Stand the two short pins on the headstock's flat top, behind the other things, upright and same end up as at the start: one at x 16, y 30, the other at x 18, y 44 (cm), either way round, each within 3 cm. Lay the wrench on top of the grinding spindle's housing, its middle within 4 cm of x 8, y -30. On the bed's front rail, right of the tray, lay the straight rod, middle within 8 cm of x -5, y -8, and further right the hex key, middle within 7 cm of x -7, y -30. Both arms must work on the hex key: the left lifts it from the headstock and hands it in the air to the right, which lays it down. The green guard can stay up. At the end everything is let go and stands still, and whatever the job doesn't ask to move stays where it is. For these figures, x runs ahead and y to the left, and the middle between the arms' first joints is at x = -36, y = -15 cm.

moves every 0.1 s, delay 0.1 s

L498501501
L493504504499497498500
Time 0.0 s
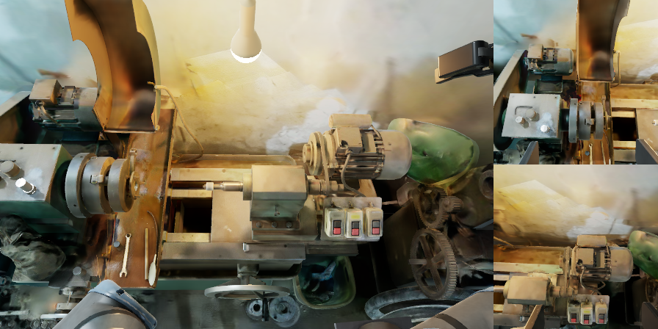C562 R589591337496588547600500508088 L413588320495587549600502507088

L485509509498493496500
L475516515496488493500
L465524521495483491500
L456532527493478489500
L449541531492473487500
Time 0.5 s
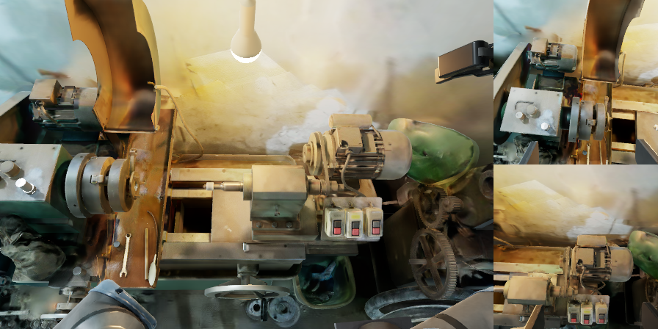C562 R589591337496588547600500508088 L407592323496589546599497515088

L442550535491469485500
L438560538490466484500
L434570540489463484500
L433579540488460484500
L434588540487458485500
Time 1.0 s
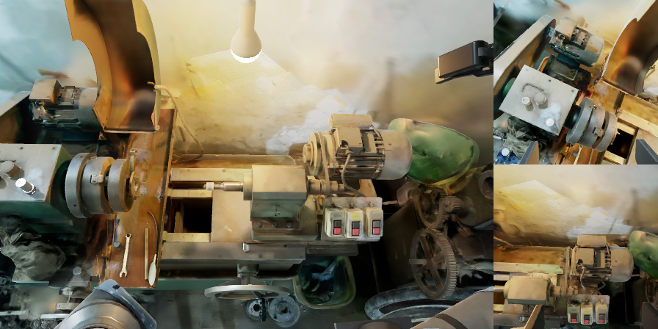C562 R589591337496588547600500508088 L390608333497593536587485547088

L436596538486457486500
L440602535486456488500
L444607531486456489500
L450609527486457491500
L456610523486458492500
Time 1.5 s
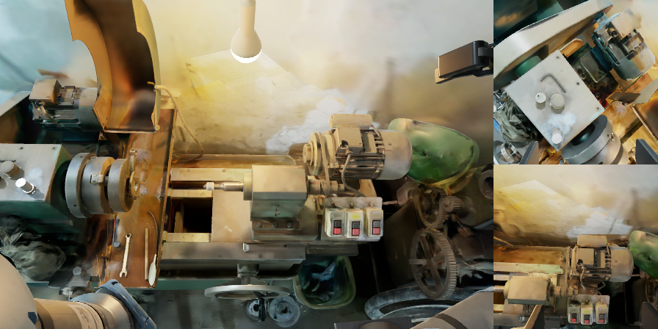C562 R589591337496588547600500508088 L370636344498598521555483582088

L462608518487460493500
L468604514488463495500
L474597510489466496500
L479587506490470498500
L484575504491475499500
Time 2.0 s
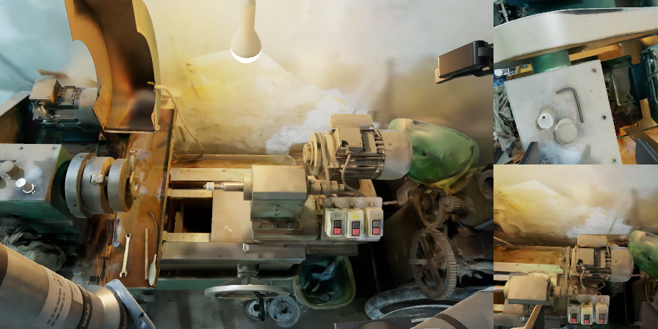C562 R589591337496588547600500508088 L359668349500600508517492598088

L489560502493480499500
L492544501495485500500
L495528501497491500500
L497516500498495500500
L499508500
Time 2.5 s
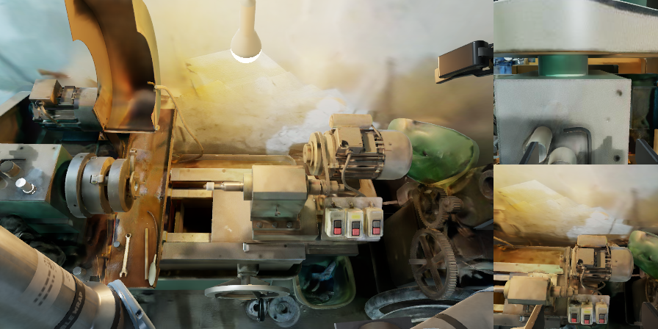C562 R589591337496588547600500508088 L356685349500600501497499600088

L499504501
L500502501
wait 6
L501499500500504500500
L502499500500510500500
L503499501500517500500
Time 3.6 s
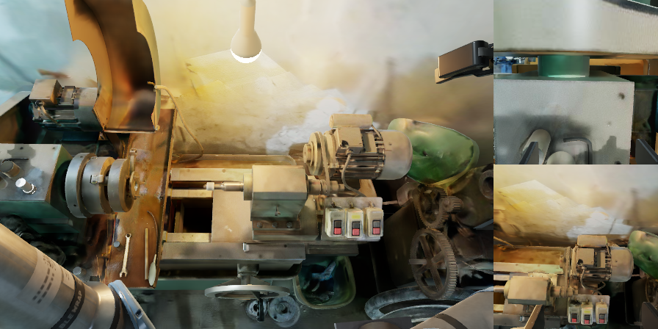C562 R589591337496588547600500508088 L356687349500600500496500600088

L505498501500524500500
L506498501501530500500
L507497501501535499500
L509497501501539499500
L510497502501542499500
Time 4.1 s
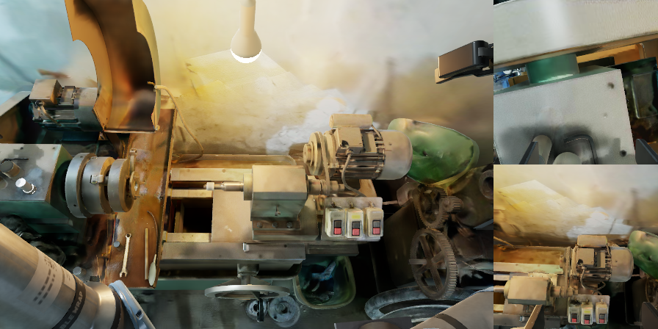C562 R589591337496588547600500508088 L357686350500600500521500598088

L510497502501545500500
L511496502501546500500
L511496501501546500500
L510496501501544500500
L510497501500541500500
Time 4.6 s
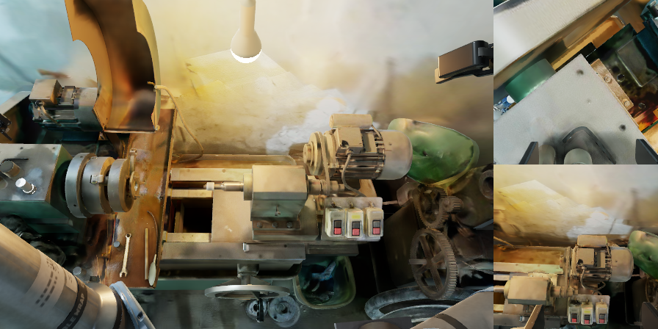C562 R589591337496588547600500508088 L360686351501600501563499578088

L509497501500538500500
L508498501500533500500
L507498500500527500500
L505498500500520500500
L504499499500513500500
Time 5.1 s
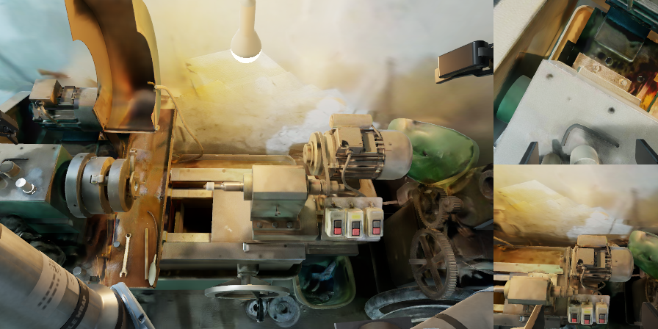C562 R589591337496588547600500508088 L362685351501600501587499549088

L502499499500507500500
L502499499500504500500
hold
hold
hold
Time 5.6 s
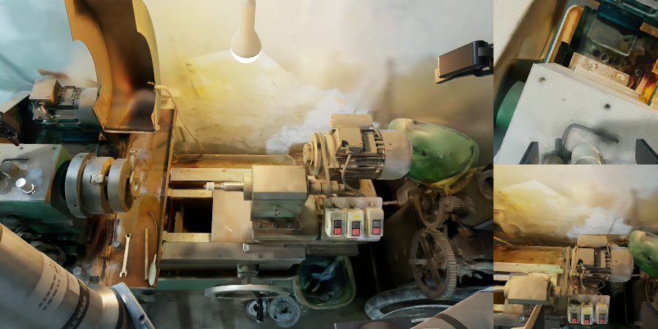C562 R589591337496588547600500508088 L362685351501600501591499541088

hold
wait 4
L500500500500502500500
L501500500500506500500
L501500500500510500500
L502500500500515500500
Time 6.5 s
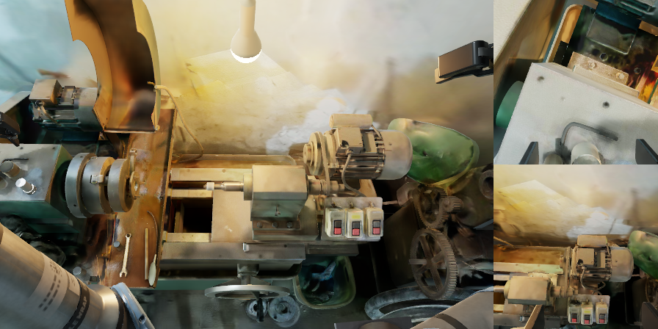C562 R589591337496588547600500508088 L363685351501600501592499539088

L503499500500520500500
L504499501500524500500
L505499501500528500500
L506499501500532500500
L507499500501535500500
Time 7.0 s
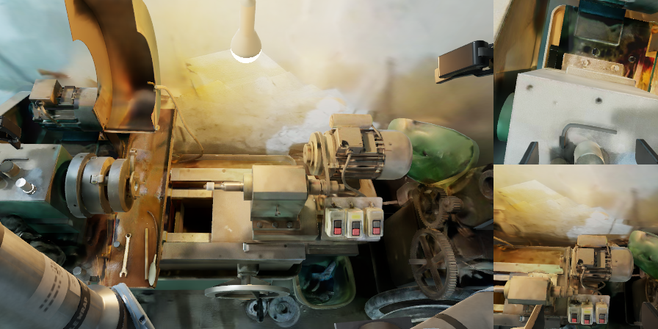C562 R589591337496588547600500508088 L364684351501600501598499519088

L507499500501538501500
L508499500501540501500
L508498501501542501500
L508498501500544501500
L508498501500545501500
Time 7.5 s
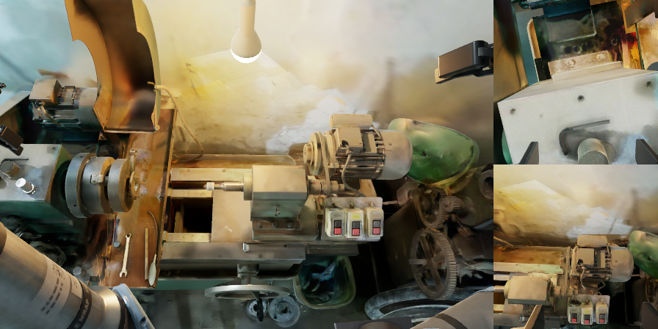C562 R589591337496588547600500508088 L366684351501600501598499479088

L508498500500546501500
L508498500500546501500
L508498500500546500500
L508498500500545500500
L508499500500545500500
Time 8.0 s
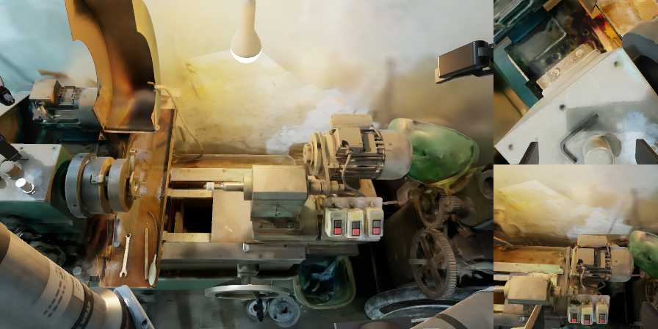C562 R589591337496588547600500508088 L368683351501600501577500437088

L508499500500543501500
L508499500500542501500
L507499500500539501500
L506499500500537501500
L506499500500534500500
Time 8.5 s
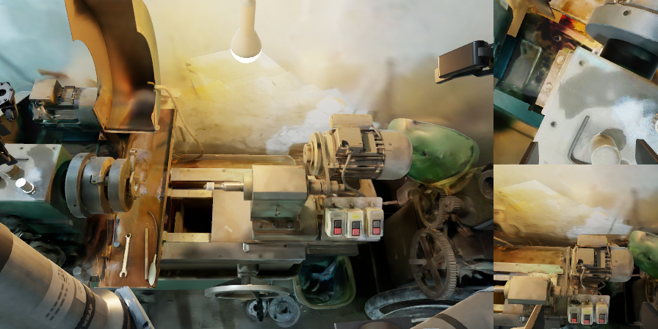C562 R589591337496588547600500508088 L371683351500600500542500409088

L505499500500531500500
L504499500500527500500
L504499500500522500500
L503499500500518500500
L503499500500513500500
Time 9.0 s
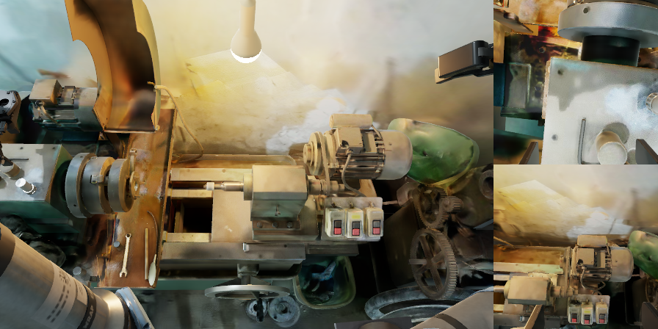C562 R589591337496588547600500508088 L372683351500600500512500401088

L502500500500508500500
L501500500500505500500
hold
hold
hold
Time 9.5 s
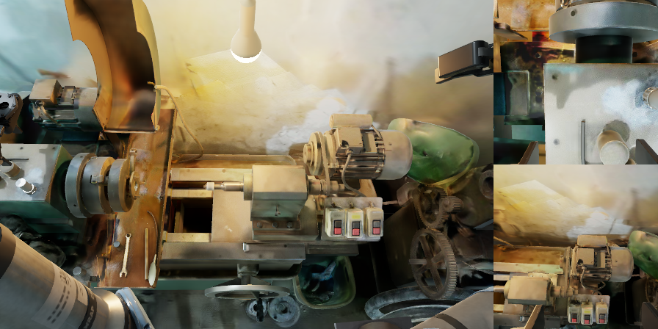C562 R589591337496588547600500508088 L373683351500600500503500400088

hold
L500501500500500500483
L500503500500500500483
L500504500500500500465
L500506500500500500465
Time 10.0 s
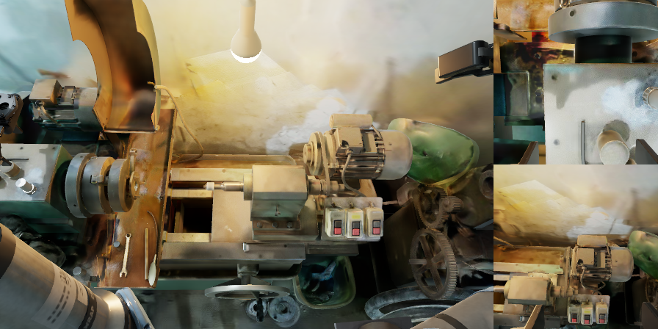C562 R589591337496588547600500508088 L373683351500600500503500400084

L500507500500500500460
L500508500500501500466
L500508500500501500460
L500508500500501500466
L500512500500501500473
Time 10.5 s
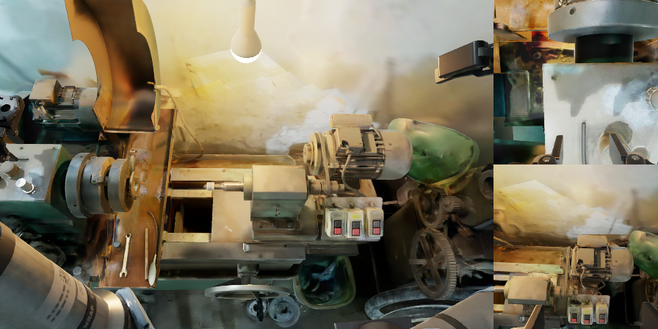C562 R589591337496588547600500508088 L372684351500600500502500400042

L500517500500500500480
L500521500500500500489
L500524500
L500524500
L500520500
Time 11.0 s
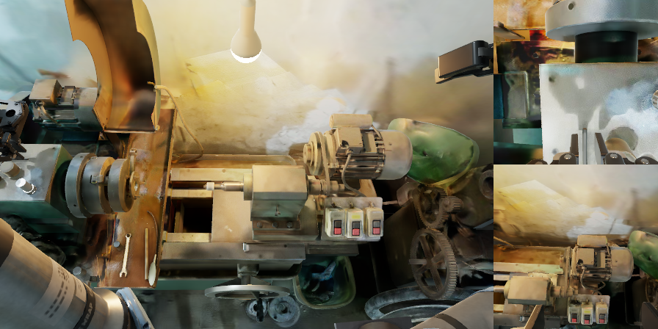C562 R589591337496588547600500508088 L372689351500600501502501400019

L500516500
L500512500
L500509500
L500506500499500500481
L500504500499500500481
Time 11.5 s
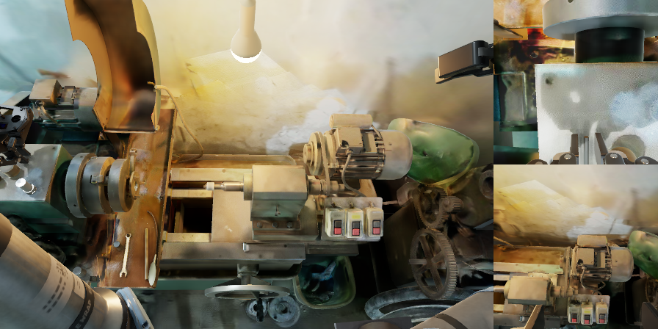C562 R589591337496588547600500508088 L372693352500600501502501400019

L500503500499500500481
hold
L500501500500500500490
L500501500500499500495
L500501500500499500495
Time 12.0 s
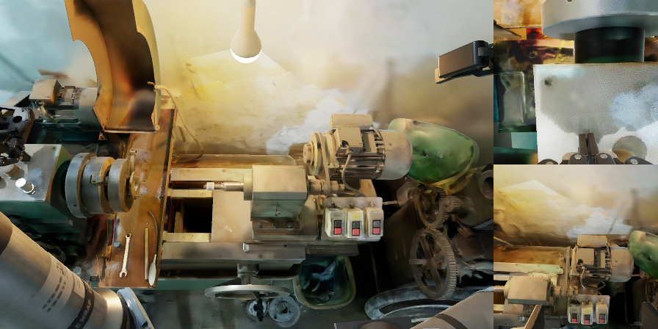C562 R589591337496588547600500508088 L372694351500600500501500400005

L500501500500500500495
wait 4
L501498499
L501495499
L501489499
L501484499
L500478500
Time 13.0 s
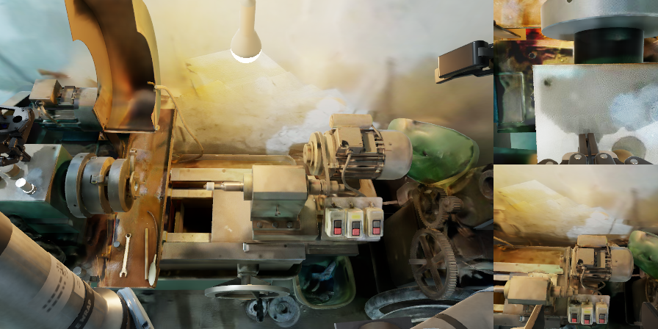C562 R589591337496588547600500508088 L373694351500600500502500400005

L499475501
L499474501
L499473501
L499477501
L500476501
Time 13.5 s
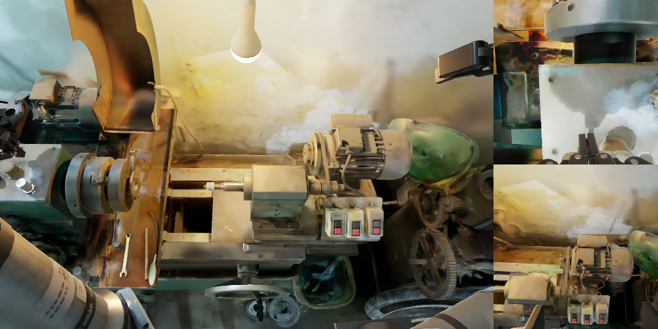C562 R589591337496588547600500508088 L373687351500600499502499400005

L500476500
L500475500
L500474500
L500473500
L499473501
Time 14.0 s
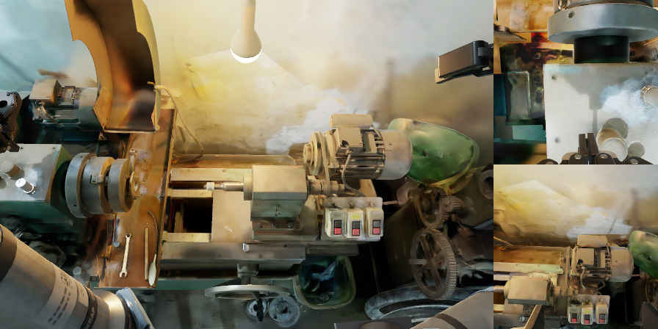C562 R589591337496588547600500508088 L373681351500600499502499400005

L499476501
L499482501
L500488500
L500493500
L500495500
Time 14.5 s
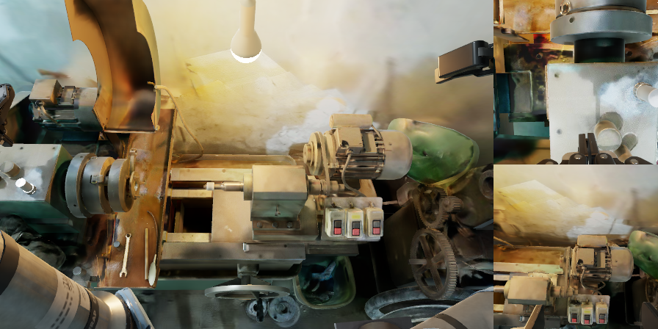C562 R589591337496588547600500508088 L373675351500600499502500400005

L500497500
L500497500
L499497500
L500498500
hold
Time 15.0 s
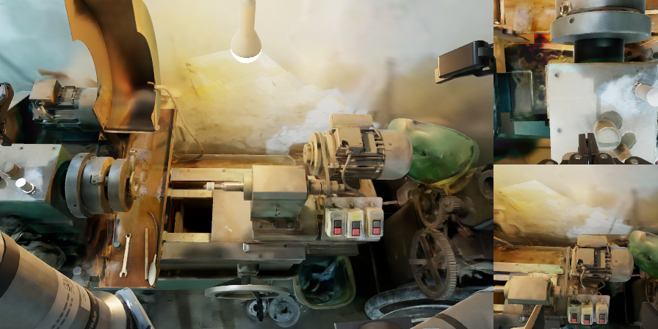C562 R589591337496588547600500508088 L373674351500600500501500400005

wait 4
L501502500
L506503501500504500495
L513506502501509501495
L522509504502516501495
L532512505503523503495
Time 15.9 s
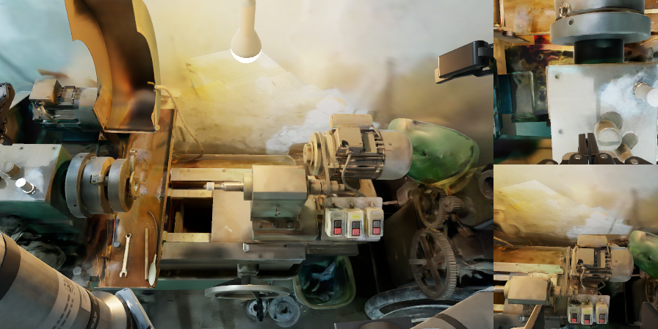C562 R589591337496588547600500508088 L374674352499600500499500400005

L541514505503530504495
L550516505504536505495
L558518503504542506495
L565519501504547507495
L571520498504551508495
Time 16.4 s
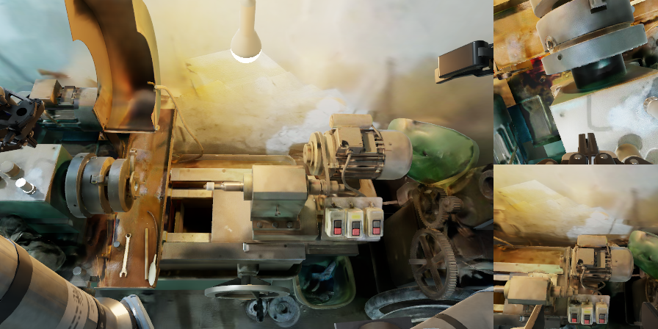C562 R589591337496588547600500508088 L386679353496600505467503406005

L575521494505555509495
L579521490505558510495
L581520485505560511495
L583519481505561512495
L583517476505562513495
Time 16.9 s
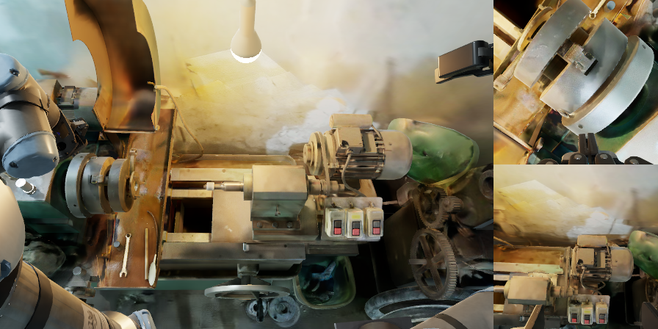C562 R589591337496588547600500508088 L409685352492599513421501439005

L582515471505562513495
L579514467505561514495
L575512463505560514495
L571510461505558515495
L566508459505555515495
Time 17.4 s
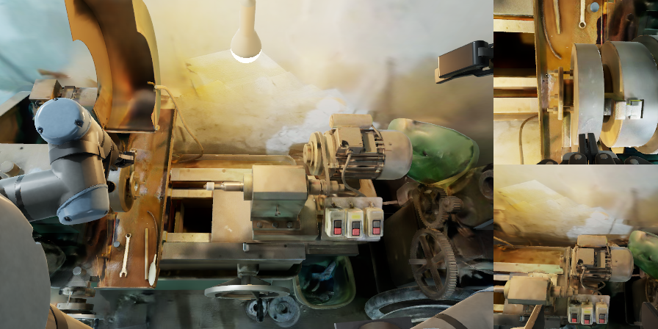C562 R589591337496588547600500508088 L433690344490597524400490499005

L560506459505552514495
L554504459505548514495
L547502461505543513495
L540501464504538511495
L533501469504532510495
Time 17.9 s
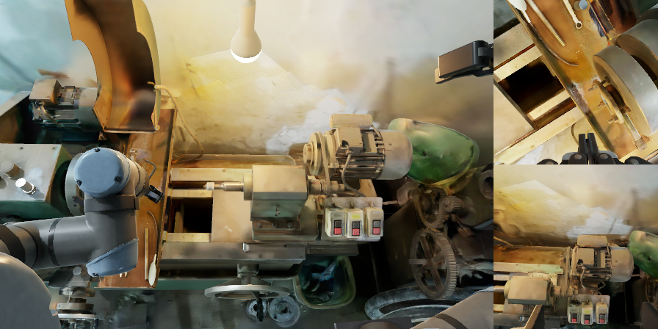C562 R589591337496588547600500508088 L451691333492594534416475548005

L525500474503525508495
L518500481502518506495
L511500488502511504495
L506500493501506502495
L503500496501503501495
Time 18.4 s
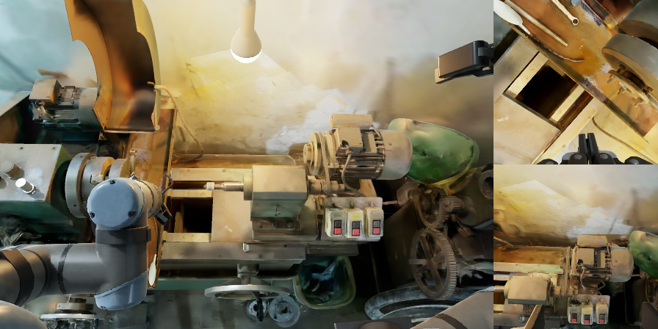C562 R589591337496588547600500508088 L459691326493592539432467566005

L502500498
hold
hold
hold
hold
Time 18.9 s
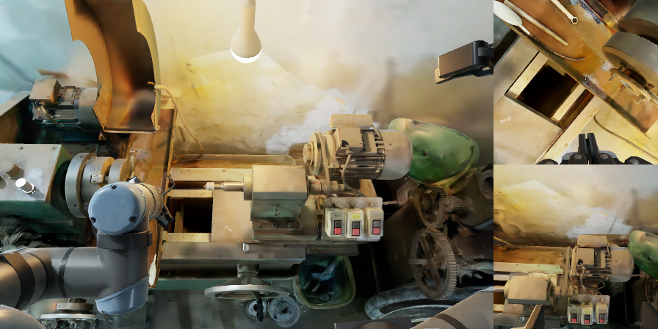C562 R589591337496588547600500508088 L460691325494592539434467567005

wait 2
R497501502
R488506509499501503500
R473512519498503506500
R455522530497505510500
R435532540495508514500
R416543547493510518500
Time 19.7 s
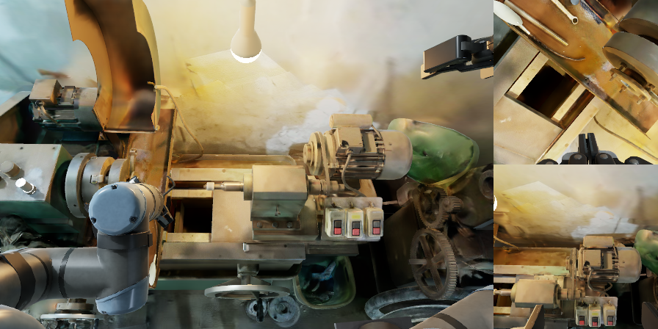C562 R583594341493589546600505506088 L460692325494592539434467567005

R398554550491512521500
R417545538492509517500
R405554536490511518500
R394564531488512519500
R414553523490510515500
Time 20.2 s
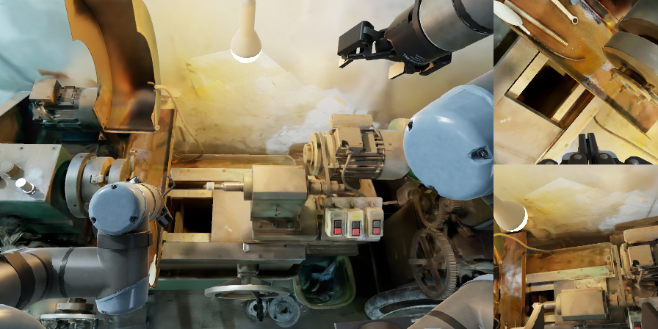C562 R557608354481590539597523495088 L460692325494592539434467567005

R400564518487511517500
R389575510484513518500
R410562505486510515500
R399573497483512516500
R393581487480513516500
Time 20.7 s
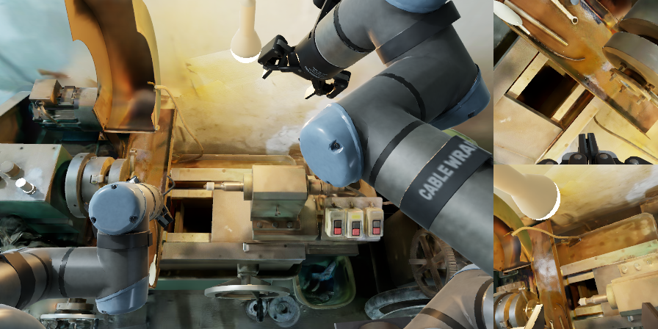C562 R527627359469590530590538479088 L460691325494592539434467567005

R415566486484511512500
R408575477481512513500
R408581467479513512500
R428565471483510509500
R426571462481511509500
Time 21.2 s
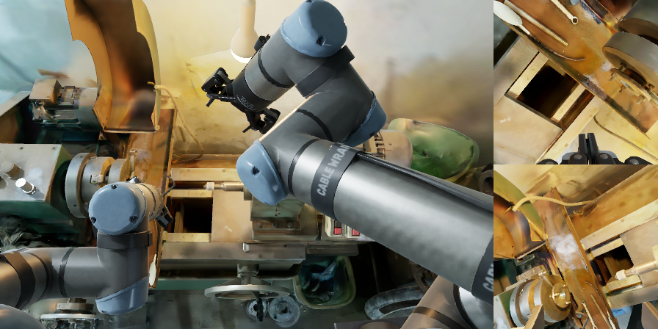C562 R498649354459590517580544460088 L460691325494592539434467567005

R429573456480511508500
R430576449479512507500
R436574446478511506500
R446567447480510505500
R458555454483508504500
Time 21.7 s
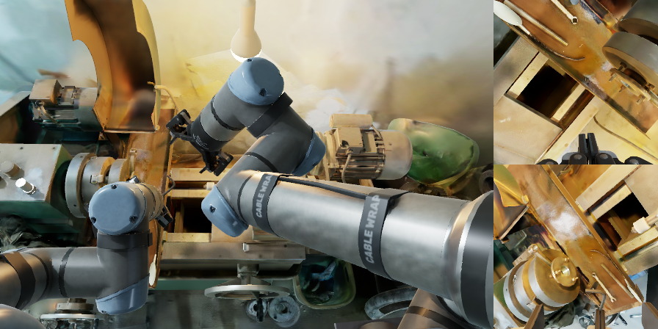C562 R477670340453588504571540442088 L460691325494592539434467567005

R470541465487506502500
R482526476492504501500
R490516486495502501500
R495508492
R498505496
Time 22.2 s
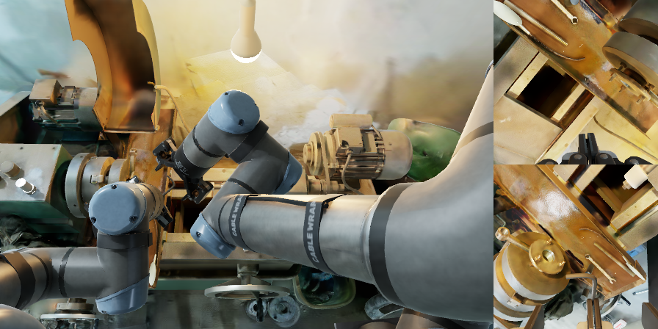C562 R469682331451587495566534433088 L460691325494592539434467567005

R499503498
R499502499
hold
hold
hold
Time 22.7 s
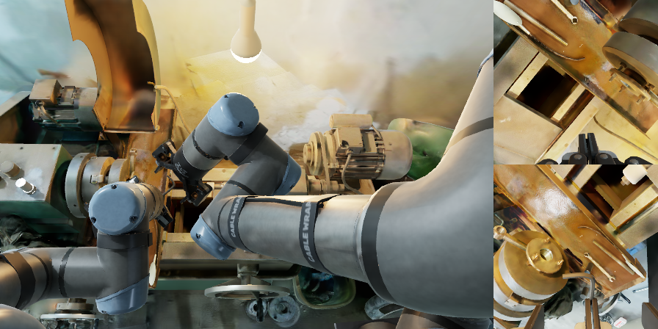C562 R468683330451587495566533433088 L460691325494592539434467567005

hold
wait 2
R500499500500500500482 L500499500
R500499500500500500482 L500498501
R500499500500500500465 L501497501
R500499500500500500465 L501496502
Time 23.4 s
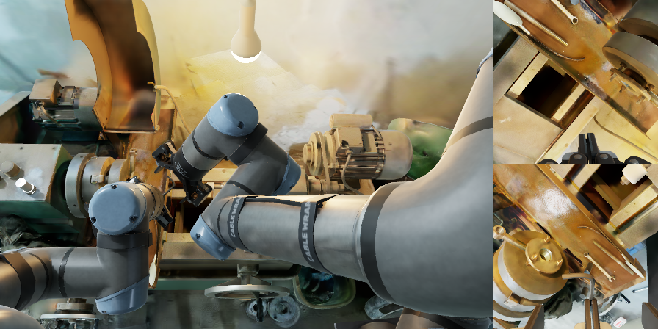C562 R468683330451587494566533433083 L460691325494592539434467567005

R500499500500500500460 L502496503
R500499500501500500466 L502495503
R500499500500500500463 L502495503
R500500500500500500470 L502495503
R500500500500500500480 L503494502
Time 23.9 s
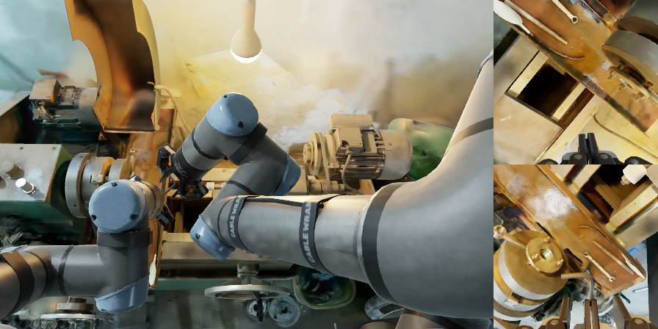C562 R468683330451587495566533433040 L460690326494592539434467567005

R500501500500500500487 L503493502
L504493502
L504493501
L504493501
L504493501
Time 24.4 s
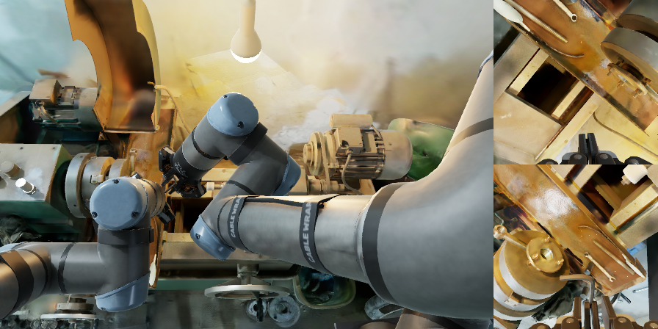C562 R468682330451587495566534433023 L461689326494592539434467567005

L503493501
L503494501
L503494501
L502495501
L502495501
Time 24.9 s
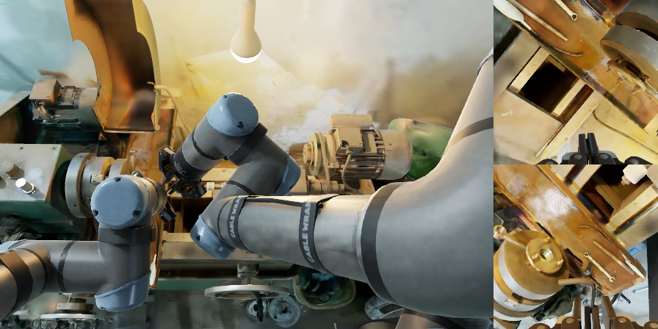C562 R468683330451587495566533433023 L462687326494592539434467567005

L502495501
L502496501
L502496502
L502496502
L502496501
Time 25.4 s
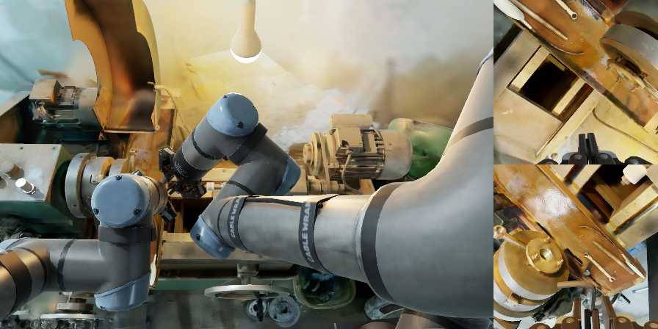C562 R468683330451587495566533433023 L463686326494592539434467567005

L502496501
L502496501
L502496501
L502496501
R500499500500500500477 L501497501
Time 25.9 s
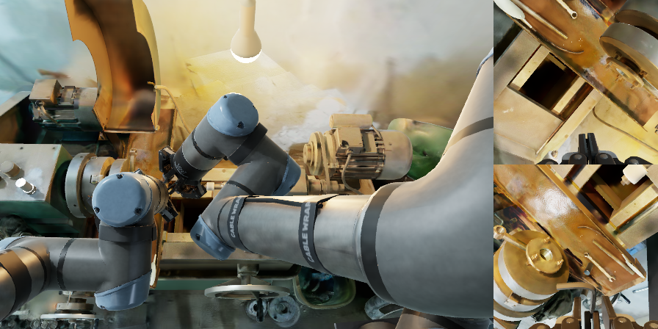C562 R468683330451587495566533433023 L463685326494592539434467567005

R500499500500500500477 L501498501
R500499500500500500477
hold
R500499500500500500488
R500500500500500500495
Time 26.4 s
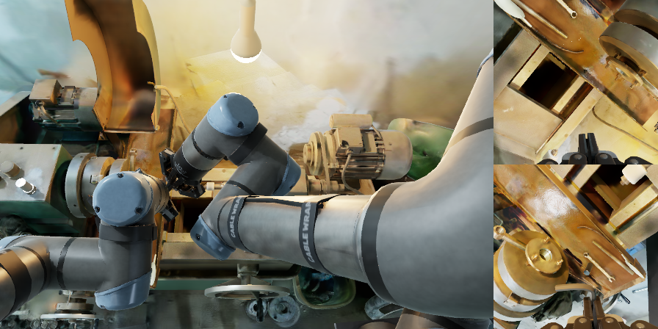C562 R468683330451587495566533433005 L463684326494592539434467567005

R500500500500500500495
R500500500500500500495
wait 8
L500500500500500500514
L500500500500500500512
L500500500500500500512
L500500500500500500512
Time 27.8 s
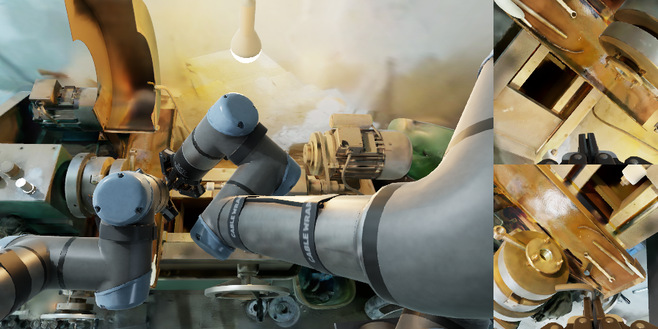C562 R468683330451587495566533433005 L463684326493592539434467567007

L500500500500500500508
hold
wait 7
L500498499
L500496498
L500490495500500500520
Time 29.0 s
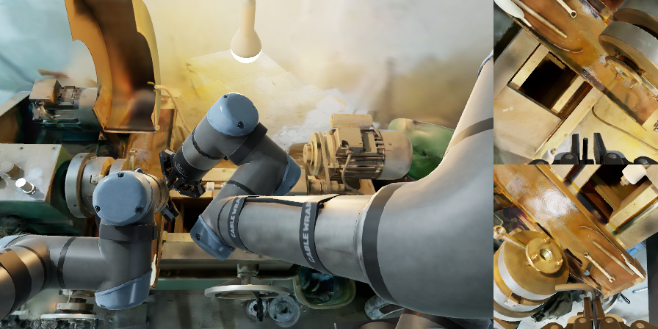C562 R468683330451587495566533433005 L463684326493592539434467567017

L501486493500500500520
L501482492500500500520
L501480491500500500520
L501483492500500500512
L500487495
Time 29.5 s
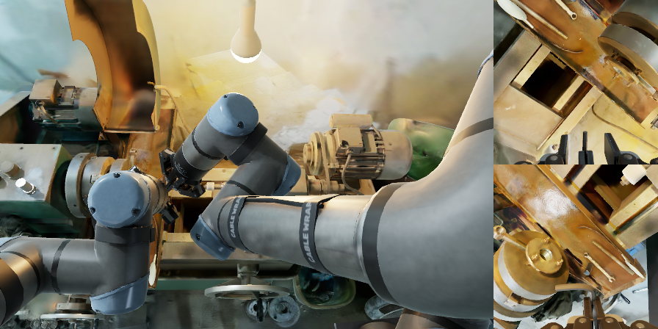C562 R468683330451587495566533433005 L464680324494592539434467567037

L500492497
L500495499
L500498500
hold
hold
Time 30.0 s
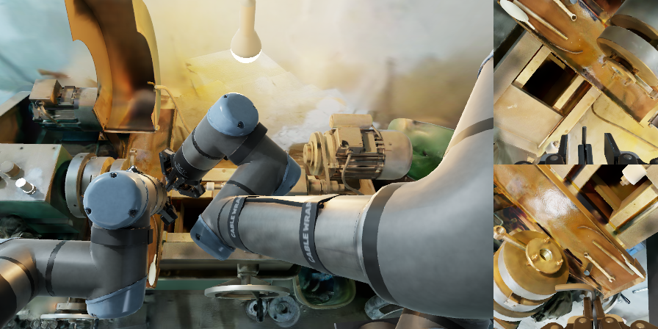C562 R468683330451587495566533433005 L464677323494592539434467567037

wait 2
R501505498499501500495
R506518491496504500495
R514536480491508500495
R525556467485513500495
R538571453480517500495
R550580439475521499495
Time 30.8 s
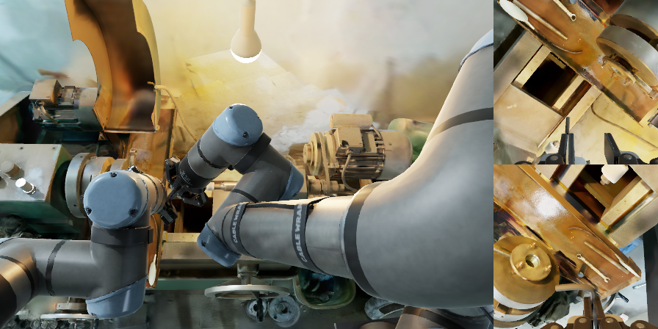C562 R471690326451587492562529427005 L464677324494592539434466567037

R562580428472523498495
R571573420470525497495
R576560417469525497495
R576545418470525496495
R570530425473522496495
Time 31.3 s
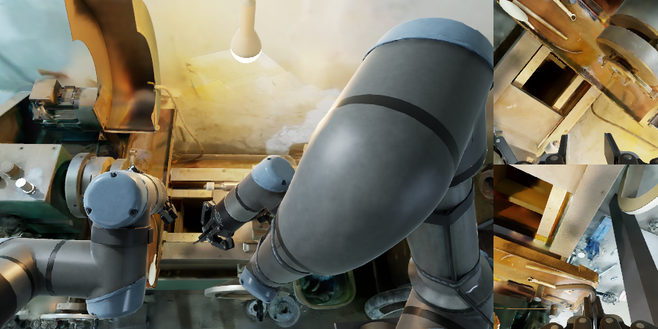C562 R490713305449584479543504410005 L464677324494592539434466567037

R560517436477519496495
R545508452483514497495
R529503469489509498495
R517501482493505498495
R509500491496503499495
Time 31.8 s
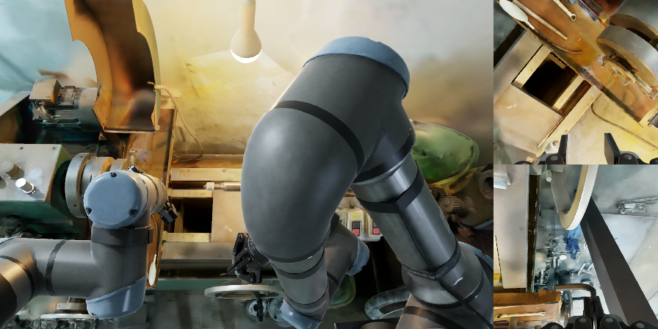C562 R506719288448580471526482405005 L464677324494592539434466567037

R504500495
R502500498
hold
hold
hold
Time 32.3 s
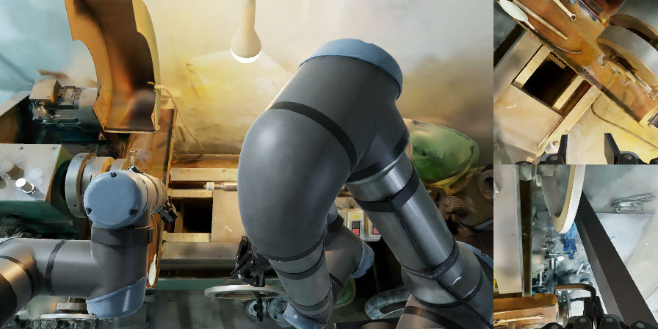C562 R508719286448580470524479405005 L464677324494592539434466567037

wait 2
R503507504502500498495
R513526516508502493495
R527551532515503486495
R542571547522505480495
R555582556526505475495
R560578557527505474495
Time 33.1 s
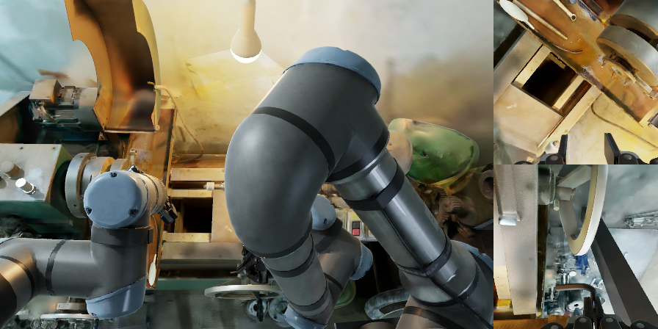C562 R513730293455587480519487403005 L464677324494592539434466567037

R554563547523504478495
R539542533516503485495
R524524520510501491495
R512512511505501495495
R505505505503500498495
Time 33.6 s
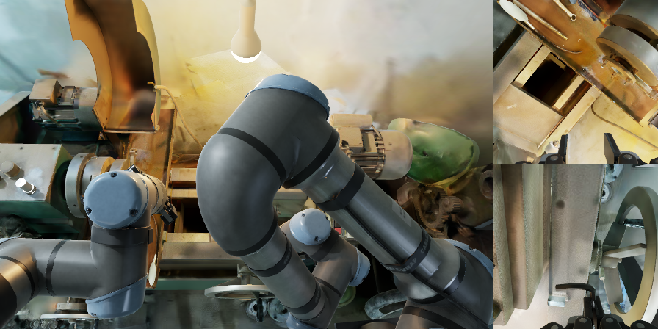C562 R527747305473596501515505401005 L464677324494592539434467567037

R502502503
hold
hold
hold
hold
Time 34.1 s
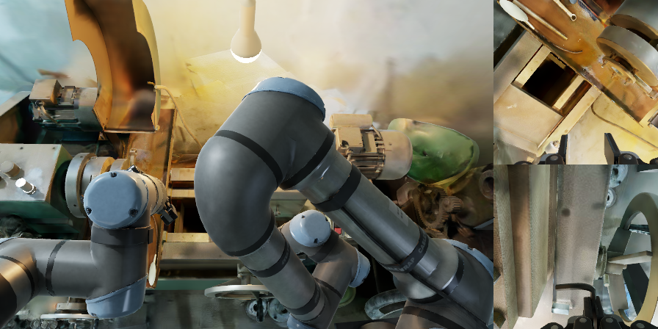C562 R528748306474597503514507401005 L464677324494592539434467567037

hold
R499506499
R498511498
R498511498
R498514498
R498515499
R498516499
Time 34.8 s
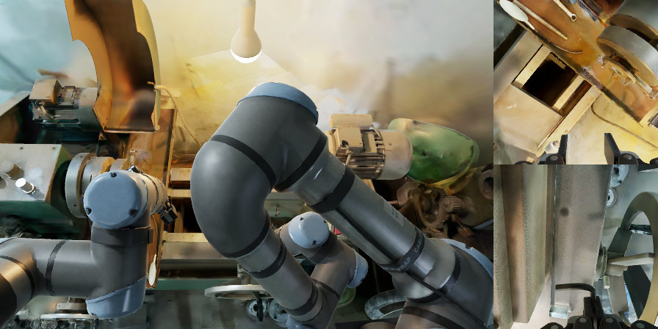C562 R528751306474597503515507401005 L464677324494592539434467567037

R498517500
R498516500
R499514500
R499511500
R499507500499500500515
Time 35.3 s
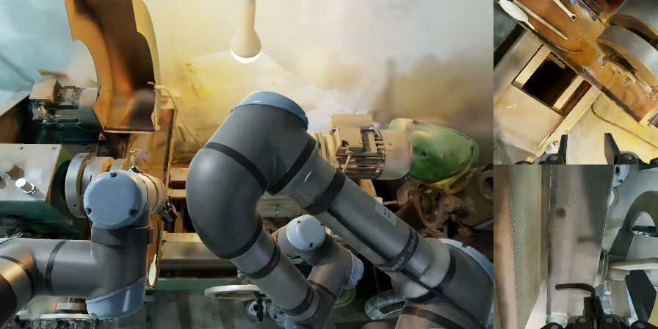C562 R527755306474597503515507401005 L464677324494592539434467567037

R500504500499500500515
R500502500499500500515
R501502500499500500515
R500501500500500500509
hold
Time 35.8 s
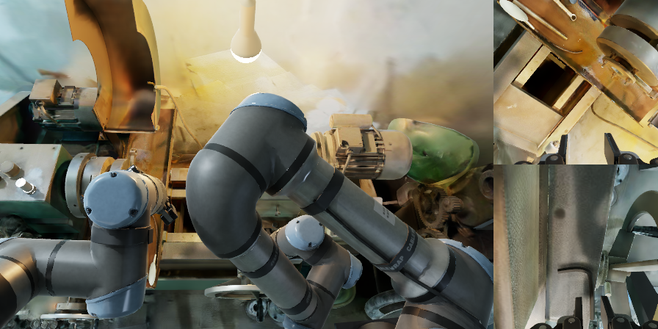C562 R527757306474597502515506401020 L464677324494592539434467567037

hold
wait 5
R501497499
R501495499
R502489499
R502483500
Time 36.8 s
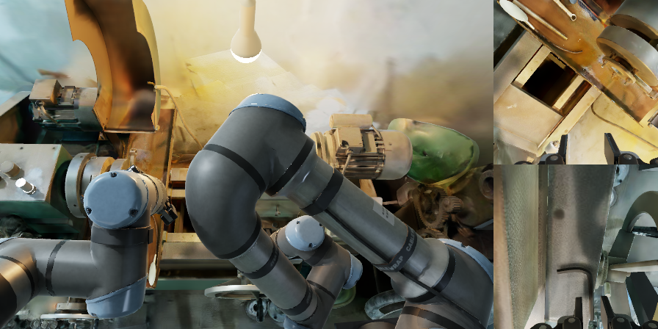C562 R527756306474597502515506401020 L464677324494592539434467567037

R502479500
R503479500
R502484500
R502489500
R501494500
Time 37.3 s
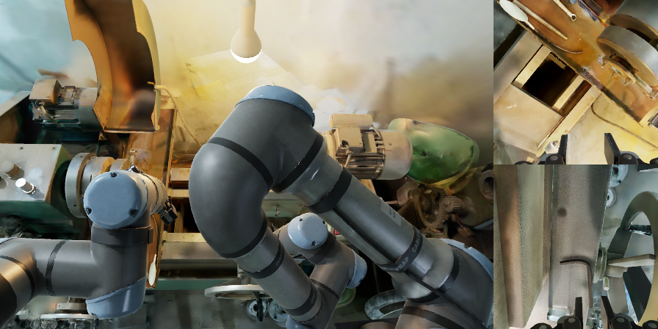C562 R528751306474597502515506401020 L464677324494592539434467567037

R500497500
hold
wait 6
R499500498499499498500
R498500495499498496500
R497500491499496494500
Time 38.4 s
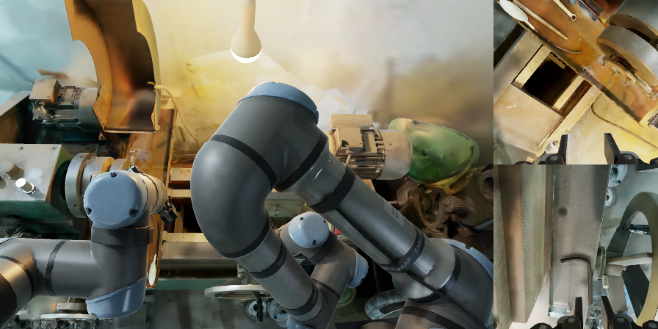C562 R528750306475597502515506401020 L464677324494592539434467567037

R495499488499493491500
R495498484499491489500
R495497480499489486500
R496495476499487484500
R498492473499485482500
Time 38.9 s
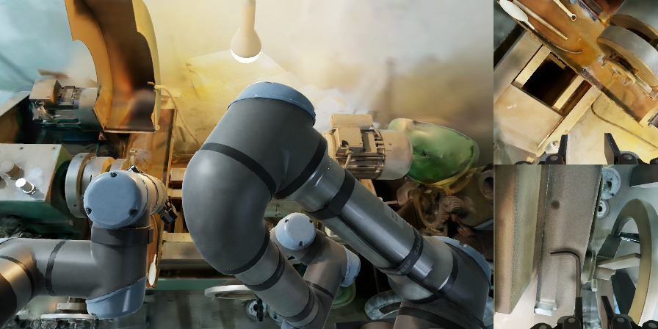C562 R526750302484599499523503403020 L464677324494592539434467567037

R500489471500483480500
R503485469500481478500
R506481469501479477500
R510477469503478475500
R514472470504477475500
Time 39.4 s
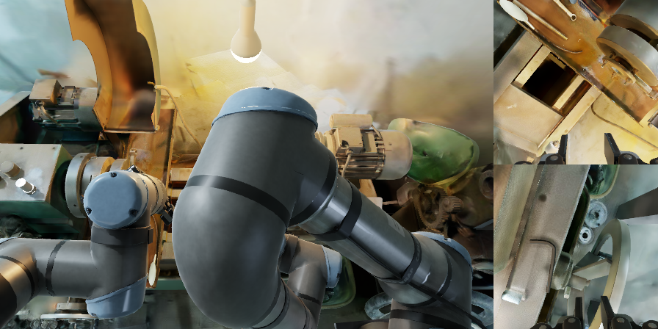C562 R527746293505600498540496408020 L464677324494592539434467567037

R517468472505476474500
R520463474507475474500
R522459478508474475500
R524455482509474475500
R525453486509473476500
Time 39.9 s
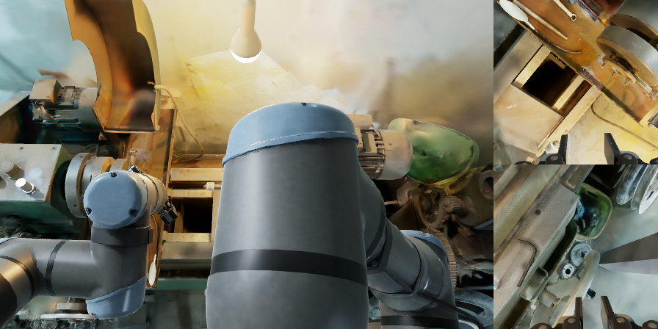C562 R532737284531595509560488421020 L464677324494592539434467567037

R525451490510474477500
R524449494511474478500
R523449498511474479500
R521449501511475481500
R519451503511477482500
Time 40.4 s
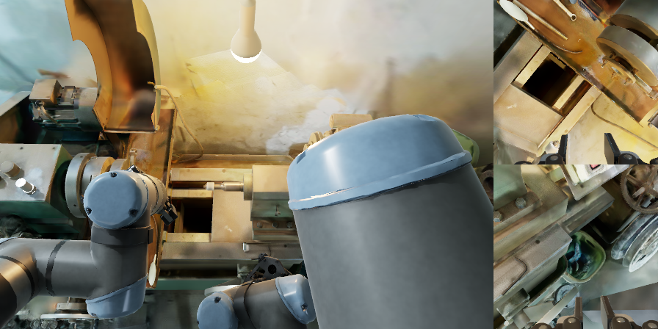C562 R539722281547583529575479438020 L464677324494592539434467567037

R516454505510478484500
R514457506510480486500
R511462507509483488500
R508467507508485490500
R506474506506488492500
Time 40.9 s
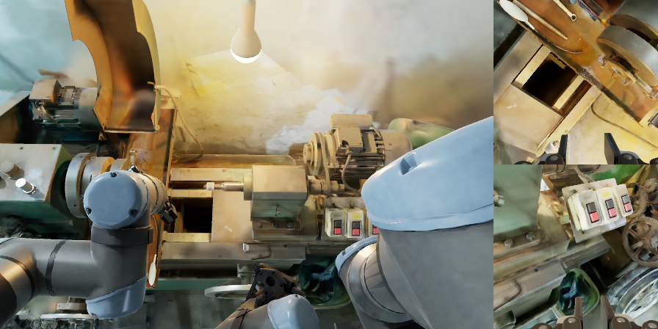C562 R544708283551571548583472452020 L464677324494592539434467567037

R504481505505492495500
R502488503503495497500
R501493502502497498500
R500496501
hold
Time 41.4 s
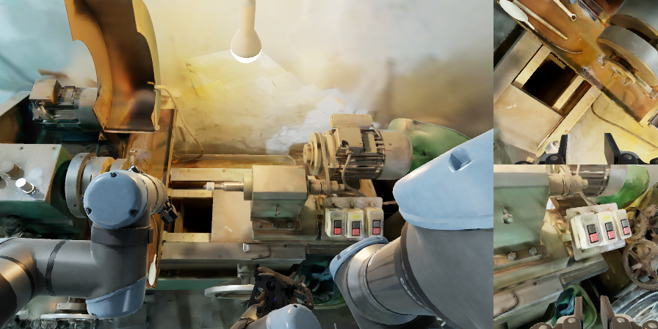C562 R546703284551566556585469458020 L464677324494592539434467567037

hold
hold
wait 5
L498504500499499500500
L491516501497495499500
L481534501493490498500
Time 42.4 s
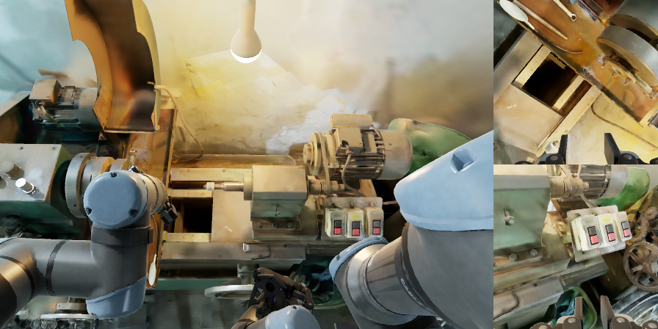C562 R546702284551565556586469458020 L464678323494592539434467567037

L469555499490483497500
L459574494486477496500
L451589487484473495500
L448597477482469494500
L449600468481468493500
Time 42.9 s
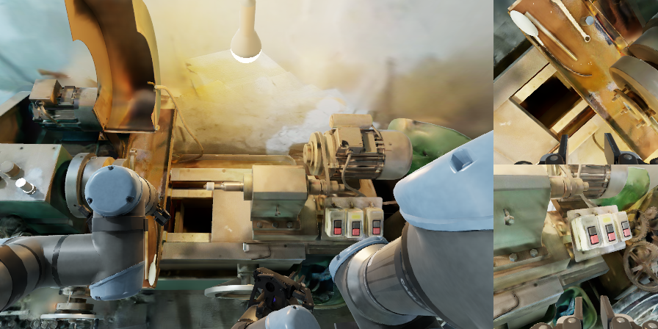C562 R546703284551565556586469458020 L454695323491596527421476557037

L453596460481468493500
L461586457483470493500
L469572458485474494500
L479553466489480496500
L487534476493487497500
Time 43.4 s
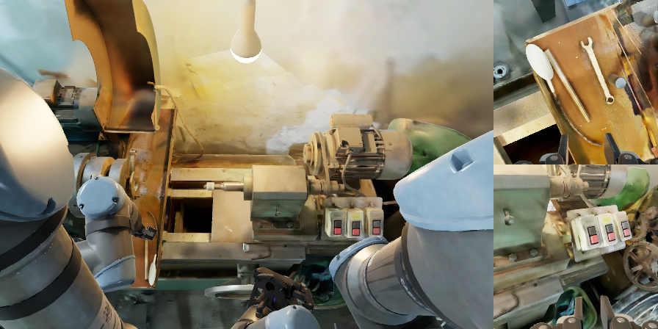C562 R546703284551565556586469458020 L441722312492599507406491533037

L493519485496492499500
L497510492498496499500
L499505496
L499502498
hold
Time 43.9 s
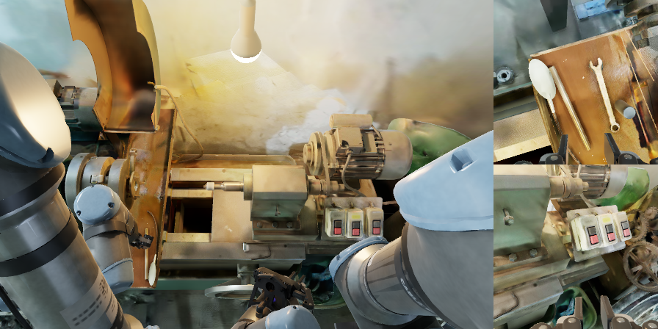C562 R546703284551565556586469458020 L439728307494600502403494525037

hold
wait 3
L490508504501497499500
L466527512504491496500
L442544516507485493500
L436549515508483492500
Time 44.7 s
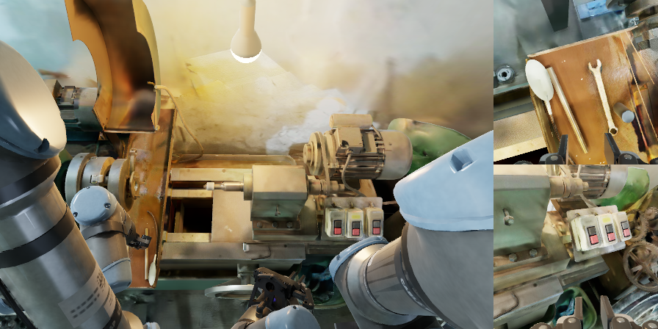C562 R546703284551565556586469458020 L436731308495600502402495521037

L448539511507487494500
L465526506505491496500
L480514503503495498500
L490507502502497499500
L495503501
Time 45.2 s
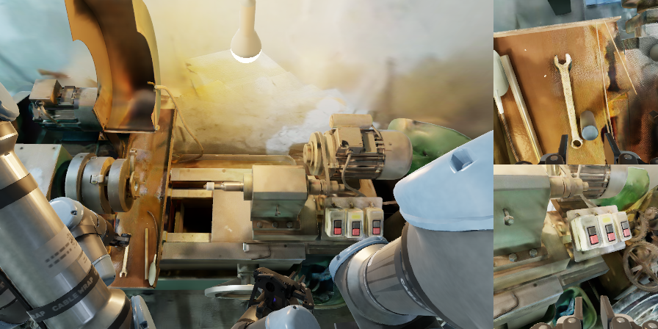C562 R546703284551565556586469458020 L422741310501600508400500509037

L498502501
hold
hold
hold
hold
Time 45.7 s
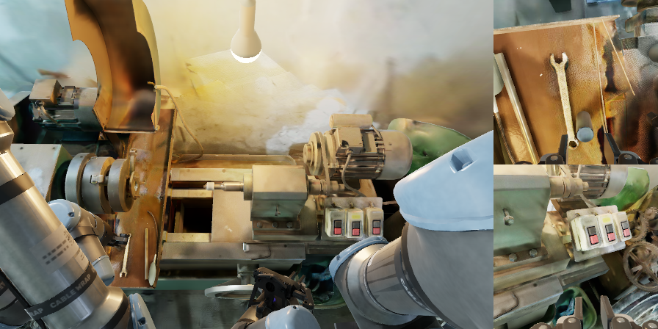C562 R546703284551565556586469458020 L421742311501600509400500508037

hold
L500505500
L500511501
L500517501
L500521502
L500523502
L500524502
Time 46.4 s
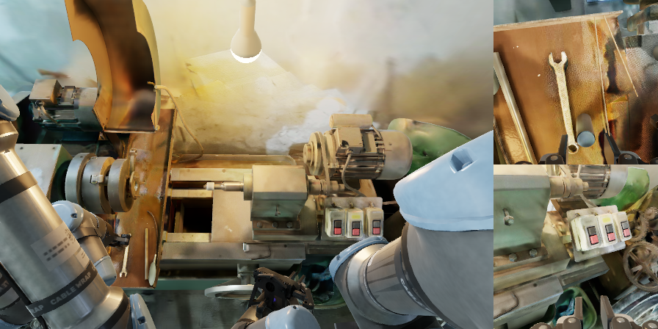C562 R546703284551565556586469458020 L421745311501600509400500508037

L500520502
L500516501
L500512501
L500507500500501500463
L500504500500501500463
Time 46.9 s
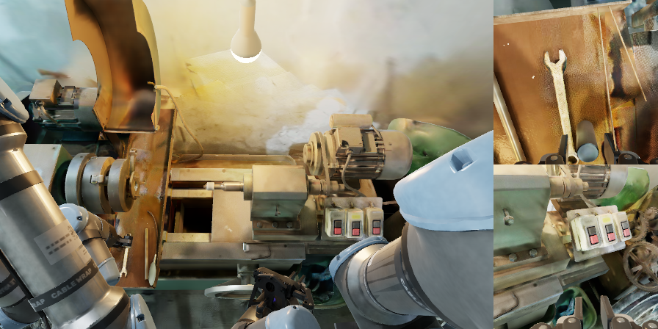C562 R546703284551565556586469458020 L421751312501600509400500508037

L500502500500500500463
hold
L500501500500500500472
L500501500500500500481
L500501499499500500481
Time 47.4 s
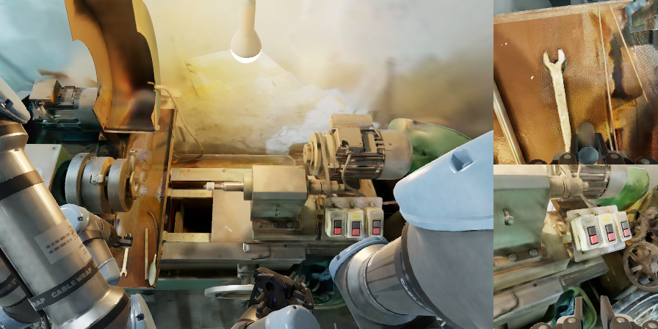C562 R546703284551565556586469458020 L421752312501600509400500508019

L500501499499500500481
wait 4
L500498499
L500495499
L500489498
L500484498
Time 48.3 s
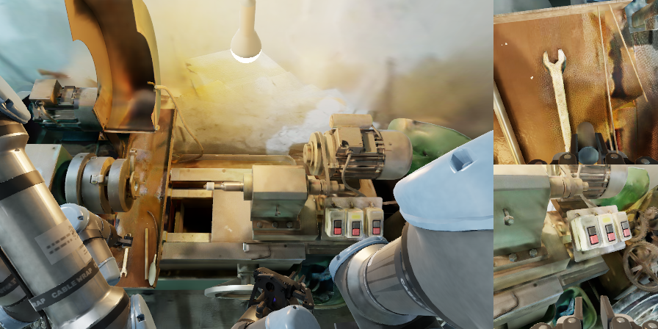C562 R546703284551565556586469458020 L421752312501600508400500508019

L500479498
L500477497
L500478497
L500477497
L500476497
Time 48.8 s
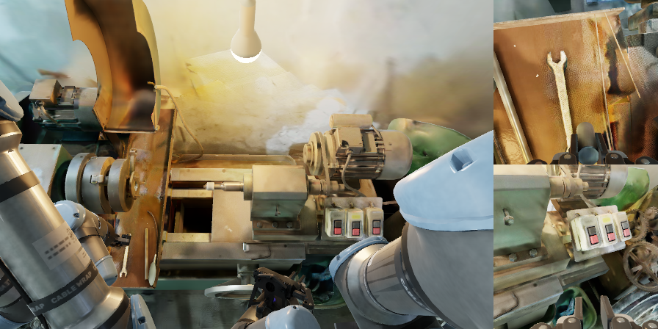C562 R546703284551565556586469458020 L421746311501600508400500508019

L500475497
L500475497
L500477498
L500483498
L500488499
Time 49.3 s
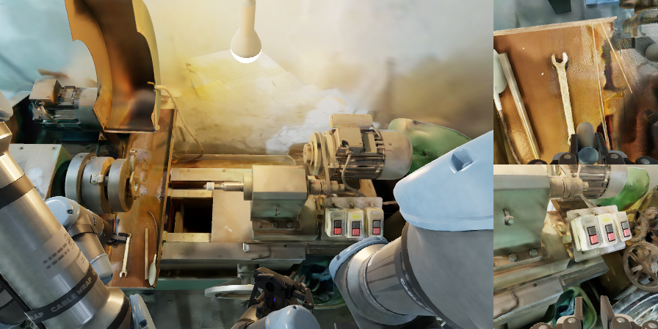C562 R546703284551565556586469458020 L421739311501600508400500508019

L500493499
L500496499
L500498499
hold
hold
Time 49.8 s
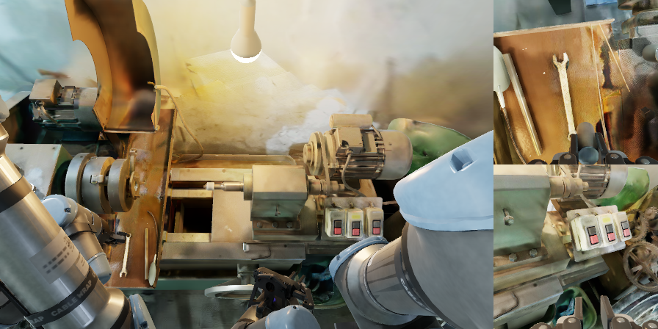C562 R546703284551565556586469458020 L421737311501600508400500508019

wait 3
L496497501500499501490
L484489504500494502490
L467476506501487504490
L448460508501479506490
L430443507501471509490
L417427502501464511490
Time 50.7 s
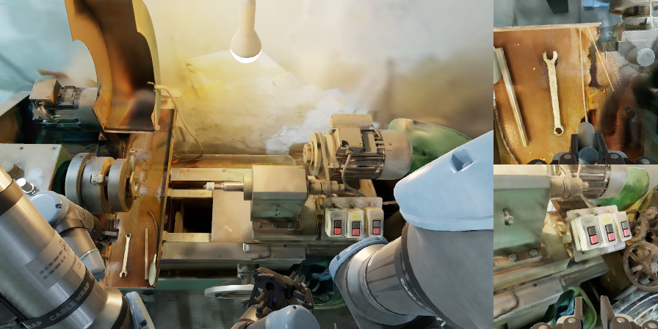C562 R546703284551565556586469458020 L415732311497600508400497499019

L410414494502459512490
L409405483502456513490
L431424484502465510490
L437423476502465510490
L444424470502466510490
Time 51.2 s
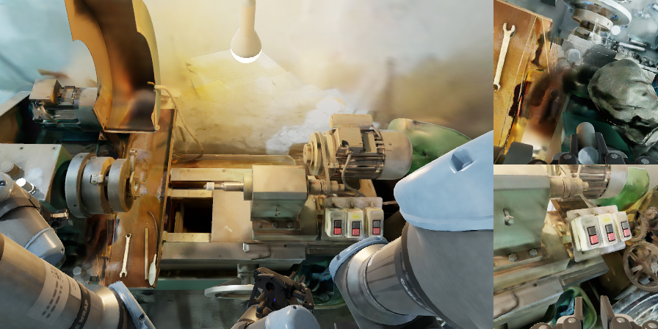C562 R546703284551565556586469458020 L390708309483598505409486460019

L450424465502467510490
L457430465502470510490
L469445470502477508490
L480463480502484505490
L488478488501491503490
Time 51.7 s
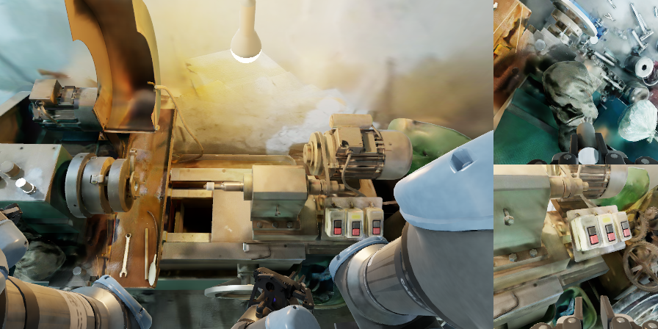C562 R546703284551565556586469458020 L376687299472596500428479434019

L494488494501495502490
L496494498
L498497499
L498498500
hold
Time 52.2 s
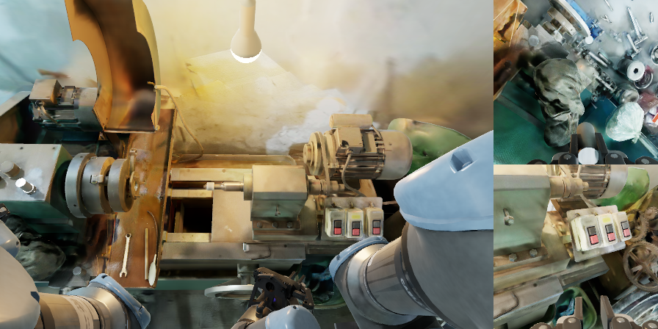C562 R546703284551565556586469458020 L374683297470596499433478429019

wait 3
L497499505500499499490
L490497517502496498490
L480495535503492496490
L470493557505487493490
L460493578507481491490
L455494595508477489490
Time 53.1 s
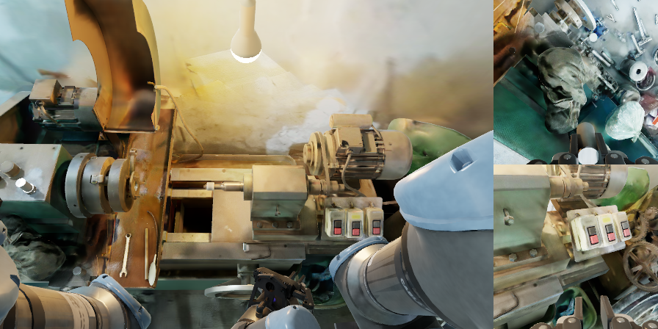C562 R546703284551565556586469458020 L369682304473596500437482425019

L453497607508473488490
L455501612507472487490
L460506611506472487490
L468509604504474488490
L476511589503478490490
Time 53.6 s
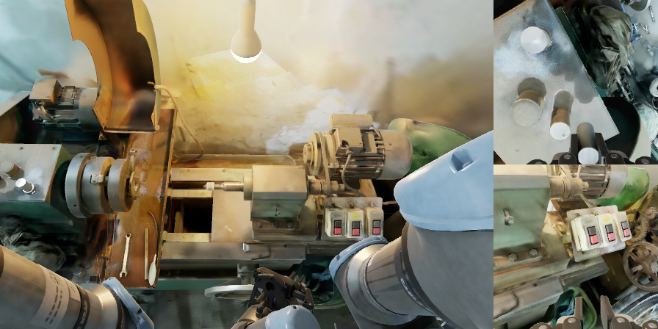C562 R546703284551565556586469458020 L354680335484599502458495409019

L484511567502483492490
L491508544501489495490
L496506525500494497490
L499504513500497498490
L500503506
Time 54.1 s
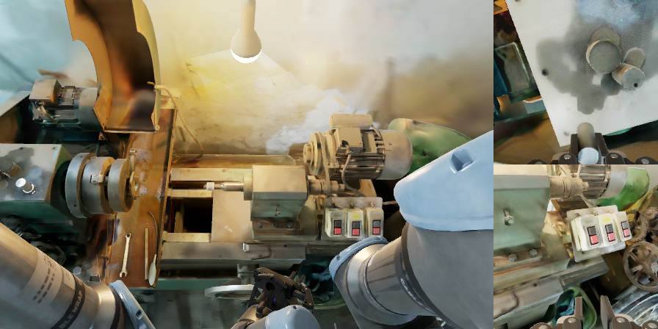C562 R546703284551565556586469458020 L349683353491600502474500404019

L501502503
L501502502
L502502501
hold
hold
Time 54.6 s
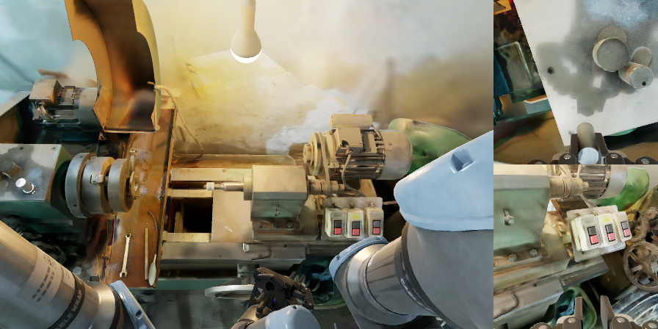C562 R546703284551565556586469458020 L349683355492600502475500403019

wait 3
L499505499
L498509500
L498514500
L498517500
L498514500
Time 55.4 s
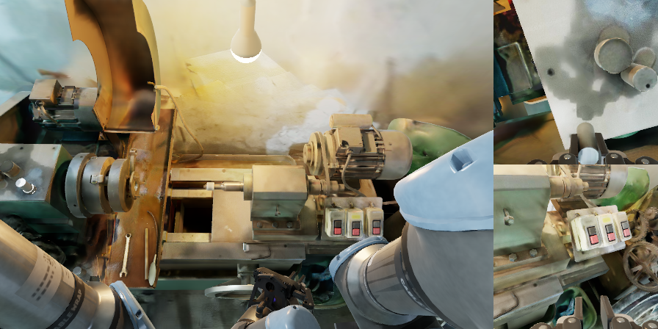C562 R546703284551565556586469458020 L349685355492600502474500403019

L498512500
L498509500
L499507499
L499505499
L499503499500500500516
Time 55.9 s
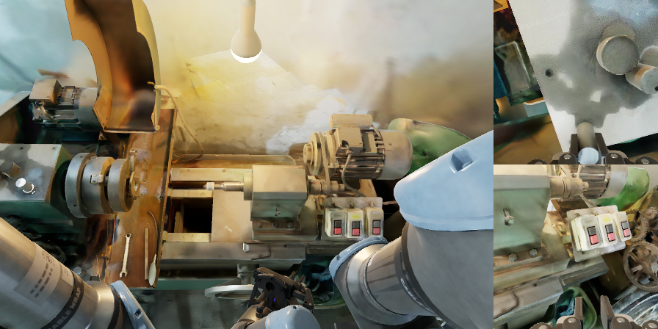C562 R546703284551565556586469458020 L348689355492600502474500403019

L499502499500500500516
L499501499500500500516
L499501500500500500516
L499500500500500500515
hold
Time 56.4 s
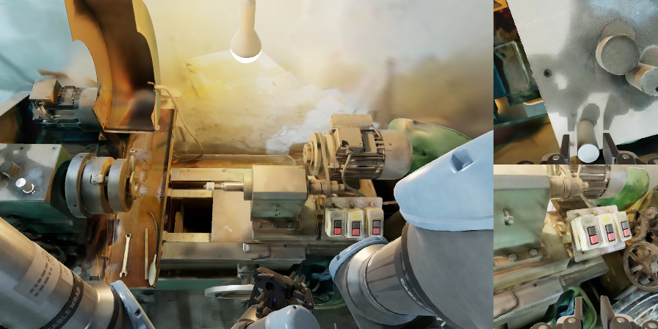C562 R546703284551565556586469458020 L348689355492600502474500403035

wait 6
L500497500
L501495500
L501489500
L501483500
L501478500
L501476500
L501475500
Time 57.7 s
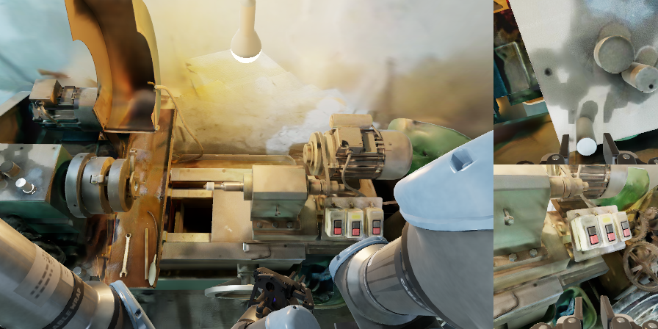C562 R546703284551565556586469458020 L348686355492600502474500403035

L501476500
L501482500
L501488500
L501492501
L501495501
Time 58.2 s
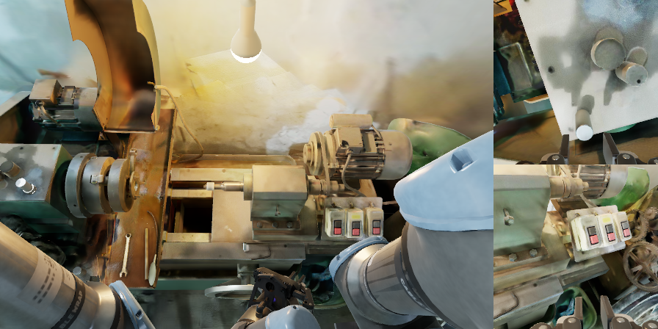C562 R546703284551565556586469458020 L348680354492600502474500403035

L501497501
hold
hold
hold
hold
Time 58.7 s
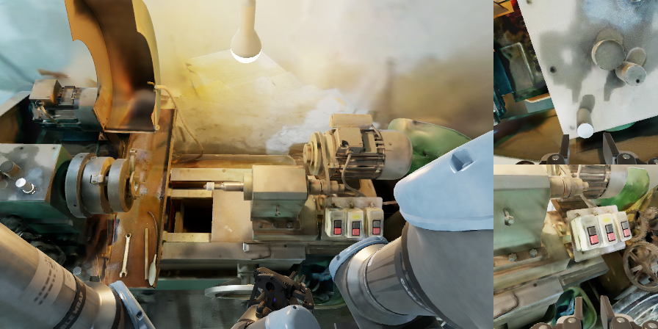C562 R546703284551565556586469458020 L349679355492600502474500403035

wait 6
L501502495500498501500
L502502483500493502500
L505502466500486505500
L510501445501477508500
L516502426502469511500
L522504409504463513500
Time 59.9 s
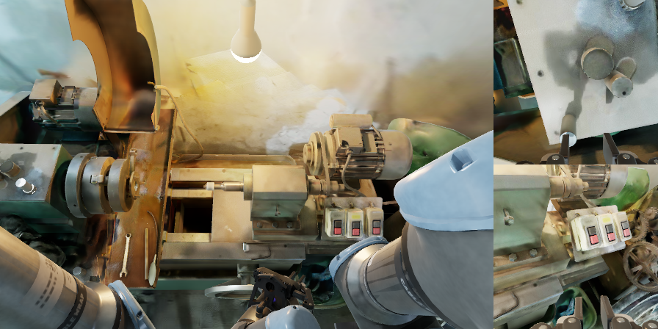C562 R546703284551565556586469458020 L350680348488599501484499401035

L529506398505458515500
L535507392506456515500
L539508393507457515500
L539508400507460514500
L536508415507466513500
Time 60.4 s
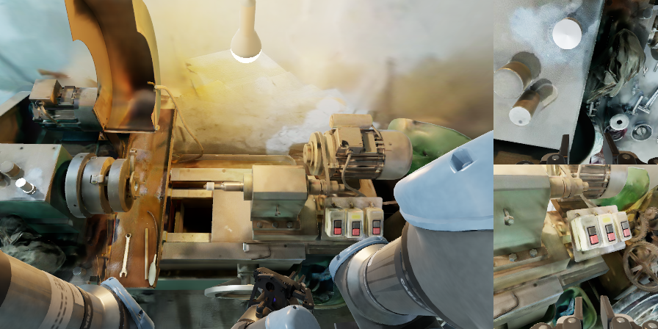C562 R546703284551565556586469458020 L360682318474597497526504404035

L529506435505474510500
L519504458504483507500
L511502475502490504500
L505500487501495502500
L502499494
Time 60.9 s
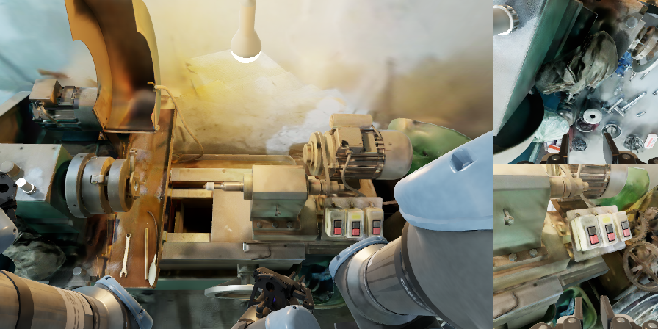C562 R546703284551565556586469458020 L368684300466594494548512413035

L501499497
hold
hold
hold
hold
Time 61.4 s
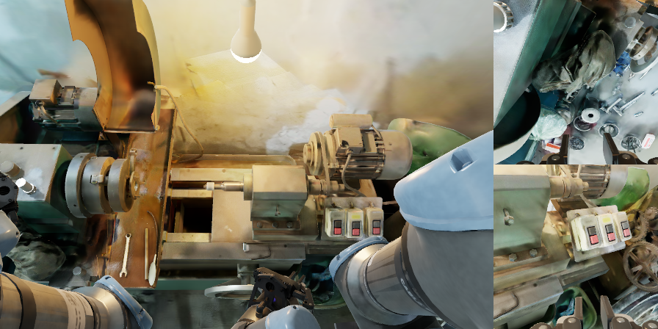C562 R546703284551565556586469458020 L368684299466594494550513414035

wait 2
L501504502
L504515504
L510532507499502498500
L519552509498503497500
L529570509498503495500
L540584506497504494500
L549593501496504493500
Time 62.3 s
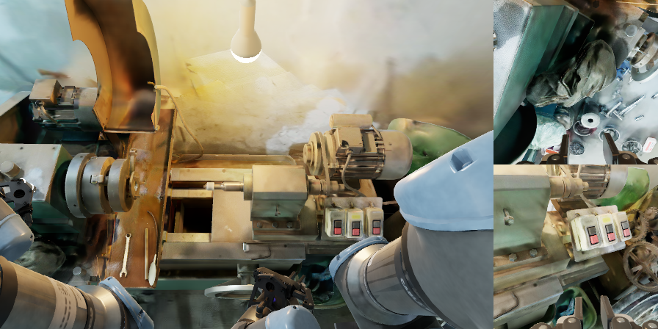C562 R546703284551565556586469458020 L372695301467594494549511413035

L557596494496505493500
L562593486495505493500
L564585480495505494500
L560574476495504495500
L553559476496503496500
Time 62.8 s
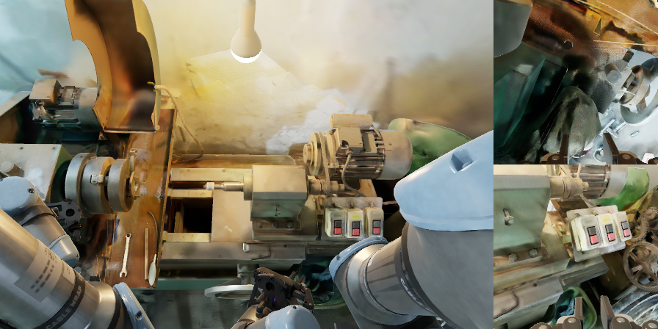C562 R546703284551565556586469458020 L388723300474596491545504411035

L540543480497502497500
L527527486498502498500
L516516491
L509508495
L505504497
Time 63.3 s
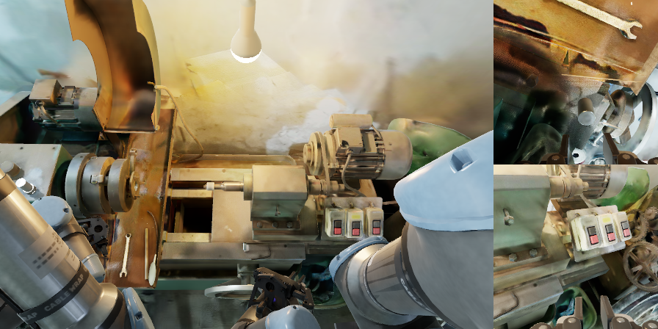C562 R546703284551565556586469458020 L399735295476596489543500410035

L503502498
L502502499
L501501499
hold
hold
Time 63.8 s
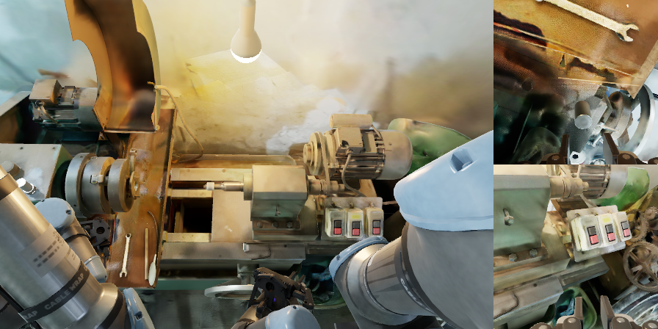C562 R546703284551565556586469458020 L400736294476597489542500409035

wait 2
L498506500500499500506
L496511499500499500506
L496512499500500500506
L494516499500500500506
L494518499
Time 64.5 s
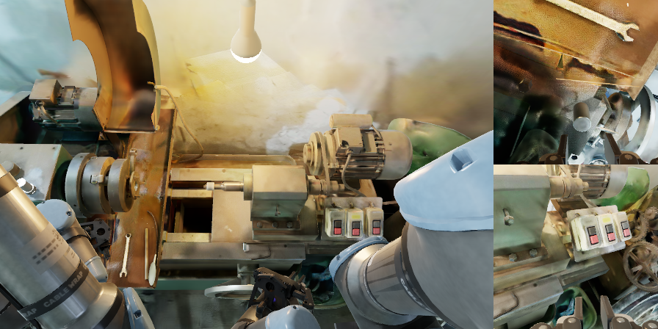C562 R546703284551565556586469458020 L400738294477597489543500410039

L494520498
L493522498
L493523498
L494522498
L494522499
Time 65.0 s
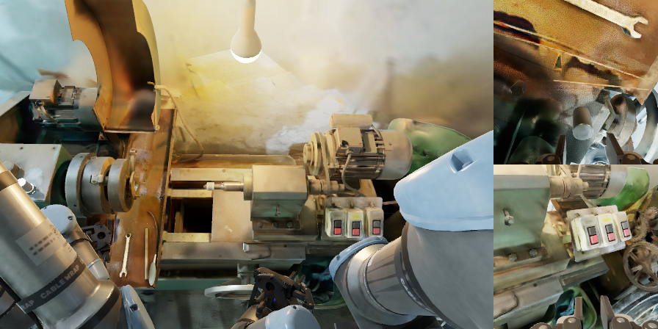C562 R546703284551565556586469458020 L398744293477597488542499409041

L494522499
L493523499
L493524498
L493524498
L494519498
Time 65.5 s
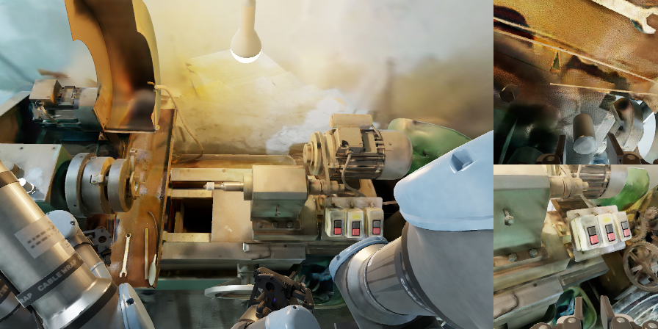C562 R546703284551565556586469458020 L397750292477597488542499409041

L495515499
L496511500
L497507500500500500460
L498504501500500500460
L498502501500500500460
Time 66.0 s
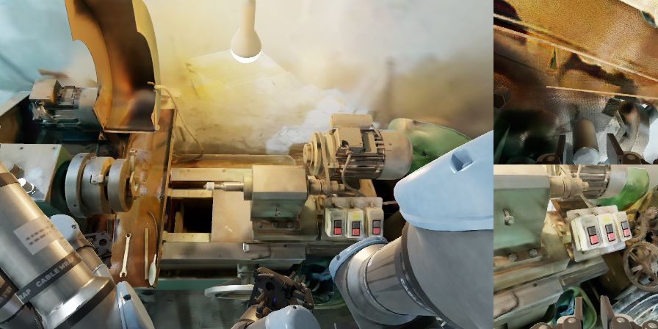C562 R546703284551565556586469458020 L395755292477597488542499409041

L499501501
L499501501500500500468
L499501500500499500476
L499501500500499500476
L500501500500499500476
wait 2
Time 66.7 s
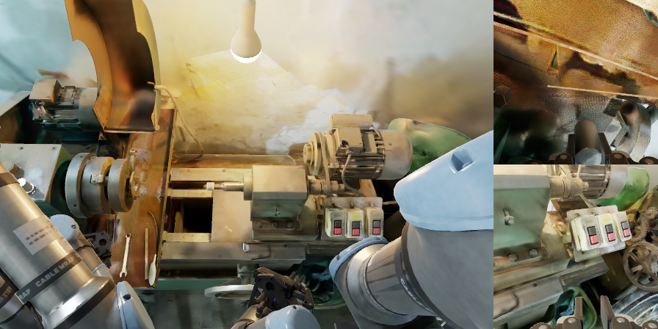C562 R546703284551565556586469458020 L395755292477597488543500410024

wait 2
L501499500
L501496501
L503490501
L504485502
L505480503
L505477503
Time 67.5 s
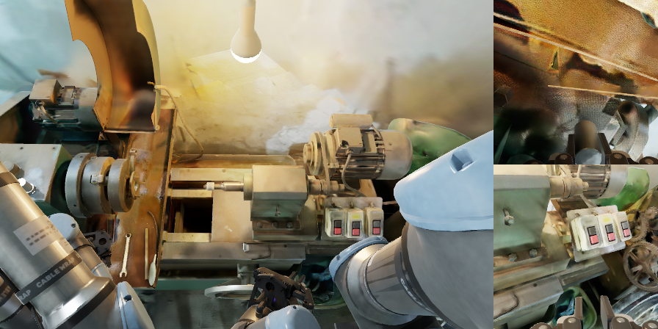C562 R546703284551565556586469458020 L396753292477597488543499410024

L505476503
L505475503
L505476503
L506475503
L506475503
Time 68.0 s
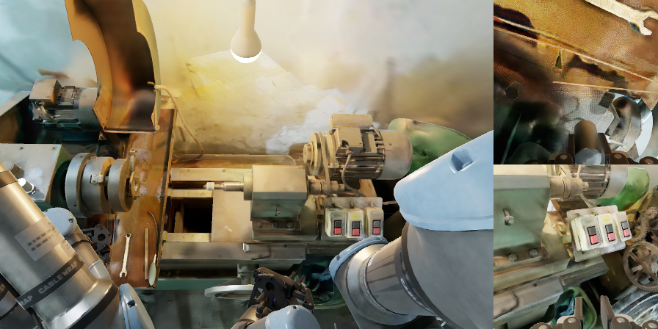C562 R546703284551565556586469458020 L397747293477597488543499410024

L506475503
L506475503
L506475502
L506475502
L506476502
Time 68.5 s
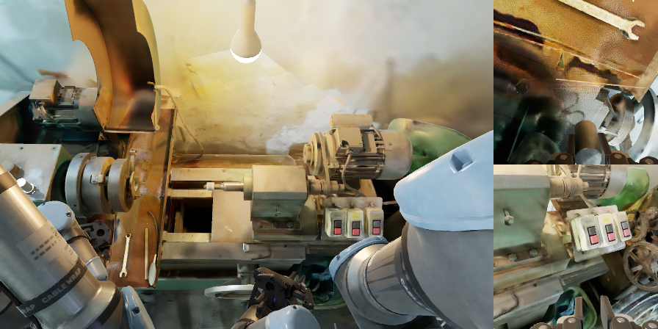C562 R546703284551565556586469458020 L399739294477597488543499410024

L504481502
L503487501
L501492501
L501496501
L500498500
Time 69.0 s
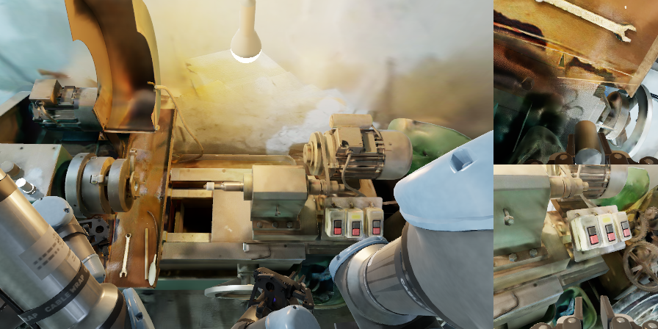C562 R546703284551565556586469458020 L400735294477597488543499410024

hold
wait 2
L498494504500504501490
L494480512500512505490
L490459525499524509490
L488435537498537515490
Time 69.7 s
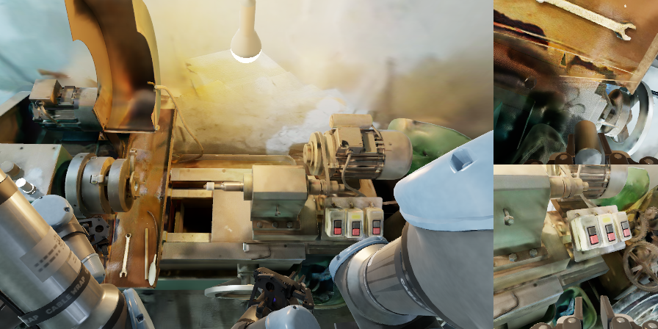C562 R546703284551565556586469458020 L400732295475596489540500408024

L489411547496547520490
L494391551494554524490
L501380550493556526490
L503405538494543521490
L508408531494539520490
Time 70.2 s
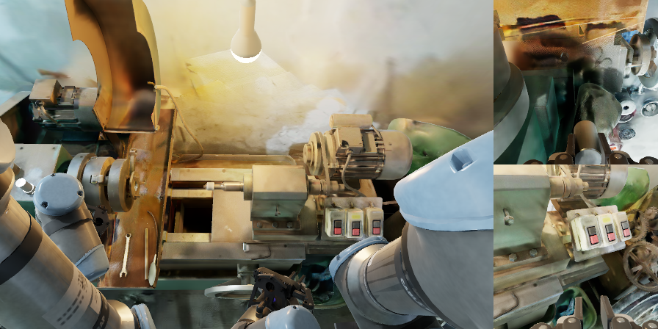C562 R546703284551565556586469458020 L397706308454589502493499400024

L511418523494533518490
L510432517495527515490
L508452512497519511490
L505470507498511507490
L503484504499506504490
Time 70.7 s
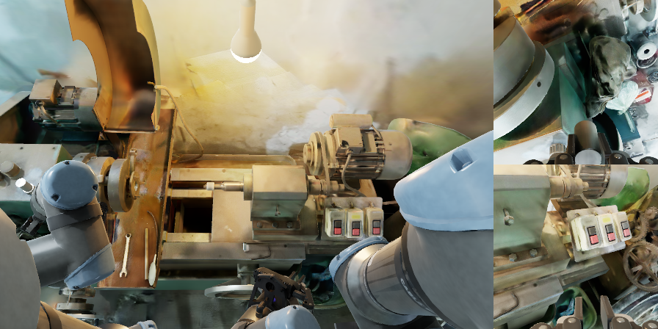C562 R546703284551565556586469458020 L399683315442580514462489408024

L501492503500503502490
L500497502
L500499502
hold
hold
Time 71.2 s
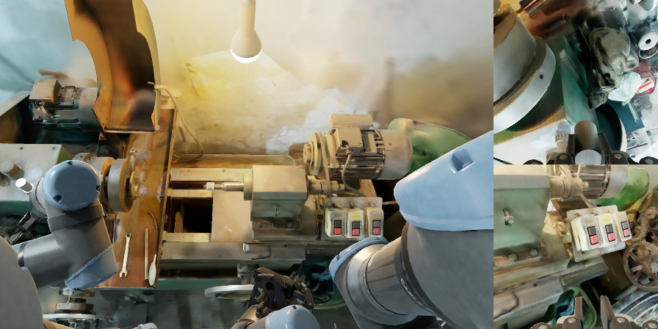C562 R546703284551565556586469458020 L400680316440579516459488410024

hold
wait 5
L497502509498501497490
L491509533494507491490
L481515564489514483490
L470517591487521474490
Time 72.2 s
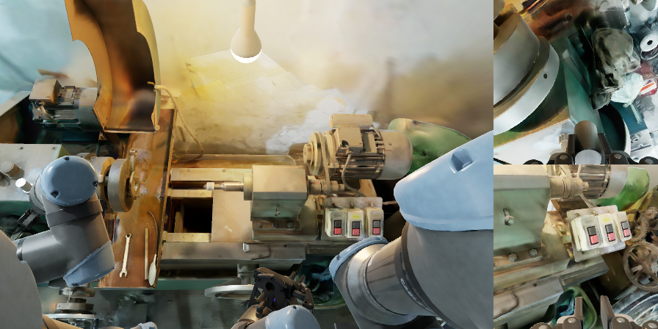C562 R546703284551565556586469458020 L399681319443581516457488411024

L460513606488526469490
L455506603491526468490
L460499584495522473490
L470496556498515481490
L481496533499509488490
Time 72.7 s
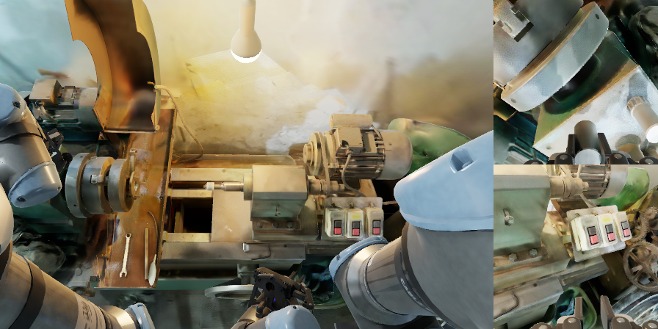C562 R546703284551565556586469458020 L388685347473595517434494425024

L490497517500505494490
L495499508500503497490
L498500503
hold
hold
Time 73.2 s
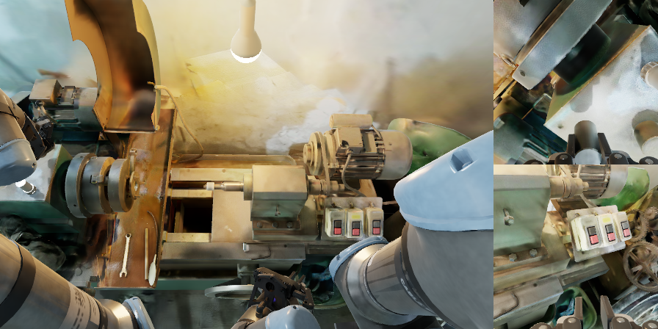C562 R546703284551565556586469458020 L384684353481597518430500429024

hold
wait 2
L499504500
L499509500
L498514501
L498517501
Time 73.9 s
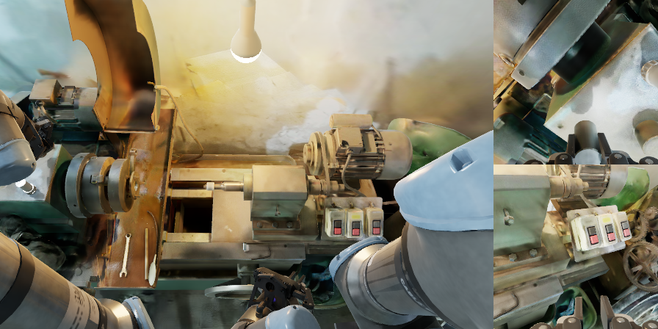C562 R546703284551565556586469458020 L384685353481597518429500429024

L499514501
L499512501
L499509500
L500507500
L500505500
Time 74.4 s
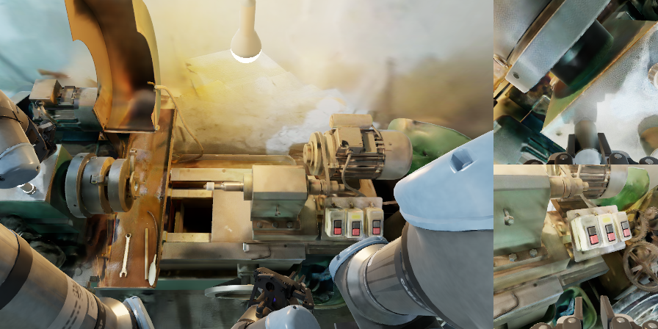C562 R546703284551565556586469458020 L383689354481597518429500429024

L500504499500500500515
L500503499500500500515
L500502499500500500515
L500501499500500500515
L500501500500500500515
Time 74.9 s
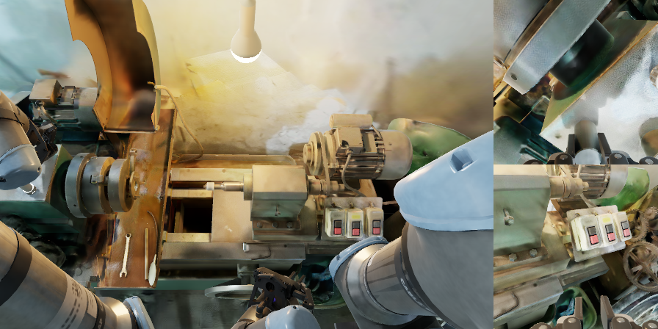C562 R546703284551565556586469458020 L383690354481597518429500429031

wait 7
L501497499
L501495499
L501489499
L502483498
L502479498
L502475499
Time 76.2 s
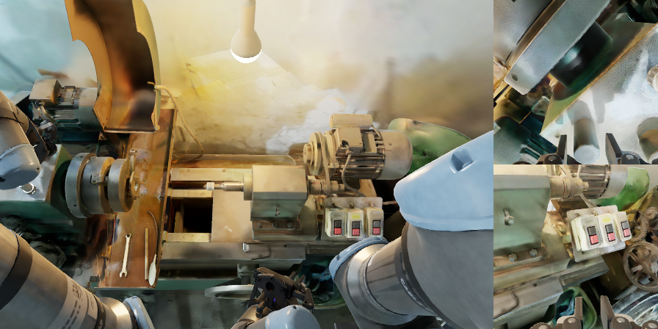C562 R546703284551565556586469458020 L384688353482597518429500429039

L502474499
L502474499
L501480500
L501486500
L500491501
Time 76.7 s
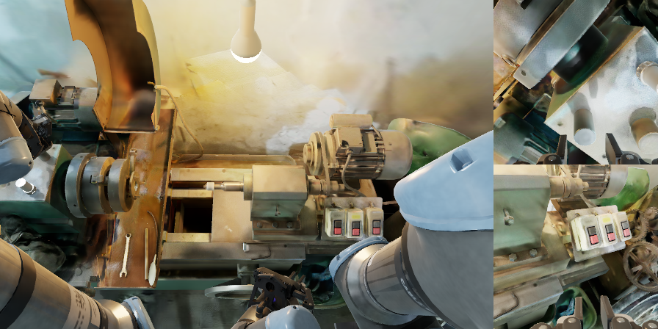C562 R546703284551565556586469458020 L384682353482597518429500429039

L500494501
L499496501
L499497501
L499497501
L500498501
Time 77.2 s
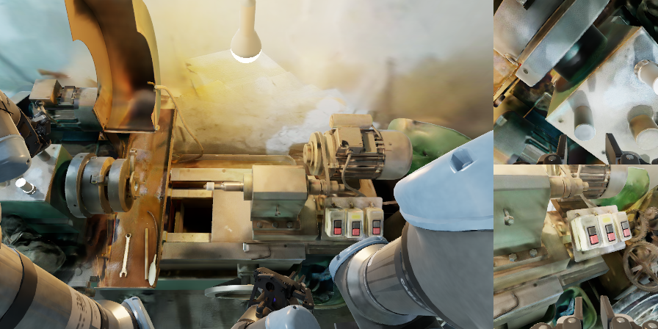C562 R546703284551565556586469458020 L384680353482597518429500429039

hold
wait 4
L507504492498503503500
L525510472494513511500
L547516442488525521500
L564517411483537531500
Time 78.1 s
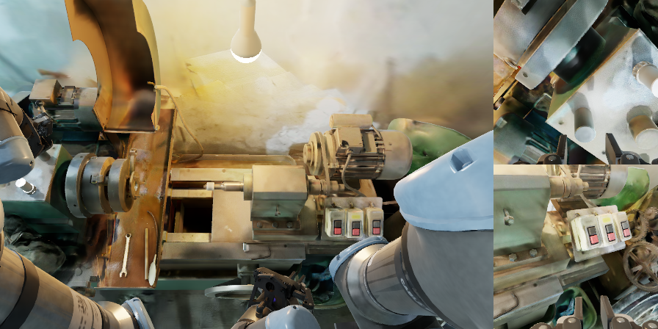C562 R546703284551565556586469458020 L386681351479596517427496432039

L569514387479544538500
L553508406483536531500
L544502406484534530500
L531498423487526524500
L520498445491518517500
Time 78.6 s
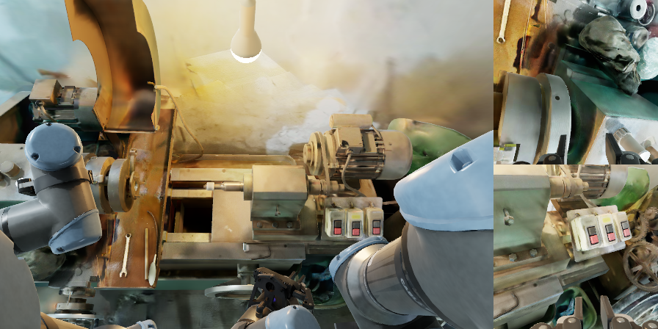C562 R546703284551565556586469458020 L404684324454588513414460467039

L512498464494512511500
L506499480497506506500
L503500490499503503500
L501500495
L501500497
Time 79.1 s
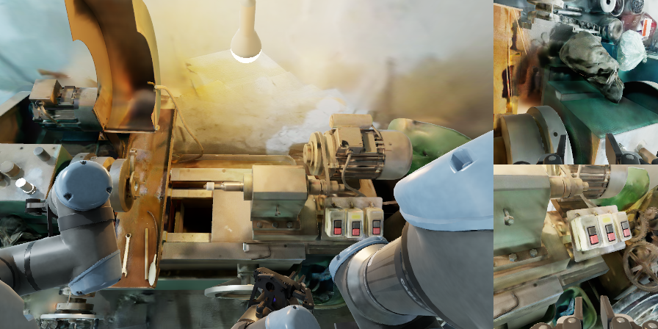C562 R546703284551565556586469458020 L409684313446583514416449480039

hold
hold
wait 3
L500504501499500499500
L501514502498501497500
L502529504495502493500
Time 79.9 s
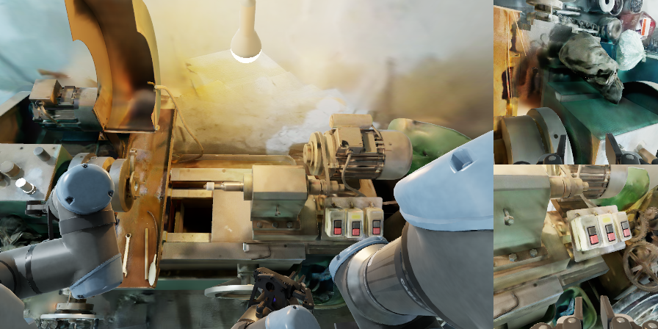C562 R546703284551565556586469458020 L409684313446583514416448481039

L504547505493503490500
L507565504491503486500
L510581502490504482500
L514594498489504479500
L519602493489504477500
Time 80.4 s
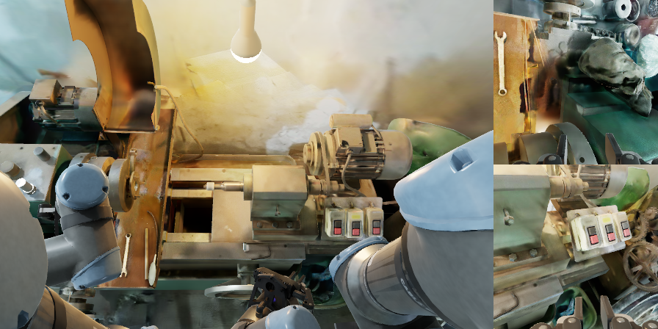C562 R546703284551565556586469458020 L411699314456589509410457487039

L523606488490504475500
L528604482491504474500
L531599478493503474500
L533589476494502476500
L532577476496502478500
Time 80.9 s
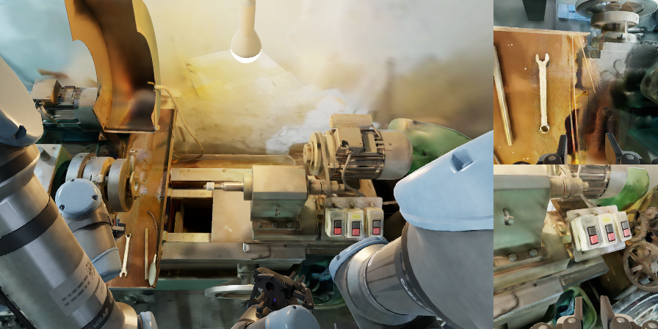C562 R546703284551565556586469458020 L418730310481598501402481494039

L529562479497501482500
L523545483498501487500
L515528489499500491500
L509516494499500495500
L504508497
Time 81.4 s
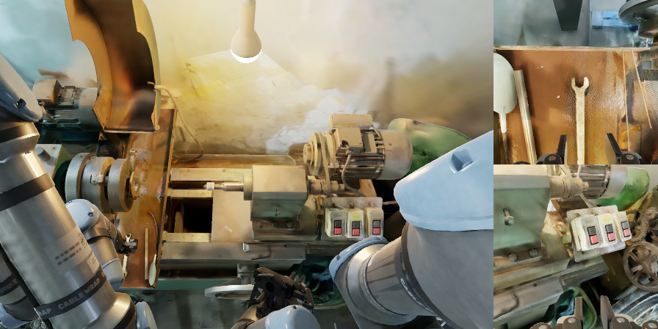C562 R546703284551565556586469458020 L426747304498600499400498496039

L502504499
L501503500
L500502500
hold
hold
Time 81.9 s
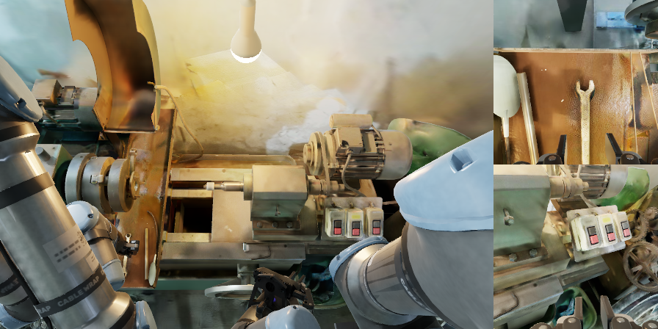C562 R546703284551565556586469458020 L427749304500600498400500496039

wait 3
L500505499500500500495
L499510498500500500495
L499511498500500500495
L499513498
L499514499
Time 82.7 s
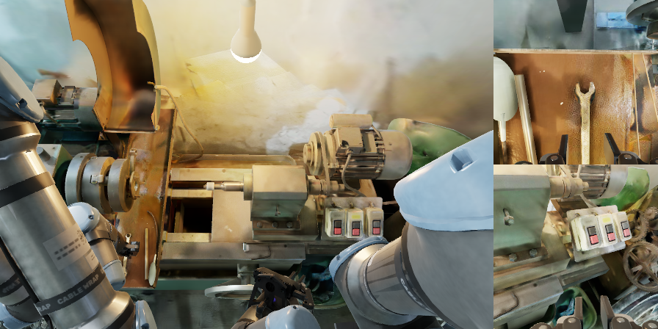C562 R546703284551565556586469458020 L426751303500600498400500496035

L500514499
L500513500
L500511500
L500509500
L500507500501500500466
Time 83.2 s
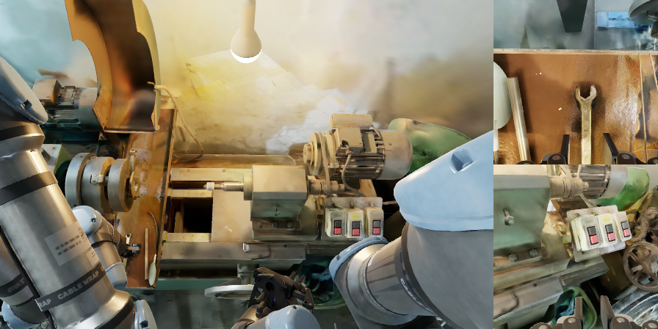C562 R546703284551565556586469458020 L426755303500600498400500496034

L500504500501500500466
L500502501501500500466
hold
L500500501500500500475
L500500500500500500482
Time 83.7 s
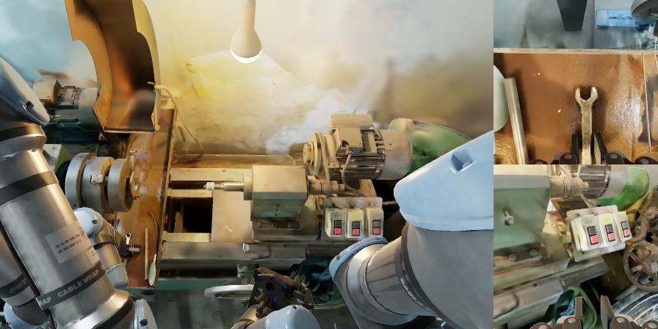C562 R546703284551565556586469458020 L426756303500600498400500496018

L500500500500500500482
L500500500500500500482
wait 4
L500498500
L500495500
L500489500
L500483500
L500479500
L500479500
L500484500
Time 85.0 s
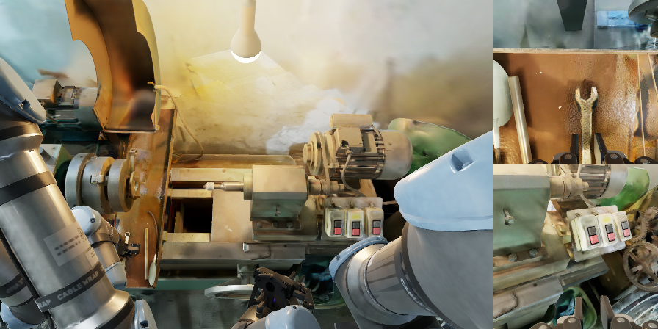C562 R546703284551565556586469458020 L426753303500600498400500496018

L500489500
L500493500
L500496500
L500498500
hold
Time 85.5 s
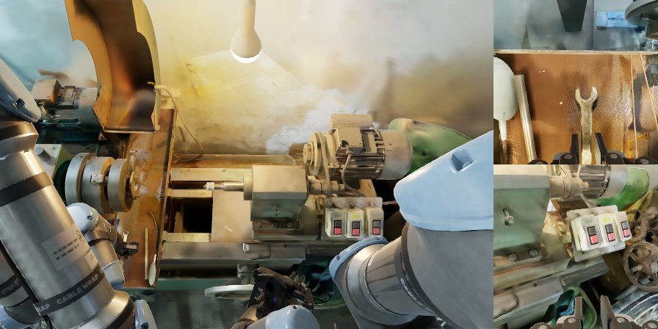C562 R546703284551565556586469458020 L426749303500600498400500496018

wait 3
L502499502
L507492506500503501490
L516482513501506501490
L527469521502509502490
L540456527503513502490
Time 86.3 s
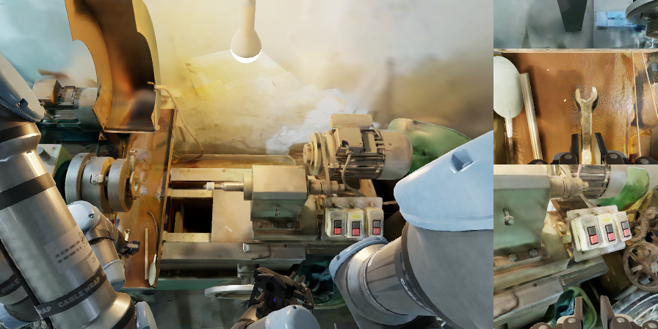C562 R546703284551565556586469458020 L428747305500600498400500498018

L554444529504516502490
L568434527505518502490
L579425521505520501490
L587420511506521501490
L591417500506521500490
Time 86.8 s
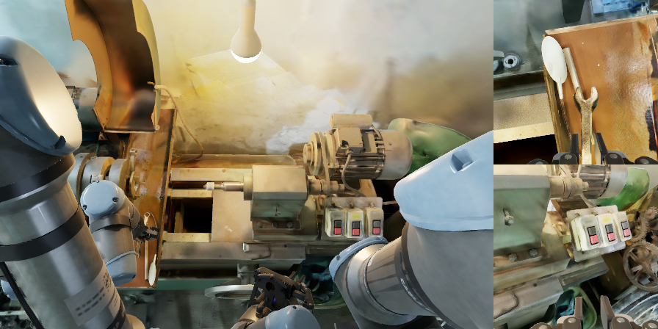C562 R546703284551565556586469458020 L444731313498600503401498514018

L590418488506521500490
L585423479505519499490
L575431473505517499490
L561443472504514499490
L545457476503511499490
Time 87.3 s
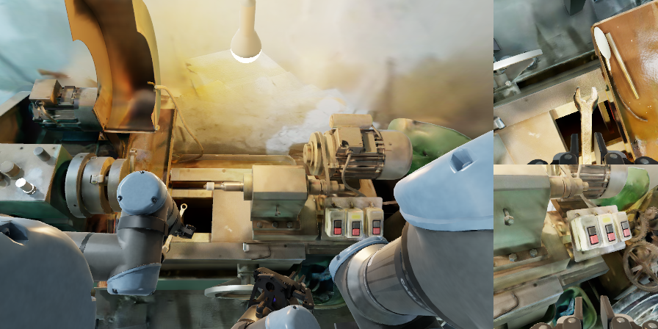C562 R546703284551565556586469458020 L470707310499600509406496534018

L529472484502507500490
L516484490501504500490
L508491495
L504496498
L502498500
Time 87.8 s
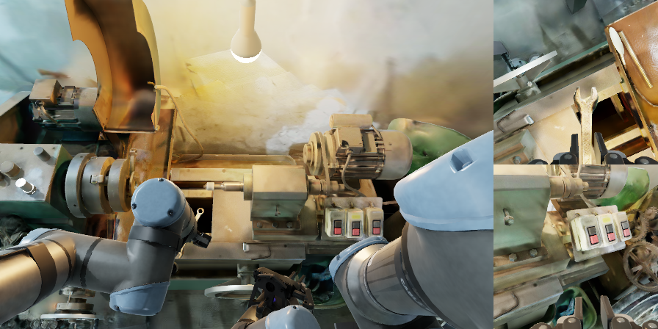C562 R546703284551565556586469458020 L479699305500599510409496541018

L501498501
hold
hold
hold
hold
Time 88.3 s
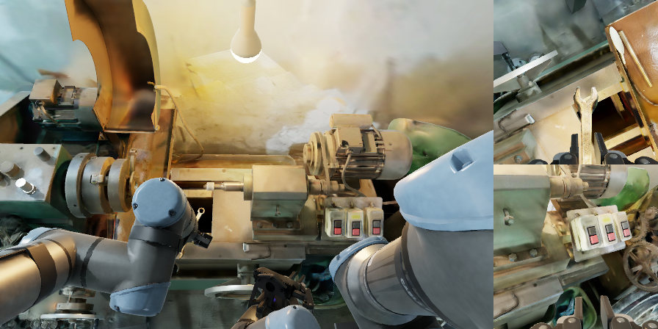C562 R546703284551565556586469458020 L479698305500599511409496541018

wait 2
L502500504500502500490
L510499514499508501490
L522496529499518501490
L538494546497528502490
L554492561496539503490
L570492572496547503490
L584492576495553504490
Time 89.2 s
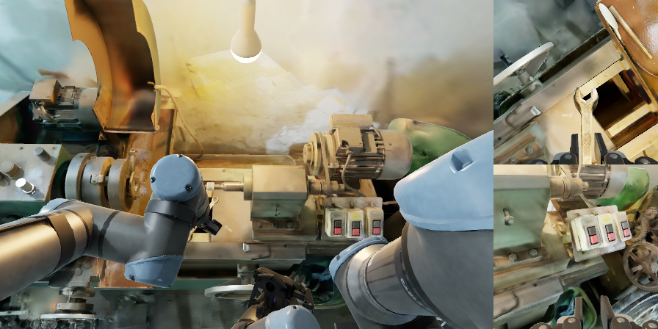C562 R546703284551565556586469458020 L487697316501600509420495559018

L595493575495557504490
L602495569495558504490
L603497560495556503490
L598500548495551502490
L585501536496543502490
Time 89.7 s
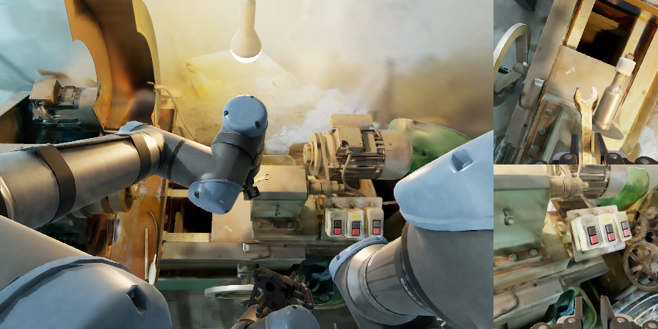C562 R546703284551565556586469458020 L514694339500600504465497594018

L565502524497533501490
L543502514498521501490
L525502507498513501490
L513502503499507500490
L506502501499503500490
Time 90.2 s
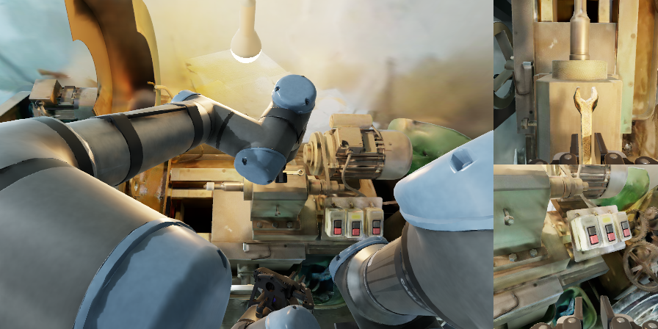C562 R546703284551565556586469458020 L532694347500600501497499600018

L503502500
L501502499
L501502499
hold
hold
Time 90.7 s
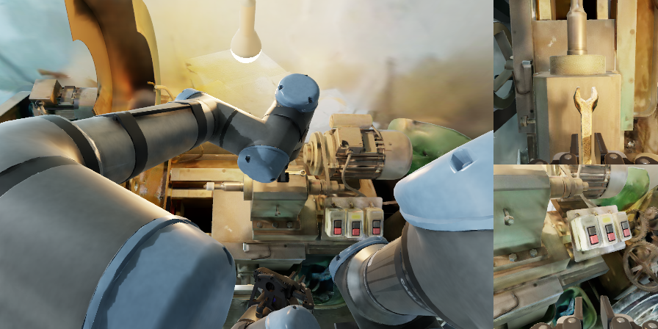C562 R546703284551565556586469458020 L533695347500600500499500600018

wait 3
L500504500
L500508499
L500509499
L499512498
L499513499
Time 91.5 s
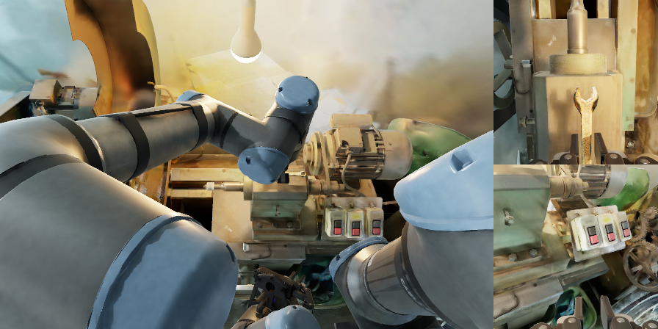C562 R546703284551565556586469458020 L533696347500600500498500600018

L499513499
L499510499
L499509499
L499508499
L500506499500500500516
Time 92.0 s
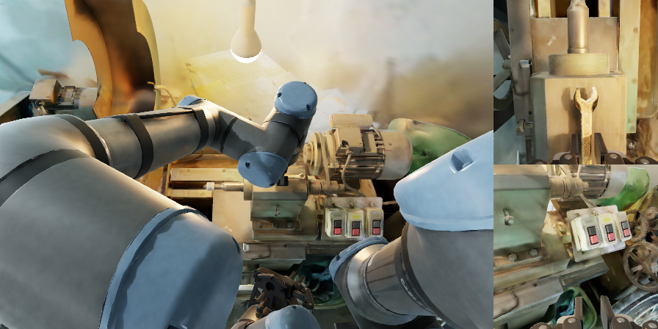C562 R546703284551565556586469458020 L533699347500600500498500600018

L500504500500500500516
L500502500500500500516
L500501499500500500516
L499501499500500500515
hold
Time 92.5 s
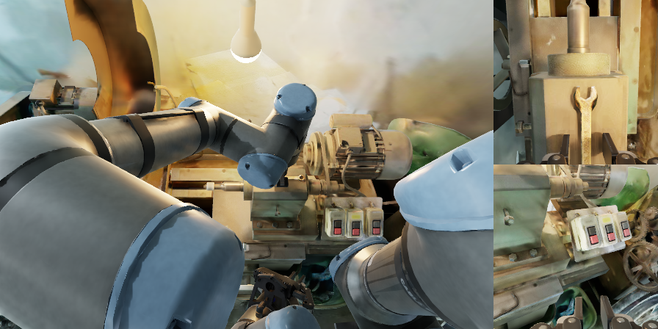C562 R546703284551565556586469458020 L533700347500600500498500600034

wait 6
L500497501
L500494501
L500488501
L501483501
L501478501
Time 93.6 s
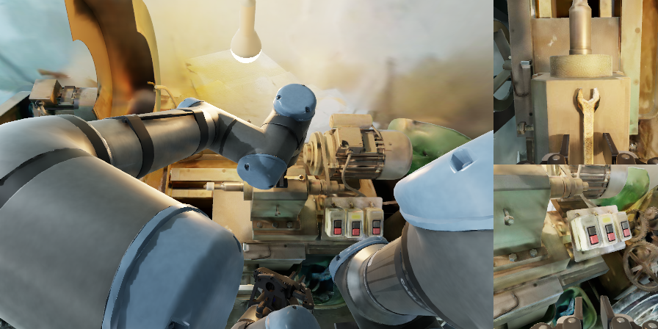C562 R546703284551565556586469458020 L533700346500600500498500600034

L501479501
L501484501
L501489501
L501493501
L501496501
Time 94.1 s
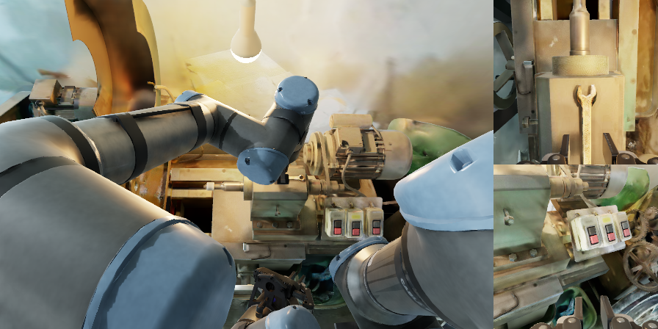C562 R546703284551565556586469458020 L533695346500600500498500600034

L501497501
hold
hold
hold
hold
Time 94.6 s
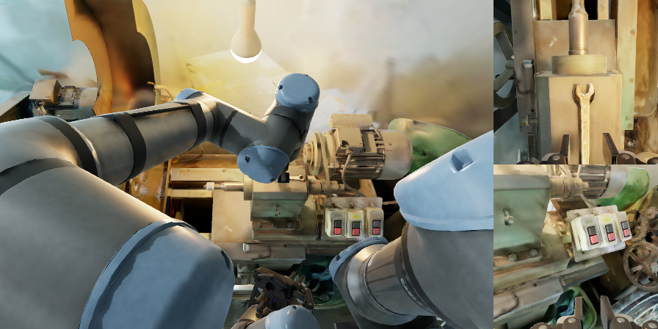C562 R546703284551565556586469458020 L533694347500600500498500600034

hold
L495501499500498500500
L482500496501492500500
L462499490502482500500
L440498481504471499500
L420498471505460498500
L405499459506451497500
L398500448507446497500
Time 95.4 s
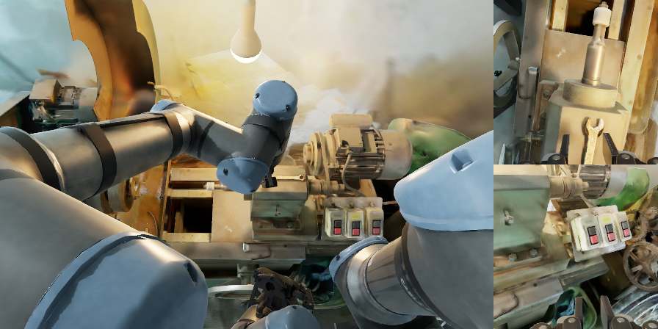C562 R546703284551565556586469458020 L521693343500600503477497597034

L397502438507443496500
L403504432507444496500
L414506432507448496500
L430507438506455496500
L448506450505466497500
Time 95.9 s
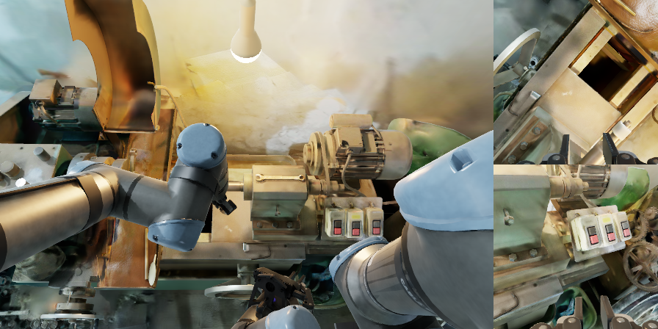C562 R546703284551565556586469458020 L492694325500599511428493569034

L467505466503478498500
L481503479502487499500
L490502489501494499500
L495501494500497500500
L497501497
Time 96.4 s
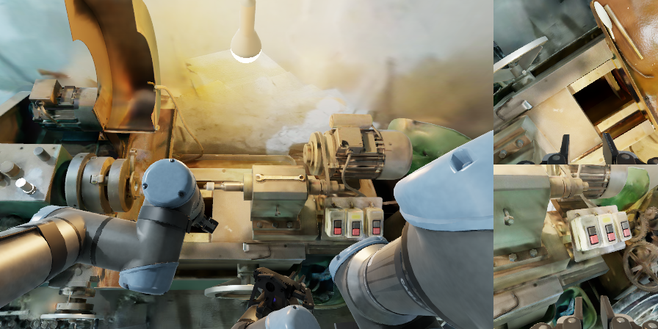C562 R546703284551565556586469458020 L482695315500599515414492550034

L498501498
L499501499
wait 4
L497504502500499500500
L487515507499494500500
L473532513497488499500
L457551516496481499500
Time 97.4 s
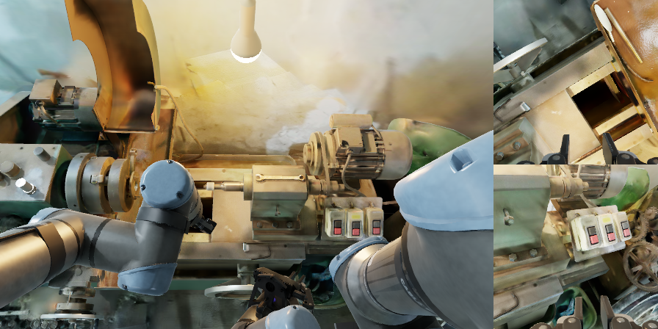C562 R546703284551565556586469458020 L480696315499599514413492548034

L441569516494474499500
L428583512493469498500
L421591503492465498500
L419593492492463497500
L423589482492463497500
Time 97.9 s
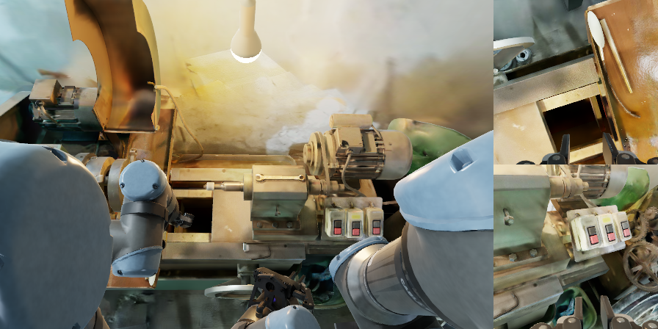C562 R546703284551565556586469458020 L463717319497600507403496523034

L432580475493466497500
L445566472494471497500
L461549476495478498500
L476531483497486499500
L487518489498492499500
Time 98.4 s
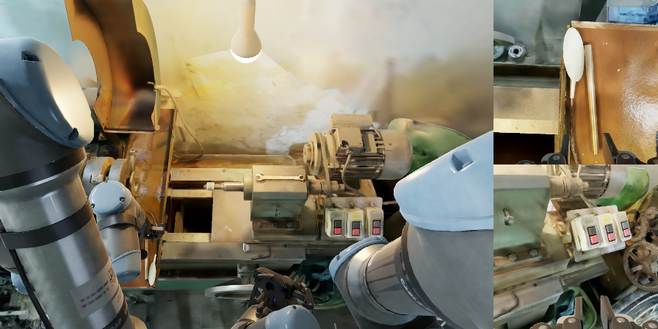C562 R546703284551565556586469458020 L443739312499600499400499491034

L493509494499496500500
L497504497
L499502499
hold
hold
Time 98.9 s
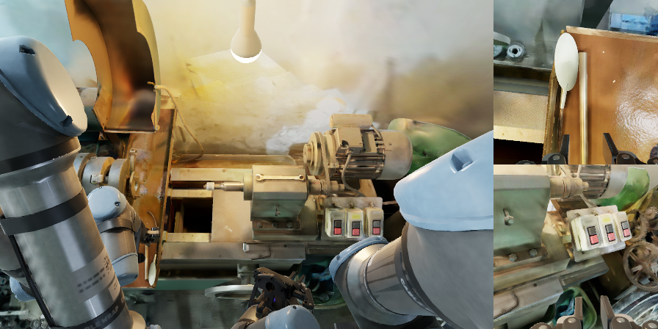C562 R546703284551565556586469458020 L441743310500600498401499485034

hold
hold
L500506499500500500485
L500511499500500500485
L499517499500500500485
L499521500
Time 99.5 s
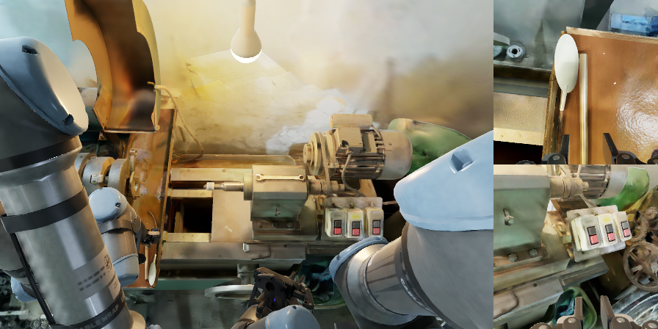C562 R546703284551565556586469458020 L441744310500600498401499485030

L499523500501501500492
L499524500
L500524500
L500524500
L500521500
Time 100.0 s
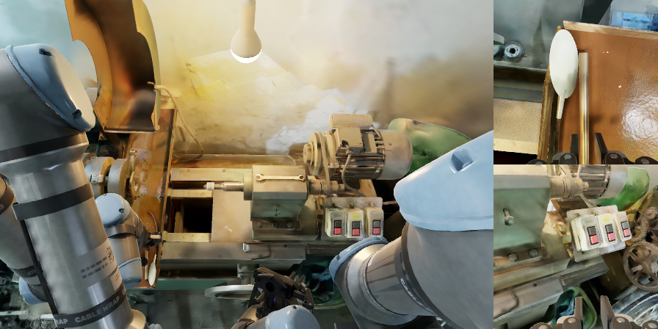C562 R546703284551565556586469458020 L441751309499600498401499486018

L500517500
L500513501
L500508501500500499482
L500505501500500499482
L500502501500500500482
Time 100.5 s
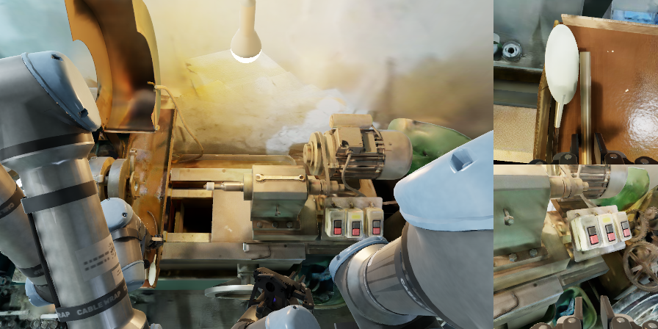C562 R546703284551565556586469458020 L441756309500600499401499486018

hold
L500501501500500500490
L500500501500500500492
L500500501500500500492
L500500500500500500492
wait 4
L500498500
L500495500
L500489500
L500484501
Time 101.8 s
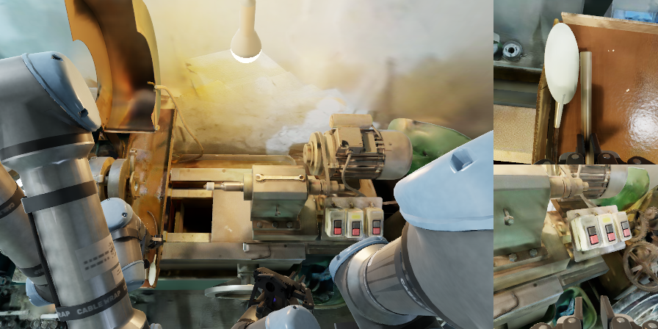C562 R546703284551565556586469458020 L441756309500600499401500486009

L500479501
L500477501
L500475500
L500474500
L500478500
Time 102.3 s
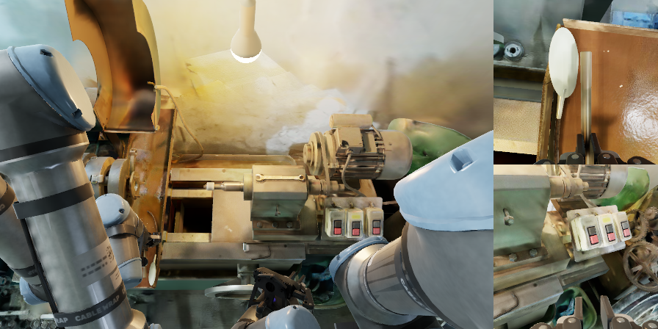C562 R546703284551565556586469458020 L441750310500600498401500486009

L500478500
L500478500
L500477500
L500475500
L500475500
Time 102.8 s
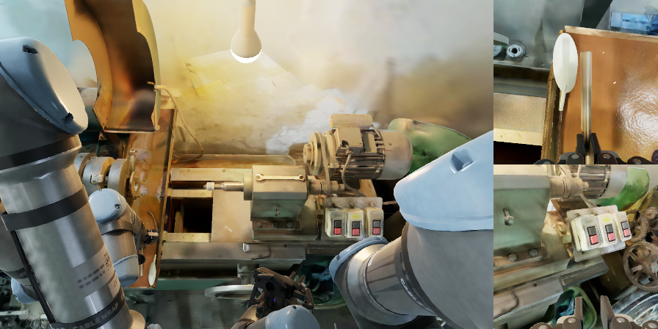C562 R546703284551565556586469458020 L441743310500600498401500486009

L500474500
L500478500
L500484500
L500490500
L500494500
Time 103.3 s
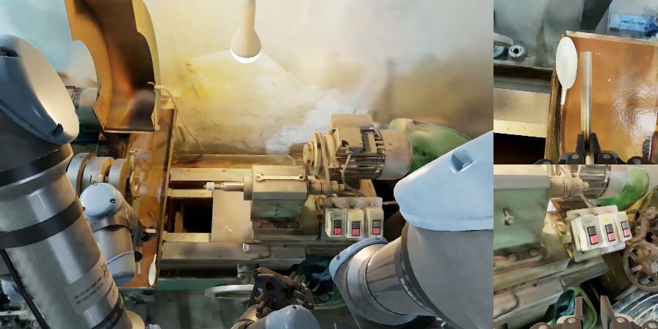C562 R546703284551565556586469458020 L441737310500600499401500486009

L500497500
hold
hold
hold
hold
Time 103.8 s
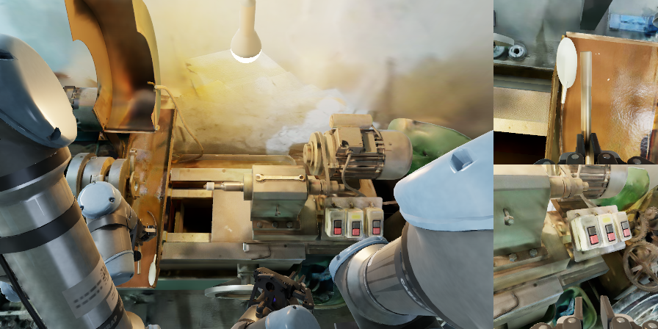C562 R546703284551565556586469458020 L441736310500600499401500486009

hold
L502501500500501500492
L506502501500506500492
L512503503500514500492
L520505505500524500492
L528507508500533500492
L536508508500542499492
L544510508500550499492
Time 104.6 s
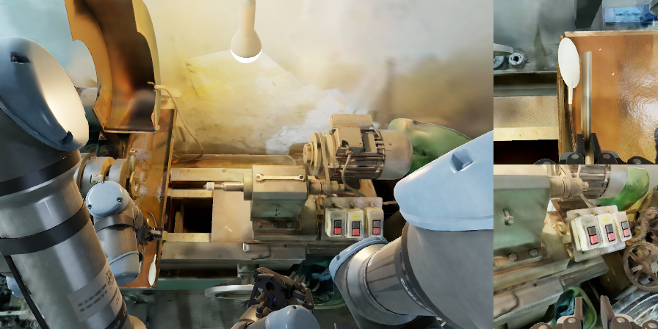C562 R546703284551565556586469458020 L445737311500600499400500503009

L550511508500556499492
L556511506500561499492
L559512504500564500492
L562512502500565500492
L563512499500565500492
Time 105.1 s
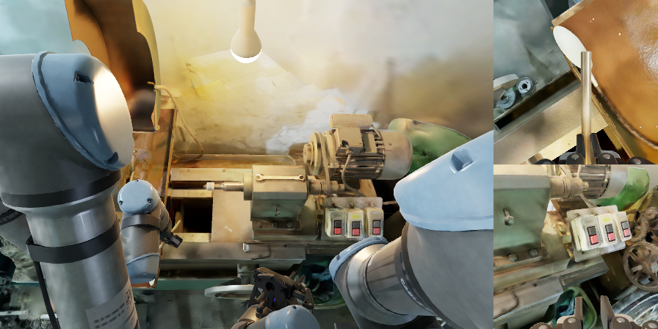C562 R546703284551565556586469458020 L460740313500600499419500558009

L561512496500563500492
L558512494500559500492
L554511493500554500492
L547509492500547500492
L539508493500538500492
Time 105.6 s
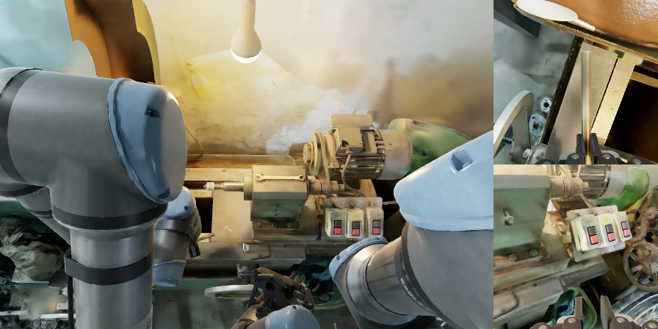C562 R546703284551565556586469458020 L478743313499600500470500595009

L528506494500528499492
L518504496500518500492
L511503497500510500492
L506502499500505500492
L503501499
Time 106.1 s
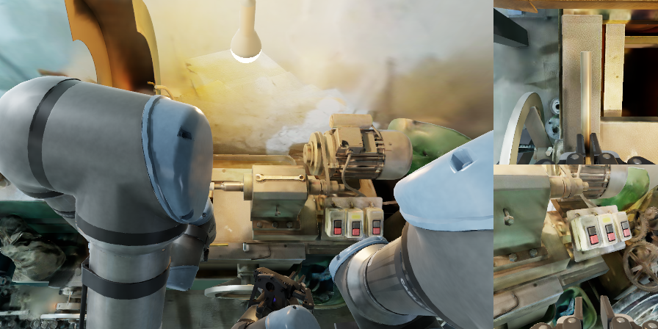C562 R546703284551565556586469458020 L486744311499600500497500600009

hold
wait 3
L500506500
L500512499
L500512499
L500515500
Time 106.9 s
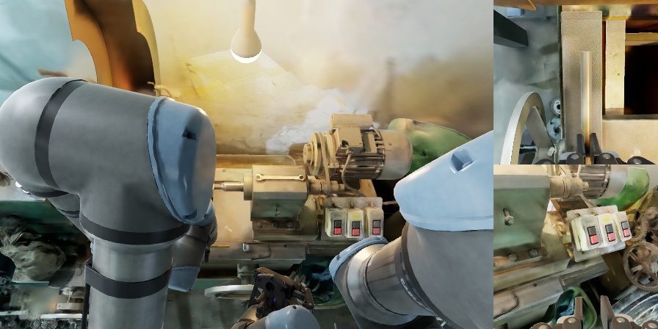C562 R546703284551565556586469458020 L487746311499600500499500600009

L500518500
L500520500
L500522500
L500523500
L500524500
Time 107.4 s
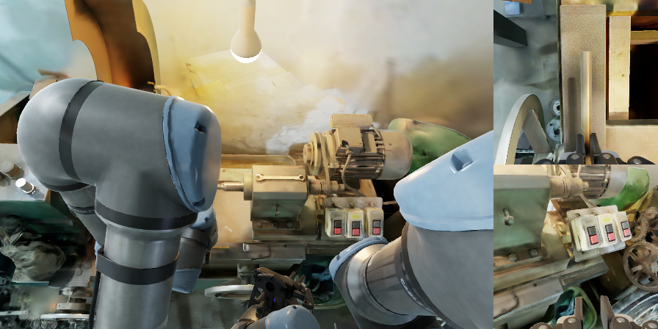C562 R546703284551565556586469458020 L487751311499600500499500600009

L500524501
L500520501
L500515501
L500510500500500500517
L499505500500500500517
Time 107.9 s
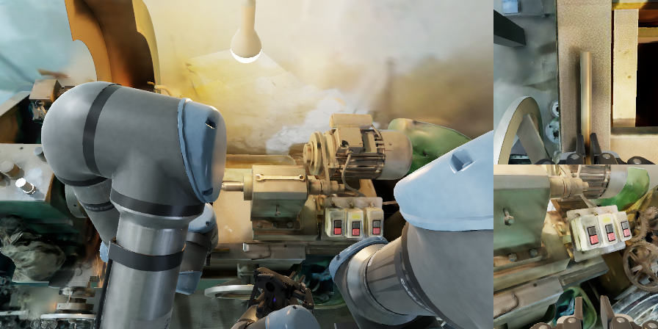C562 R546703284551565556586469458020 L487758311499600500499500600009

L499503500500500500517
L500501500500500500517
L500500501500500500514
hold
hold
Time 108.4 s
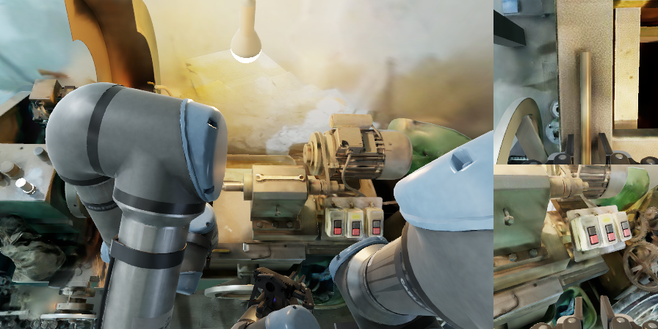C562 R546703284551565556586469458020 L487759311499600500499500600026

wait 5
L500497500
L500495500
L500489500
L499484499
L499480499
L499478498
L500477498
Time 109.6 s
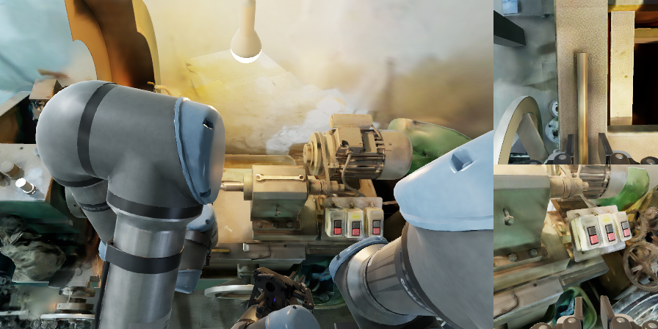C562 R546703284551565556586469458020 L487755311499600500499500600026

L500480498
L500479498500500500540
L500479498500500500540
L500478498500500500540
L500477498500500500540
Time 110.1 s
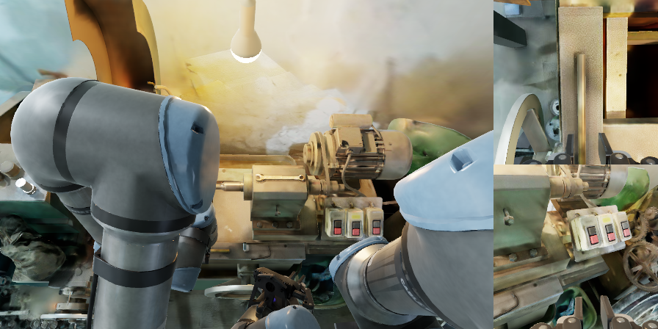C562 R546703284551565556586469458020 L486749311499600500499500600030

L500476498500500500540
L500479498500500500539
L500485498500500500524
L500491499500500500522
L500495499500500500518
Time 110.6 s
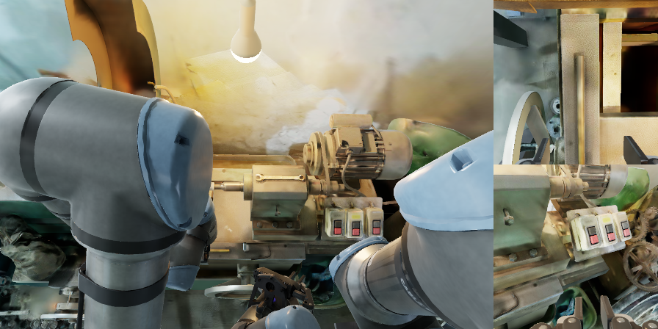C562 R546703284551565556586469458020 L486742311499600500499500600076

L500498499500500500507
hold
hold
hold
hold
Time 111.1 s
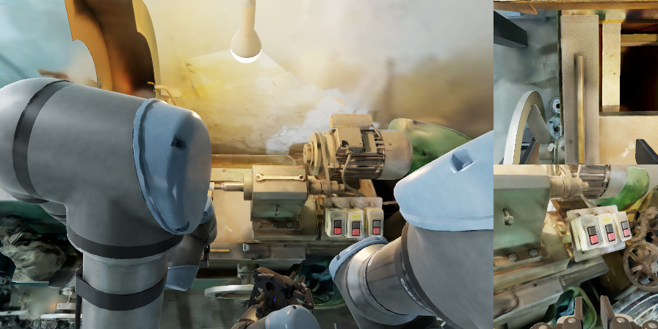C562 R546703284551565556586469458020 L486741311500600500499500600088

hold
hold
hold
hold
hold
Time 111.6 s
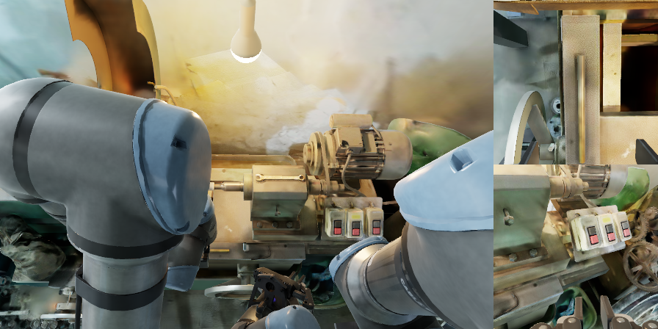C562 R546703284551565556586469458020 L486741311499600500499500600088

hold
hold
hold
hold
hold
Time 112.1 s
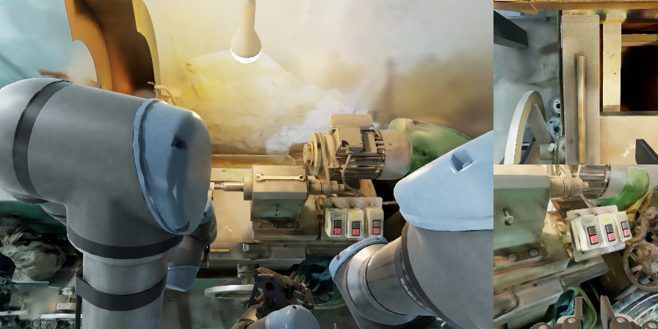C562 R546703284551565556586469458020 L487741311500600500499500600088

done
